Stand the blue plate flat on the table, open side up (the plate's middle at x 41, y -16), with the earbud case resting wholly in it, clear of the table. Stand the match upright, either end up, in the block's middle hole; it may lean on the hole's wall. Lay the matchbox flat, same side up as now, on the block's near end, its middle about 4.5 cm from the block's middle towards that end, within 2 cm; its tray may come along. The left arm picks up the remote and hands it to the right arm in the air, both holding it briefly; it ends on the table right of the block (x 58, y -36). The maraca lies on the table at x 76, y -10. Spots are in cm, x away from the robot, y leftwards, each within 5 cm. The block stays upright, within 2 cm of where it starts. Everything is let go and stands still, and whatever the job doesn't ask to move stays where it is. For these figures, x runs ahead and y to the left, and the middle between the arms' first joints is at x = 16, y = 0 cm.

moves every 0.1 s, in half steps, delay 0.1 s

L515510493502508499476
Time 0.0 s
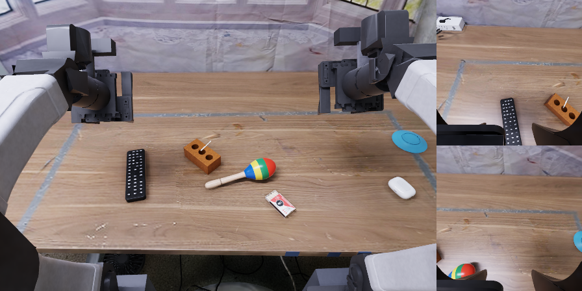C547 R563603375499569572600500501073 L438606374500570572600500500074

L531522484502516499476
L549540471503526497490
L568562459500538497509
L563566463497536497500
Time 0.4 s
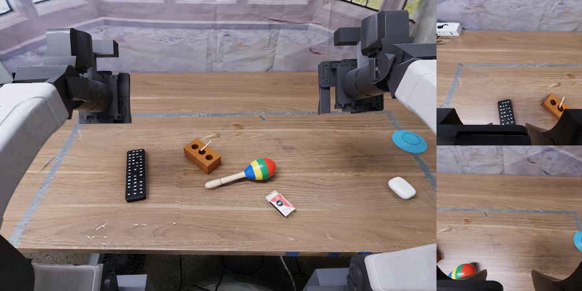C547 R563603375499569572600500501073 L443607371506566574600499492050

L565566465499538498500
L569562466502540499500
L562558467502536499500
L565558465500538497500
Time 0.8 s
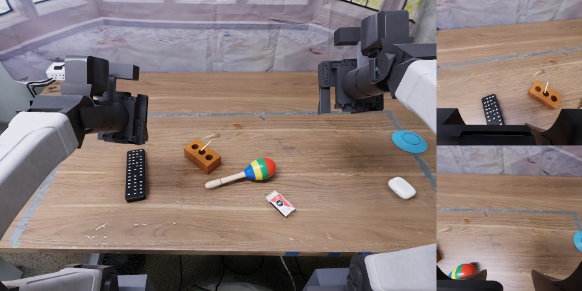C547 R563603375499569572600500501073 L453614366520566573597499475050

L566560466503540497500
L560558466500536497500
L565562462500538497500
L567562461503540497500
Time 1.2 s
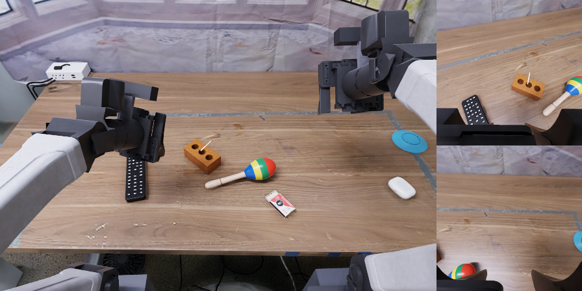C547 R563603375499569572600500501073 L461620362532564570592498460050

L561558463502536499500
L561562460502538499500
L563560463503538497500
L558558463503536497500
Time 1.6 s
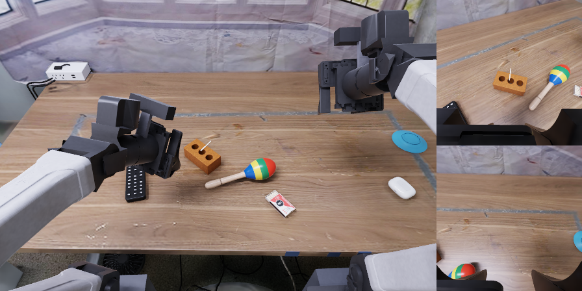C547 R563603375499569572600500501073 L471627357545561565583499444050

L552556463502534499500
L546548468502530499500
L542546469502528499500
L538546470500524500500
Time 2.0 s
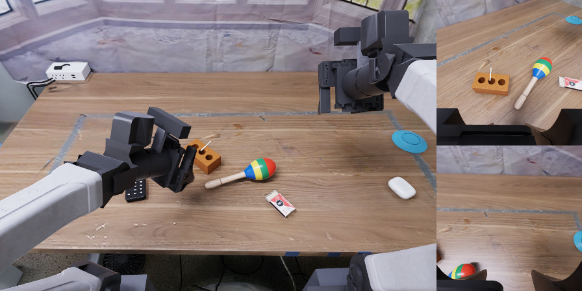C547 R563603375499569572600500501073 L478631354554559560575499434050

L529546472498520501500
L523546472496518501500
L517548474494516502500
L516550473493516504500
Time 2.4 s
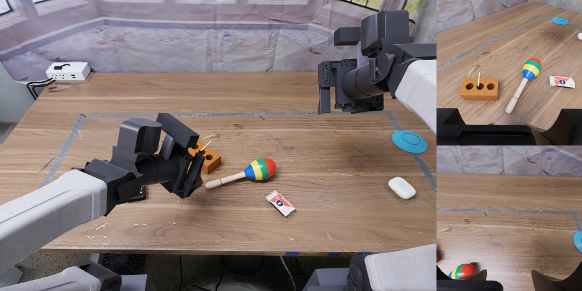C547 R563603375499569572600500501073 L483633352560556558569501428050

L515552471491516505500
L515554471491514505500
L510554472491514505500
L506550473488510505500
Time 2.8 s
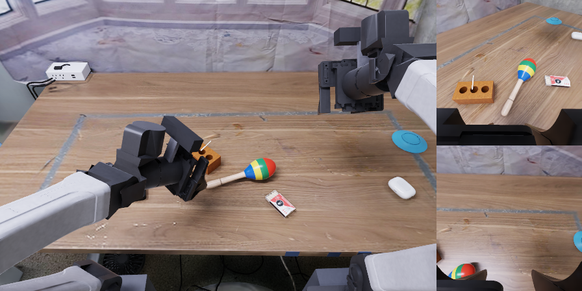C547 R563603375499569572600500501073 L485634352562555556566501425050

L500546476488508505500
L500544476488508505500
L500544476488508505500
L499546477490506506500
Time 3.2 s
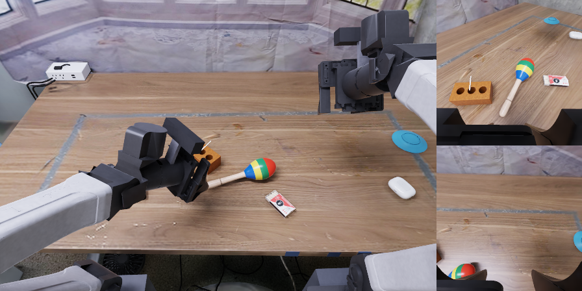C547 R563603375499569572600500501073 L486634351563554555565501424050

L499546477490506506500
L497546476488506508500
L496548477488506508500
L496548477488506508500
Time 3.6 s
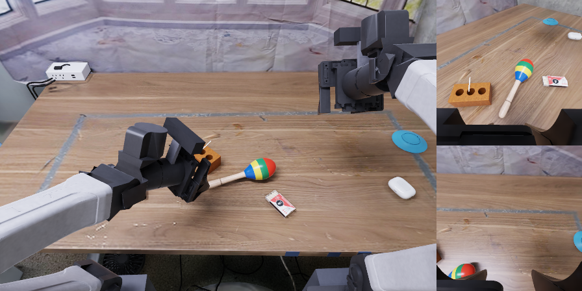C547 R563603375499569572600500501073 L486634351564554555565501424050

L495548476488506508500
L495548476487506506500
L495546476487506506500
L496546477487506506500
L494546478488504508500
L494546478488504508500
L493546477488504508500
L494546478488504508500
L493546477488504508500
L494546478488504508500
L493546477488504508500
L493546477488504508500
L493548477488504508500
L494546478488504508500
L493546477488504508500
L493546477488504508500
L508552488488506508500
L520558499488506508500
L540564516488506508500
L553556533491506505500
L546534537
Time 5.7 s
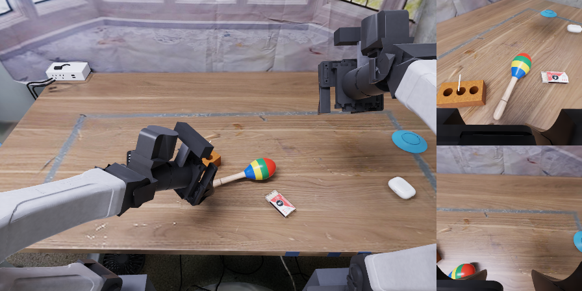C547 R563603375499569572600500501073 L491643352564560548561499421050

L548518546
L545514543505498496500
L544524538
L532528528
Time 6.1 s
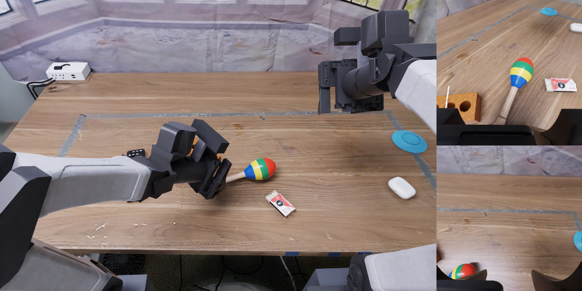C547 R563603375499569572600500501073 L498644358565558549560500420050

L524528522
L521526518
L520528514
L518530511
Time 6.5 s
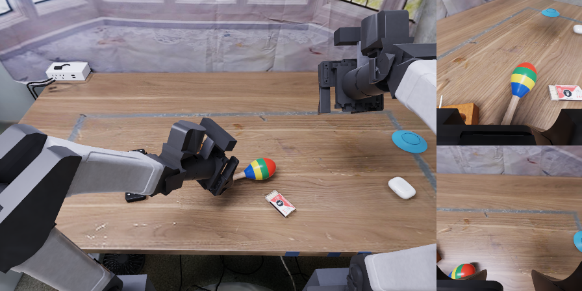C547 R563603375499569572600500501073 L502646362566557549560500420050

L511526506
L510526505
L511526506
L514530507
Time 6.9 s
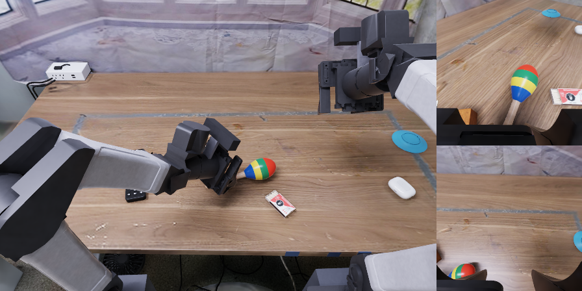C547 R563603375499569572600500501073 L504647363566556550560500420050

L510530505495500504500
L506528500495500504500
L502524499495500504500
L500522497495500504500
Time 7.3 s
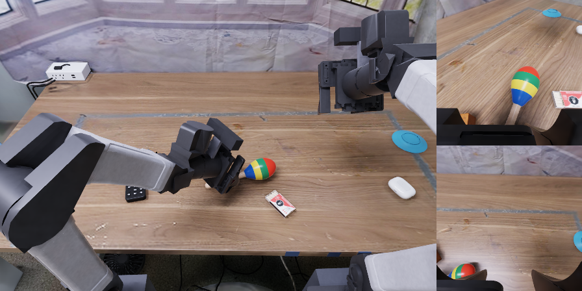C547 R563602375499569572600500501073 L505648364566556550560500420050

L500522497495500504500
L499524496495498504500
L499524496494498505500
L499524496494498505500
L499524496494500505500
L499526493494500505500
L499526493494500505500
L498528494494500505500
L498528494494500505500
L498528494494500505500
L498528494494500505500
L498528494494498505500
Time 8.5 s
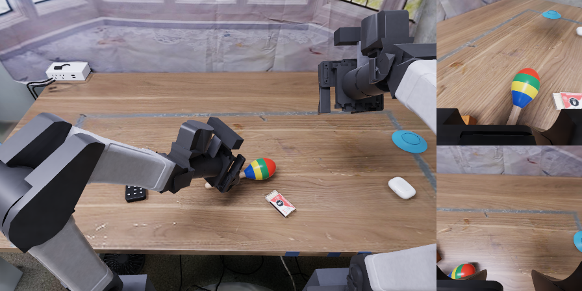C547 R563602375499569572600500501073 L506648365566556550560500420050

L498522494494498505500
L498516494
L498516494
L498516494
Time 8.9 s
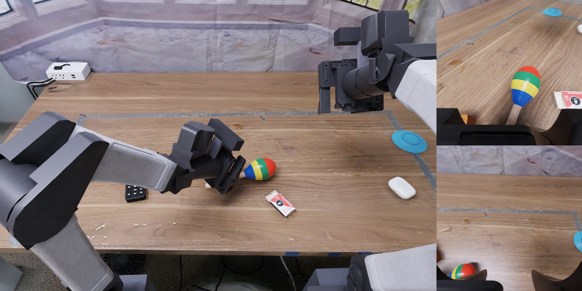C547 R563602375499569572600500501073 L505649365565557550560500420050

L498516494
L498516494
L498516494
L498516494
L499512496
L499508496
L499504496
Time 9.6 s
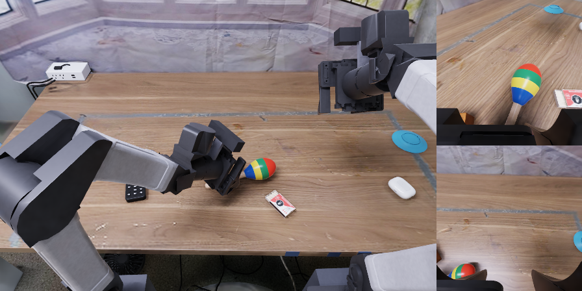C547 R563602375499569572600500501073 L505650364565558549561500420050

L499504496
L499504496497500500460
L497504497497500500460
L497504497498500501464
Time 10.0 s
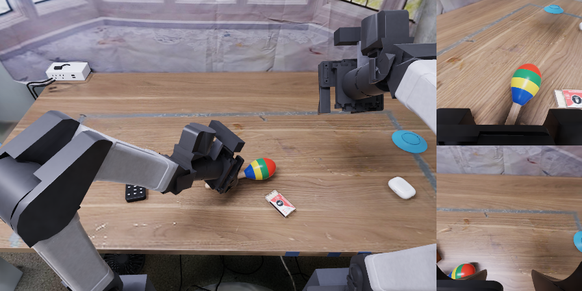C547 R563602375499569572600500501073 L505650364565558549561500420015

L497504497498500501485
L499506496498502501487
L499506496498502501487
L499506496498502501487
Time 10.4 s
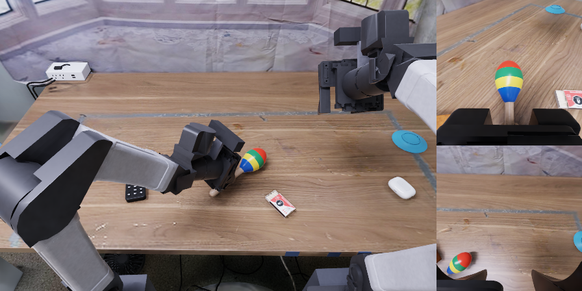C547 R563602375499569572600500501073 L505650365564558550561500421014

L499482496
L499462496
L499426496
L498392494500500500490
L504374523503492497490
L508382546503484497490
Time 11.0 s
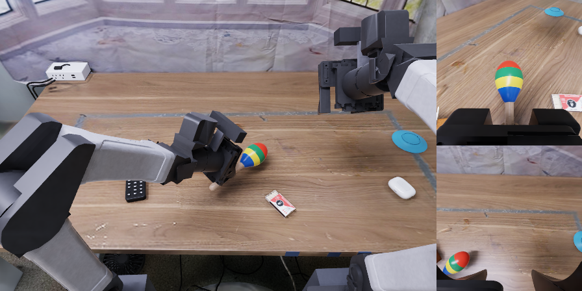C547 R563602375499569572600500501073 L507638366564558550561500421014

L508430564497482500490
L501478568493480504490
L501518571488480508490
L487534546487484509490
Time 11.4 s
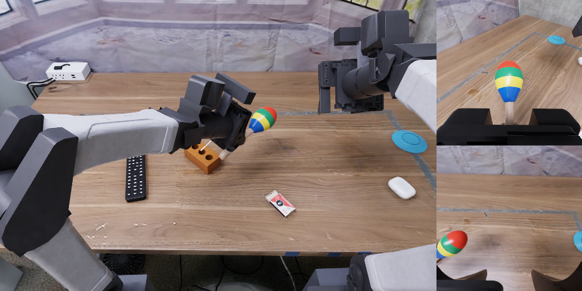C547 R563602375499569572600500501073 L512627379562554556567501425014

L489522552490484506490
L497502564494484502490
L507492587497482500490
L500494564500486500490
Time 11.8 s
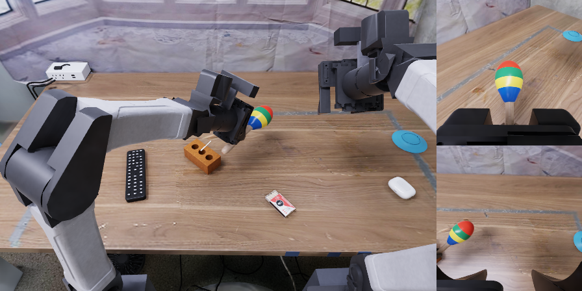C547 R563602375499569572600500501073 L513630386558558557571500429014

L497500561498486501490
L498506565496486501490
L505504585496482501490
L496504562496486501490
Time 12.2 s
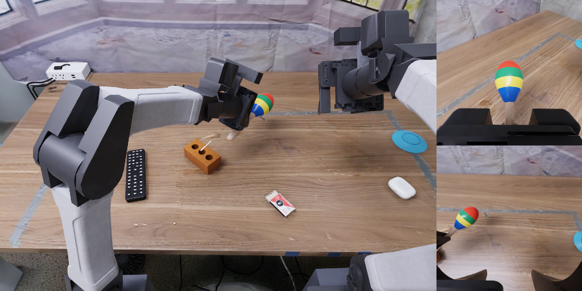C547 R563602375499569572600500501073 L517629400554557562575500434014

L493506559494484502490
L496506562494484502490
L503506582496482501490
L493510559494486502490
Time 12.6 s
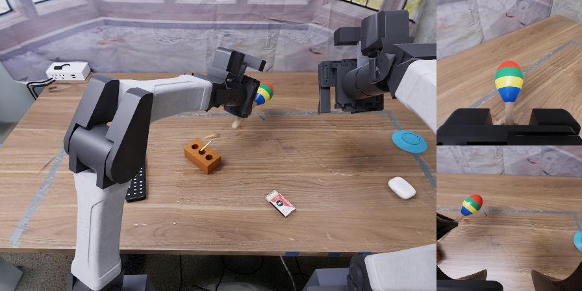C547 R563602375499569572600500501073 L520629411551556565579500439014

L489512557493484504490
L491514563493484504490
L500510582494482502490
L490514556494486502490
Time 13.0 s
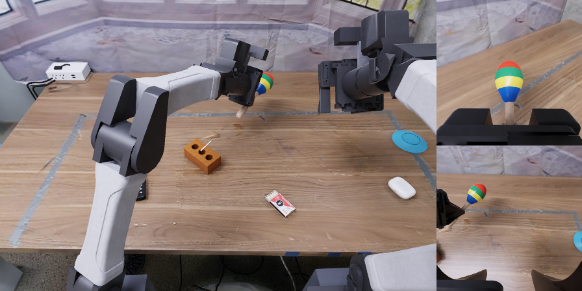C547 R563602375499569572600500501073 L523628422547556568582500443014

L487528552491484505490
L488536556490482506490
L496538575493480504490
L487566549491480505490
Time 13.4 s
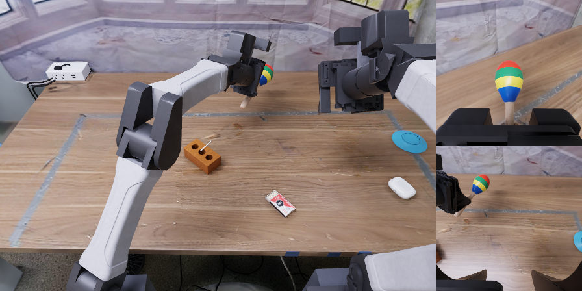C547 R563602375499569572600500501073 L526629434543554572586500449014

L472584516488484505490
L469590498487486506490
L474580501491488505490
L481554509498492501490
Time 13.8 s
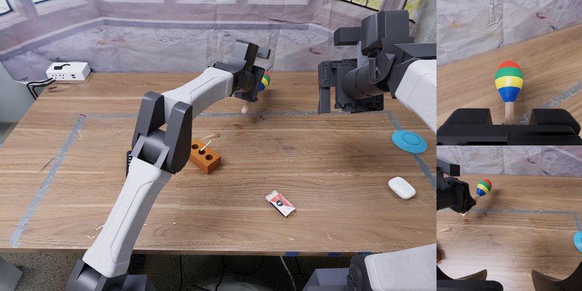C547 R563602375499569572600500501073 L524641434537560571589500454014

L488540513503494497490
L488542511
L487540509
L488530511
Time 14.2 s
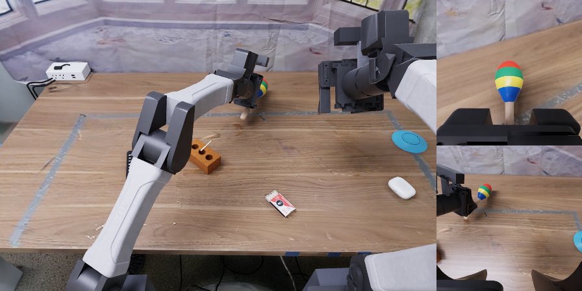C547 R563602375499569572600500501073 L524645434536560571589500455014

L488528511
L487532509
L486542505
L484544503
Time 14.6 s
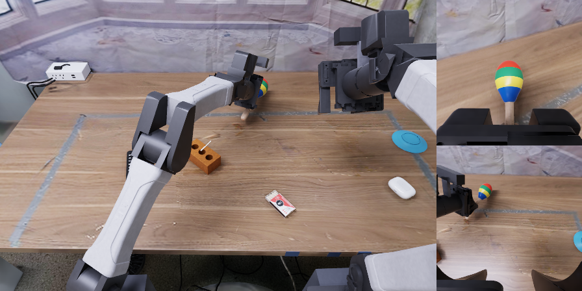C547 R563602375499569572600500501073 L524646435537558572589500455014

L486538505
L486530505
L484528506
L486528505
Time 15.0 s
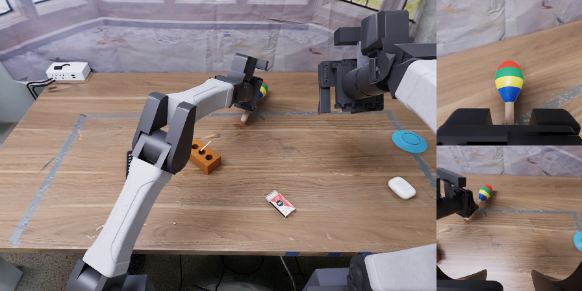C547 R563602375499569572600500501073 L524647435537558573589500455014

L484528503
L484530503
L484530503
L484530503
L484530503
L484530503
L484530503
L484530503
L484528503
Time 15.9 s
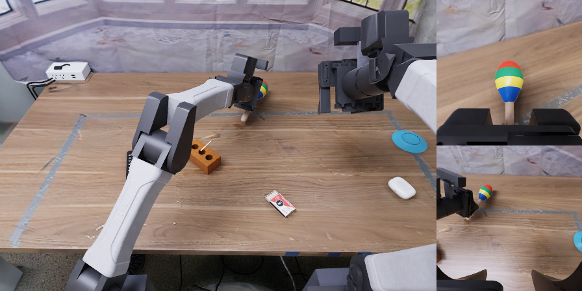C547 R563602375499569572600500501073 L524648435537558573589500455014

L487522503
L491510502
hold
hold
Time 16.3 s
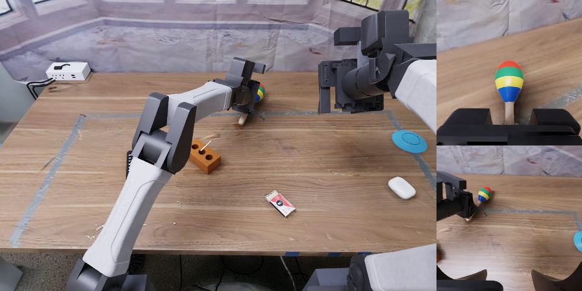C547 R563602375499569572600500501073 L522650436536559572590500456014

hold
R480510504494502508463 L499500498500500500523
R461518510488506516463 L499500498500500500523
R437530515478510524477 L499478498500500500521
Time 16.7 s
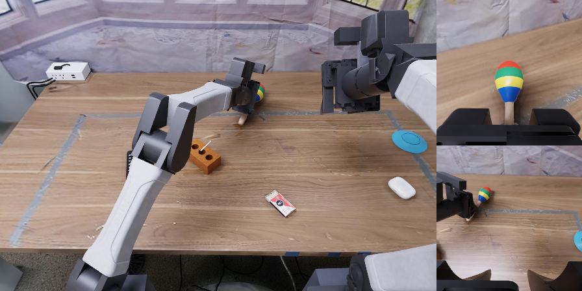C547 R562602375498569572600503500038 L522651436536559573590500456035

R421544519469512532500 L499456498
R437546507470512526507 L500452497
R443546502468514528500 L488426486
R441544499468514528500 L479404476498502501500
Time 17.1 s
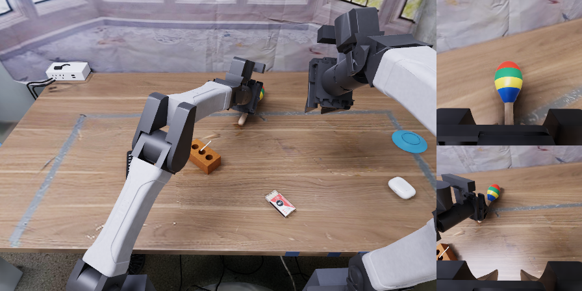C547 R552607380492575566599514495036 L522650436536559573590500456036

R436540503470512529500 L472392468
R432542501470510529500 L452390457501512502500
R435542498468510528500 L434400449503520500500
R436540500468510528500 L425420444501526502500
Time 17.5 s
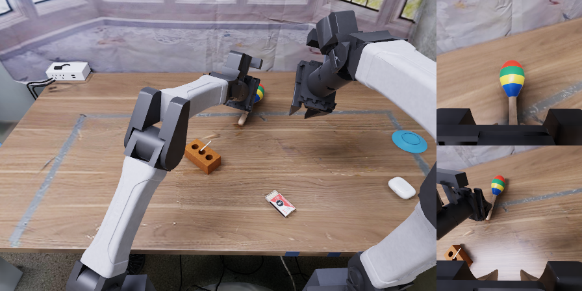C547 R543611382485580558596526488036 L515644430534563569590500455036

R449534496474508522500 L449430465506524498500
R449536496473510524500 L457436466509528498500
R445536498473510524500 L460438458509532498500
R436538503470510526500 L451436447509536498500
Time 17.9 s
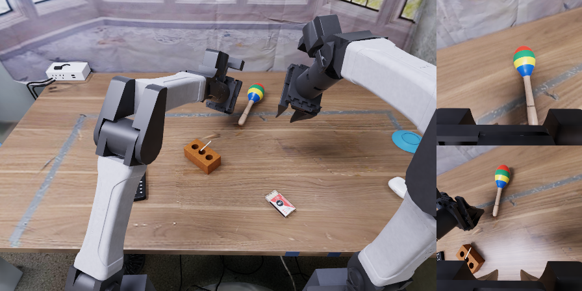C547 R537614384480582553592534483036 L504644425537566565587500451036

R446534499473506521500 L466426464512530495500
R445534498473508521500 L461422468513530494500
R443534499473508524500 L457426463512532495500
R436538500470508526500 L450436448509536498500
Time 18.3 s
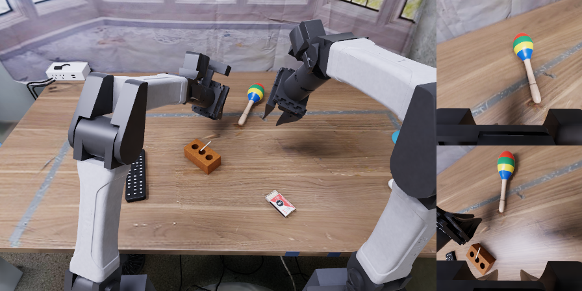C547 R528618386472584546587542475036 L493642418544567560581499441036

R448534498473506521500 L460440458509530498500
R446532502474508522500 L459444453507532499500
R441530506476508524500 L456450443506534500500
R434532510473510526500 L445456431503536500500
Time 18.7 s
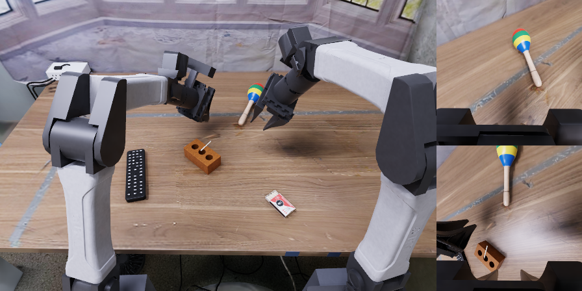C547 R521622387465585538582548468036 L484640414550566556574500433036

R446530508479508521500 L456458440502530499500
R443530510479508521500 L454458442500530500500
R440528513478508524500 L455460436500534500500
R432532519478508527500 L447462424498538501500
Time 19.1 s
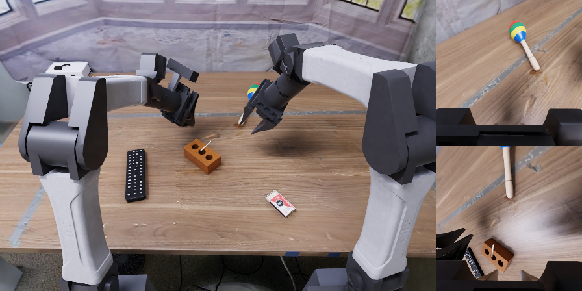C547 R514625387459585532576551461036 L475639409554567552569501428036

R442528516481508524500 L457464432500532500500
R451524514483506520500 L455464433500532500500
R454518514487506519500 L457466429500534500500
R453520517487506519500 L447466421497536500500
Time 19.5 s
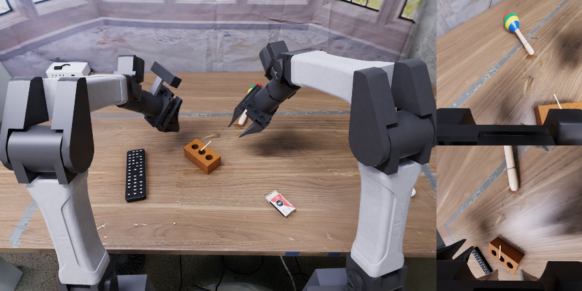C547 R507629389451583526569555453036 L464638402558568544560501420036

R461520513488504516500 L458466430499530498500
R473518508491504511500 L460464429499530498500
R482512507492502507500 L460462426500534500500
R486510505495502504500 L451460423500536500500
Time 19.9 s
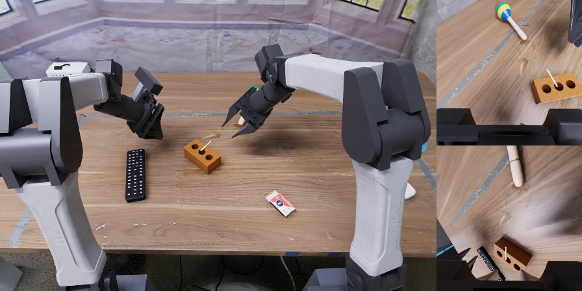C547 R504630390447581525565557450036 L453639394561571535551499414036

R487512503 L460456436503530497500
R489514502 L461450443506528498500
R491514502 L468444454509530498500
R491514502 L469442458509530498500
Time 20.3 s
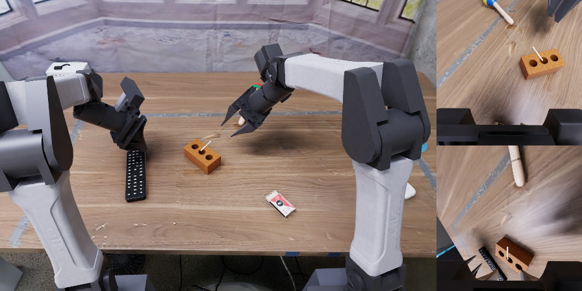C547 R503629390447581525564558450036 L444640386563572527544496410036

R491514502 L471446464509526498500
R491514502 L480456467506522495500
R493514501 L493464471503518495500
R493514501 L499466477503516495500
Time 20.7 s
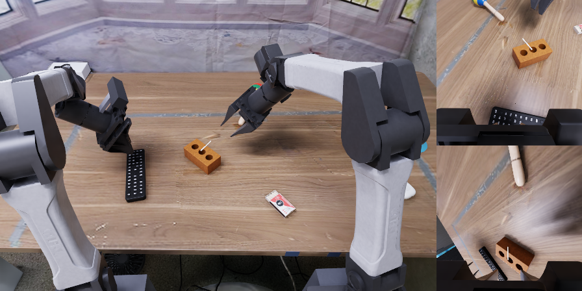C547 R503630390447581525564558449036 L437637381565573523535498406036

R493514501 L500468482503514495500
R493514501 L497470484503514495500
R493514501 L494472487503512495500
R496512501 L495474488503510495500
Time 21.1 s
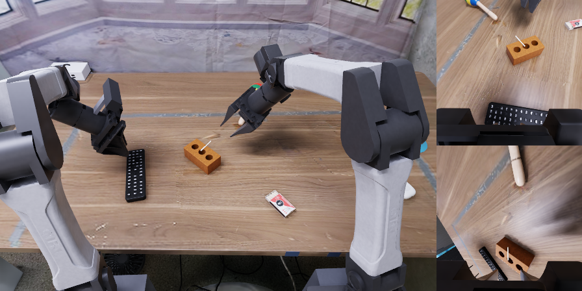C547 R502631391447581524564557449036 L435636379566573520531498405036

R496506501 L495476488502510496500
L499474490502510496500
R500496503 L502474493502508496500
R500496503 L505476496502506496500
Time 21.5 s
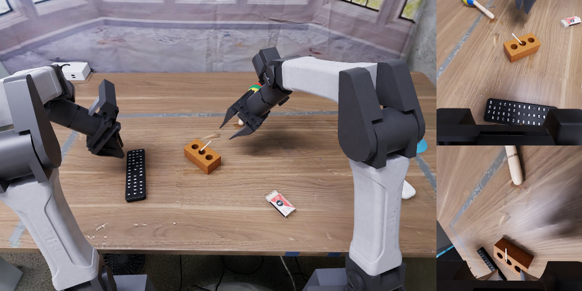C547 R502632390447581523564557448036 L433636378566573518529498404036

R500496503 L506476498502504496500
R500496503 L506476500503504495500
R500496503 L506476500503504495500
R500496503 L506476500503504495500
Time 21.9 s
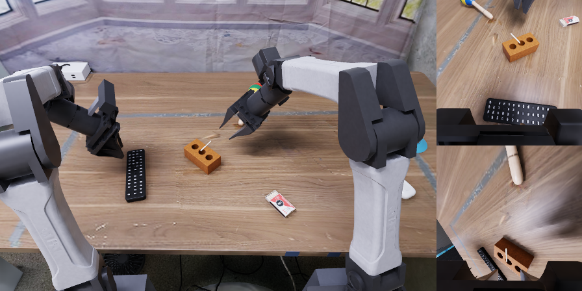C547 R502632390447581523564557448036 L433636378566573518528498404036

L506476500503504495500
L507476502503504495500
L507476502503504495500
L507476502502502496500
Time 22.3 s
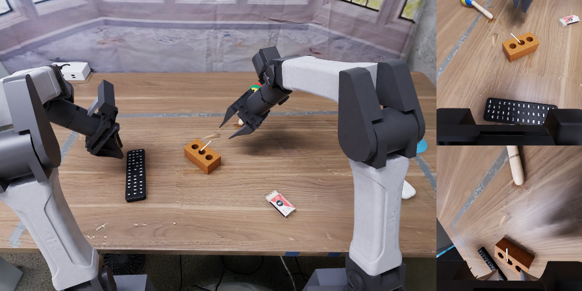C547 R502631391447581524564557449036 L433636378566573518528498404036

L507474502503502495500
L507474502503502495500
L507474502
L508474501
L508474501
L507478502
L507480499
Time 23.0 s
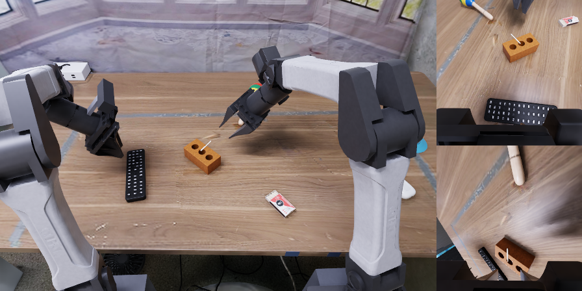C547 R502631391446581524564557449036 L433635378567572518528498404036

L506480500
L507480502
L507482502
L507480502
L507480502
L507480502
L507480502
L507480502
L504484502
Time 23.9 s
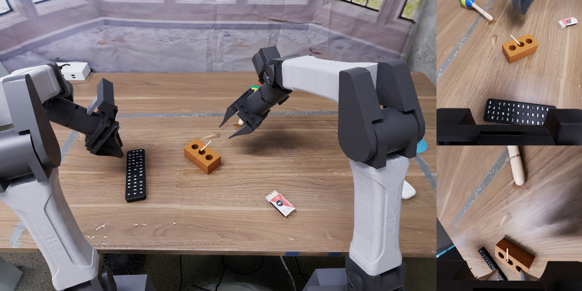C547 R502631391446581524564557449036 L433635378567572518528498404036

L503488500
L502494499
L502496499
L500496500
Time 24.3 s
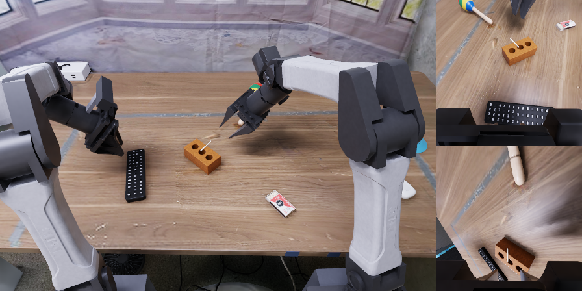C547 R502631391446581524564557449036 L434634378568571518527498404036

L500496500
R488518508 L500496500
R478534517498498501500 L500496500
R466548525 L500496500
R461550526 L500496500
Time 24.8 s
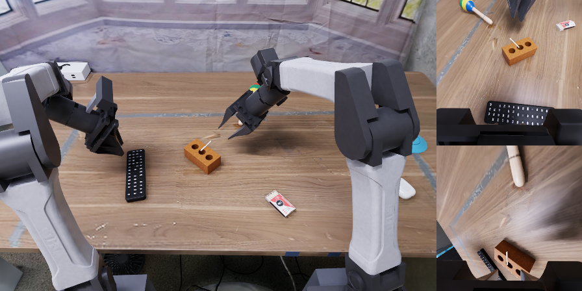C547 R500636393447582522564556448036 L434634378568571518527498404036

R464542523503498503500
R472522522505498503500 L500496500
R476512521507500505500
R479510518507500505500
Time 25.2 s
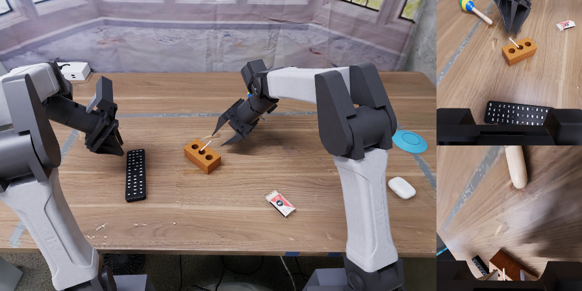C547 R496642394446582520565556448036 L434634378568571518527498404036

R482506513504500505500
R483506504
R483502499
R482500494
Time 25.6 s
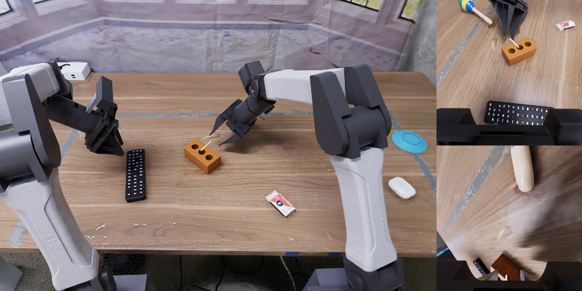C547 R494644396445581521564557449036 L434634378568571518527498404036

R482502492
R484506490
R487508488501500502500
R490510485
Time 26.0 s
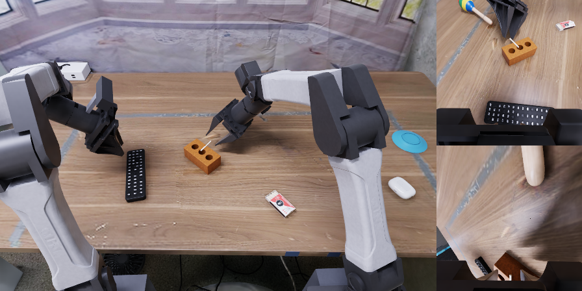C547 R492643396444580522564559450036 L434634378568571518527498404036

R491512484
R494510484
R497506487
R501506489
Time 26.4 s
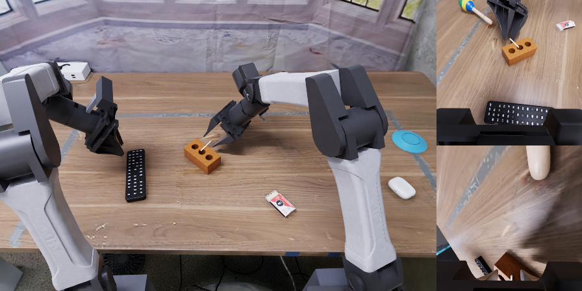C547 R490644395443579522564559450036 L434634378568571518527498404036

R502506490
R504506489
R502506487
R504506489
R502506487
R504506489
R504506489
R504506489
R501506489
R502506487
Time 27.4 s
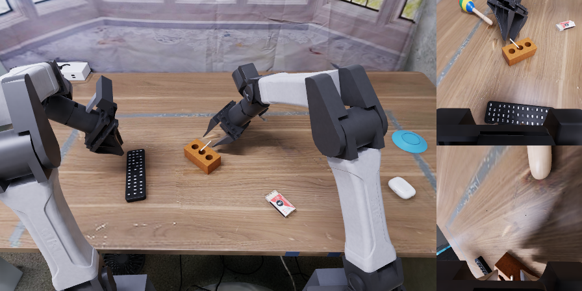C547 R490644395443580522564559450036 L434633378568571518527499404036

R502502490
R500498494
R500496494
R500496494
R500496494
R500496494
R500496494
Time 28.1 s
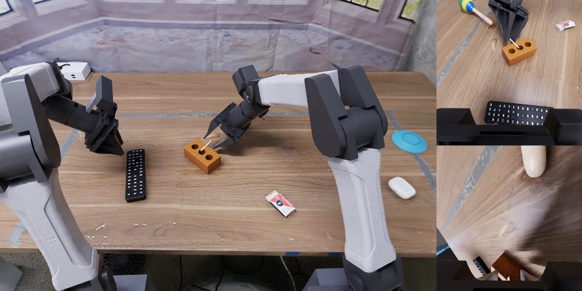C547 R490645394444580521564558450036 L434633378568571518527499404036

R500494494
R502492499
R500488503
R501486504
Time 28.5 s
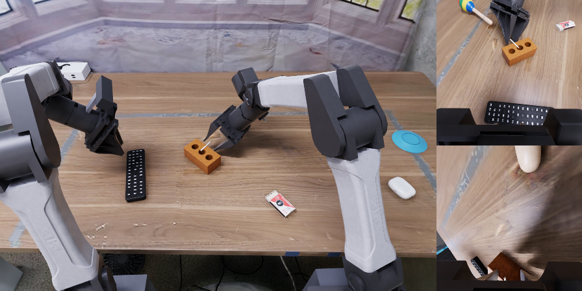C547 R490647393444580520564557449036 L434633378568571518527499404036

R501486504
R501486504
R501486504
R501486504
R501486504
R501488504
R501492504
R501496502
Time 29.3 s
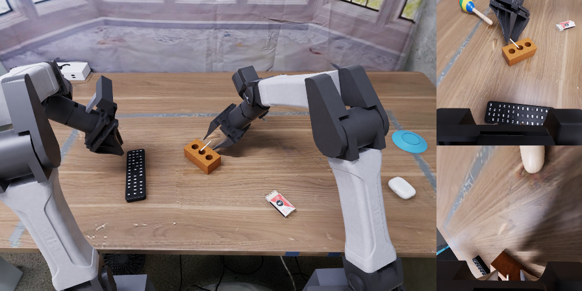C547 R490645393444580521564558450036 L434633378568571518527499404036

hold
hold
hold
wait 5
R500502500498498501464
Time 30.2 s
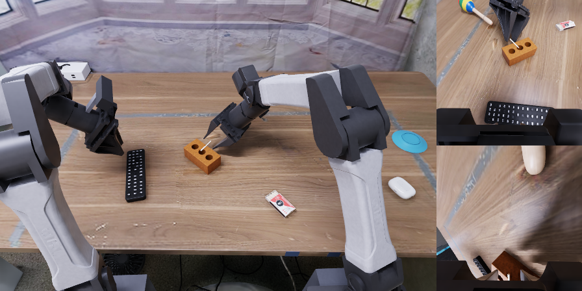C547 R490645394444580522564558450036 L434633378568571518527499404036

R500502500498498501464
R500502500498498501478
hold
hold
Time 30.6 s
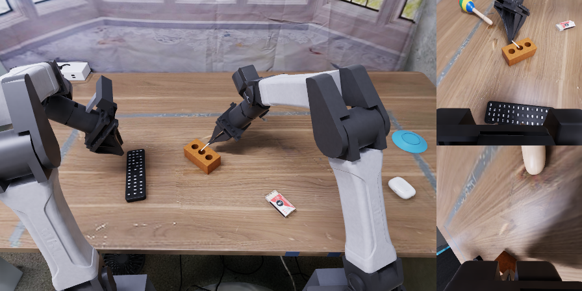C547 R490645394444580522564559450000 L434633378568571518527499404036

hold
R501478502
R501456502
R500422503
R500396503
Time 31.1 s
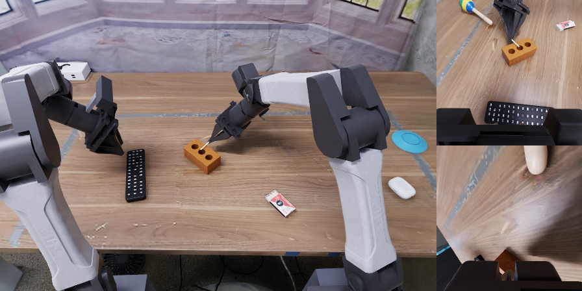C547 R490642394444580522564558450000 L434633378568571518527499404036

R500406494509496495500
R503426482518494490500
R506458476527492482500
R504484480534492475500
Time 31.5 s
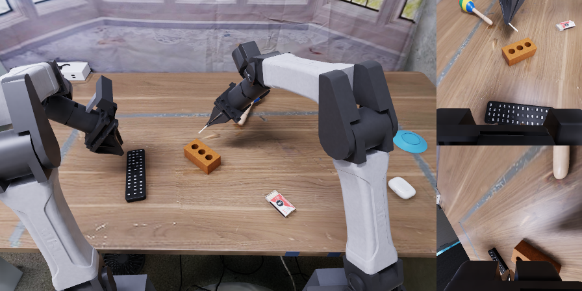C547 R490626395444578528565563456000 L434633378568571518527499404036

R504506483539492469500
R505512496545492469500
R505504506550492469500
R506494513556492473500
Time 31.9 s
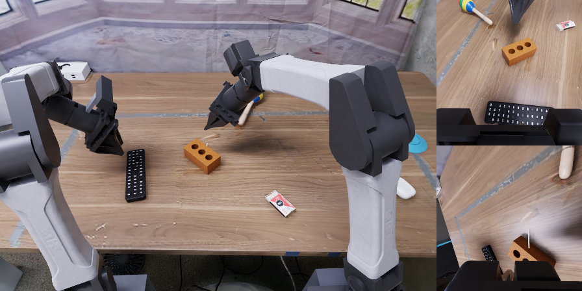C547 R489628390452579537575559470000 L434633378568571518527499404036

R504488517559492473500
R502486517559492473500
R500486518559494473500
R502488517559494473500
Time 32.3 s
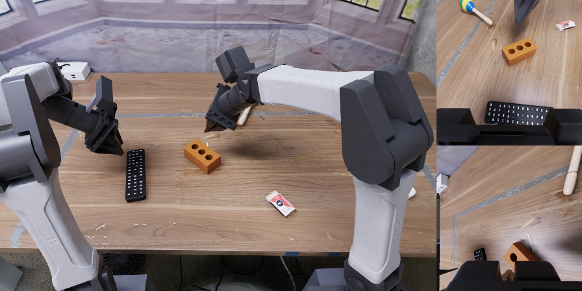C547 R488627388459574554583554490000 L434633378568571518527499404036

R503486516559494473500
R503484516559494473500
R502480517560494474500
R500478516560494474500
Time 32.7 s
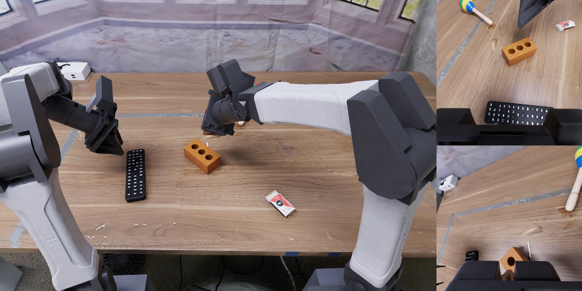C547 R487628387463565566589545505000 L434633378568571518527499404036

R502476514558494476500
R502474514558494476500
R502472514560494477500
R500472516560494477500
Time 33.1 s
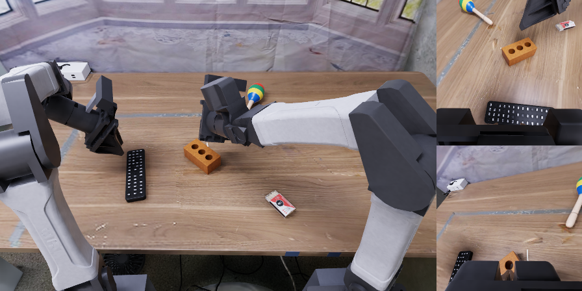C547 R486628386466552578593531520000 L434633378568571518527499404036

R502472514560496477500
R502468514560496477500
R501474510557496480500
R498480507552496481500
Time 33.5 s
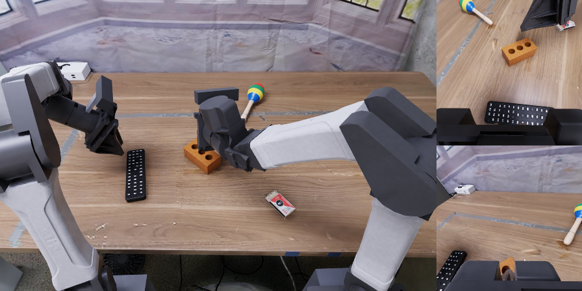C547 R486627385465533588594511533000 L434633378568571518527499404036

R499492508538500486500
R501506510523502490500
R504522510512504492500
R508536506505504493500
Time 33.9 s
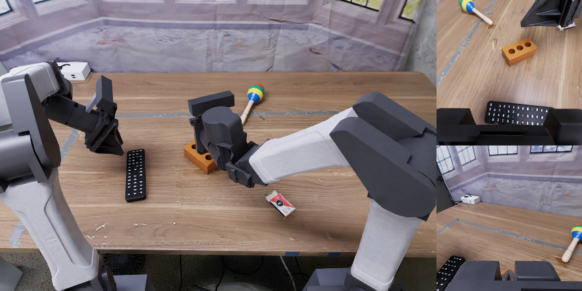C547 R484623385464519591593503536000 L434633378568571518527499404036

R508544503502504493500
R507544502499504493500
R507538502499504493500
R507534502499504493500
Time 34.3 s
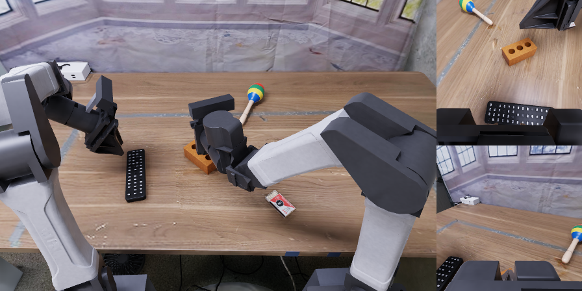C547 R484625386465518592593503536000 L434633378568571518527499404036

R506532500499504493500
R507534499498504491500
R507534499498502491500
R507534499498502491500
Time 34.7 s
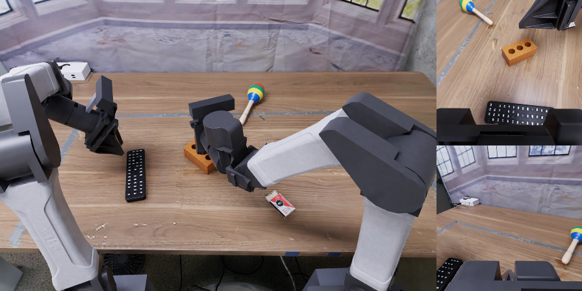C547 R485625386465517592594503535000 L434633378568571518527499404036

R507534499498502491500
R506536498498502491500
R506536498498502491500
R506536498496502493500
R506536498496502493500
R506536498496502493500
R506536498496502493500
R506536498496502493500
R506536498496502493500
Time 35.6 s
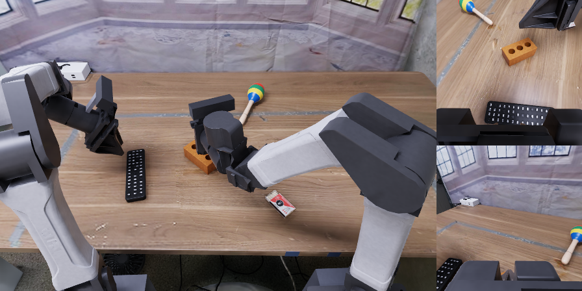C547 R485625386465517592594503535000 L434633378568571518527499404036

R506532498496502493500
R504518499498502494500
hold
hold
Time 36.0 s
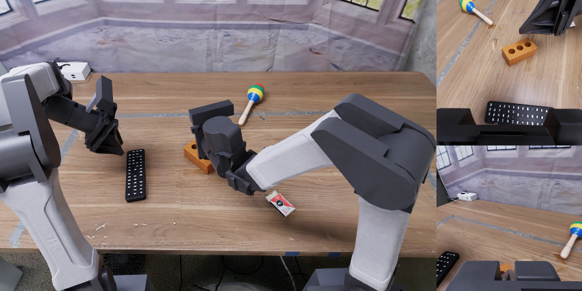C547 R486630386466520592594501534000 L434633378568571518527499404036

hold
R517500498496496495540 L517502507495490504481
R534500497491492492540 L532504512491478508481
R562504492483484486540 L547506517486468512493
R583498489476478484538 L557512520483462514507
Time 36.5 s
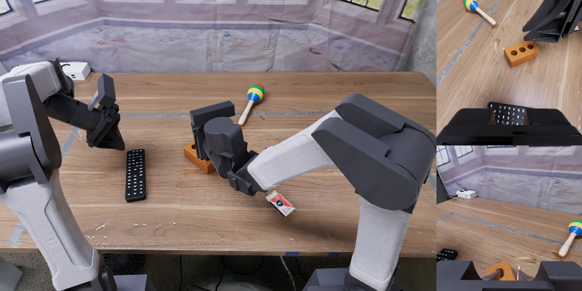C547 R489632385465525591593499536047 L438632379566572520533496406019

R570492489478478487521 L541518517485464513500
R565500480474474485510 L533524519485458513500
R564516470469468482500 L531526521483454514500
R555524466469470482500 L526524517485460513500
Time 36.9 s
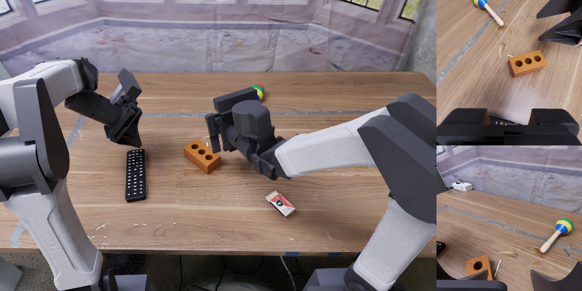C547 R502629387461534586591497542067 L446632381559577525548491412016

R566520466469470482500 L534520521486460515500
R568520462466468482500 L537520521485456516500
R556514464470470487500 L530520516486460515500
R562504467470470487500 L534518518486458515500
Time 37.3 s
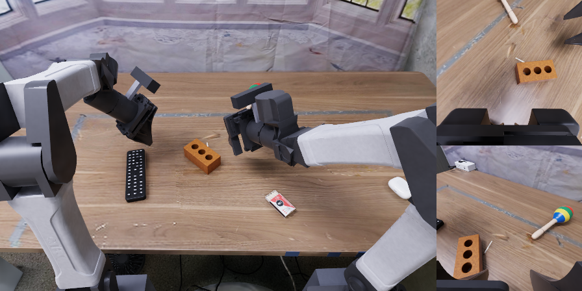C547 R515633385459549577587496549067 L453633383551582527561489421016

R560492469471466488500 L535518522486454515500
R547480475477470491500 L528518523488460513500
R558476476478470490500 L535516531489458515500
R560482469475468490500 L537520537488456516500
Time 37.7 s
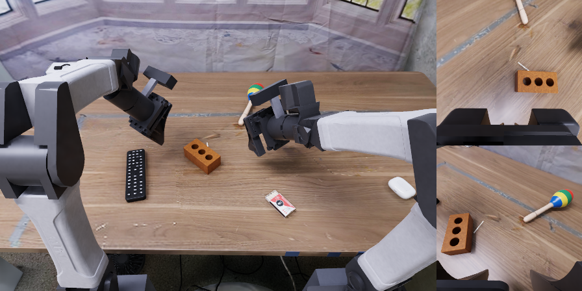C547 R526635384456562565581497558067 L459633384542586530573488433016

R549482471478470493500 L530528532488460513500
R547486472479474494500 L539536530483456514500
R535492470479474494500 L542538527479452516500
R519496473482480497500 L550536530479446518500
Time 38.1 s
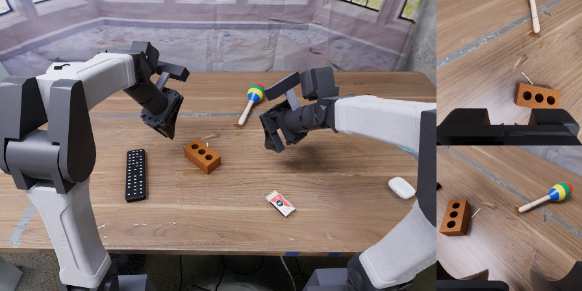C547 R535633382453569555575498566067 L466632389532589532585489448016

R510498478486486499500 L558538521475444520500
R500496482489490502500 L555542511470442521500
R497492487493494504500 L549544508470442521500
R496488495495496504500 L526544496473454518500
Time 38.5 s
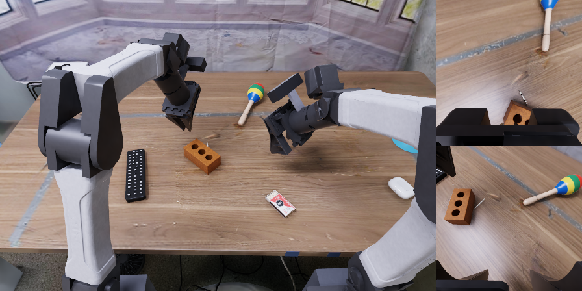C547 R537634379453573549572499570067 L478633395520593532594490468016

R496486498497496505500 L519544491473458518500
R496484498497496505500 L515542490475462517500
R496484498497498505500 L521540497478466517500
R497484500 L521542490479472516500
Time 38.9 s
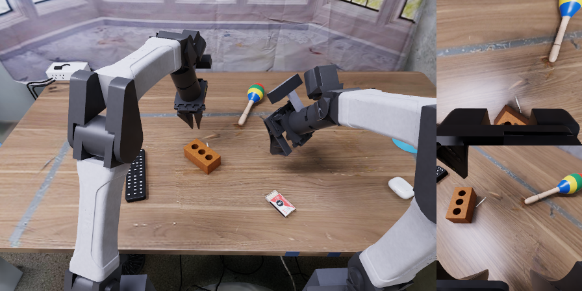C547 R537634379452573549571500570067 L482633397512595528599492486016

R497484500 L518544487479476516500
R497484500 L512542487481478514500
R497484500 L511542491483480514500
R497484500 L511542491483482514500
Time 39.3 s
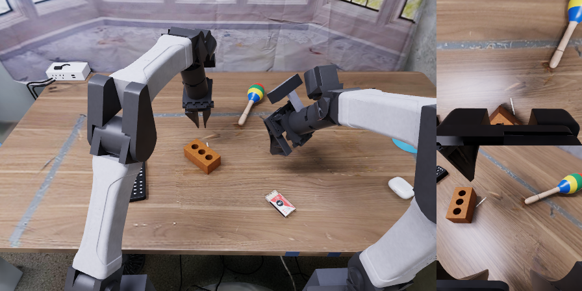C547 R537634379452573549571500570067 L486633397507597525600494496016

R497484500 L512544489483482514500
R498486501 L512544489485486513500
R499492498 L504544486485490513500
L500542484486494512500
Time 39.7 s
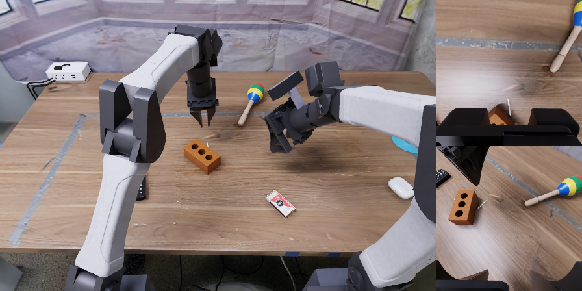C547 R536633380451572549571501570067 L488633398504597523600495501016

L498540489488494511500
L498540491489496509500
L500542494492496509500
L500542494492498509500
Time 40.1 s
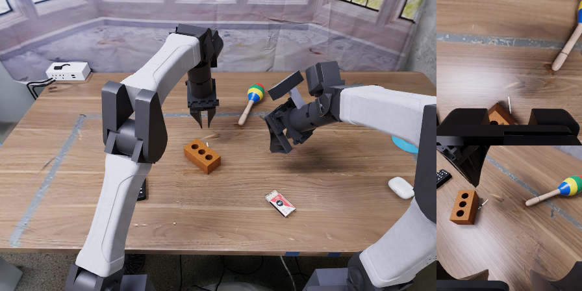C547 R536633379451573548571502570067 L488633397503598521600496503016

L500542494492498509500
L500542494492498509500
L500542494492498509500
L500542494492498509500
L500540494491498508500
L500532494494498505500
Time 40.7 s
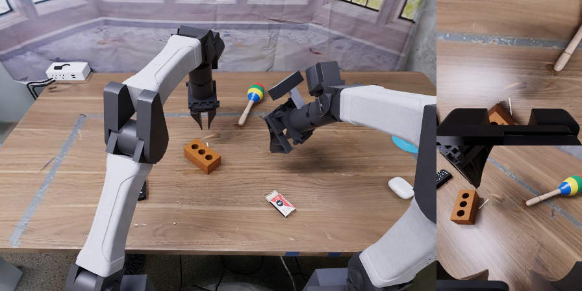C547 R536633379450573548571502571067 L488636397500598520600499503016

L499518496
L499504498
hold
hold
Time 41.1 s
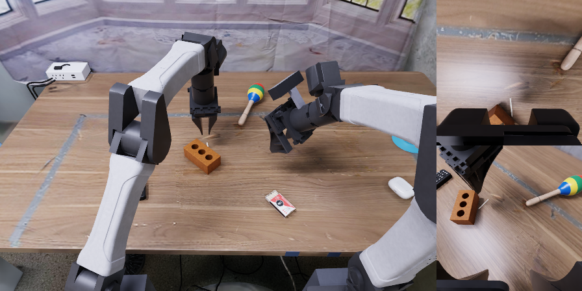C547 R536633379450573548571502571067 L488639396499598517600501504016

hold
L505514509500500500500
L512528514
L512540516497500500500
L513544518
L512526516
L509516516
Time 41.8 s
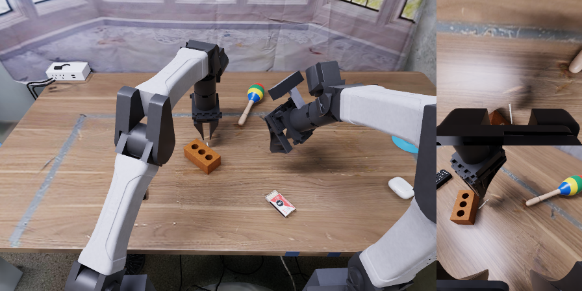C547 R536633379451573548571502570067 L488646396497599513600503504016

L510514518506500495500
L510512518506500495500
L506518510
L505522509
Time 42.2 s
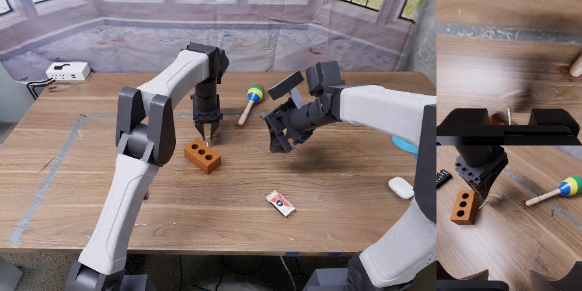C547 R536633379451573548571502570067 L489647398498599515600502504016

L502522506
L504516510
L505514512
L505508512505500496500
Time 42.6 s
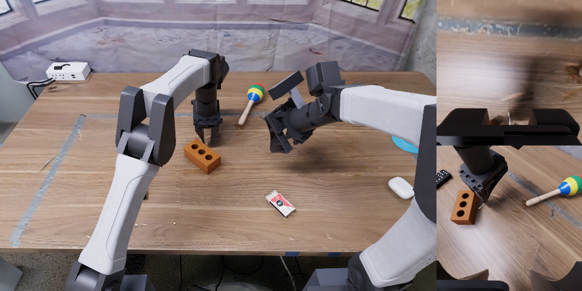C547 R536633379451573548571502570067 L489652397497599513600503504016

L503500513505500496500
L503496513506500495500
L503496513506500495500
L505496512505500496500
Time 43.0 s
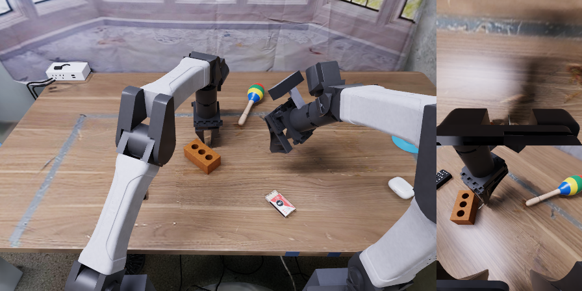C547 R536633379451573548571502570067 L489652397497599513600503504016

L504494510
L504494510
L504494510
L504494510
L504494510
L504494510
L504494510
L504494510
L504494510
L504496507
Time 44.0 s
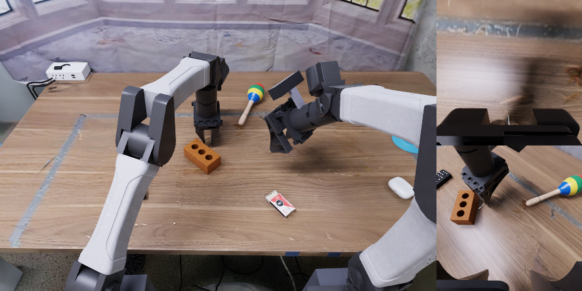C547 R536633379450573548571502570067 L489652398497599515600502504016

L503498503
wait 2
L500504503
L500506503
L501508502
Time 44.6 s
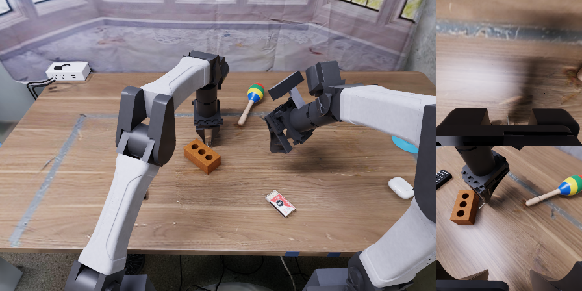C547 R536633379450573548571502570067 L489652398498599515600502504016

L503510500
L500512497
L499514496
L498516494
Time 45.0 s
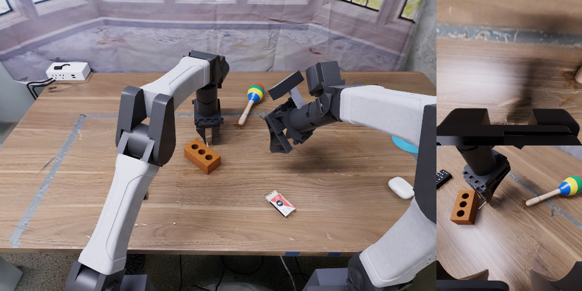C547 R536633379450573548571502570067 L490652399498599517600501504016

L496518493
L496520493
L498520491
L496520490
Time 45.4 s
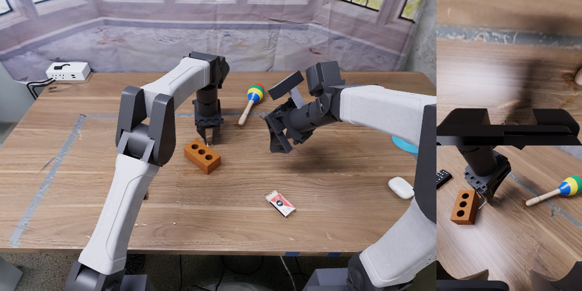C547 R536633379450573548571502570067 L490652400499598517600501504016

L496522490
L496522490
L498520491
L496520490
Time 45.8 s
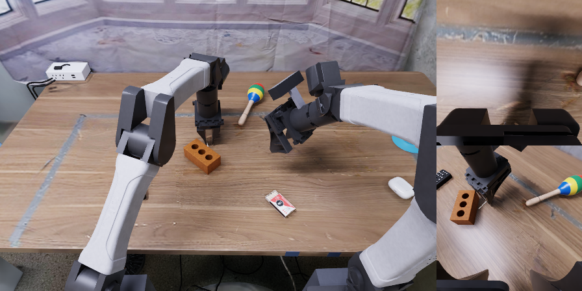C547 R536633379450573548571502570067 L490653400499598517600501504016

L495518488
L494516490
L500500500500500500500
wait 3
L500500500500500500483
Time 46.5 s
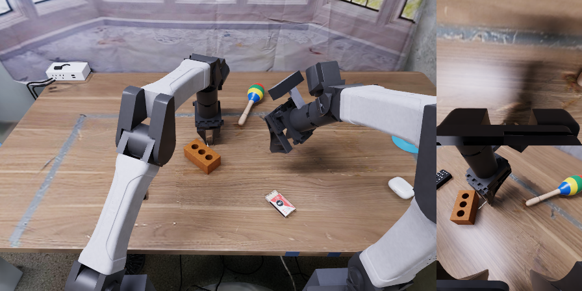C547 R536633379450573548571502570067 L490654400499598517600501504016

L500500500500500500483
hold
hold
hold
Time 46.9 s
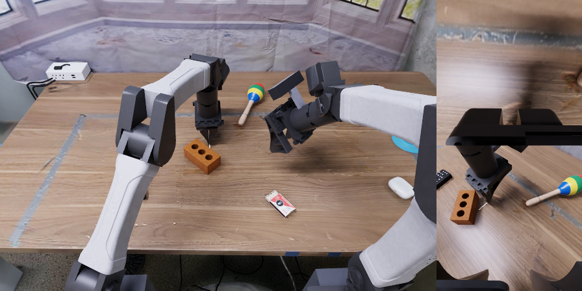C547 R536633379450573548571502570067 L490654400499598518600500504000

hold
L501492502
L503482503
L503474503
L499474493498500501500
L494470484498500504500
L493462480502500506500
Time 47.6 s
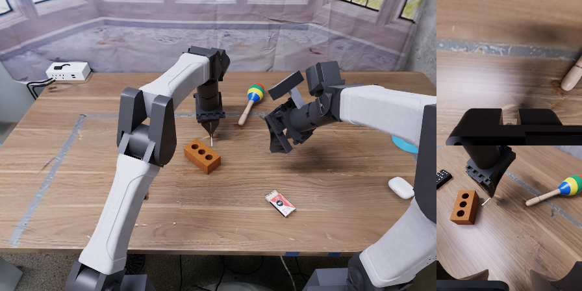C547 R536633379450573548571502570067 L491649403501597522600498504000

L494450481507500505500
L496438483512500505500
L497438487513500502500
L499444496513500499500
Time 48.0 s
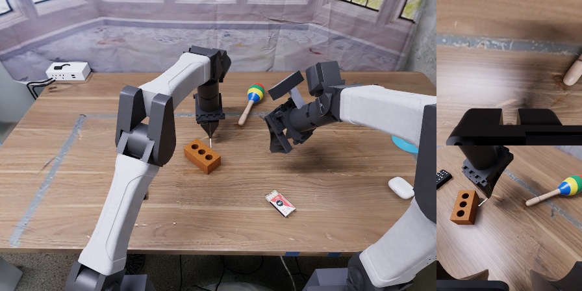C547 R536633379450573548571502570067 L491646401499597522600500504000

L498456501510498499500
L497470500508498501500
L497472497507498502500
L497472497506498500500
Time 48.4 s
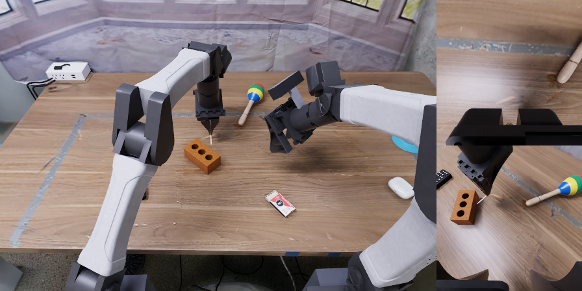C547 R536633379450573548571502570067 L491644401499597525600500504000

L496472495
L498472494
L498472494
L498472494
L498472494
L496472495
L497474497
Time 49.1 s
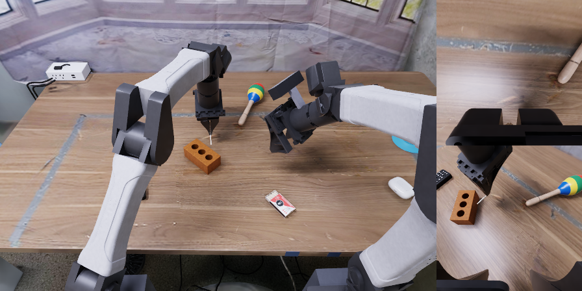C547 R536633379450573548571502570067 L491644401499597525600500504000

L500478500
L500486500
L500490497
L500490497
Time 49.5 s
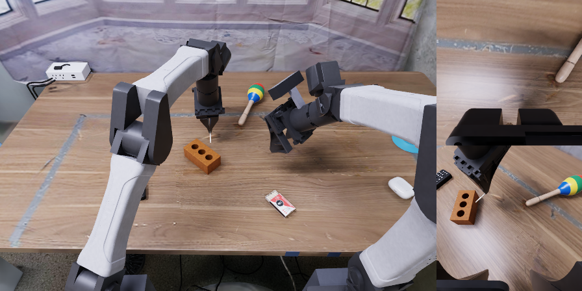C547 R536633379450573548571502570067 L491642401499597526600500505000

L500490497
L500490497
L502490499
L500490497
L502490499
L500490500
L500490500
L500490500
L497468497514502501500
L498446494525502502500
L495422488541500501500
L499402496555500500500
L501420504563502496500
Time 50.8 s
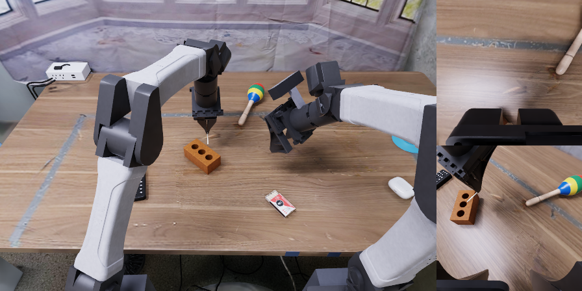C547 R536633379450573548571502570067 L489635395497593537600502503000

L503444519565502496500
L503472524563504496500
L504484526561504497500
L503482521562506499500
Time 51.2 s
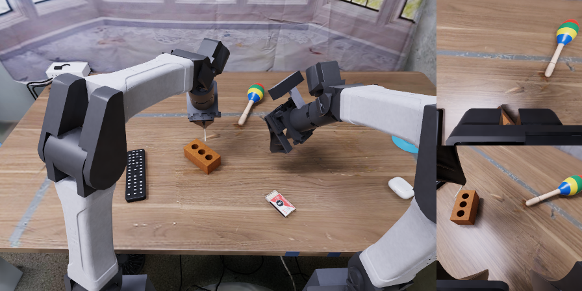C547 R536633379450573548571502570067 L487630392499580561600500502000

L504470520565508499500
L504460520568508496500
L504456520568508496500
L502458517568506496500
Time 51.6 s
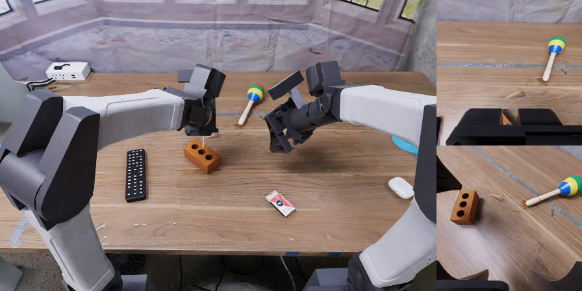C547 R536633379450573548571502570067 L486630389501563577600499499000

L502460514567506498500
L502460511567506498500
L502458509567506498500
L502460509564504497500
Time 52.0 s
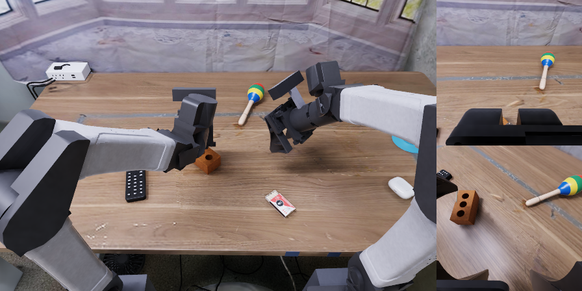C547 R536633379450573548571502570067 L485631387506537593600500494000

L501462507560504496500
L502462511546502495500
L503478513530500498500
L505498512515500502500
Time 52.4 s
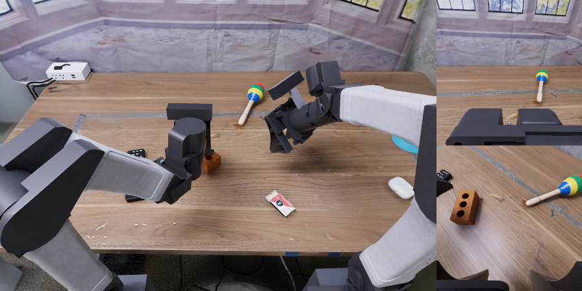C547 R536633379450573548571502570067 L485626387508513599600498492000

L502522506505500506500
L498540501499500508500
L497548500495500510500
L497546500495500510500
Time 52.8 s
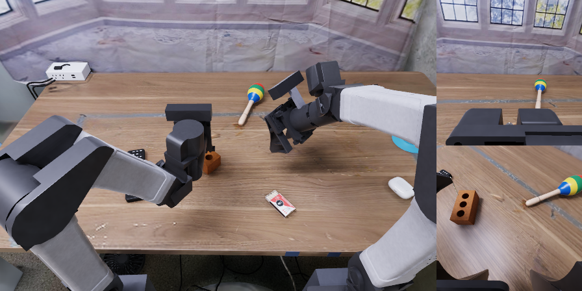C547 R536633379450573548571502570067 L486625388508509599600497492000

L497538500497500508500
L497532500497500508500
L497532500495500510500
L497532500495500510500
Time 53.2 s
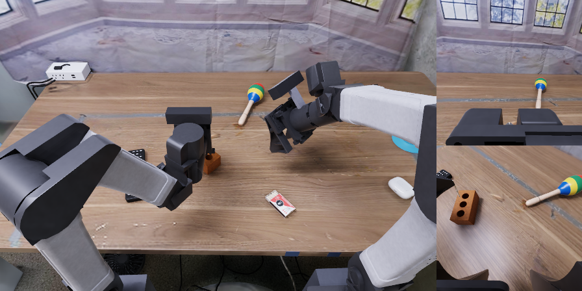C547 R536633379450573548571502570067 L486626388508508599600496492000

L497532500494500511500
L497534500494500511500
L497534500494500511500
L497534500494500511500
L497534500494500511500
L497534500492500509500
L497534500492500509500
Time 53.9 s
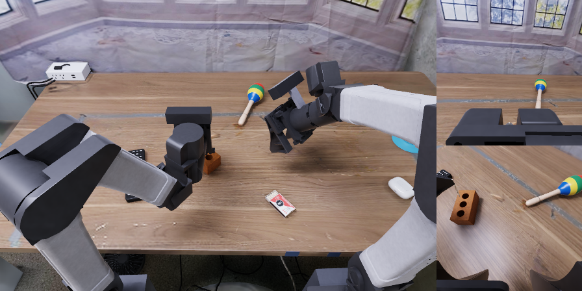C547 R536633379450573548571502570067 L486626388508508599600497492000

L499530498494500508500
L499526498494500508500
L497526500494500508500
L499524498494500508500
L499524498494500508500
L499524498494500508500
L499524498494500508500
L499524498494500508500
L499522498495500507500
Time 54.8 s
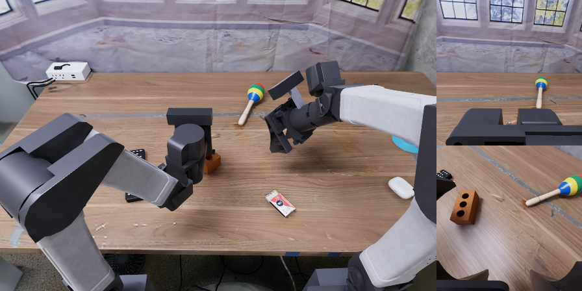C547 R536633379450573548571502570067 L486628388508509599600498492000

L499516498497500505500
L499510498
L499506498
L499504498
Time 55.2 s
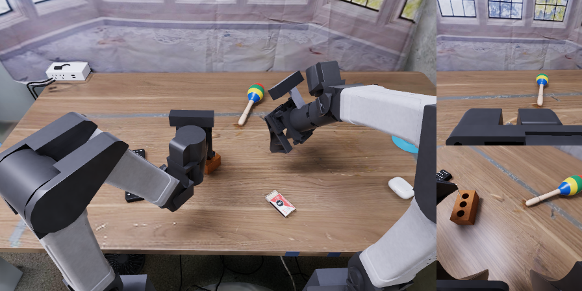C547 R536633379450573548571502570067 L486629388508510599600500492000

L499506498
L499514498
L500522497
L500526497
L500524494
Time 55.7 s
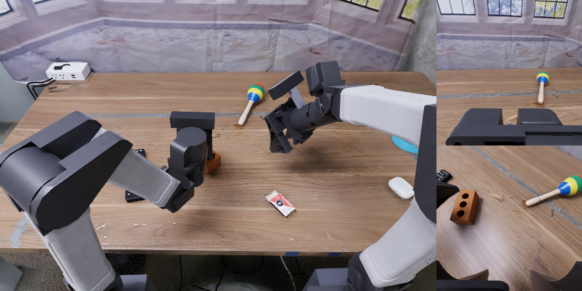C547 R536633379450573548571502570067 L486633388508512599600502492000

L500518494
L500514494
L500504497505500496500
L500502500505500496500
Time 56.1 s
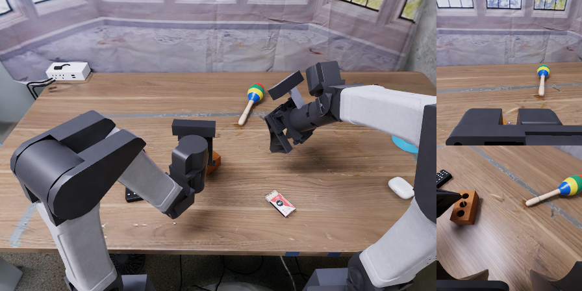C547 R536633379450573548571502570067 L485638386508514599600502492000

L502500499506500495500
L500506497505500496500
L499510496
L500508497
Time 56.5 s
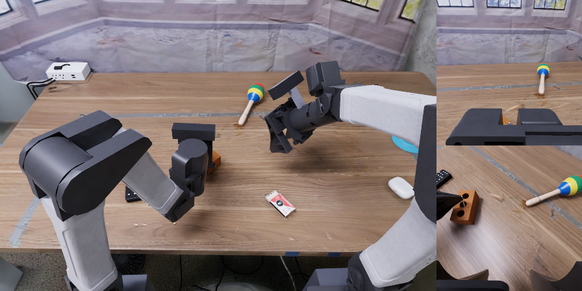C547 R536633379450573548571502570067 L485639386508513599600502492000

L500506497505500496500
L502500499505500496500
L502496499505500496500
L501492502505500496500
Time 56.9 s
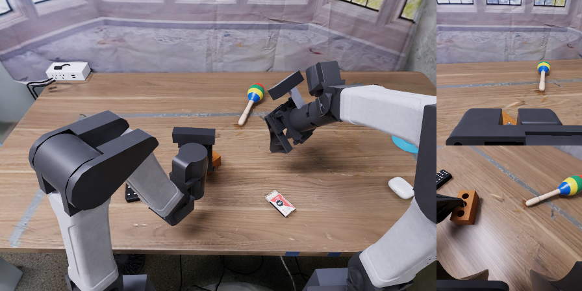C547 R536633379450573548571502570067 L485641386508513599600502492000

L501492502
L500494500
L500496500
L500496500
L500496500
L500496500
hold
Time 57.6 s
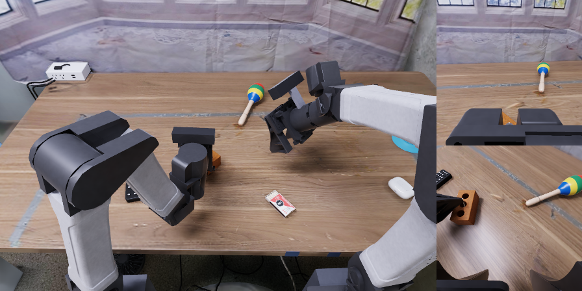C547 R536633379450573548571502570067 L485640386508512599600501492000

hold
hold
hold
hold
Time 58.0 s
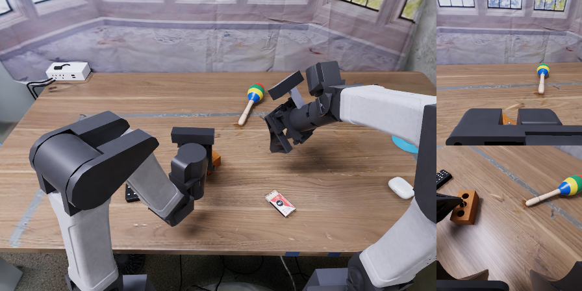C547 R536633379450573548571502570067 L485640386508511599600501492000

hold
R503504479499502498500 L500502500500500500518
R504508459497504497500 L500502500500500500518
R508514430495508494500 L500484500500500500515
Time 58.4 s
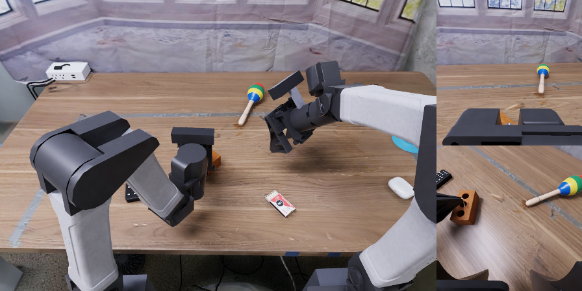C547 R536632378451573548571502570067 L485640386508511599600501492021

R509518410491510492500 L500468500
R510522401489512491500 L500452500
R510528399486514491500 L495430491
R516534393482516489500 L490418485499498498500
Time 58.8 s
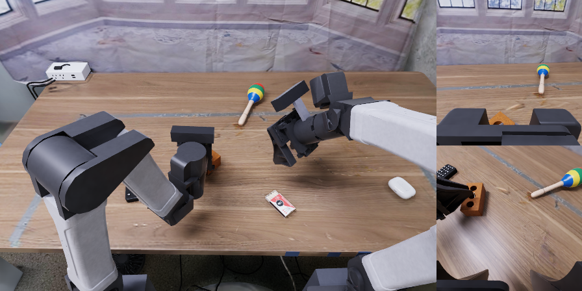C547 R537632366453573550573500568067 L485636385508511599600501492018

R517538392481516487500 L486416478
R517534419484514490500 L487446482494498502500
R517534416481514490500 L463474479481496503500
R519536412481516490500 L439494476469494503500
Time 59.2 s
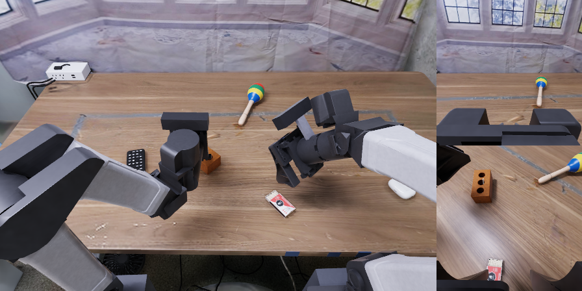C547 R537634355457576550576500565067 L483625383508509599600499492018

R519538394480516489500 L420492472463492500500
R518536405480514489500 L411488471463492497500
R520536422482514489500 L419498467460496497500
R521536436482512489500 L424502465458498497500
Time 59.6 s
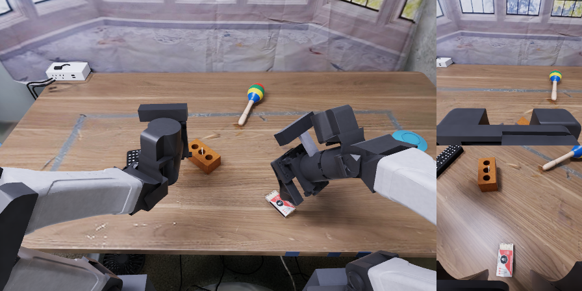C547 R538635343462578549579501561067 L467623379499524597600500501018

R521534448484510490500 L450502470465502496500
R517528461485508492500 L448498468466502495500
R513526473488506492500 L446494465466502495500
R512526477489504494500 L429486464467498492500
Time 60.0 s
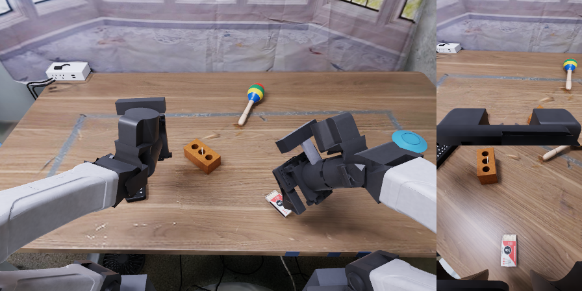C547 R539636339464580548581501559067 L456625375495540592600501505018

R512524477489504494500 L448478468475500493500
R513524478489504494500 L451478465474504491500
R513524478489504494500 L447482461469504492500
R511524480492502494500 L430478460468502494500
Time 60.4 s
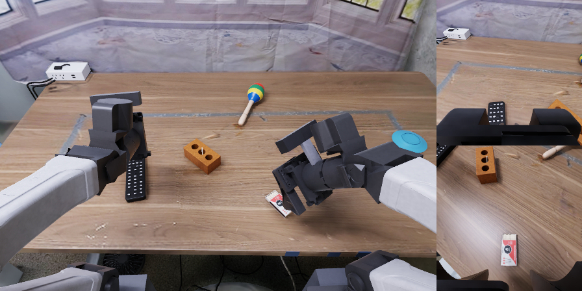C547 R539636339464580548581501558067 L444625372492552585599499510018

R511524480492502494500 L449476465475504495500
R511524480492502494500 L456478462475506495500
R511522480492502494500 L450482458471506494500
R510520481492502494500 L435482459468504494500
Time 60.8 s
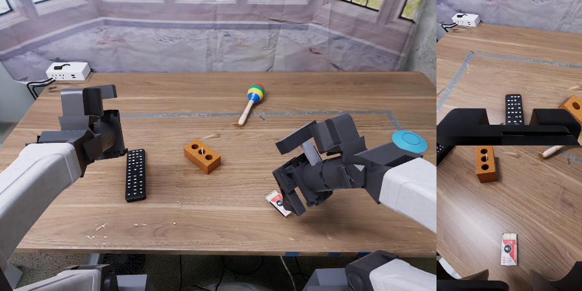C547 R539637339465581547581501558067 L433623368490562578599499514018

R508518482493502495500 L449484465473504494500
R507514486493502495500 L459490465473506494500
R507514486493502495500 L464492462472506492500
R507514486495502497500 L460486466473504494500
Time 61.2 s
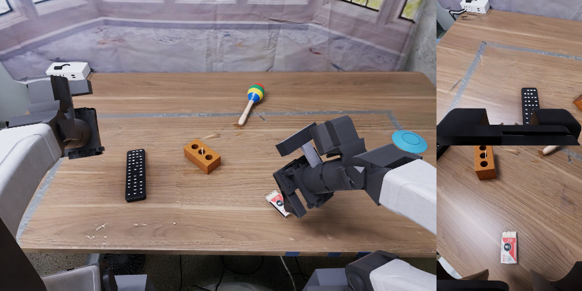C547 R540638338466581547581501558067 L422622364488572568598499518018

R507514486495502497500 L461482470479504494500
R505514488495502497500 L474482473482506494500
R505514488495502497500 L486484478488506495500
R505514488495502497500 L490484479490506495500
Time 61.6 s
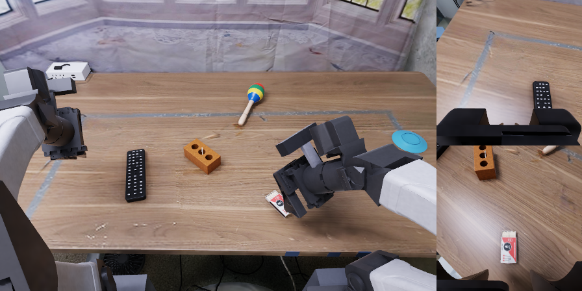C547 R540638338466581547582501558067 L415622362488578561598501519018

R505514488495500497500 L491482484490504495500
R505514488495500497500 L488480486493502495500
R505514488495500497500 L488478489493502495500
R505514488495500497500 L488478486495502497500
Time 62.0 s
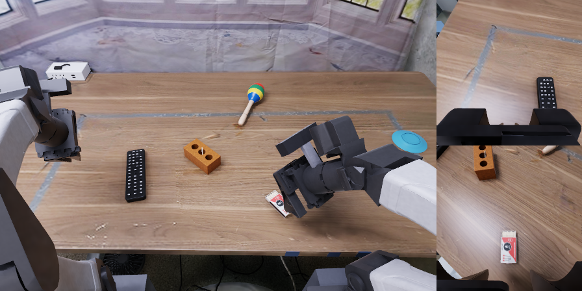C547 R540638338466581547582501558067 L413622360488581558598501519018

R505514488495500497500 L488478489495502497500
R504510489495500497500 L491478489496502495500
R503506492 L496480493
R502504496 L502480493
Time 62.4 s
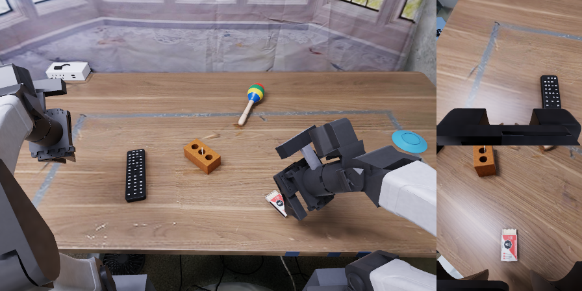C547 R540639337467582546582501558067 L410622359488583555598502519018

R503502497 L506480495
L505478496
L505478496
L503478497
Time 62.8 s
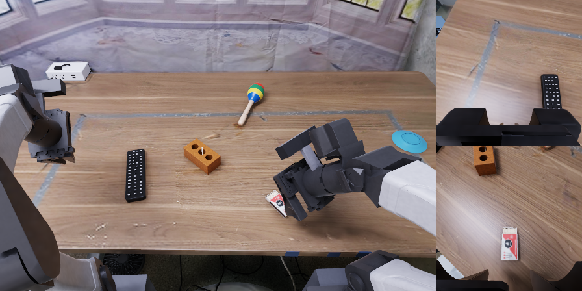C547 R540639336467583545582501558067 L410622359488583554598501519018

L503478497
L503478497
L503478497
L503478497
L503478497
L502480499
L503488497
L505496496
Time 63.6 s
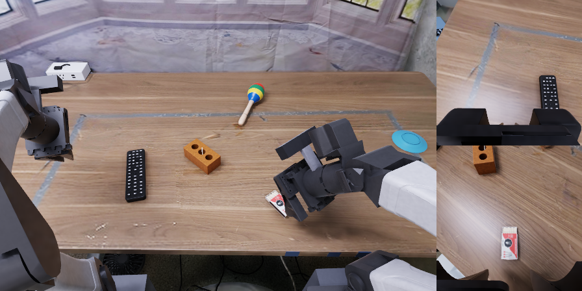C547 R540639336467583545582501558067 L410620359489583555598500519018

L505498496
L502498499
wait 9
R494512508
R488522516
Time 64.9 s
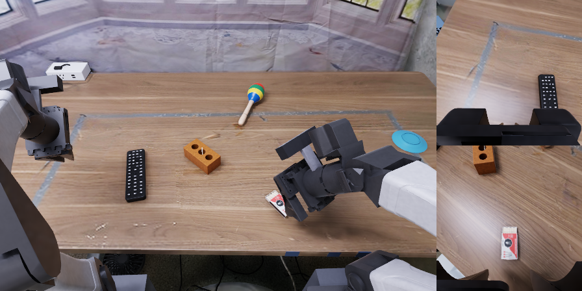C547 R540639336467583545582501558067 L411620358490583555598499518018

R481536527
R475536538
R473528545510502505500
R474516544511504506500
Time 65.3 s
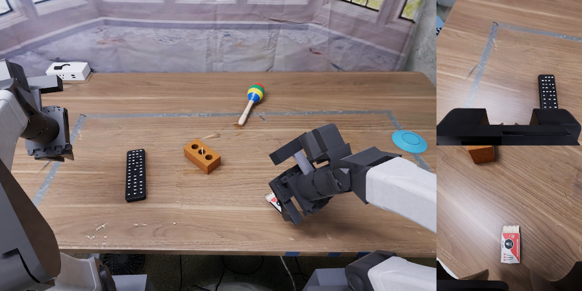C547 R539647338470587540581502558067 L411620359490583555598499518018

R476510542514504507500
R478508538512502508500
R481508533511502506500
R482508529510502505500
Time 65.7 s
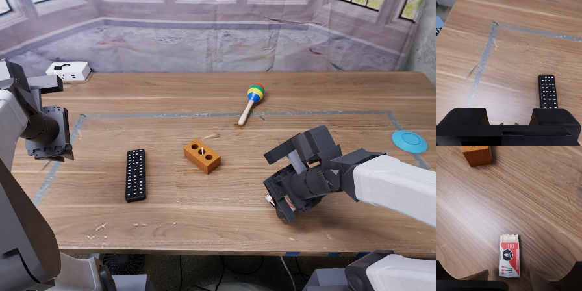C547 R537649341469586542582501558067 L411620359490583555598499518018

R483508526510502505500
R483510526507500505500
R484510524507500505500
R486506523507500505500
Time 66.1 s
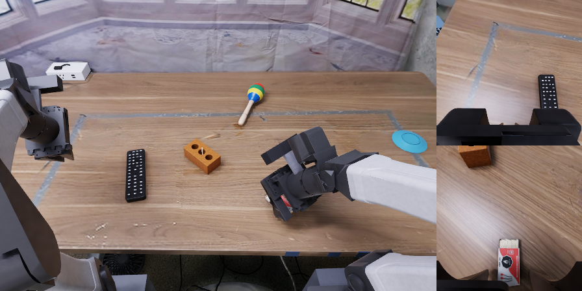C547 R536652343469586542582501557067 L411620359490583555598499518018

R487498519510500505500
R488496516510500505500
R491496514507500505500
R491496514507502505500
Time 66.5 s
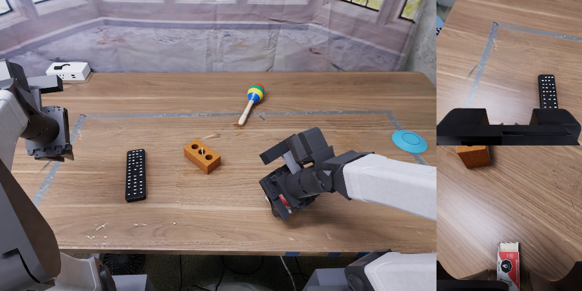C547 R536652343469585542582501558067 L411620359490583555598499518018

R491496514507502505500
R491496514507502505500
R492496512507500505500
R492496512507500505500
R492496512507500505500
R492496512507500505500
R492496512507500505500
R492496512507500505500
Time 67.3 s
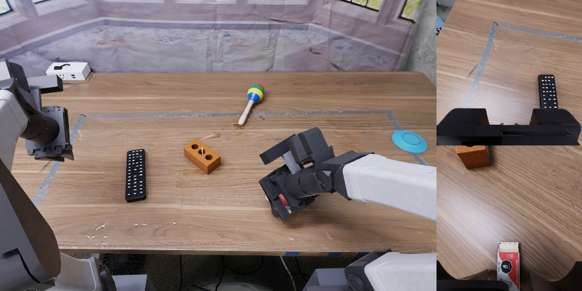C547 R536652344469585543582501557067 L411620359490583555598499518018

R492496509505500503500
R494496508
R495496504
R497498503
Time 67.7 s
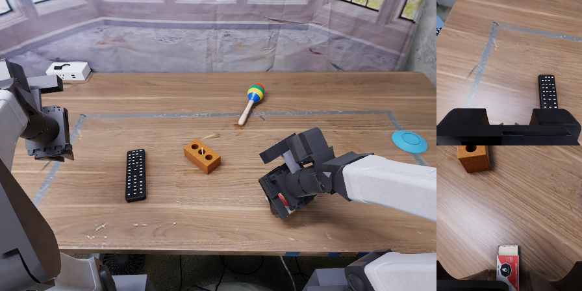C547 R535652345468583545582501557067 L411620359490583555598499518018

hold
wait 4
R497500500500500500460
R497500500500500500460
R497500500500500500460
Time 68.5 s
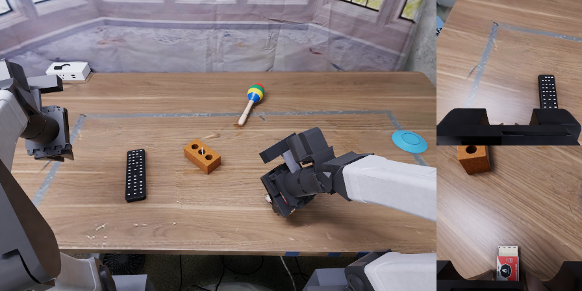C547 R535652345468583545582501557034 L411620359490583555598499518018

R500500500500500500467
R500500500500500500468
R500500500500500500468
R500500500500500500468
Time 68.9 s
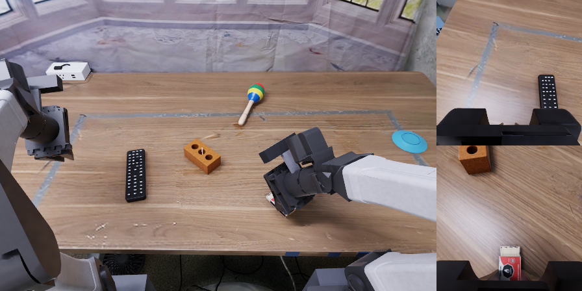C547 R535652345468583545582501557033 L411620359490583555598499518018

R500478500
R500456500
R494426505500502500490
R484400512500506500490
R469412519500520500490
R460440519496536498490
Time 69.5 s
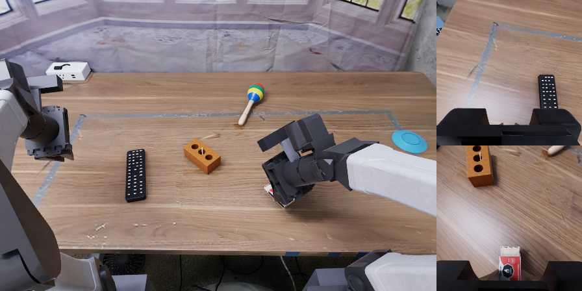C547 R531639349466581549583501556033 L411620359490583555598499518018

R456474517490548495490
R456490522489558494490
R454486532493562495490
R450478541497564497490
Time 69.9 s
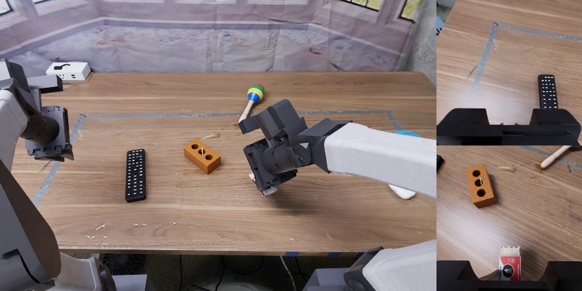C547 R520637352478583551592501539033 L411620359490583555598499518018

R449472545500566497490
R449474545500564497490
R452478539499564496490
R455482537499564496490
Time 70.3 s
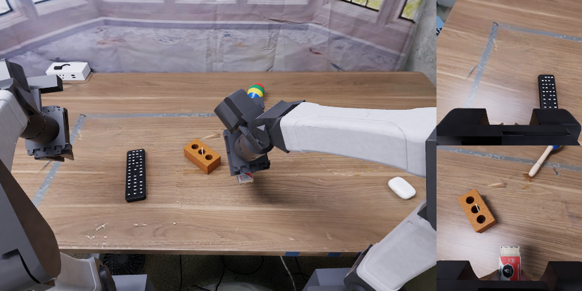C547 R508634360492582556599502511033 L411620359490583555598499518018

R455484534498564494490
R460484530498560494490
R482488519496546493490
R492490509496540493490
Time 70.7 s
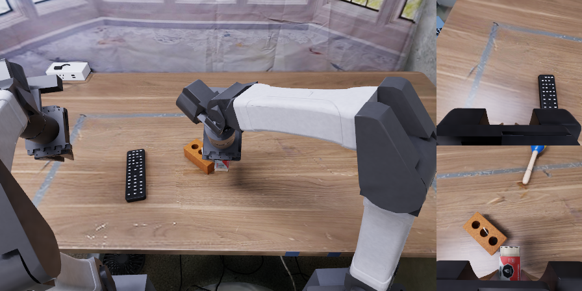C547 R497632366505582557599503487033 L411620359490583555598499518018

R498492507495536491490
R489492509495532491490
R488492508495528491490
R502496499495520491490
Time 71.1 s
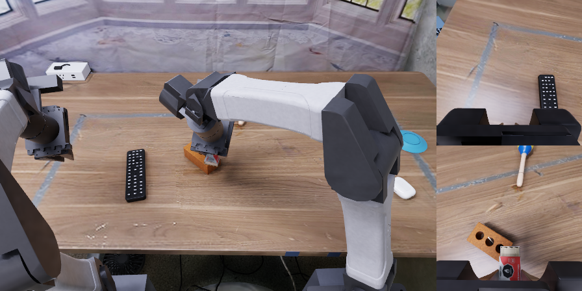C547 R492630370515582555595503469033 L411620359490583555598499518018

R507496496495516491490
R509498495494514490490
R500496500495514491490
R496496501496514493490
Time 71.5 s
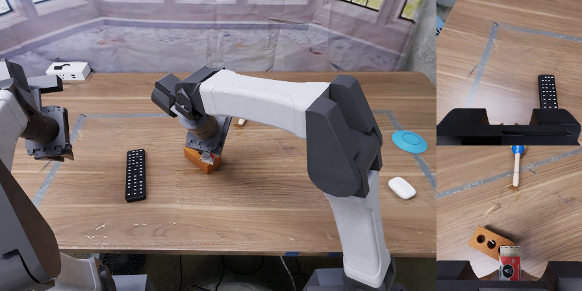C547 R491630371519582553593502463033 L411620359490583555598499518018

R497496500496514493490
R500496500495512491490
R506498498495508491490
R512498495495506491490
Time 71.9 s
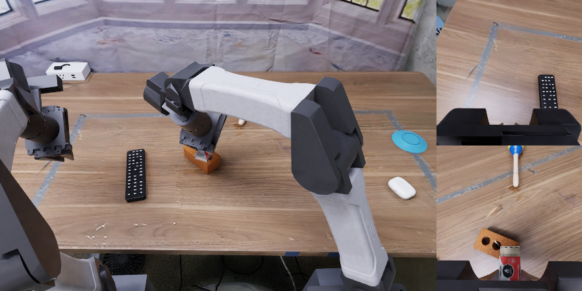C547 R488629372522582552591503458033 L411620359490583555598499518018

R516500491495504491490
R513500494496502493490
R510498496498500494490
R509498498498500494490
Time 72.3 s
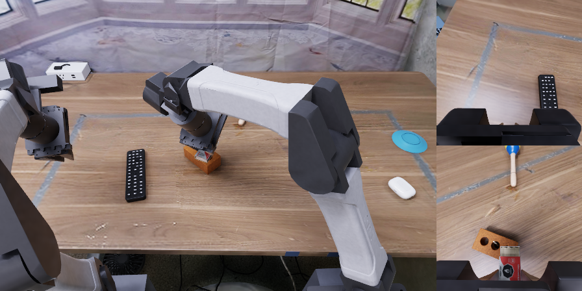C547 R489629372524582551590502456033 L411620359490583555598499518018

R510500496498500494490
R510498496499500493490
R510500496498500494490
R510500496498500494490
R507500496498500494490
R509500495498500494490
R509500495498500494490
R507500496498500494490
R507500496498500494490
R509500495498500494490
R509500495498500494490
R509500495498500494490
R509500495498500494490
R509500495496500493490
R507500496498500494490
R506498498
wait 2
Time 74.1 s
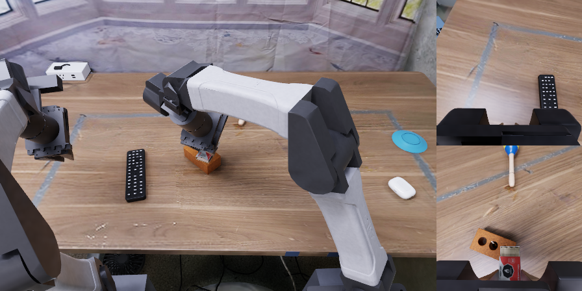C547 R490629372525582551590500456033 L411620359490583555598499518018

R506510513
R510520526
R510534533
R510540539
R509538537
R507538526
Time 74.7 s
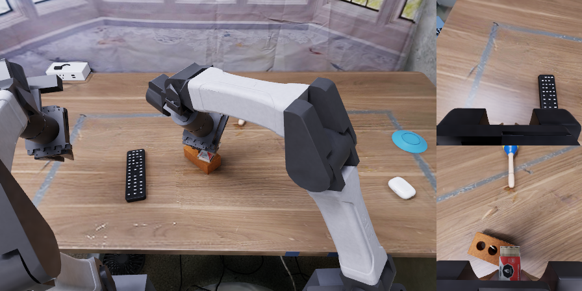C547 R491633375526582550589499455033 L411620359490583555598499518018

R502538517
R501536513
R499532511
R499530511
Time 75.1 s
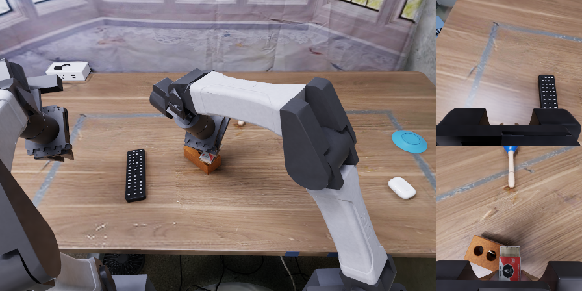C547 R491636376526582551589499455033 L411620359490583555598499518018

R501532510
R502534509
R502532509
R502526509
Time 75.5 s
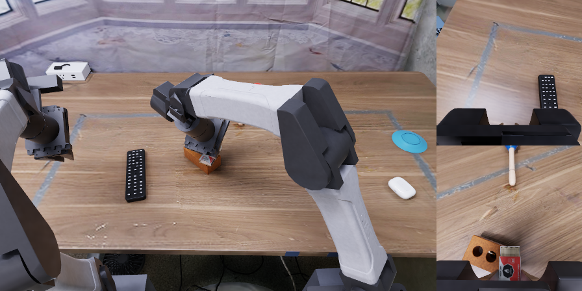C547 R491638376526582551589499455033 L411620359490583555598499518018

R502520509
R504518507
R504516507
R504516507
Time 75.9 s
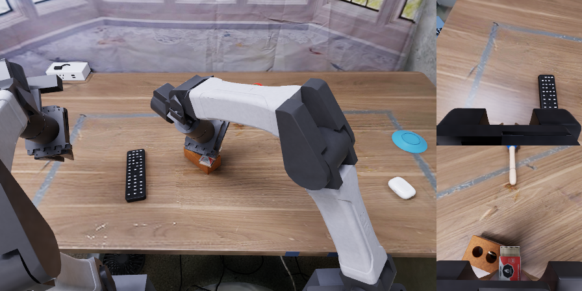C547 R491639376526582551589500455033 L411620359490583555598499518018

R504516507
R504516507
R504516507
R504516507
R505516506
R505512503
R501506502
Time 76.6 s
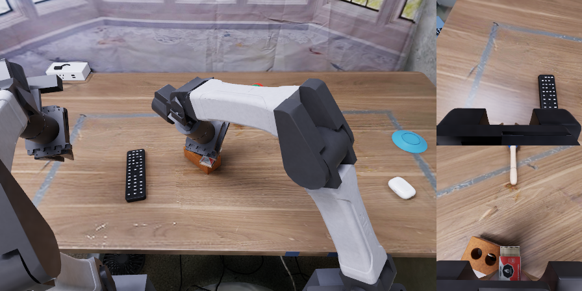C547 R491641377526582551590499456033 L411620359490583555598499518018

hold
hold
hold
R499500498500500500521
R499500498498500501521
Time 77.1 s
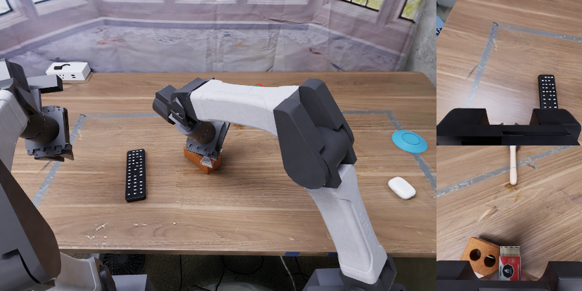C547 R491641377526582551590499456033 L411620359490583555598499518018

R499500498500500500520
hold
hold
hold
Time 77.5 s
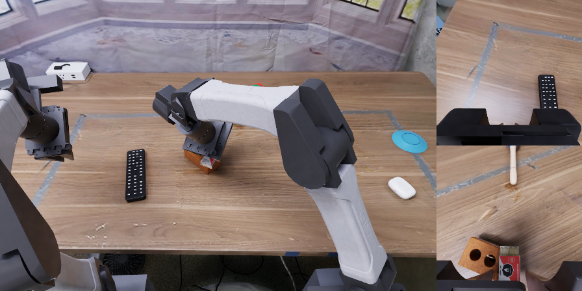C547 R491641377526582551590499456053 L411620359490583555598499518018

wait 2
R499478498
R499456498
R509422495500502500495
R518392490500502500495
R552412489499508498500
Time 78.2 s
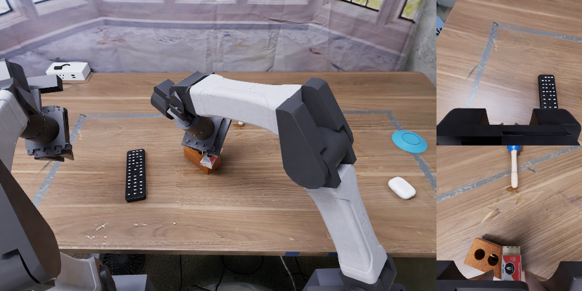C547 R490635378525582552590500456045 L411620359490583555598499518018

R583436492499512496500
R608454493499516496500
R588460495500512497500
R580462497503510497500
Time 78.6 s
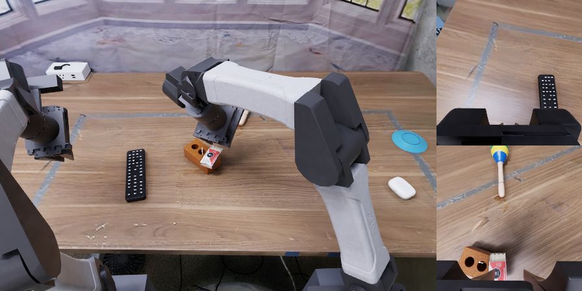C547 R503631378531582547586496450046 L411620359490583555598499518018

R576464502506508500500
R588466503507510499500
R566462509510508502500
R564460516512510505500
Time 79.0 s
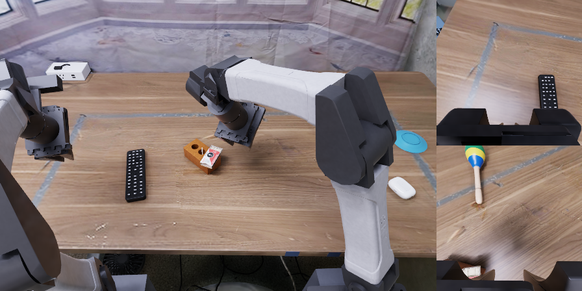C547 R516631378537582543583492445046 L411620359490583555598499518018

R565462517514508504500
R581466514514510504500
R563464514513508502500
R565464517514508504500
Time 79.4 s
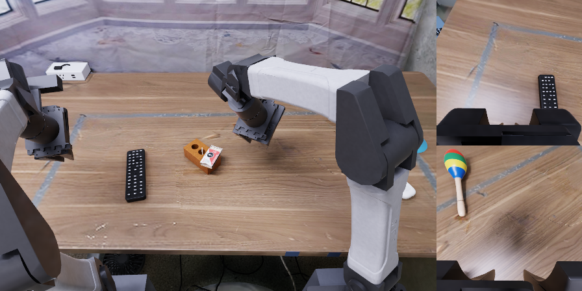C547 R527631379540582541579492440046 L411620359490583555598499518018

R567464519514508504500
R581468514513510502500
R563466514513508502500
R563466514513508502500
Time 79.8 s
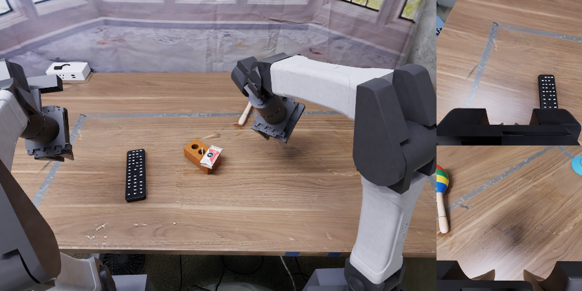C547 R539631381543581540575493434046 L411620359490583555598499518018

R564468513513506502500
R577470512511508501500
R563470511511506501500
R561470513511506501500
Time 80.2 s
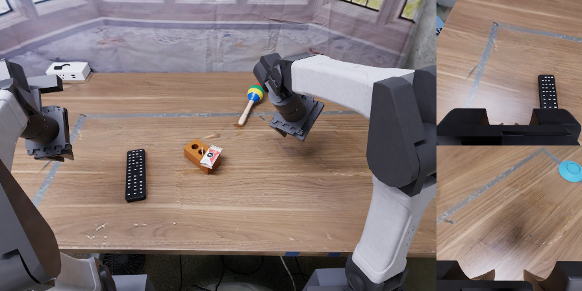C547 R551631382546580538571493430046 L411620359490583555598499518018

R564470513511506501500
R577470512511508501500
R562470510513508502500
R560470511513506502500
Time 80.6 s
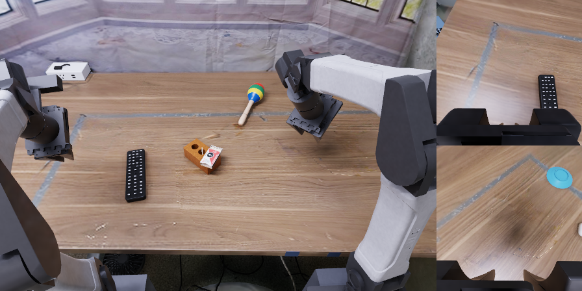C547 R563631384549579536566493425046 L411620359490583555598499518018

R561472513513506502500
R573472514513506502500
R559472510513506502500
R556472510511504501500
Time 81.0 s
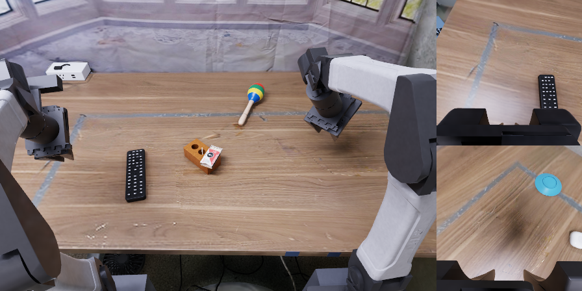C547 R574631385553578534561493421046 L411620359490583555598499518018

R559470513513504502500
R571472515513506502500
R557472511510506502500
R559476513510504502500
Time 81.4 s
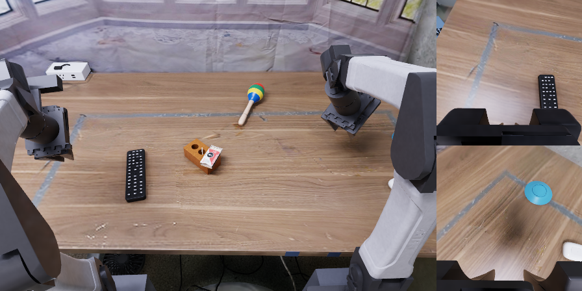C547 R586631386555577532556494418046 L411620359490583555598499518018

R558478515510504502500
R571478523511506501500
R557478520510504499500
R559480525510504499500
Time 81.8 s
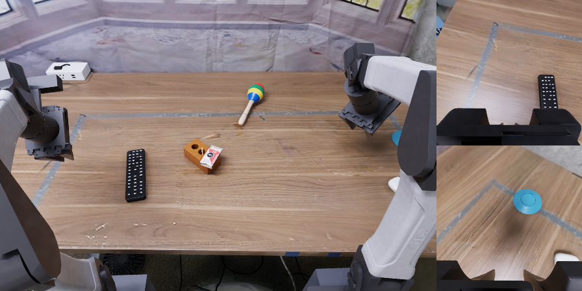C547 R597631385557577529552494415046 L411620359490583555598499518018

R562480531510504499500
R576478535511506501500
R562476528511506501500
R563476527511506501500
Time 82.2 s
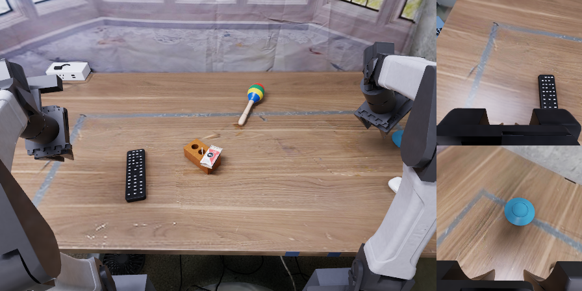C547 R606631387559576527548494412046 L411620359490583555598499518018

R563478530510504499500
R576480535511506498500
R561480527510504499500
R554490522510506499500
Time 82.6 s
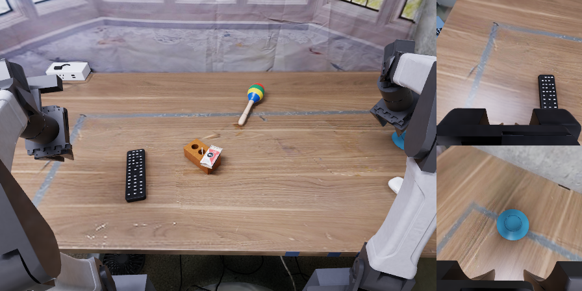C547 R619632389561575524542495409046 L411620359490583555598499518018

R542498524510504499500
R541506528511506498500
R538506525511506498500
R537498524511506498500
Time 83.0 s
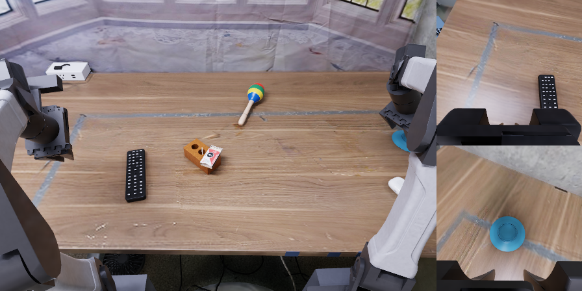C547 R624636389562575521538495408046 L411620359490583555598499518018

R525486523511504498500
R517486522511502498500
R511488522511502498500
R509492519510502496500
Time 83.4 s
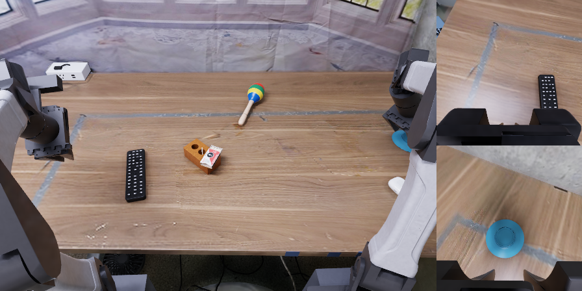C547 R627638390563575521537495407046 L411620359490583555598499518018

R506500516509504498500
R505506512509504498500
R504510507507504499500
R502510506504504499500
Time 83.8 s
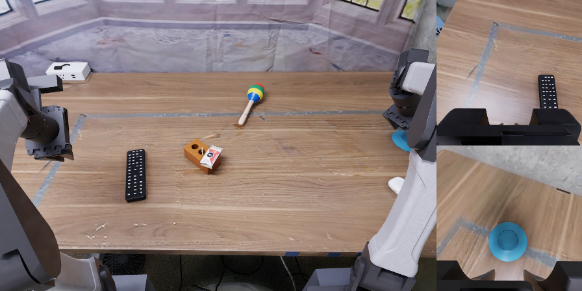C547 R627639392564574523537497407046 L411620359490583555598499518018

R501504504
R501500504504504499500
R501496504504504499500
R501496502504504499500
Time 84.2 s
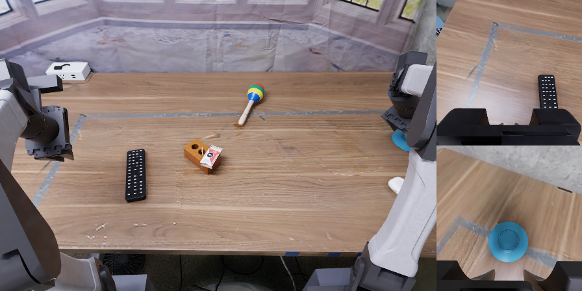C547 R628640392564574523537497407046 L411620359490583555598499518018

R501496502504504499500
R501496502504504499500
R521498509
R537498515
R565498526
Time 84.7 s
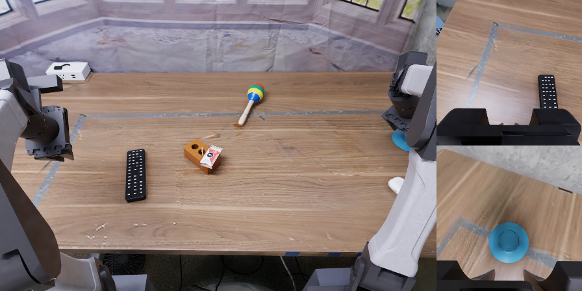C547 R629641392564574522536497407046 L411620359490583555598499518018

R584488538506502500500
R586478541507500499500
R577484539
R560498533
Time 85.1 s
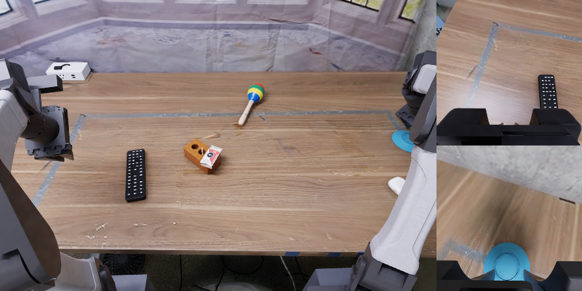C547 R642642397566572521532499405046 L411620359490583555598499518018

R548508527498494504500
R534510518497494505500
R515514508497494505500
R503514500497494505500
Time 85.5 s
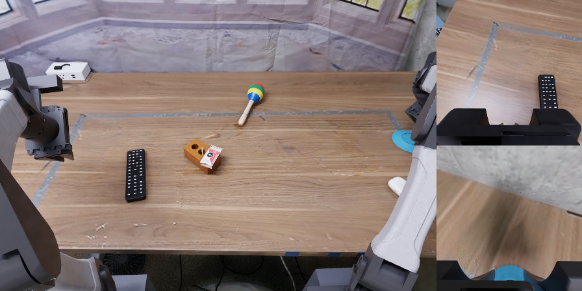C547 R651644401566572522532499405046 L411620359490583555598499518018

R496514501498496504500
R497518503
R497520503
R497524503
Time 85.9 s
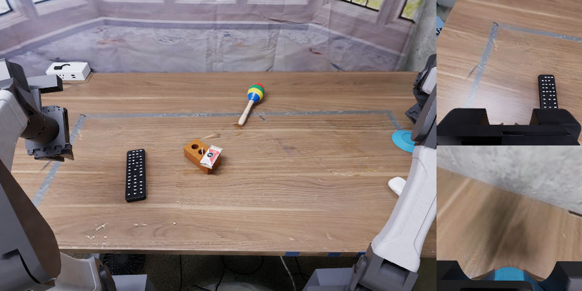C547 R651646401565572522533498406046 L411620359490583555598499518018

R497524503
R497526503
R497520503
R497514503
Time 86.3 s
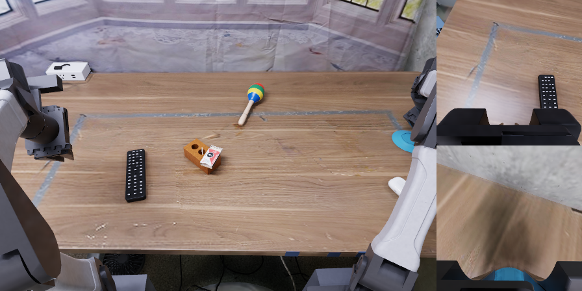C547 R651649401565573521533498406046 L411620359490583555598499518018

R498508504
R498504504
R498504504
R497506503
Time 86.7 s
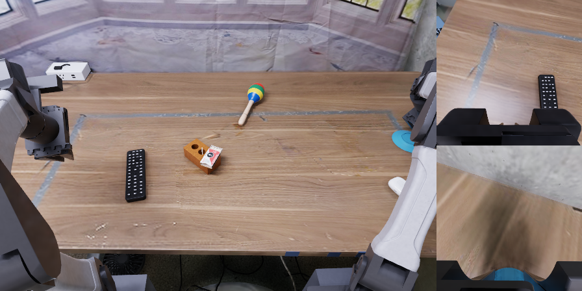C547 R651650401565573521533498406046 L411620359490583555598499518018

R497506503
R497506503
R497506503
R497506503
R497506503
R497506503
R498504501
hold
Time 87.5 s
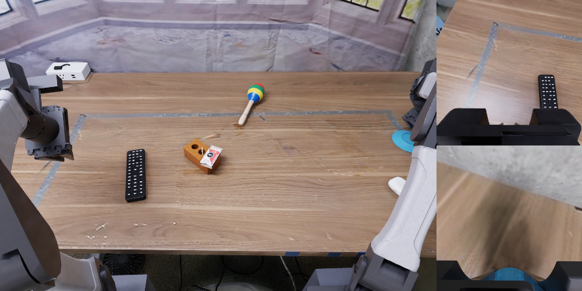C547 R651650401564573522534499406046 L411620359490583555598499518018

hold
hold
hold
R490498495500498500500
R481500490
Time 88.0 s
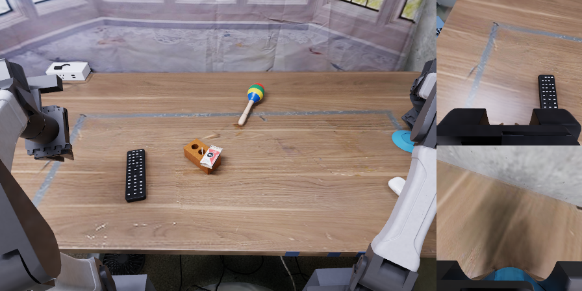C547 R651651401564573523534499406046 L411620359490583555598499518018

R459496483498496504500
R438496474497494508500
R419496465494492511500
R405496464492490512500
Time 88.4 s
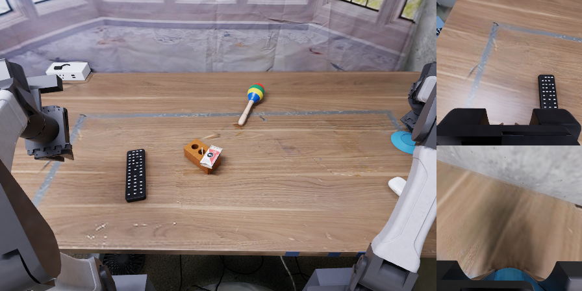C547 R649651400565572524535500406046 L411620359490583555598499518018

R398496465492488512500
R399496466492488512500
R400496465493490514500
R402498463493490514500
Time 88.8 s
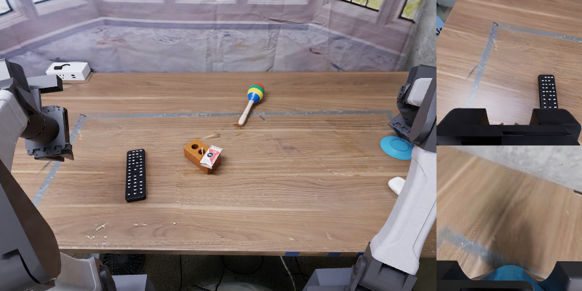C547 R635650395562574526541499409046 L411620359490583555598499518018

R402498461493490514500
R401498459493490514500
R401498459492490515500
R402500458492490515500
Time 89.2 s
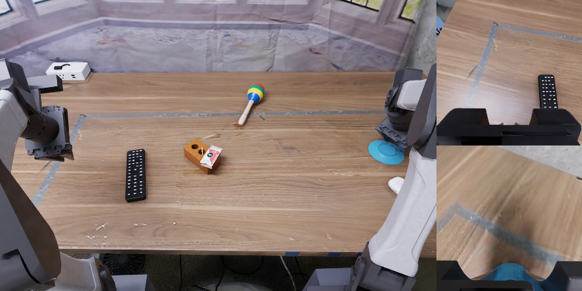C547 R625650391559576528545498411046 L411620359490583555598499518018

R402500455493492517500
R403500449492492518500
R402500448490492516500
R400500446490492516500
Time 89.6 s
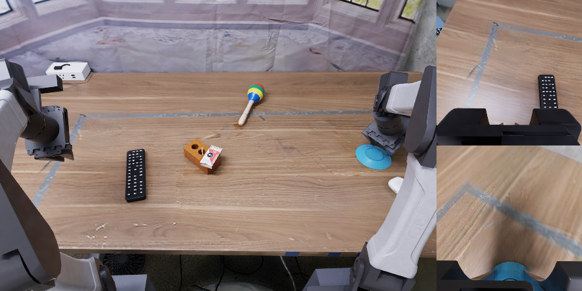C547 R612650387554578531551499414046 L411620359490583555598499518018

R402502442488492516500
R402502439488492516500
R406502438488492516500
R408502434488492516500
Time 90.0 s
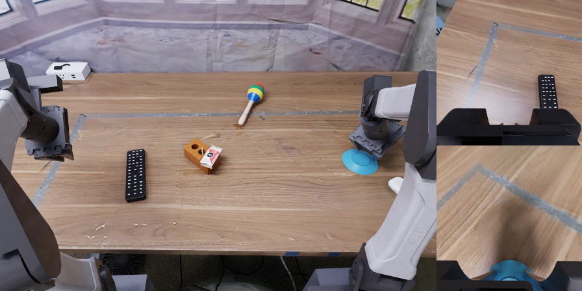C547 R602650383550580533555499417046 L411620359490583555598499518018

R408502431488494516500
R408502431485494516500
R410504430485494516500
R411504429483494514500
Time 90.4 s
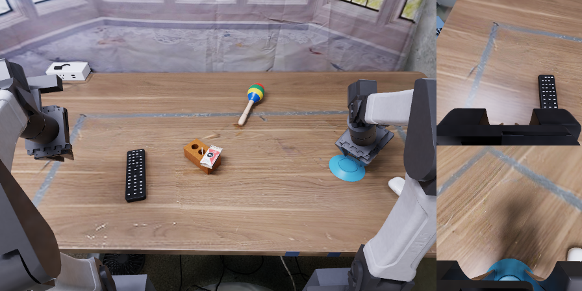C547 R589650377545583534561500421046 L411620359490583555598499518018

R415504423485494513500
R415504420483494514500
R416504419483494514500
R419504419482494513500
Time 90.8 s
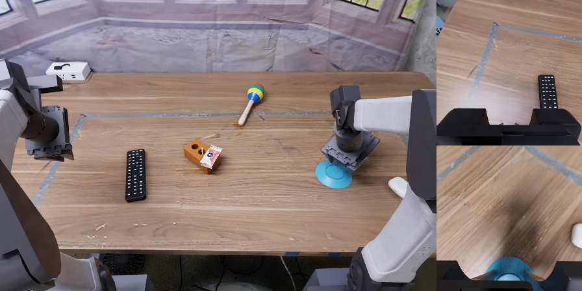C547 R577650371540585535565501424046 L411620359490583555598499518018

R421504418484494512500
R422506417484496512500
R426506416482496510500
R429506413481496511500
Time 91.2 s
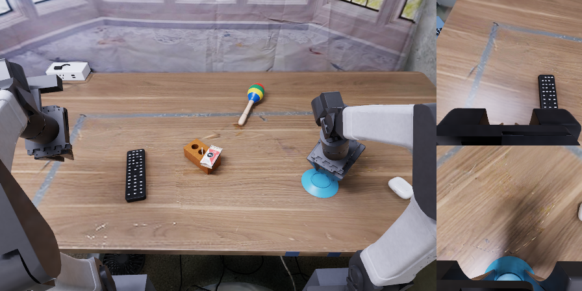C547 R566650365535586536570501428046 L411620359490583555598499518018

R431506412481496511500
R434504409481496511500
R434504409479496510500
R436506408481498509500
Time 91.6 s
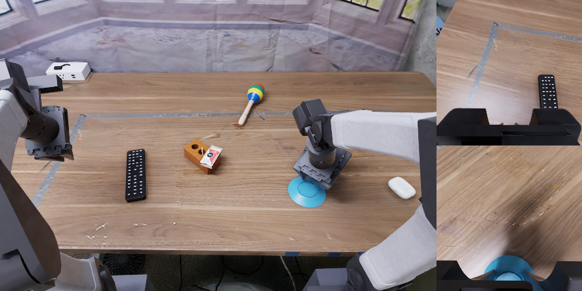C547 R555650358531589535574501433046 L411620359490583555598499518018

R438504408481498509500
R440504407481498509500
R444504408481500509500
R445506407480500507500
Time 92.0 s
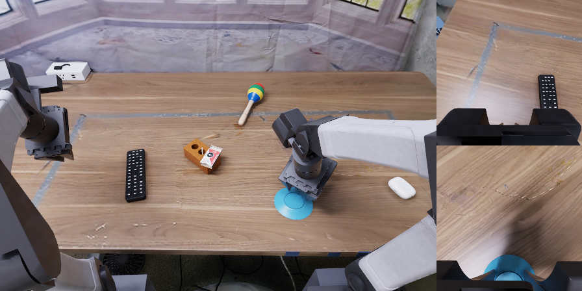C547 R545650350526590534578501437046 L411620359490583555598499518018

R447506406481500506500
R450504406481500506500
R454506408481500506500
R462506414481502506500
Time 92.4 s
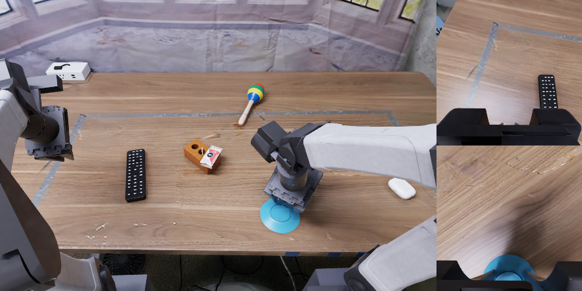C547 R535650342523591534581502442046 L411620359490583555598499518018

R471506421481504506500
R479506428480502504500
R483506432481502503500
R486506435480502501500
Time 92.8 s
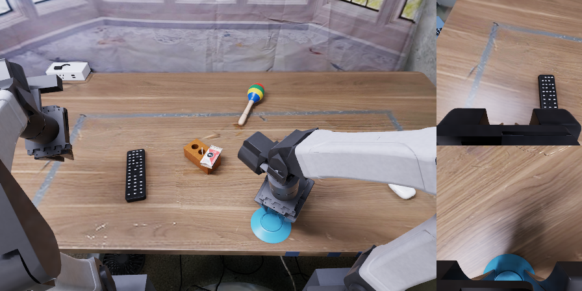C547 R530650337520592533582503443046 L411620359490583555598499518018

R489506438480502501500
R493506443480502501500
R493506443480502501500
R491506444482502500500
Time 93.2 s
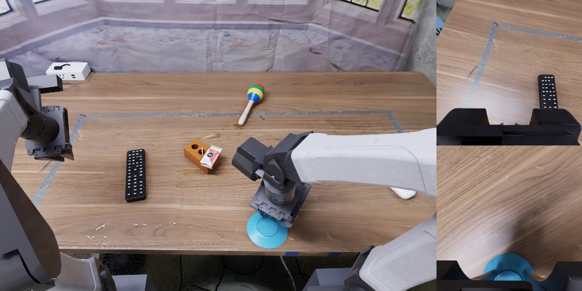C547 R527650334519592533582503443046 L411620359490583555598499518018

R491506444482500500500
R496506450482502500500
R500506457482502500500
R503506460482502500500
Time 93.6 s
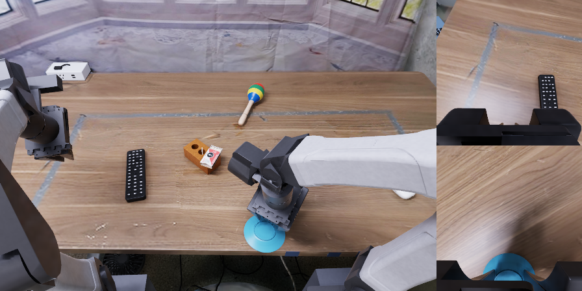C547 R526650332519593532583503444046 L411620359490583555598499518018

R503506460483502499500
R503506460483502499500
R503506460483502499500
R503506460483502499500
R504506462483502499500
R502506453483502499500
R498506446483502499500
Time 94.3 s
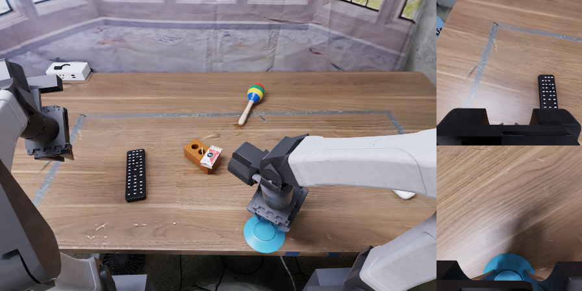C547 R526650332519593532582503443046 L411620359490583555598499518018

R499506448483502499500
R500506445483502499500
R502506445483502499500
R501506443483502499500
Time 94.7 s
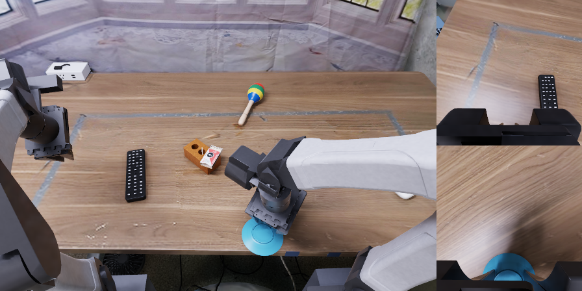C547 R524650330518593532583503444046 L411620359490583555598499518018

R504508446483502499500
R505506445483502499500
R505508445483502499500
R507506447483502499500
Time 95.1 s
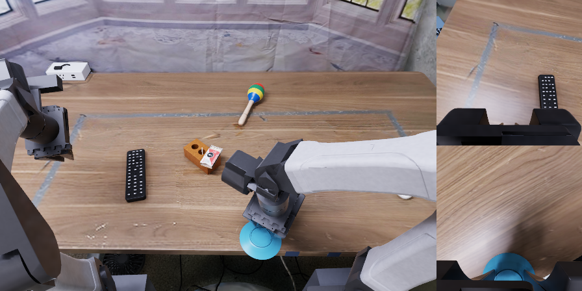C547 R523650328518593532583504444046 L411620359490583555598499518018

R510508451483504499500
R513508457483504496500
R514506458483504496500
R514506458485502498500
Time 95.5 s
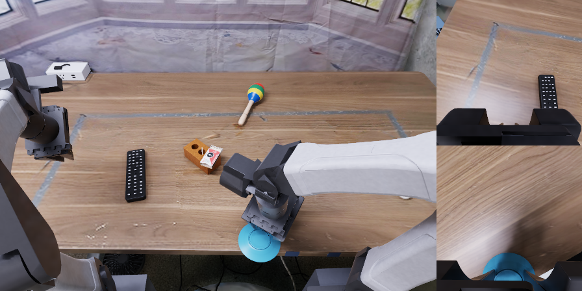C547 R522650327518593532582504444046 L411620359490583555598499518018

R514506458485502498500
R514506458483502496500
R514506458483502496500
R516506460483502496500
R510506478485502498500 L518502487504508507524
R505506493485502498500 L536504477507516515524
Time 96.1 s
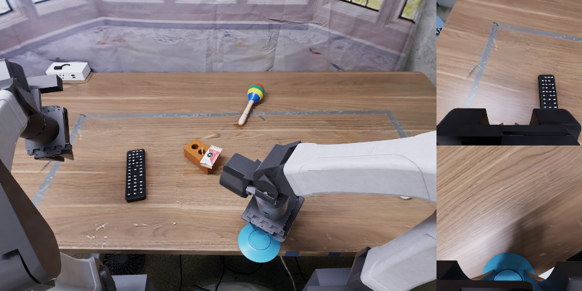C547 R522650327518593532582504443046 L411620358490583555598500518029

R506490510485500498500 L557510461513526524513
R508474525486500496500 L570512458515534529500
R506474522492498497500 L543510473513524524500
R506444516 L533508480511522525500
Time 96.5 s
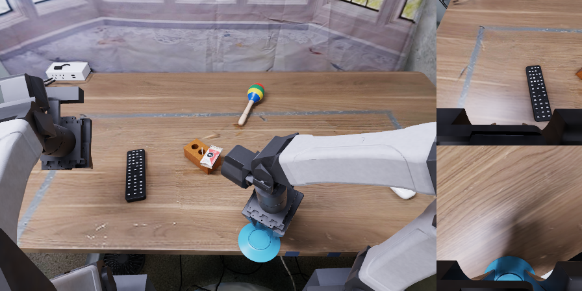C547 R523650330519595524581499441046 L423620351493578563600508502042

R505416509 L530510482512520526500
R508408506 L536516477510522526500
R539422508503490500527 L540514473512522526500
R572442504507480499527 L536512474512520526500
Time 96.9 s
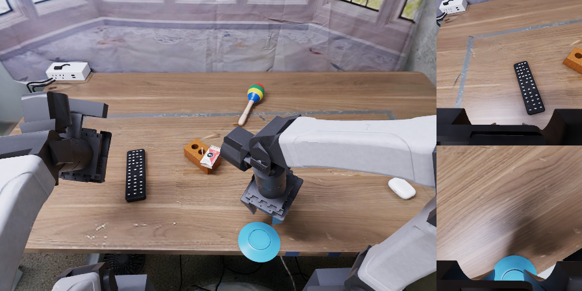C547 R522642333518595525582499443053 L429621348493573568598517492042

R588456500506474498515 L535514473512520526500
R595472497506468495500 L532514472510518526500
R592486499506464495500 L529514472510514526500
R592492502509462495500 L530518471510514526500
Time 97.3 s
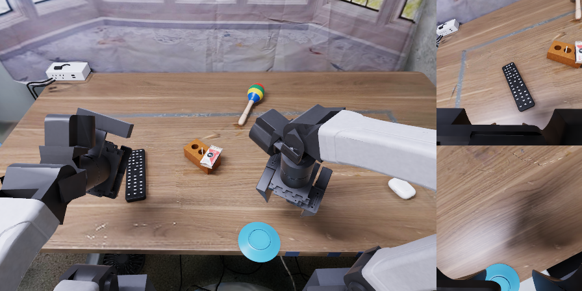C547 R537637334516595528587500451074 L438621343497566575592531477042

R561488506510468499500 L514518477504506520500
R554486514511464501500 L509520474504502520500
R558488518513462502500 L512522471506502522500
R577492518514462501500 L528526462505510524500
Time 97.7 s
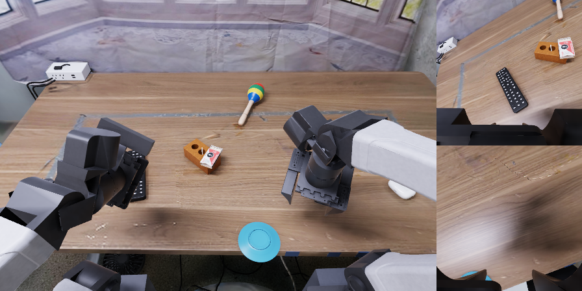C547 R549638335513594531592501461074 L445622340500560580586540469042

R556490512513466499500 L511524470501502520500
R552488513514462501500 L502522472504498520500
R555490518516460500500 L503522470507498523500
R575492519517460501500 L521526463508508527500
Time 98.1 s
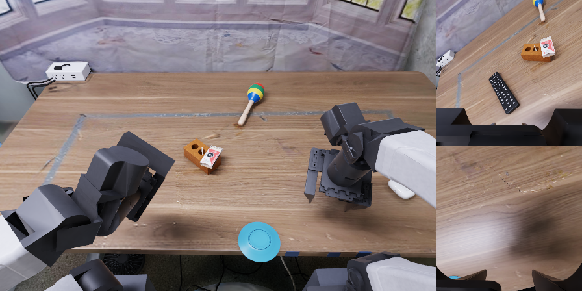C547 R560638336508593535596503472074 L452622336504557582580548463042

R554490517514464498500 L505522472507502523500
R550488518516460500500 L499522477508498525500
R552488521517456498500 L502520477511500525500
R574490521517458498500 L519522470512510529500
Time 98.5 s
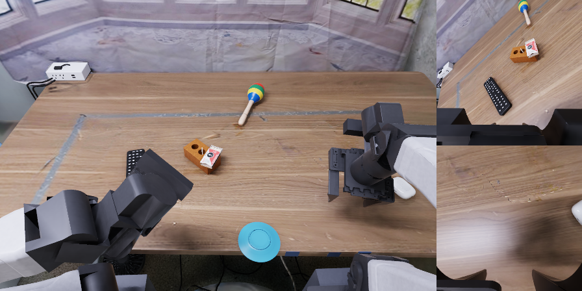C547 R572638338503592540599504483074 L458624331508554584572555458042

R553492518513464497500 L509518479510504523500
R550492520514460498500 L506512482513502521500
R558486527519458497500 L513508481516504518500
R579482530520460496500 L529506475516514521500
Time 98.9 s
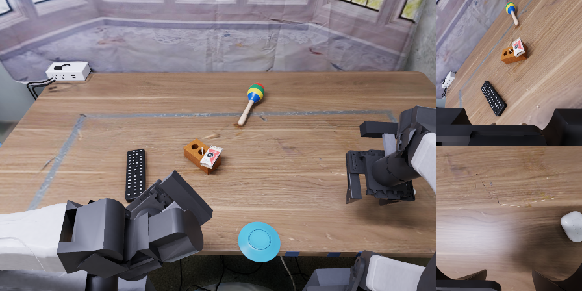C547 R580640338496591541600507495074 L462626328508552585563563455042

R561474534520466493500 L520504483513508515500
R562468541523462490500 L524498485515508511500
R571470539523462490500 L534492481516512510500
R588474534522462492500 L547494475516518515500
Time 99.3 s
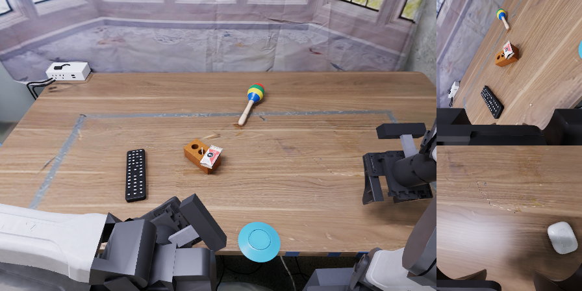C547 R590641340489589544599509509074 L466629324510549587552572453042

R566474527519470491500 L535492483514512509500
R561474527518466493500 L537494481512512508500
R565474526516464494500 L544492478512516508500
R580478525514464495500 L554496471516522515500
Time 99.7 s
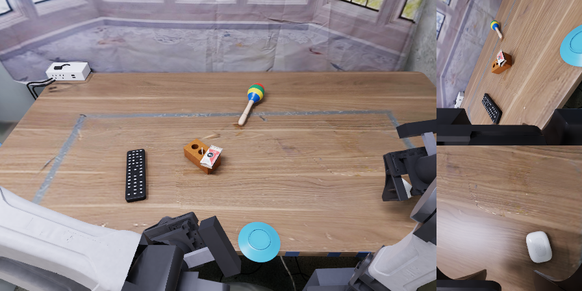C547 R604641344482586549597507524074 L473629319514545588539579453042

R575478517513468494500 L566498463517528520500
R556478512512468495500 L575500458518532521500
R525478507509476498500 L560498469513522512500
R507478505504484499500 L565500468515524514500
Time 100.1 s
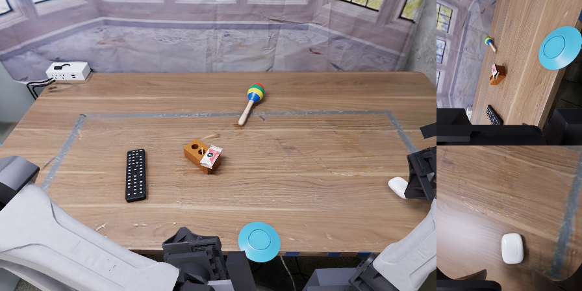C547 R616642346478583551593503536074 L482631314522541588522586454042

R494478500503490500500 L573500463517530517500
R494478500501494502500 L562500467514526517500
R498478501 L569502464514528517500
R498478501 L575502461517532520500
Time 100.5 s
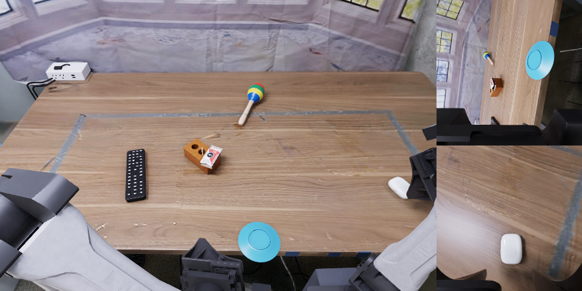C547 R616642346475583551592503540074 L490631309528539588509590458042

R501478502 L563502466514528517500
R500478500 L566508463514530519500
R500478500 L569512464516532521500
R500478500 L567530471516528518500
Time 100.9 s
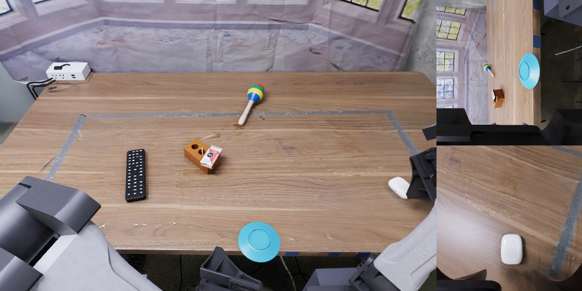C547 R616642346475583551592503540074 L498633305536537586492593463042

R501478502 L558538479512522511500
R501478502 L545540488507514505500
R501480502 L534538494505510503500
R499484498 L519530497505506503500
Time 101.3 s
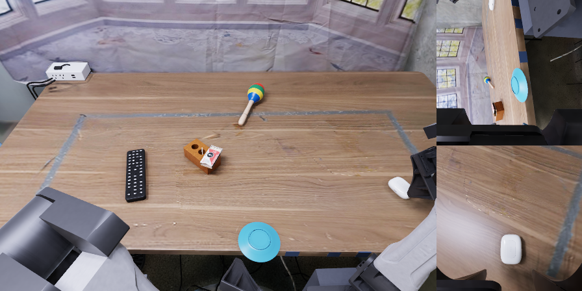C547 R616641346475582551592503540074 L506638302542537583486593466042

R499486498 L508530503507504505500
R500486500 L502528509507502505500
R500486500 L499530511507502505500
R500486500 L499528511507502505500
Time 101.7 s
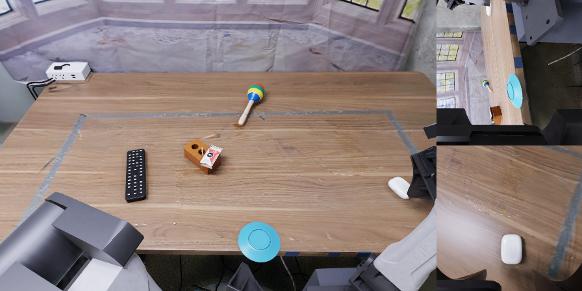C547 R616641346475582551592503540074 L507641301544537582485593466042

R500486500 L499528508505500503500
R500486500 L499528508505500503500
R500486500 L499524508505500503500
R501486502 L497518508505500503500
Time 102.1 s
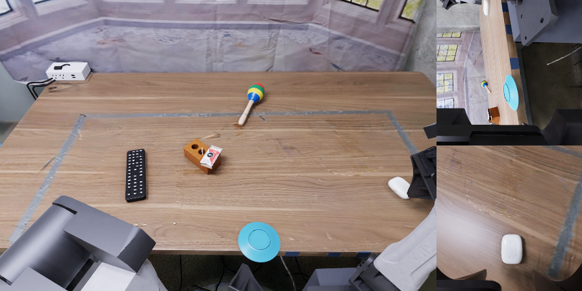C547 R615640346475583550592504540074 L508644302544537582485593467042

R501488502 L495514507505500503500
R500492500 L494512508507502505500
R499494498 L492512507507502505500
R500494500 L491510508507500505500
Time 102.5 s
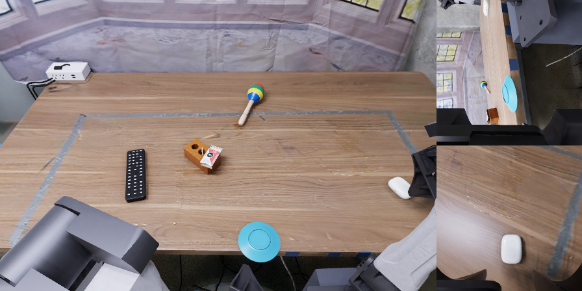C547 R616640346475583551592504540074 L508644302544537582485593466042

R500494500 L492508507507500505500
R500494500 L492508507507500505500
R500494500 L494508508507500505500
R500494500 L492508507507500505500
R500494500 L492508507507500505500
R500494500 L492508507507500505500
R501494502 L492508507507500505500
R501494502 L492508507507500505500
R501494502 L494508505505500503500
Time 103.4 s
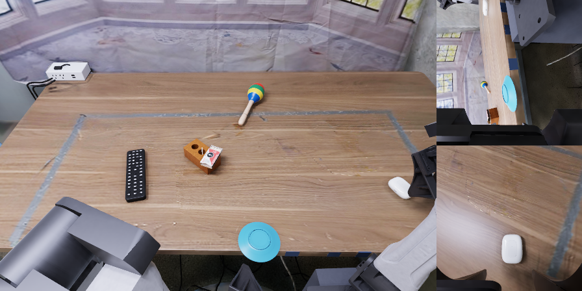C547 R615640346474583550592504540074 L508645303544536582484593468042

R501494502 L495506504
R501494502
R501494502
hold
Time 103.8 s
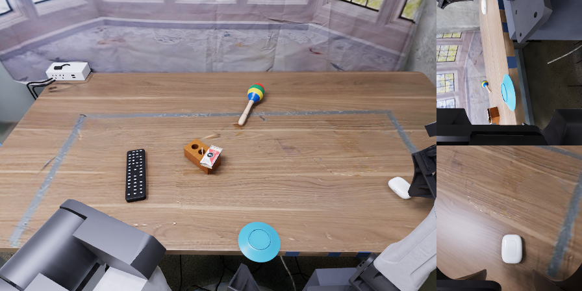C547 R616639346475582551592503540074 L507645303543535583484594469042

hold
hold
hold
hold
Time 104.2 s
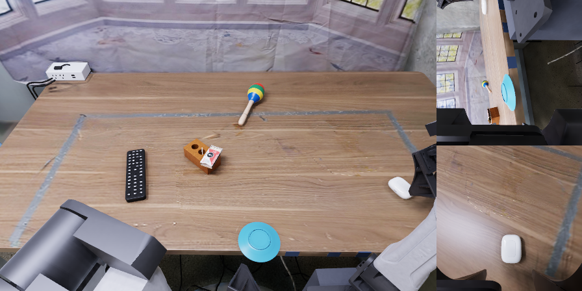C547 R616639346475582551592503540074 L507645303544535583484594469042

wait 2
L506510516
L515520532
L523526541
L532524536
L539520524496506495500
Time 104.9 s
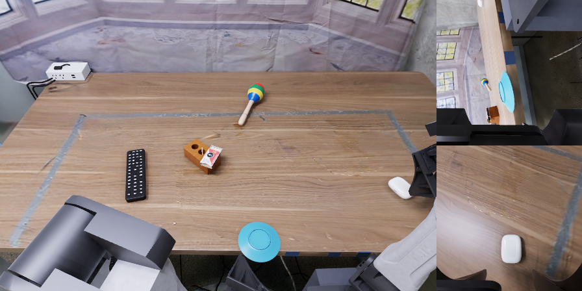C547 R616639346475582551592503540074 L507649310540534585482594471042

L539516517495506494500
L536514511493506495500
L531514508493506495500
L525512505493506498500
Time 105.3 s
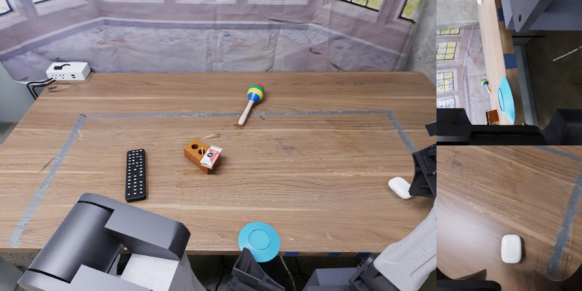C547 R616639346475582551592503540074 L510651314541533585483594472042

L520512504493506498500
L521512506494506500500
L519514507494506500500
L519514507493506501500
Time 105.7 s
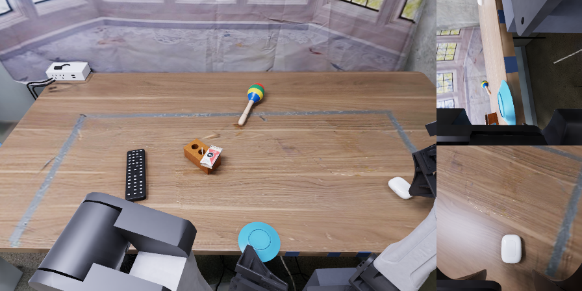C547 R616639346475582551592503540074 L512652316541533585484595472042

L515510502492506499500
L514508498493506498500
L512506495493506498500
L510506494494504500500
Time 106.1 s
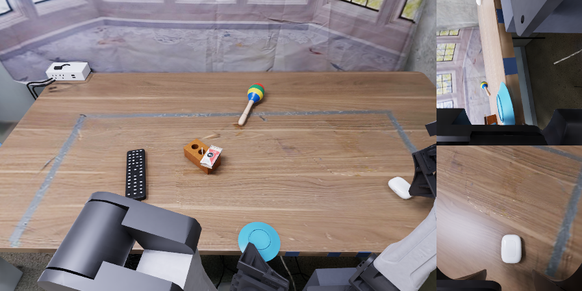C547 R616639346475582551592503540074 L513652317542533585484594471042

L509508495494504500500
L509508495494504500500
L509506495494504500500
L509506495494504500500
L509506495494504500500
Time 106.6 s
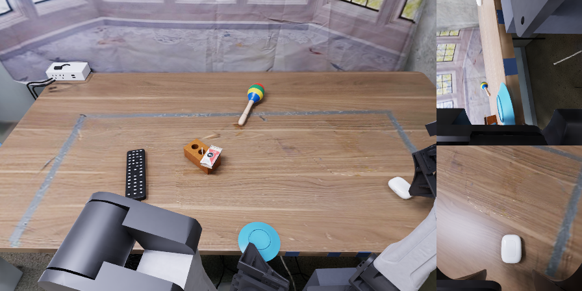C547 R616639346475582551592503540074 L513652317542533585484594471042

L509506495494504500500
L509506495494504500500
L509506495494504500500
L508506493494504500500
L506506495494504500500
L505504496
L505502496
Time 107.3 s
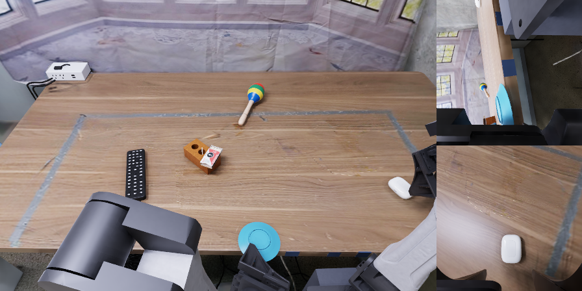C547 R616639346475582551592503540074 L513653317543534584483594470042

L503502497
L503502497
L503502497
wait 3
R496520511 L503490500497500500484
R493538525 L504480502500500500484
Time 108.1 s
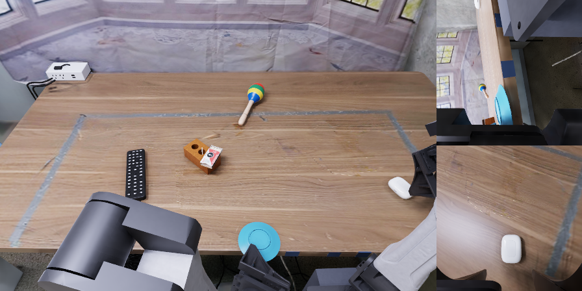C547 R616639346475582551592503540074 L514653316543535583483594470037

R490558538 L503468503500500500491
R487576546 L504460505
R490578538 L505448506499500498493
R499570530 L508442509
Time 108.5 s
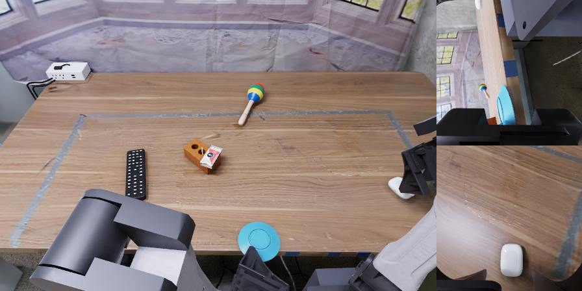C547 R612645352474582551591503542074 L514650317544535583483594469021

R506550516497506497500 L511442512500500500493
R508538509 L513442515
R507532502 L517444517500500500492
R503532497 L520444517
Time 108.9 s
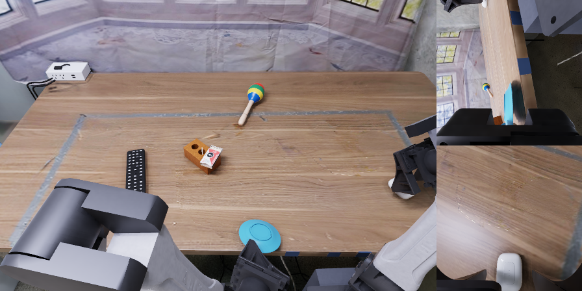C547 R613647355475581553591501541074 L514645319543535583482594469010

R502532493494502500500 L524448516499500498489
R502532493493502501500 L524452516499502498494
R499532493493502501500 L520460511
R499532493493502501500 L517466507
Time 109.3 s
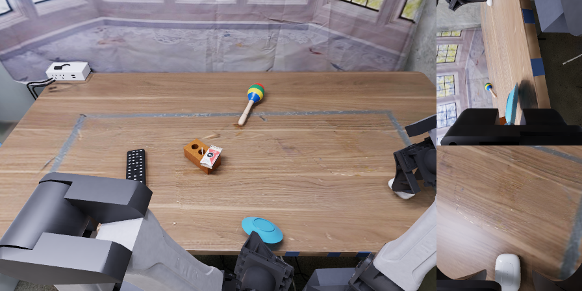C547 R613647355476581553591501540074 L515641322542536583482593469004

R501532492493502501500 L515470502
R499532493493502501500 L514472501
R499532493493502501500 L518454508495508497497
R499532493493502501500 L520436517489516499497
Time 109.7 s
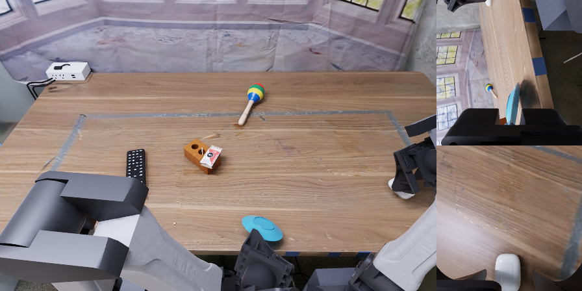C547 R613647355476581553591501540074 L515640323542536583480593469003

R499532493493502501500 L524412524483526504497
R499532493493502501500 L525402529481534509497
R499530493493502501500 L524420519484532512497
R500520494 L522434513486532515497
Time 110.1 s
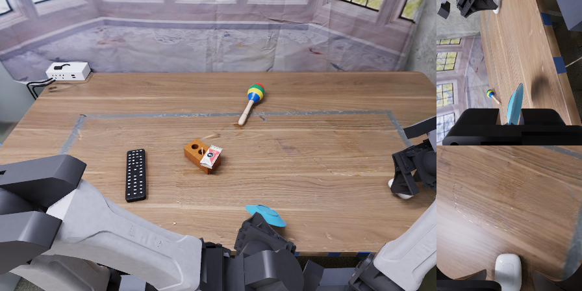C547 R613650354475582551592502540074 L518627329551543575478590463003

R503508497 L518448508486532517497
R503502500 L510462505466502485497
L507468499444472448497
L506474492426448418497
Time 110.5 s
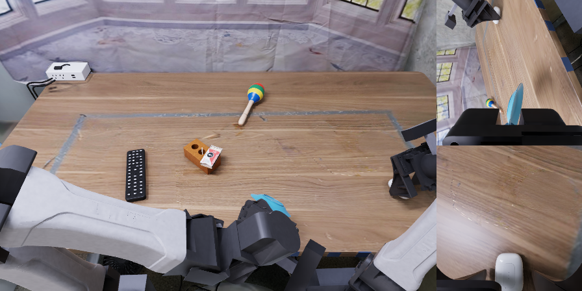C547 R613651354476583551592502540074 L520624331555551566478585453003

L502480490414434405497
L498480491409424396498
L501476489407420393498
L504474486407420390497
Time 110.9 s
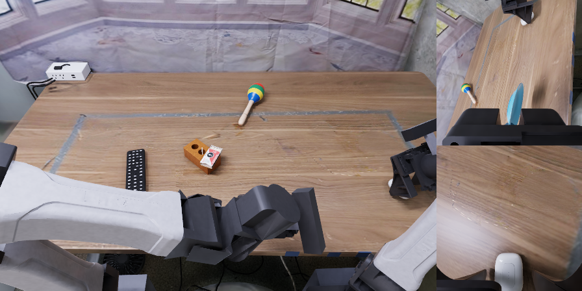C547 R613651354476583551592502540074 L519625331555552565533558425003

L507472486406420389498
L509470486407420387498
L508474485406420389498
L504482483404420390498
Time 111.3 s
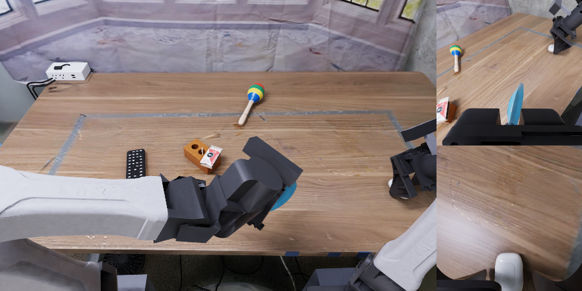C547 R613651354476583551592502540074 L520622332556550566578496437003

L501492483404422393498
L502492485403420391498
L509484486406420389498
L513474491407418384498
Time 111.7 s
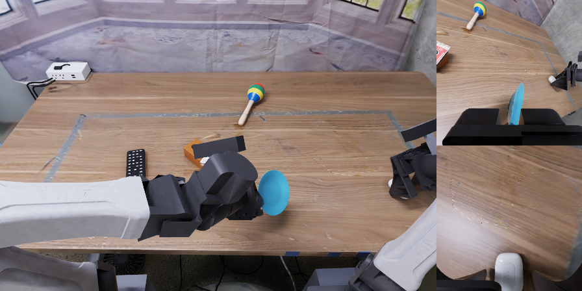C547 R613651354476583551592502540074 L519625330554553565581445478003

L513466497409416383498
L522474513434440412497
L529482528459466440498
L542498543480490462498
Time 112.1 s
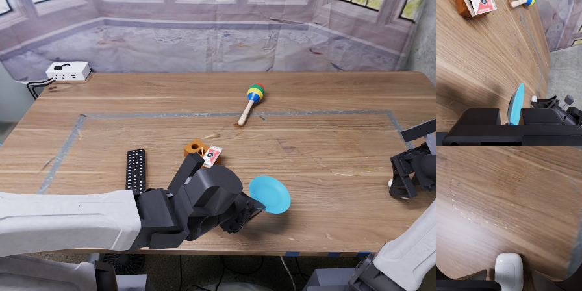C547 R613651354476583551592502540074 L520626330555554564545417532003

L550522549490504477498
L550530542494510484498
L553528539498516486497
L557522541504520486497
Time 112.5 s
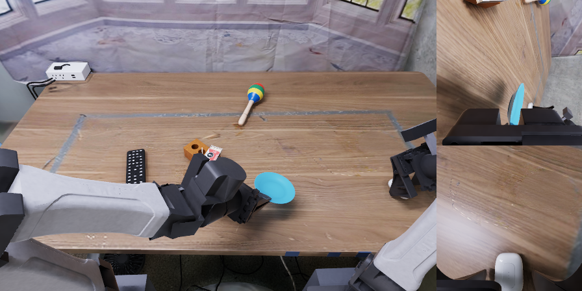C547 R613651354476583551592502540074 L526635338557556560541417538003

L558516542505522488498
L553512536507518486498
L553496531511514482498
L549488526513512481498
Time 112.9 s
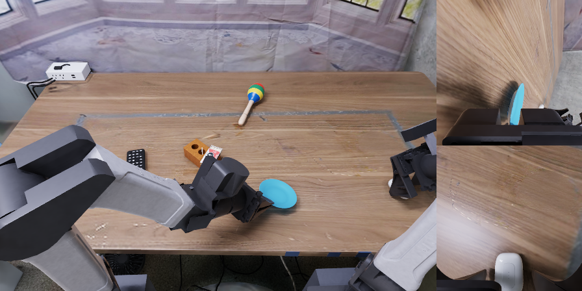C547 R613651354476583551592502540074 L529646342560559554545419538003

L541486526511508482498
L532484522511504485497
L527484519508502488498
L522488516506502489498
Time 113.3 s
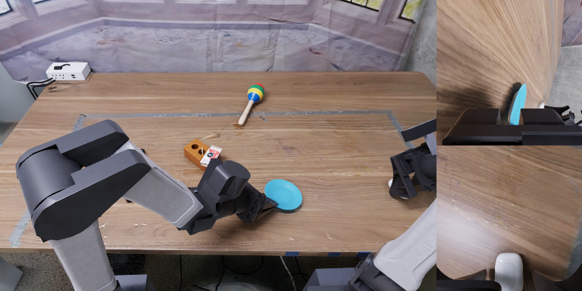C547 R613651354476583551592502540074 L532649344565555553543417535002

L519490513506502492498
L516494512505500493498
L513498512505500493498
L512502511503500495498
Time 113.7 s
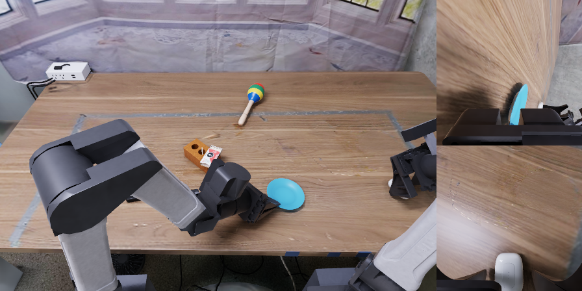C547 R613651354476583551592502540074 L534650344566553553541415533002

L509500508
L507498508
L504498507
L502498506
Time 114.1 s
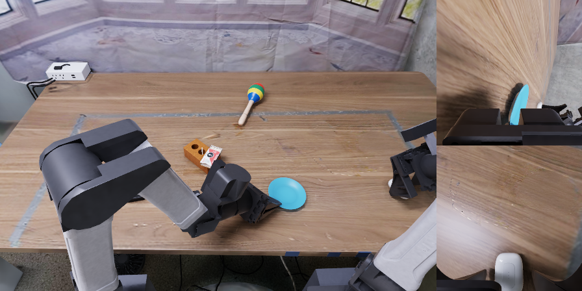C547 R613651354476583551592502540074 L534651344567552553540414532002

L502498506
L502498506
L502498506
L502498506
L504498505
L504498505
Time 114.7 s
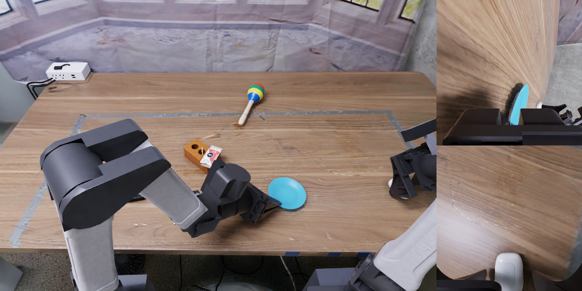C547 R613651354476583551592502540074 L534651345567551553540414532002

L504498505
L503498503
L503498503
L503498503
L503498503
L503498503
L503498503
L503498503
L503498503
L503498503
L503498503
L503498503
hold
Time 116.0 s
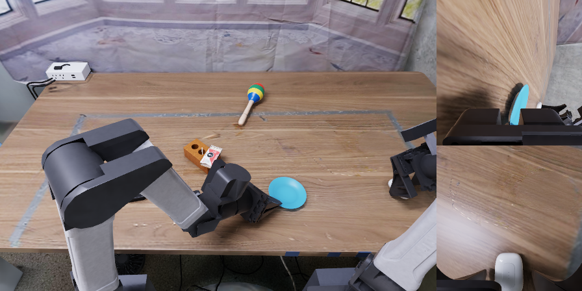C547 R613651354476583551592502540074 L535651345567551553540414532002

hold
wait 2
R501500502500500500460 L498498501500498500514
R501500502500500500460 L498500501500498500511
R500500500500500500460 L498500501500498500510
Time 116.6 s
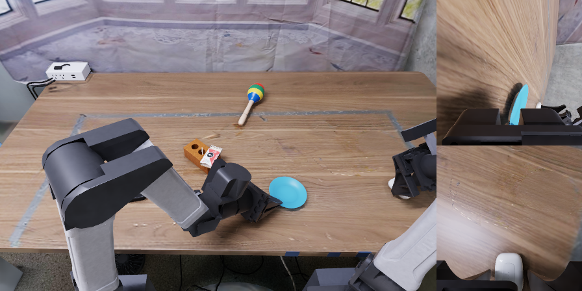C547 R613651354476583551592502540051 L535650345567551553540414532010

R501500502500500500460
R501500502500500500460
R501500502500500500460
hold
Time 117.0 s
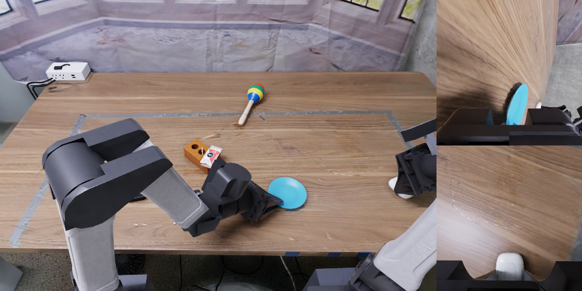C547 R613651354476583551592502540041 L535650345567551553540414532012

hold
R501476502 L491492492
R501452502 L484486485
R487426501500496500490 L471478475
R476404500502490499490 L456472464
R472410498503490497490 L459476465
R448432492502482499490 L465466469
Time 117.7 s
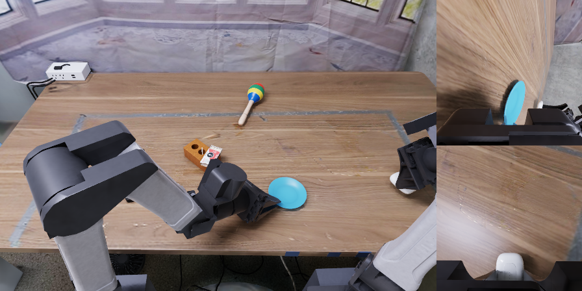C547 R611643355474583550591503542041 L531646343568549554538413531012

R427458489502474499490 L469456474
R406472486500466500490 L466444474
R427480484501474502490 L470464478497500505500
R428486481500474503490 L459480483493502514540
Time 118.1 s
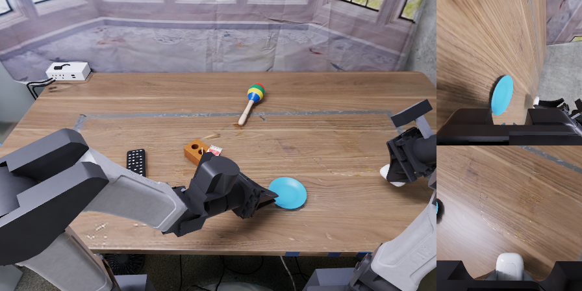C547 R600639355468583546584502554041 L529635341569546555536411529012

R423488482501472502490 L448488489490504519540
R406488484503468500490 L441472493491506521540
R422484486503472500490 L458466494496506514525
R427484486503474500490 L452478494493512519512
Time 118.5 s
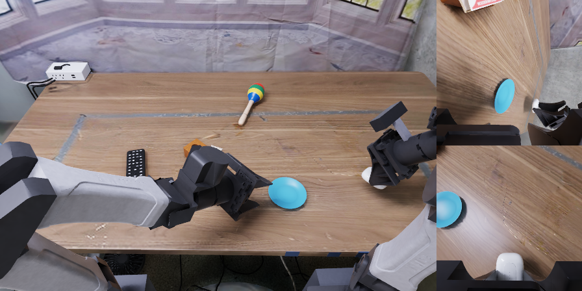C547 R590639354463583541577503563041 L522633342564553555542415533066

R427486486503472500490 L435500496488516526500
R410488482503468500490 L415510503486518533500
R429488485503474500490 L437504491490518525500
R433488484501476502490 L440500483490522525500
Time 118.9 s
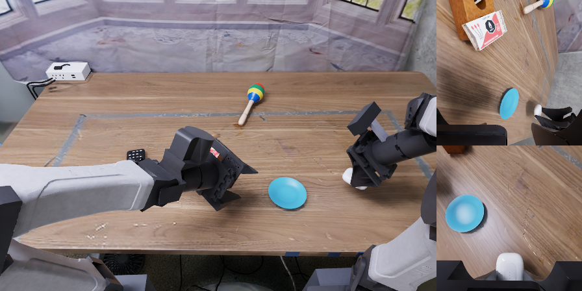C547 R576639353456583534565502576041 L510632348557563552552423536073

R429490485501476502490 L436500484488524526500
R413490483501472502490 L423496493490522528500
R432488483501478502490 L438494493493518522500
R439488487501482502490 L440498486491522523500
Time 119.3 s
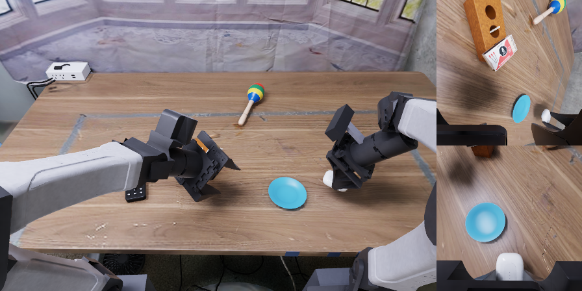C547 R563639351451583527551503586041 L500632351551572547563432537073

R435490490501480502490 L434502486488524526500
R417492487501474502490 L421500497488522529500
R440490492504482502490 L441504493488518523500
R460488497506490500490 L440512486486520523500
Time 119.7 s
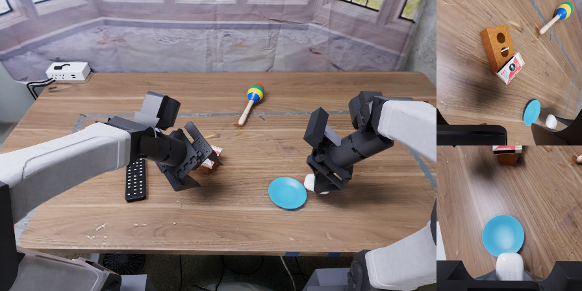C547 R551639349447583517538505592041 L489630354543579543573441535073

R471488504508494501490 L433514487484522527500
R466488503508490501490 L421508497484522530500
R474488504508492501490 L412504505485522532500
R488488505507498499490 L411504501486522533500
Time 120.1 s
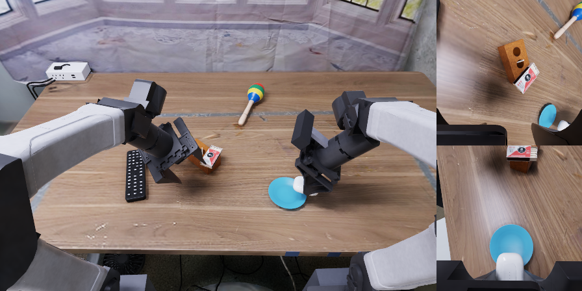C547 R547639348446583514534505594041 L478631357535587535582453533073

R500488506507502499490 L409508499485522534500
R502488506507502499490 L406508499485522537500
R502488506507502499490 L403508502485520537500
R502488506508502501490 L403506505485520537500
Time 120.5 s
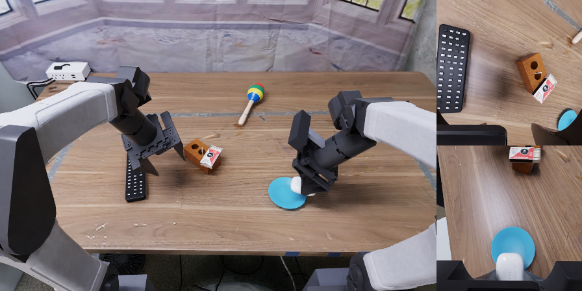C547 R547639348447583515534505594041 L466631360525592529589466530073

R500488506508502501490 L406506502485518537500
R500488506508500501490 L415504503486518533500
R501488504507500502490 L428504499488516529500
R501488504506500500490 L439502497490514525500
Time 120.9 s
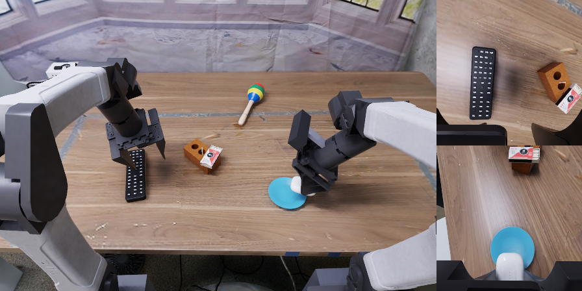C547 R547639348447583515534505594041 L453631364512597523595482526073

R501488504506500500490 L449502496490512522500
R501488504506500500490 L466500495492510515500
R501488504506500500490 L470500497493508514500
R501488504506500500490 L473500497494506511500
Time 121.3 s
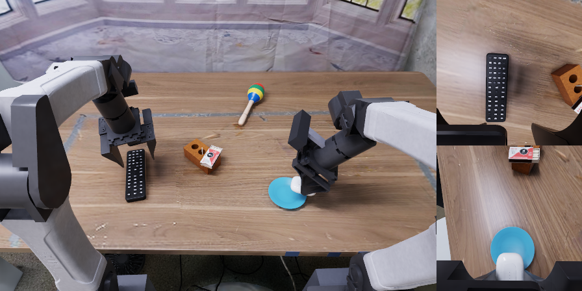C547 R547639348447583515534505594041 L447631364505598519597491522073

R501488504506500500490 L472500498494506511500
R501488504506500500490 L473500500495506510500
R501488504506500500490 L475500498495506510500
R500490503506500500490 L476500500495506510500
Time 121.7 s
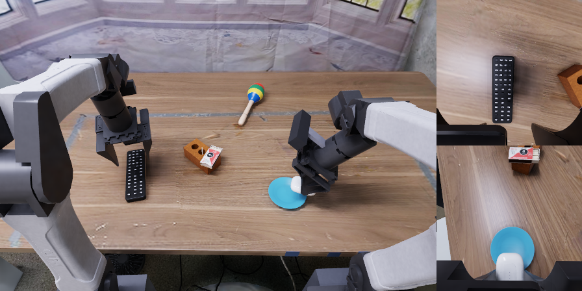C547 R547639349447583516534504594041 L443631365501598518598496520073

R500492503 L480500499497504508500
R500496503 L485500498497502505500
L490500495495502504500
L493500495
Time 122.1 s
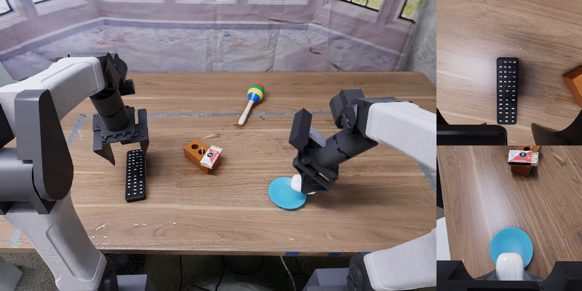C547 R547638349447583517534503594041 L442631366499598517598498519073

L493500495
L493498495
L496498495
L495498497
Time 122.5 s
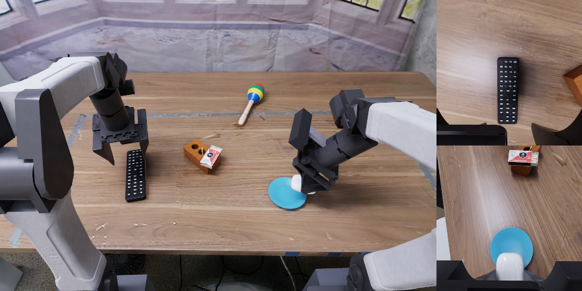C547 R547638349447583517534503594041 L441631366499599517598498519073

L495500497
L496500495
L496500495
L496500495
L496500495
L496500495
L496500495
hold
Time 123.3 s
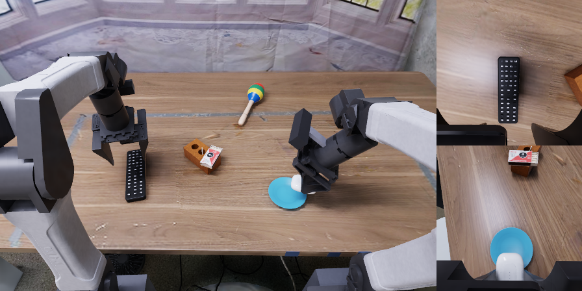C547 R547638349447583517534503594041 L441631365498599516598499518073

hold
hold
hold
R485508507 L496512514
R471520512 L494522529
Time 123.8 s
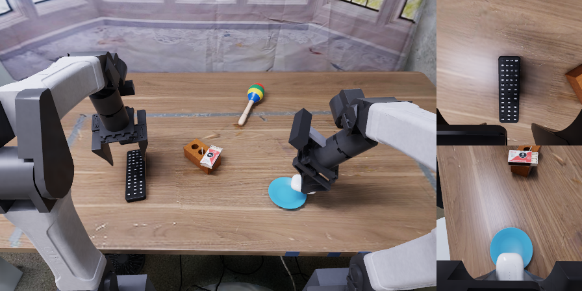C547 R547638349447583517534503594041 L441631365498599515598499518073

R462532517 L491538550
R461546516 L490550567
R475548508493506498490 L493540565508500501500
R490546504493506498490 L493540562511500501500
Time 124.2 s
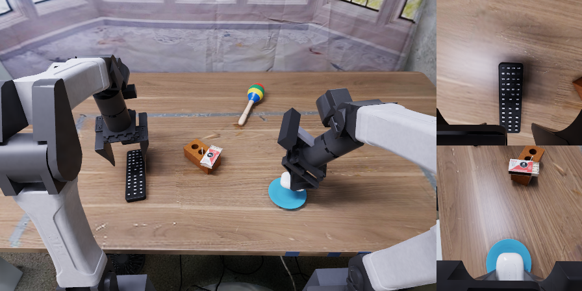C547 R540640352445582518532500595041 L439638370498599510598500518073

R498540501495506497490 L495538555513500499500
R502540499495504497490 L495540555513500499500
R502538493492504497490 L495534546511500501500
R502538490492502497490 L497530540510500499500
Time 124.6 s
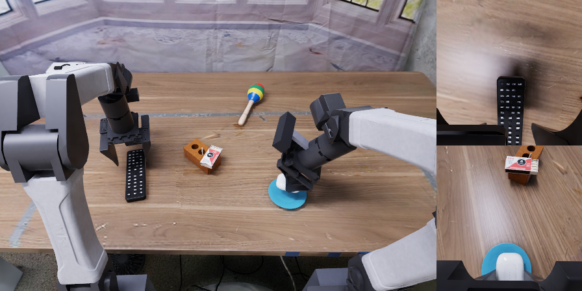C547 R539643354445581520534499594041 L438645375497599511598501519073

R502538490492502497490 L499524535511500501500
R502540487492502497490 L498524531513500499500
R502538487492502497490 L500524527510500499500
R502534487492502497490 L499522520507500499500
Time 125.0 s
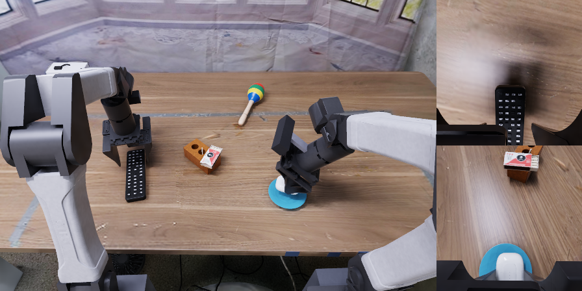C547 R539646354446581520534499594041 L438648379497599514598500518073

R504528489492502497490 L501526513
R502524487492502497490 L501528510
R502524487492502497490 L501528510
R502524485492502497490 L501528507
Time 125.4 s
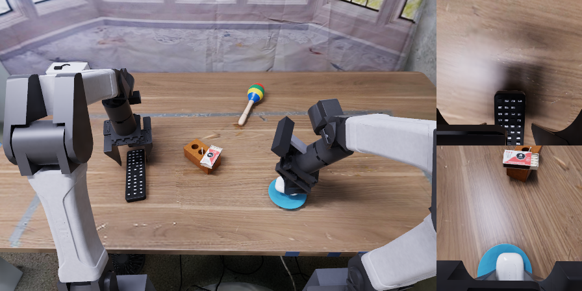C547 R539647354446581521534499594041 L438650380497599514598500518073

R502524485490502498490 L501524504
R504524483489502496490 L501522502
R504522483489502496490 L502520499
R504522483489502496490 L502520496
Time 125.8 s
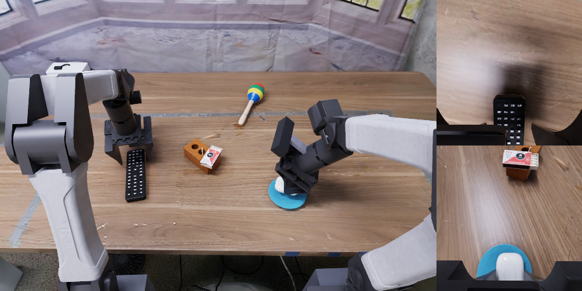C547 R539647354446581521534499594041 L438650381497599515598500518073

R504522483489502496490 L502518496
R502522485490502498490 L502518496
R504522483490502498490 L502518496
R502520485492500497490 L502518496
R502516487492500497490 L502518496
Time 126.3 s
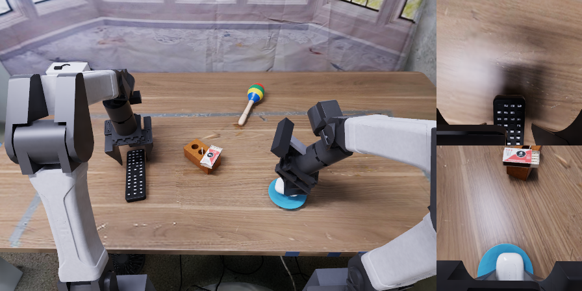C547 R539648354446582520534500594041 L438650381497599515598500518073

R504516489493500498490 L502518496
R504516489493500498490 L502518496
R504514489495500497490 L502516496
R504514489495500497490 L500512497
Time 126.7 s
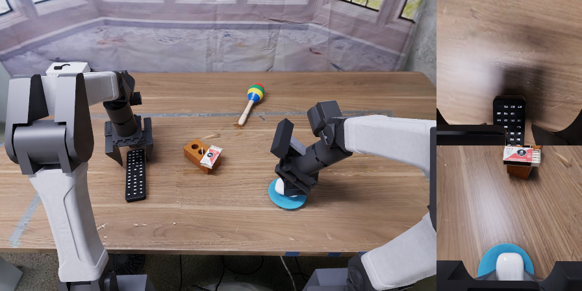C547 R539648354446582520534500594041 L438652380497599515598500518073

R504514489493500498490 L500506500
R502514490493500498490
R502514490493500498490
R502512490493500498490
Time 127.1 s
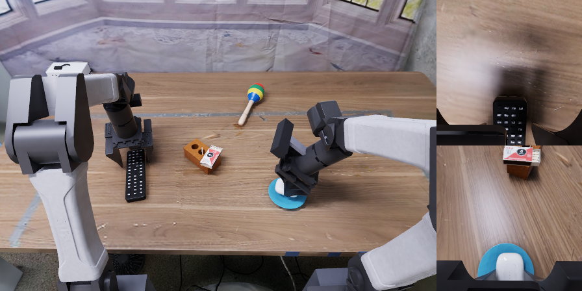C547 R539648354446582520534500594041 L438652381497599516598500519073

R502512490
R502512490
R502512490
R502512490
R502512490
R502510490
R502506490
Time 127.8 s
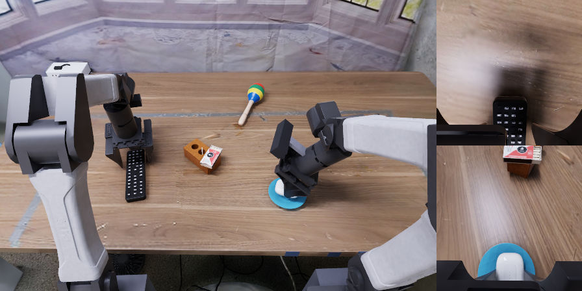C547 R539649353446582519534501594041 L438653381497599515598500518073

R501506492
R501504492
R502504493
R501504492
R501504492
R502504493
R502504493499500498523 L502500499500500500460
R502504493499500498523 L502500499500500500460
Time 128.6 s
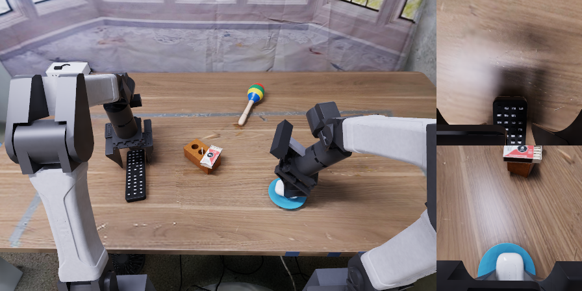C547 R539649353446582518534501594041 L438653380497599515598500518059

R501504492499500498522 L500500500500500500460
R501504492 L503500500502500499460
R502504493 L503500500502500499460
R502504493 L503500500500500500460
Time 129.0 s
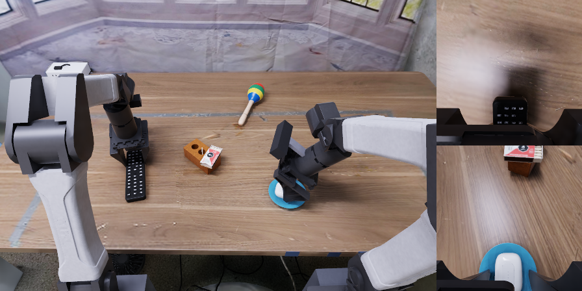C547 R539649353446582518534502594063 L438653380497599515598500518048

R502502496
R502502496
R503482495 L503476500
R503460495 L503454500
R503424492 L514422498503498497490
R506390492 L524388497505496496490
R496392490510506499511 L551386495512488489490
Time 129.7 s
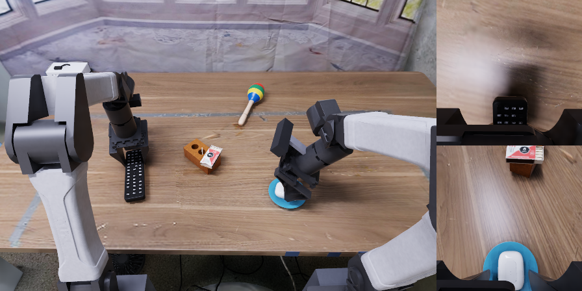C547 R539642353447583518534502594062 L438650379497599512598501519048

R487418476516510500511 L573392487517478483490
R481448463513514499507 L591404479517476477490
R476464463513518499500 L600418474515472474490
R474470467514522498500 L600436466510470472490
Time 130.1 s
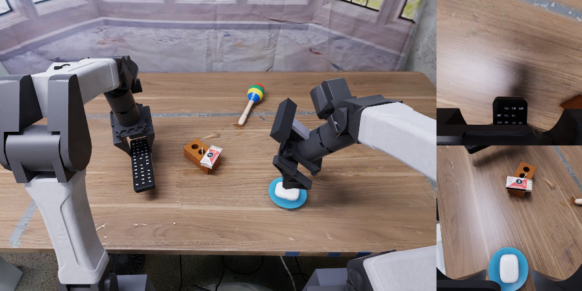C547 R535630351447580528537491593075 L447638379501598521596493527048

R472468477520524499500 L600442463510468472490
R470460487527526500500 L601440467512468471490
R471458494531530502500 L602434477518468471490
R472458495531530502500 L600430484521468469490
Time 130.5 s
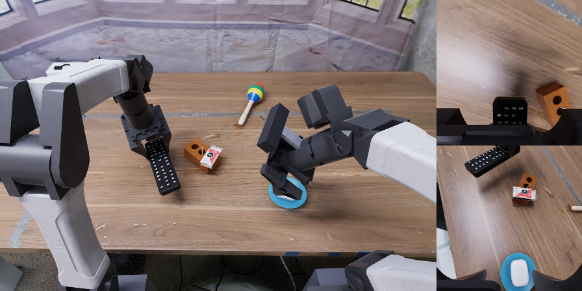C547 R529626345449577538540483590075 L459635373507598521592486537048

R473458497531532502500 L602432486523466469490
R476458500531534502500 L603432487522466468490
R476458500532534504500 L603432490522466468490
R480458501532534504500 L597434493521466469490
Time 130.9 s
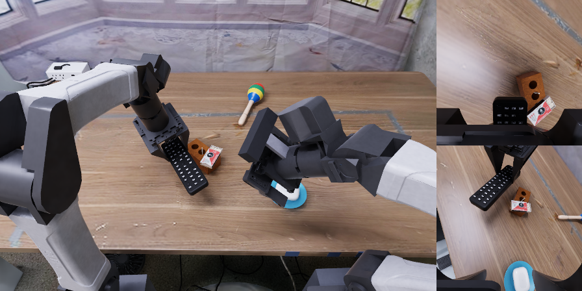C547 R521620342453570554547468582075 L475630369513595529583473548048

R487462503530534503500 L585436495519468470490
R492464507525532505500 L571440496519472473490
R497466508524528506500 L557444501518474479490
R497468508521524506500 L545448503518478481490
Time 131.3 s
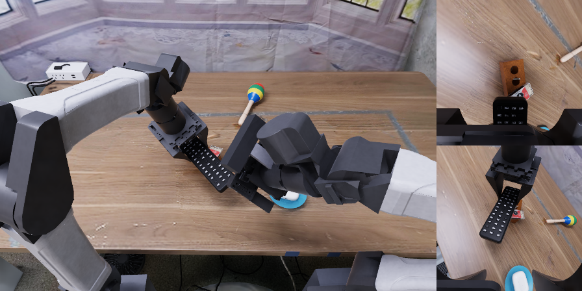C547 R517616340459562566554458573075 L486626366519592535574463556048

R498474510515518505500 L534452505515482484490
R497476508512516505500 L528452505517484486490
R494474508512514505500 L527454506515486487490
R487472503512512505500 L528452502515488487490
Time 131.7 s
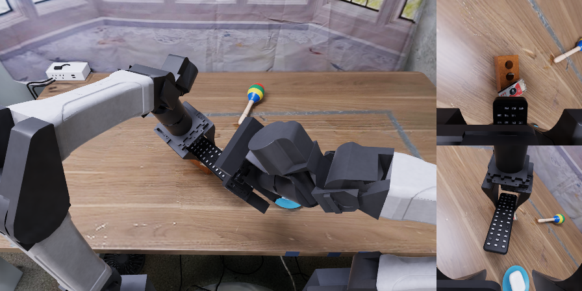C547 R516615340463559572558453567075 L490625366519591538570460560048

R487468503512510508500 L528452502515490487490
R486464505514510509500 L528452502515490487490
R486460505515510511500 L527452500515490487490
R486462505512508511500 L523454502515492487490
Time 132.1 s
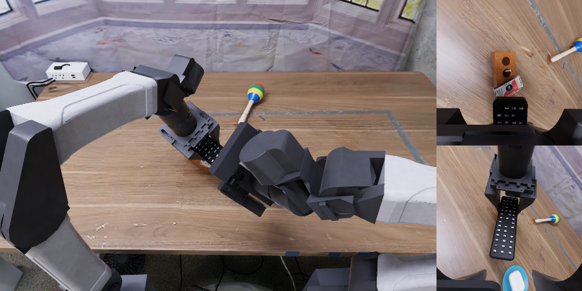C547 R515614339466556576559450564075 L493624365520590539567458561048

R488466508509508511500 L515456502514494488490
R492470509506506510500 L512458505514494488490
R491472508505506509500 L510458505513496491490
R492474507505504509500 L510458505513496491490
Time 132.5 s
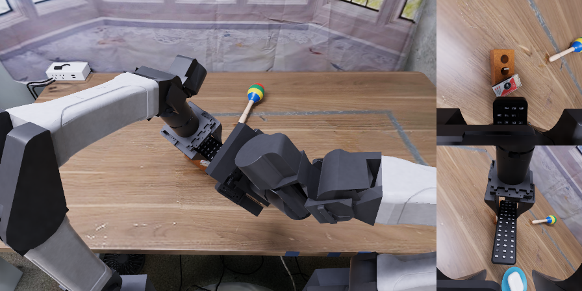C547 R514613339467554577560449561075 L494624365520589540566457562048

R491474505505502509500 L510458505513496491490
R491474505505502509500 L511458504513496491490
R491474505502502509500 L511458504512496489490
R491474505502502509500 L511458504512498489490
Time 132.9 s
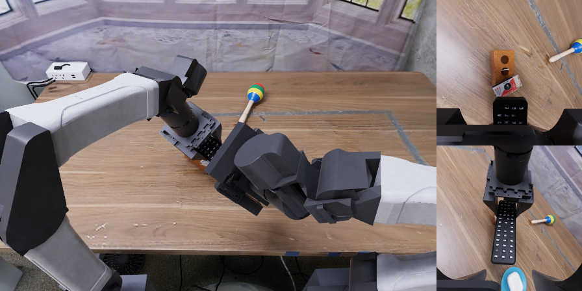C547 R514613339468554578560448561075 L493624365520589540566457562048

R491476505502502509500 L511458504512498489490
R493478504504502507500 L511458504513498491490
R493480504504502507500 L510458505513498491490
R493478504504502507500 L510458505513498491490
R493480504504500507500 L511458504513498491490
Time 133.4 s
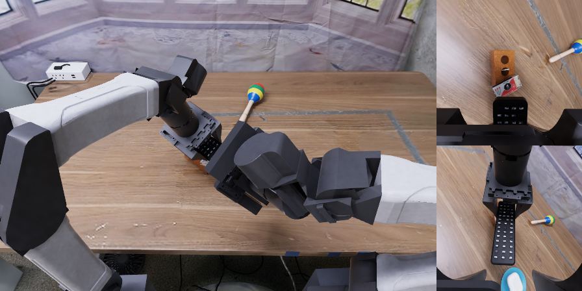C547 R514613339467553578561449560075 L493624365520589540566457562048

R493480504504500507500 L511458504513498491490
R493480504502500509500 L511458504513498491490
R493480504502500506500 L511458504513498491490
R494480502502500506500 L511458504512498489490
R494480502502500506500 L510462502511498491490
R494480502502500506500 L508470503509498492490
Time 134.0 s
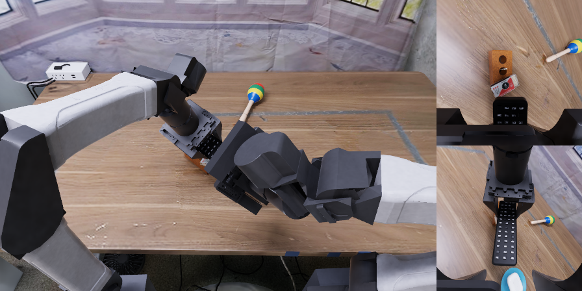C547 R514613339467553578561449560075 L494622365521588542565455561048

R494480502502500506500 L508474503508498493490
R494480502502500506500 L507474502508498493490
R494482502502500506500 L507474502508498493490
R496486501 L507474502508498493490
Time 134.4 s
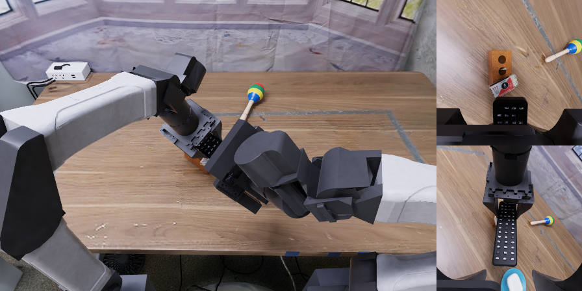C547 R514611340467552578562449560075 L494622366521588542565455561048

R498492501 L507474502508498493490
R498494501 L507474502508498493490
R498494501 L505476503507498496490
R498494501 L505484503
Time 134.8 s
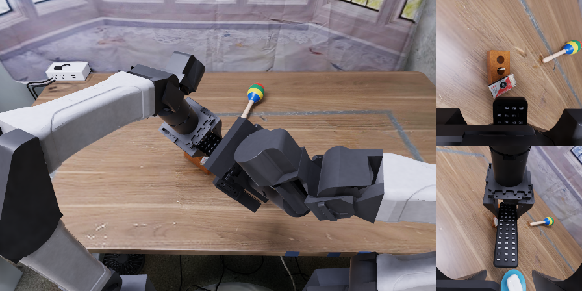C547 R514611340467552579562449560075 L494620366522587544564453561048

R498494501 L504494502
R498494501 L503496503
R498494501 L501496504
R498494501 L501496504
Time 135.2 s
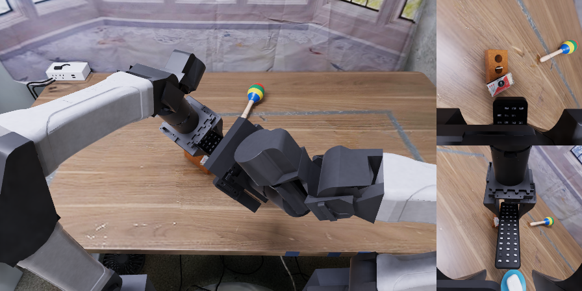C547 R513611340466552579562449560075 L495619365523586545563452561048

R498496501 L501496504
L501496504
L501496504
L501496504
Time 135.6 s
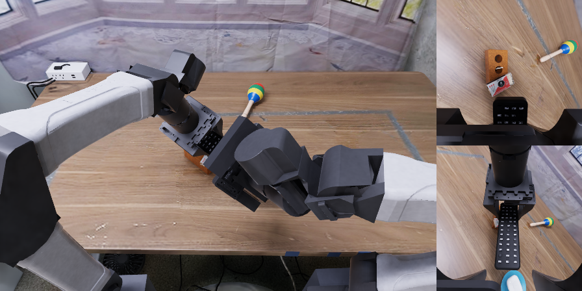C547 R513610340466552579562449560075 L495619365523586545563452561048

R490510516498500501500 L503496503
R482520531497500503500 L503496503
R481524530 L503496503
R477532528496494498500 L503496503
R476534524496492498500 L503496503
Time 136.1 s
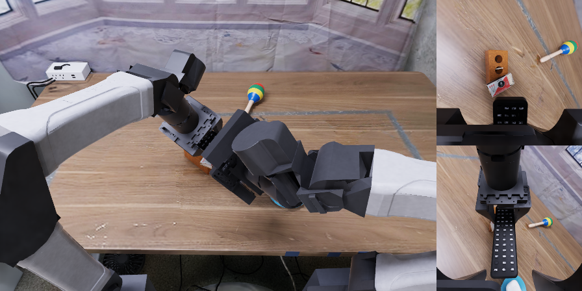C547 R511611344467550580565451558075 L495619365523586545563452561048

R478538524495492497500 L503496503
R483542520493492495500 L503496503
R485540513493492495500 L503496503
R490538506493492492500 L503496503
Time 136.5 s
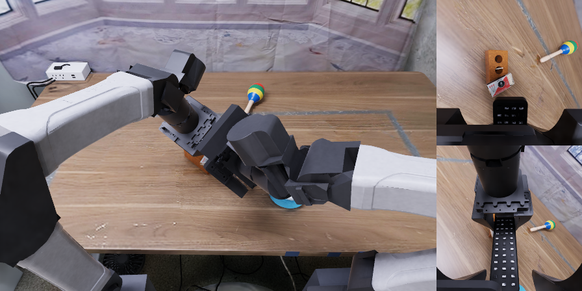C547 R508612349465550579566453558075 L495619365523586545563452561048

R492538507493492492500 L503496503
R495540507495494491500
R496542511495494491500
R495544510495494491500
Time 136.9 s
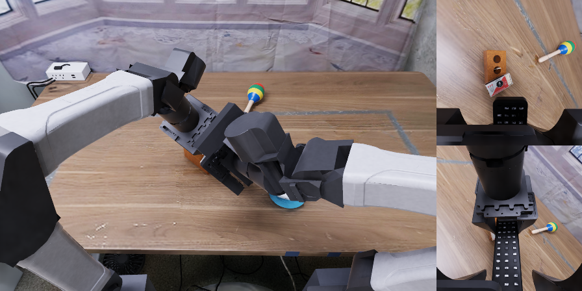C547 R507613350464550579566454559075 L495618366523586546563451560048

R500542506494494490500
R502540499494494490500
R505540496494494490500
R506538495494494490500
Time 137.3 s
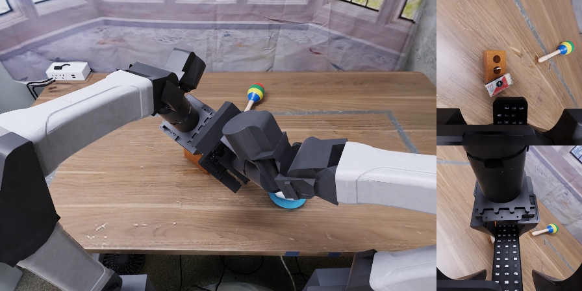C547 R506613352464549579566454559075 L495618366523586546563451560048

R506540495494496490500
R508540493494496490500
R508540493492496488500
R508542493492496488500
R508542493492496488500
R508540493492496488500
R508540493492496488500
R508540493492496488500
R508540493492496488500
R508540493494496490500
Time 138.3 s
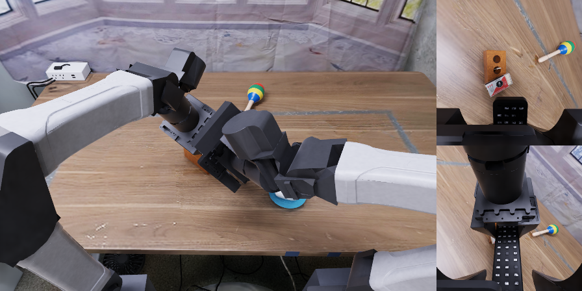C547 R505614352463549579566454559075 L495618366523586546563451560048

R509536492494496490500
R509526495495498494500
R504514499
R504514499
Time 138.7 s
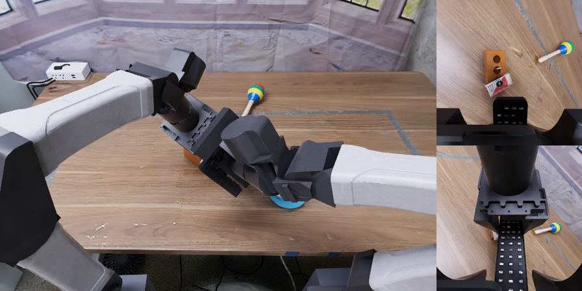C547 R506617351464552578564453561075 L495618366523586546563451560048

R503512497
R503512497
R503512497
R503512497
R503512497
R503512497
R504512499
R504508499
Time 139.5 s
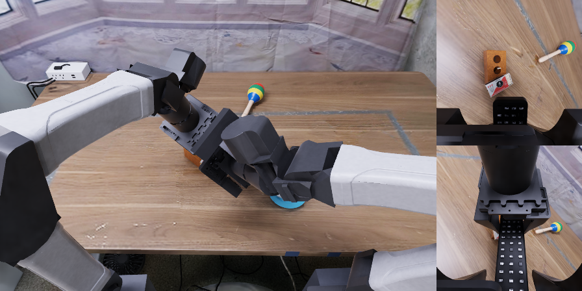C547 R506617351464552577564453561075 L495619366523586546563451560048

R503504500
R502500499500500497460
R502500499500500497460
R502500499500500497460
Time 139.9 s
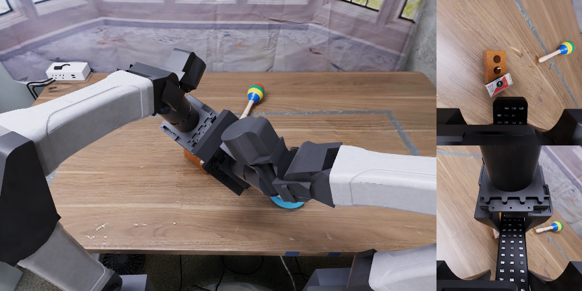C547 R507618351464553577563453561055 L495619366523586545563452561048

R499500498500498500460
R499500498500498500460
R499500498500498500460
hold
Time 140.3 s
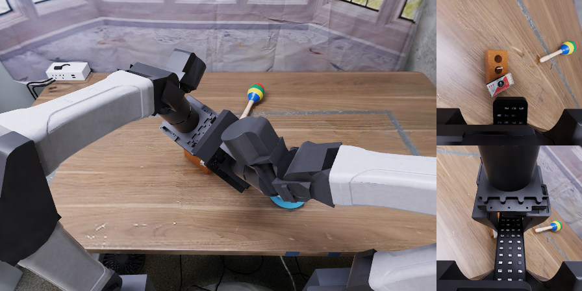C547 R507618351465553577563453561049 L495619366522586545563452561048

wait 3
L501498502502500499527
L501498502502500499527
L501498502502500499525
R500494500 L499502498500500500505
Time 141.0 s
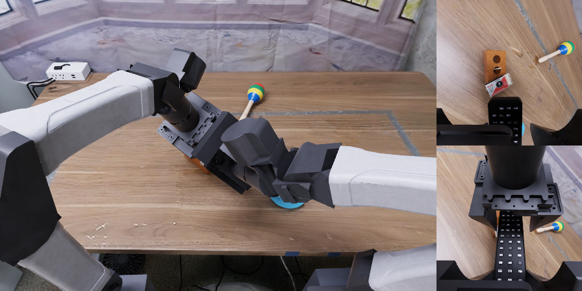C547 R507619351464554576562453563049 L495618366523586546563450560075

R500492503 L496504495
R500492503 L495504494
R500492503 L495504494
R500492503 L490486482
R500492503 L484468472
R500492503 L472444458
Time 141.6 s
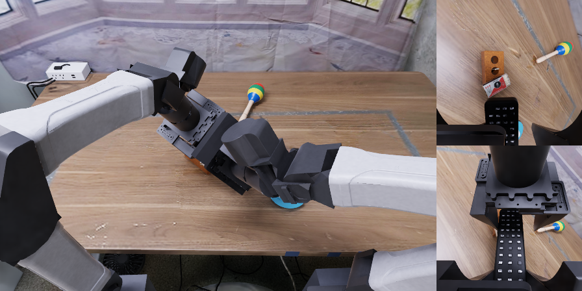C547 R507619351464554576562453563049 L495618367523585547563450560074

R500492503 L460426448
R500492503 L453420443
R500492503 L430446447494502502500
R500492503 L408478455490502506500
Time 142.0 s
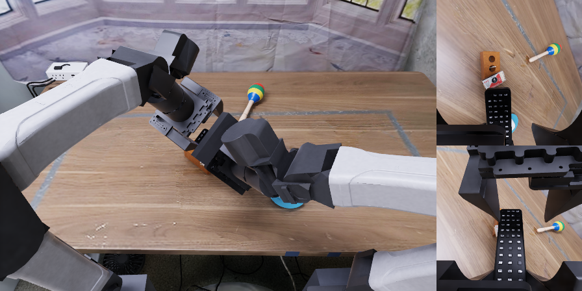C547 R507619351464554576562453563049 L492605364525582551561445558074

R500492503 L394502457485502507500
R517492486 L408510455485506507500
R533492468 L425514454486510505500
R564500476500512506490 L455518452487512503500
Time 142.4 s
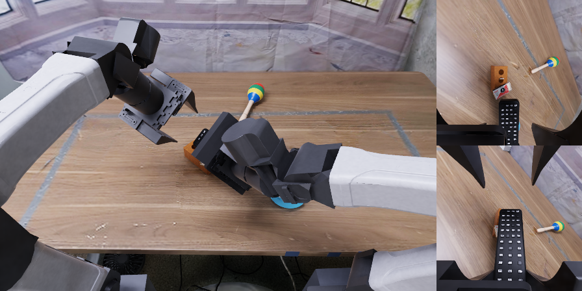C547 R508618350463552577562453562049 L477602364522583552559447560074

R586516489495520507490 L476524452486512502500
R585528500492522507490 L491526453486512502500
R587536515490526506490 L492526454486508502500
R579536521489524509490 L493524456486506502500
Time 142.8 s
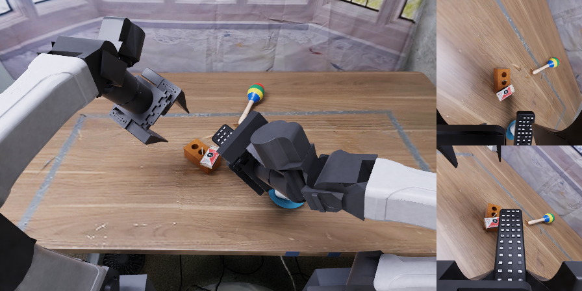C547 R520618350469550581571455555049 L475602364523583551561447559074

R577536528489524515490 L492524457486506502500
R551528519491516514490 L492522457486506502500
R544522520494514518490 L492522457486506502500
R541516526497514521490 L490522458486504502500
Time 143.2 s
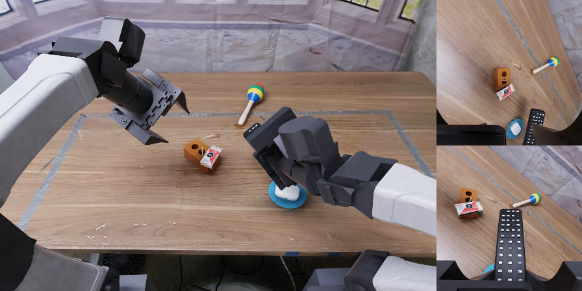C547 R533623355480554582579459546049 L475602364523583551561447558074

R553518533497518524490 L491522460487504503500
R541512528499514520490 L491522460487504503500
R533510529501512523490 L491522460487504503500
R537512534501512523490 L489522460487504503500
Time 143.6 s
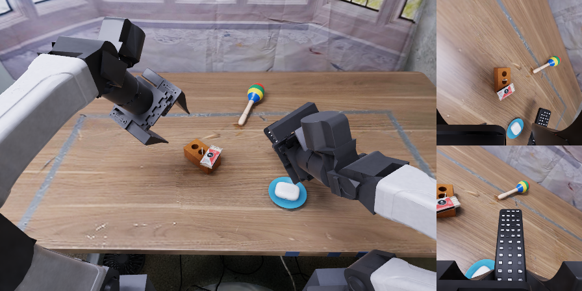C547 R544626360488554583587466535048 L475602364523583551561447559074

R551518540500518524490 L489522460487504503500
R537516534500514518490 L491520465489504502500
R532518533501512520490 L493516471490504501500
R536518538501512523490 L495516473490504501500
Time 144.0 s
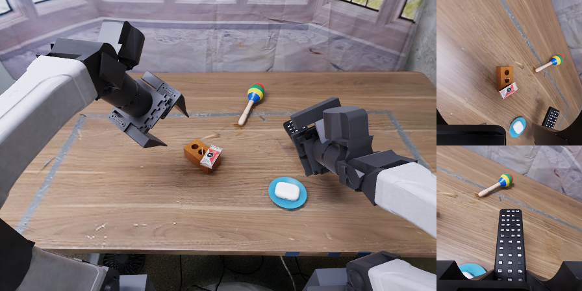C547 R554629364495555583593472524048 L475603362523584549562448559074

R552520545500518524490 L495516473490502501500
R541516535501514520490 L493516474490502501500
R536510538504512520490 L493516474490502501500
R539504545506514522490 L493516474490502501500
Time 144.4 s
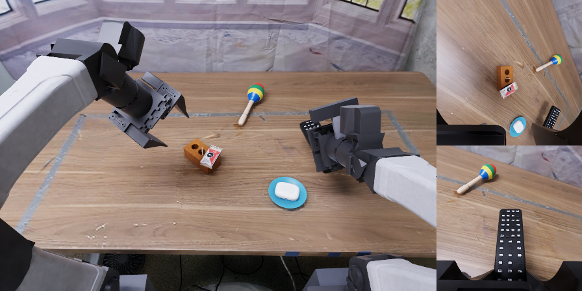C547 R564633368501558582597479514048 L475603362523584549562448559074

R554508553504520523490 L493514474490502501500
R542496548506516519490 L493514474490502501500
R541482557513516518490 L494512478493502501500
R546476566516516518490 L496510483494502502500
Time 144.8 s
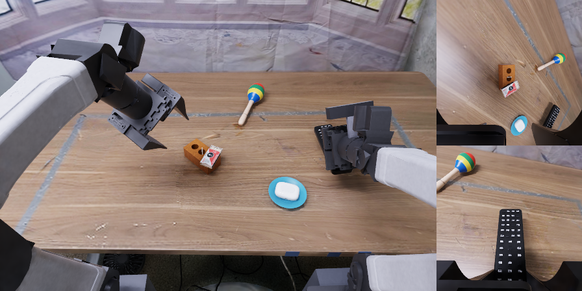C547 R574639372507562578599487502048 L475604360523585548562449560074

R562484571514522519490 L494510484
R550484557512518516490 L495508486
R542494554512516516490 L495508486
R535500552513512515490 L495508486
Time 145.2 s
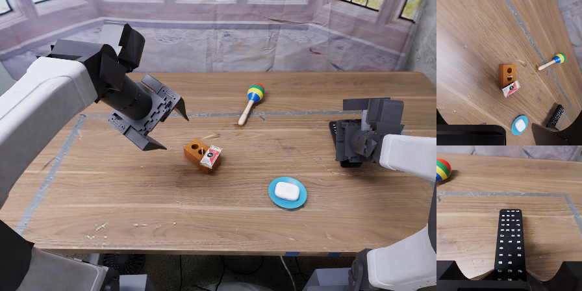C547 R584641378512563577599493490048 L475604360523585547562450560074

R539508551512514516490 L495508486
R531500542511510512490 L495508486
R516498539514506509490 L497506487
R505496536515500505490 L498506491
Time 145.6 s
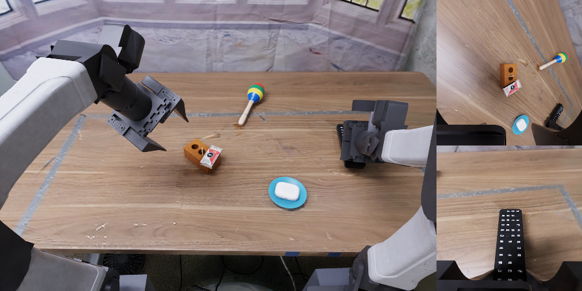C547 R589646380515564575598498482048 L474604359523586546563451560074

R500500534515500505490 L498504494
R498506525512498505490 L499504496
R497510518510500505490 L499504496
R496514511507498505490 L499504496
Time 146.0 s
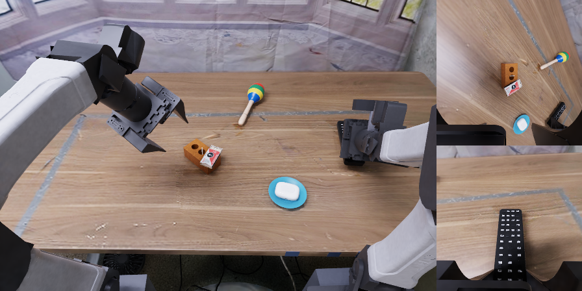C547 R590647383515561577598498482048 L474604359523586546563451560074

R495520507505500506490 L499504496
R494524505504498505490 L499502496
R495522504504498505490 L499502496
R495516504504498505490
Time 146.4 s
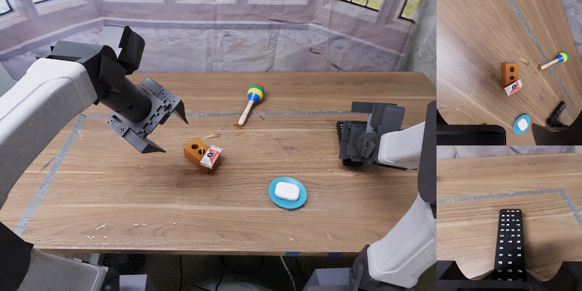C547 R590649384515561578598498482048 L474605359523586546563451560074

R494508505504498505490
R494504505504498505490
R495504504504498505490
R495506504504498505490
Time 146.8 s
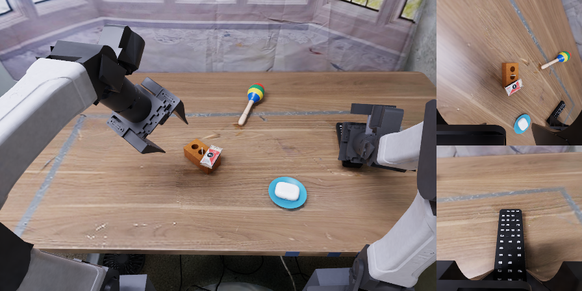C547 R590650384515560578598498482048 L474605359523586546563451560074

R494506502502498506490
R494506502502498506490
R494508502502498506490
R494508502502500506490
R494508502502500506490
R494508502502500506490
R496508501502500506490
R494508500
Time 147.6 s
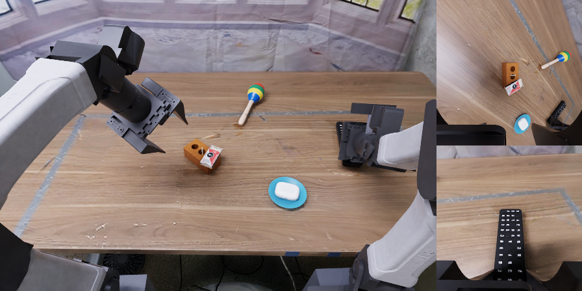C547 R590649384515560579598498482048 L474605358523586545563451560074

R494508500
R494506500
R496504501
R496504501
R496504501
R496504501
R496504501
R496504501
R496506501
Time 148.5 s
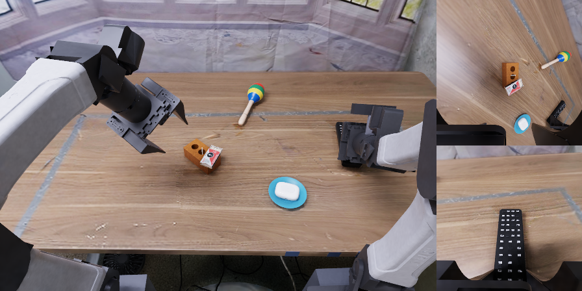C547 R590650384515559579598499482048 L474605358523586545563451560074

R497504500
hold
hold
hold
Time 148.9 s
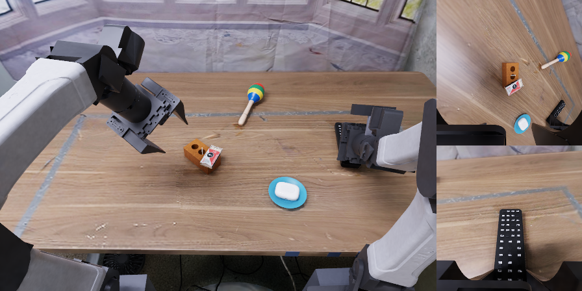C547 R589650385514559579598501482048 L474605358523586545563451560074

hold
R502500499500500500526
R502500499500500500526
R500500500500500500525
R497504497497500500506
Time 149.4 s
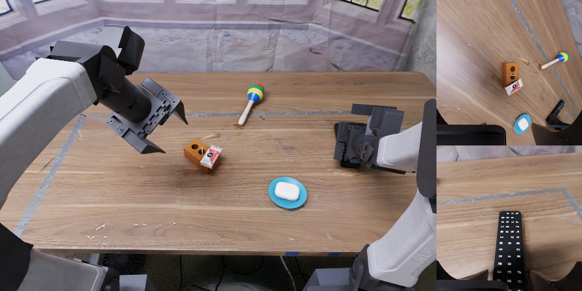C547 R590650385514558580598501482075 L474605358523586545563451560074

R498506494
R498508494
R498508494
R498486494
R498466494
R494428481
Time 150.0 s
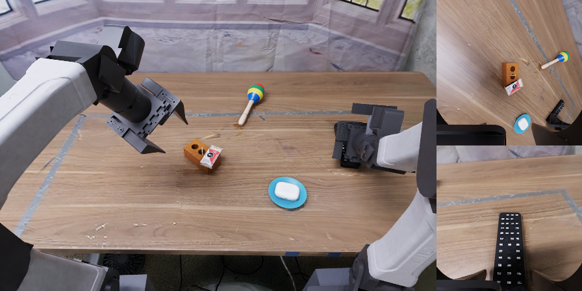C547 R590650385514558580598501482075 L474605358523586545563451560074

R495390473
R488374450
R481386424
R476432412486498505500
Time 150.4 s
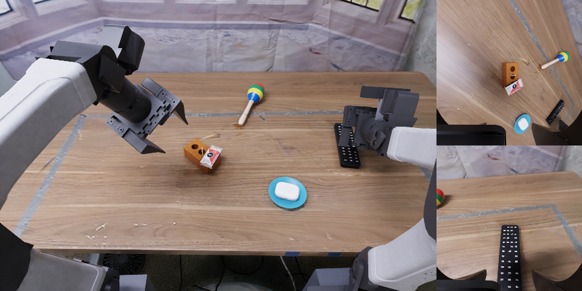C547 R589629382515552584598500482075 L474605358523586545563451560074

R477466416478498506500
R483496441478498506500
R487506458480498504500
R492504473486498502500
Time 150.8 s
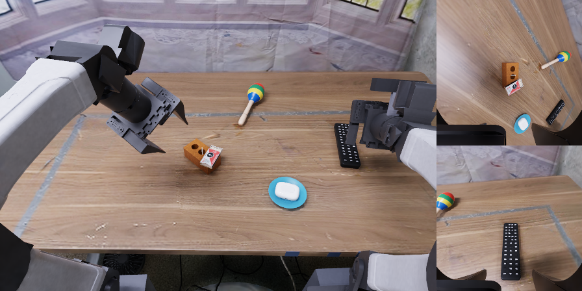C547 R587624374514555582598501482074 L474605358523586545563451560074

R494498481490498501500
R497492484493500501500
R497490487494500500500
R497490487494500500500
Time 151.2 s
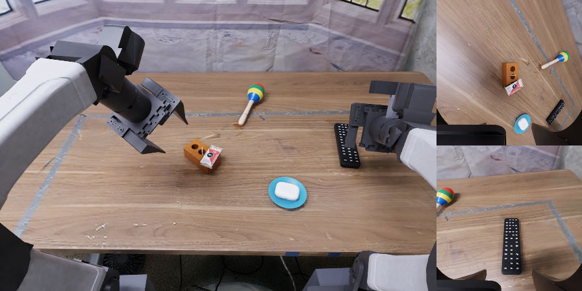C547 R586626373514558581598502482074 L474605358523586545563451560074

R497488487
R497490487
R497490487
R497488487
R497488487
R497490487
R497488487
R498488489
R498488489
R498488489
R498488489
R497488487
R498490489
R499492490
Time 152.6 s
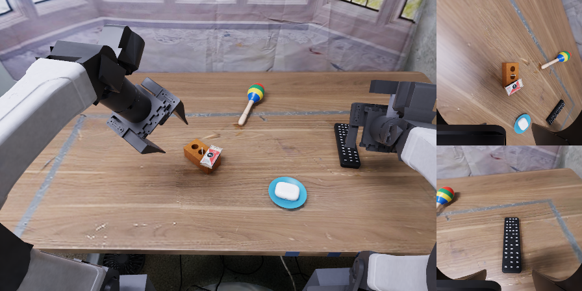C547 R586625373514558580598502482074 L474605358523586545563451560074

R498498491
R499500493
R499498493
R500498494
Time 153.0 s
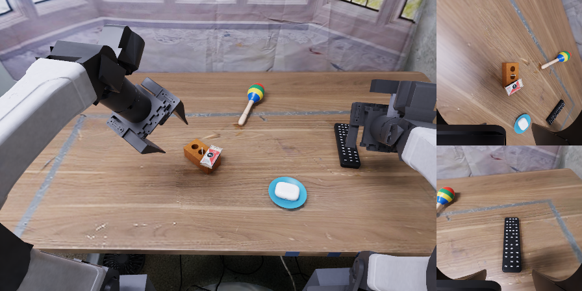C547 R586625372513558580598502482074 L474605358523586545563451560074

R500498494
R500498494
R500498494
R500498494
R500496494
R500496497
R500498497
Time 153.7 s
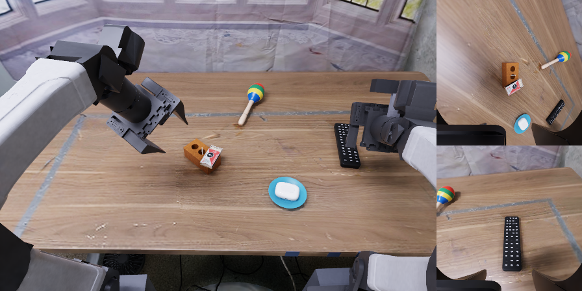C547 R586625372513559580598502482074 L474605358523586545563451560074

hold
hold
hold
hold
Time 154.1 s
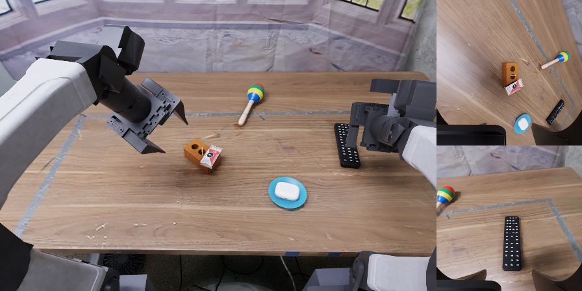C547 R586625372513559579598502482074 L474605358523586545563451560074

done
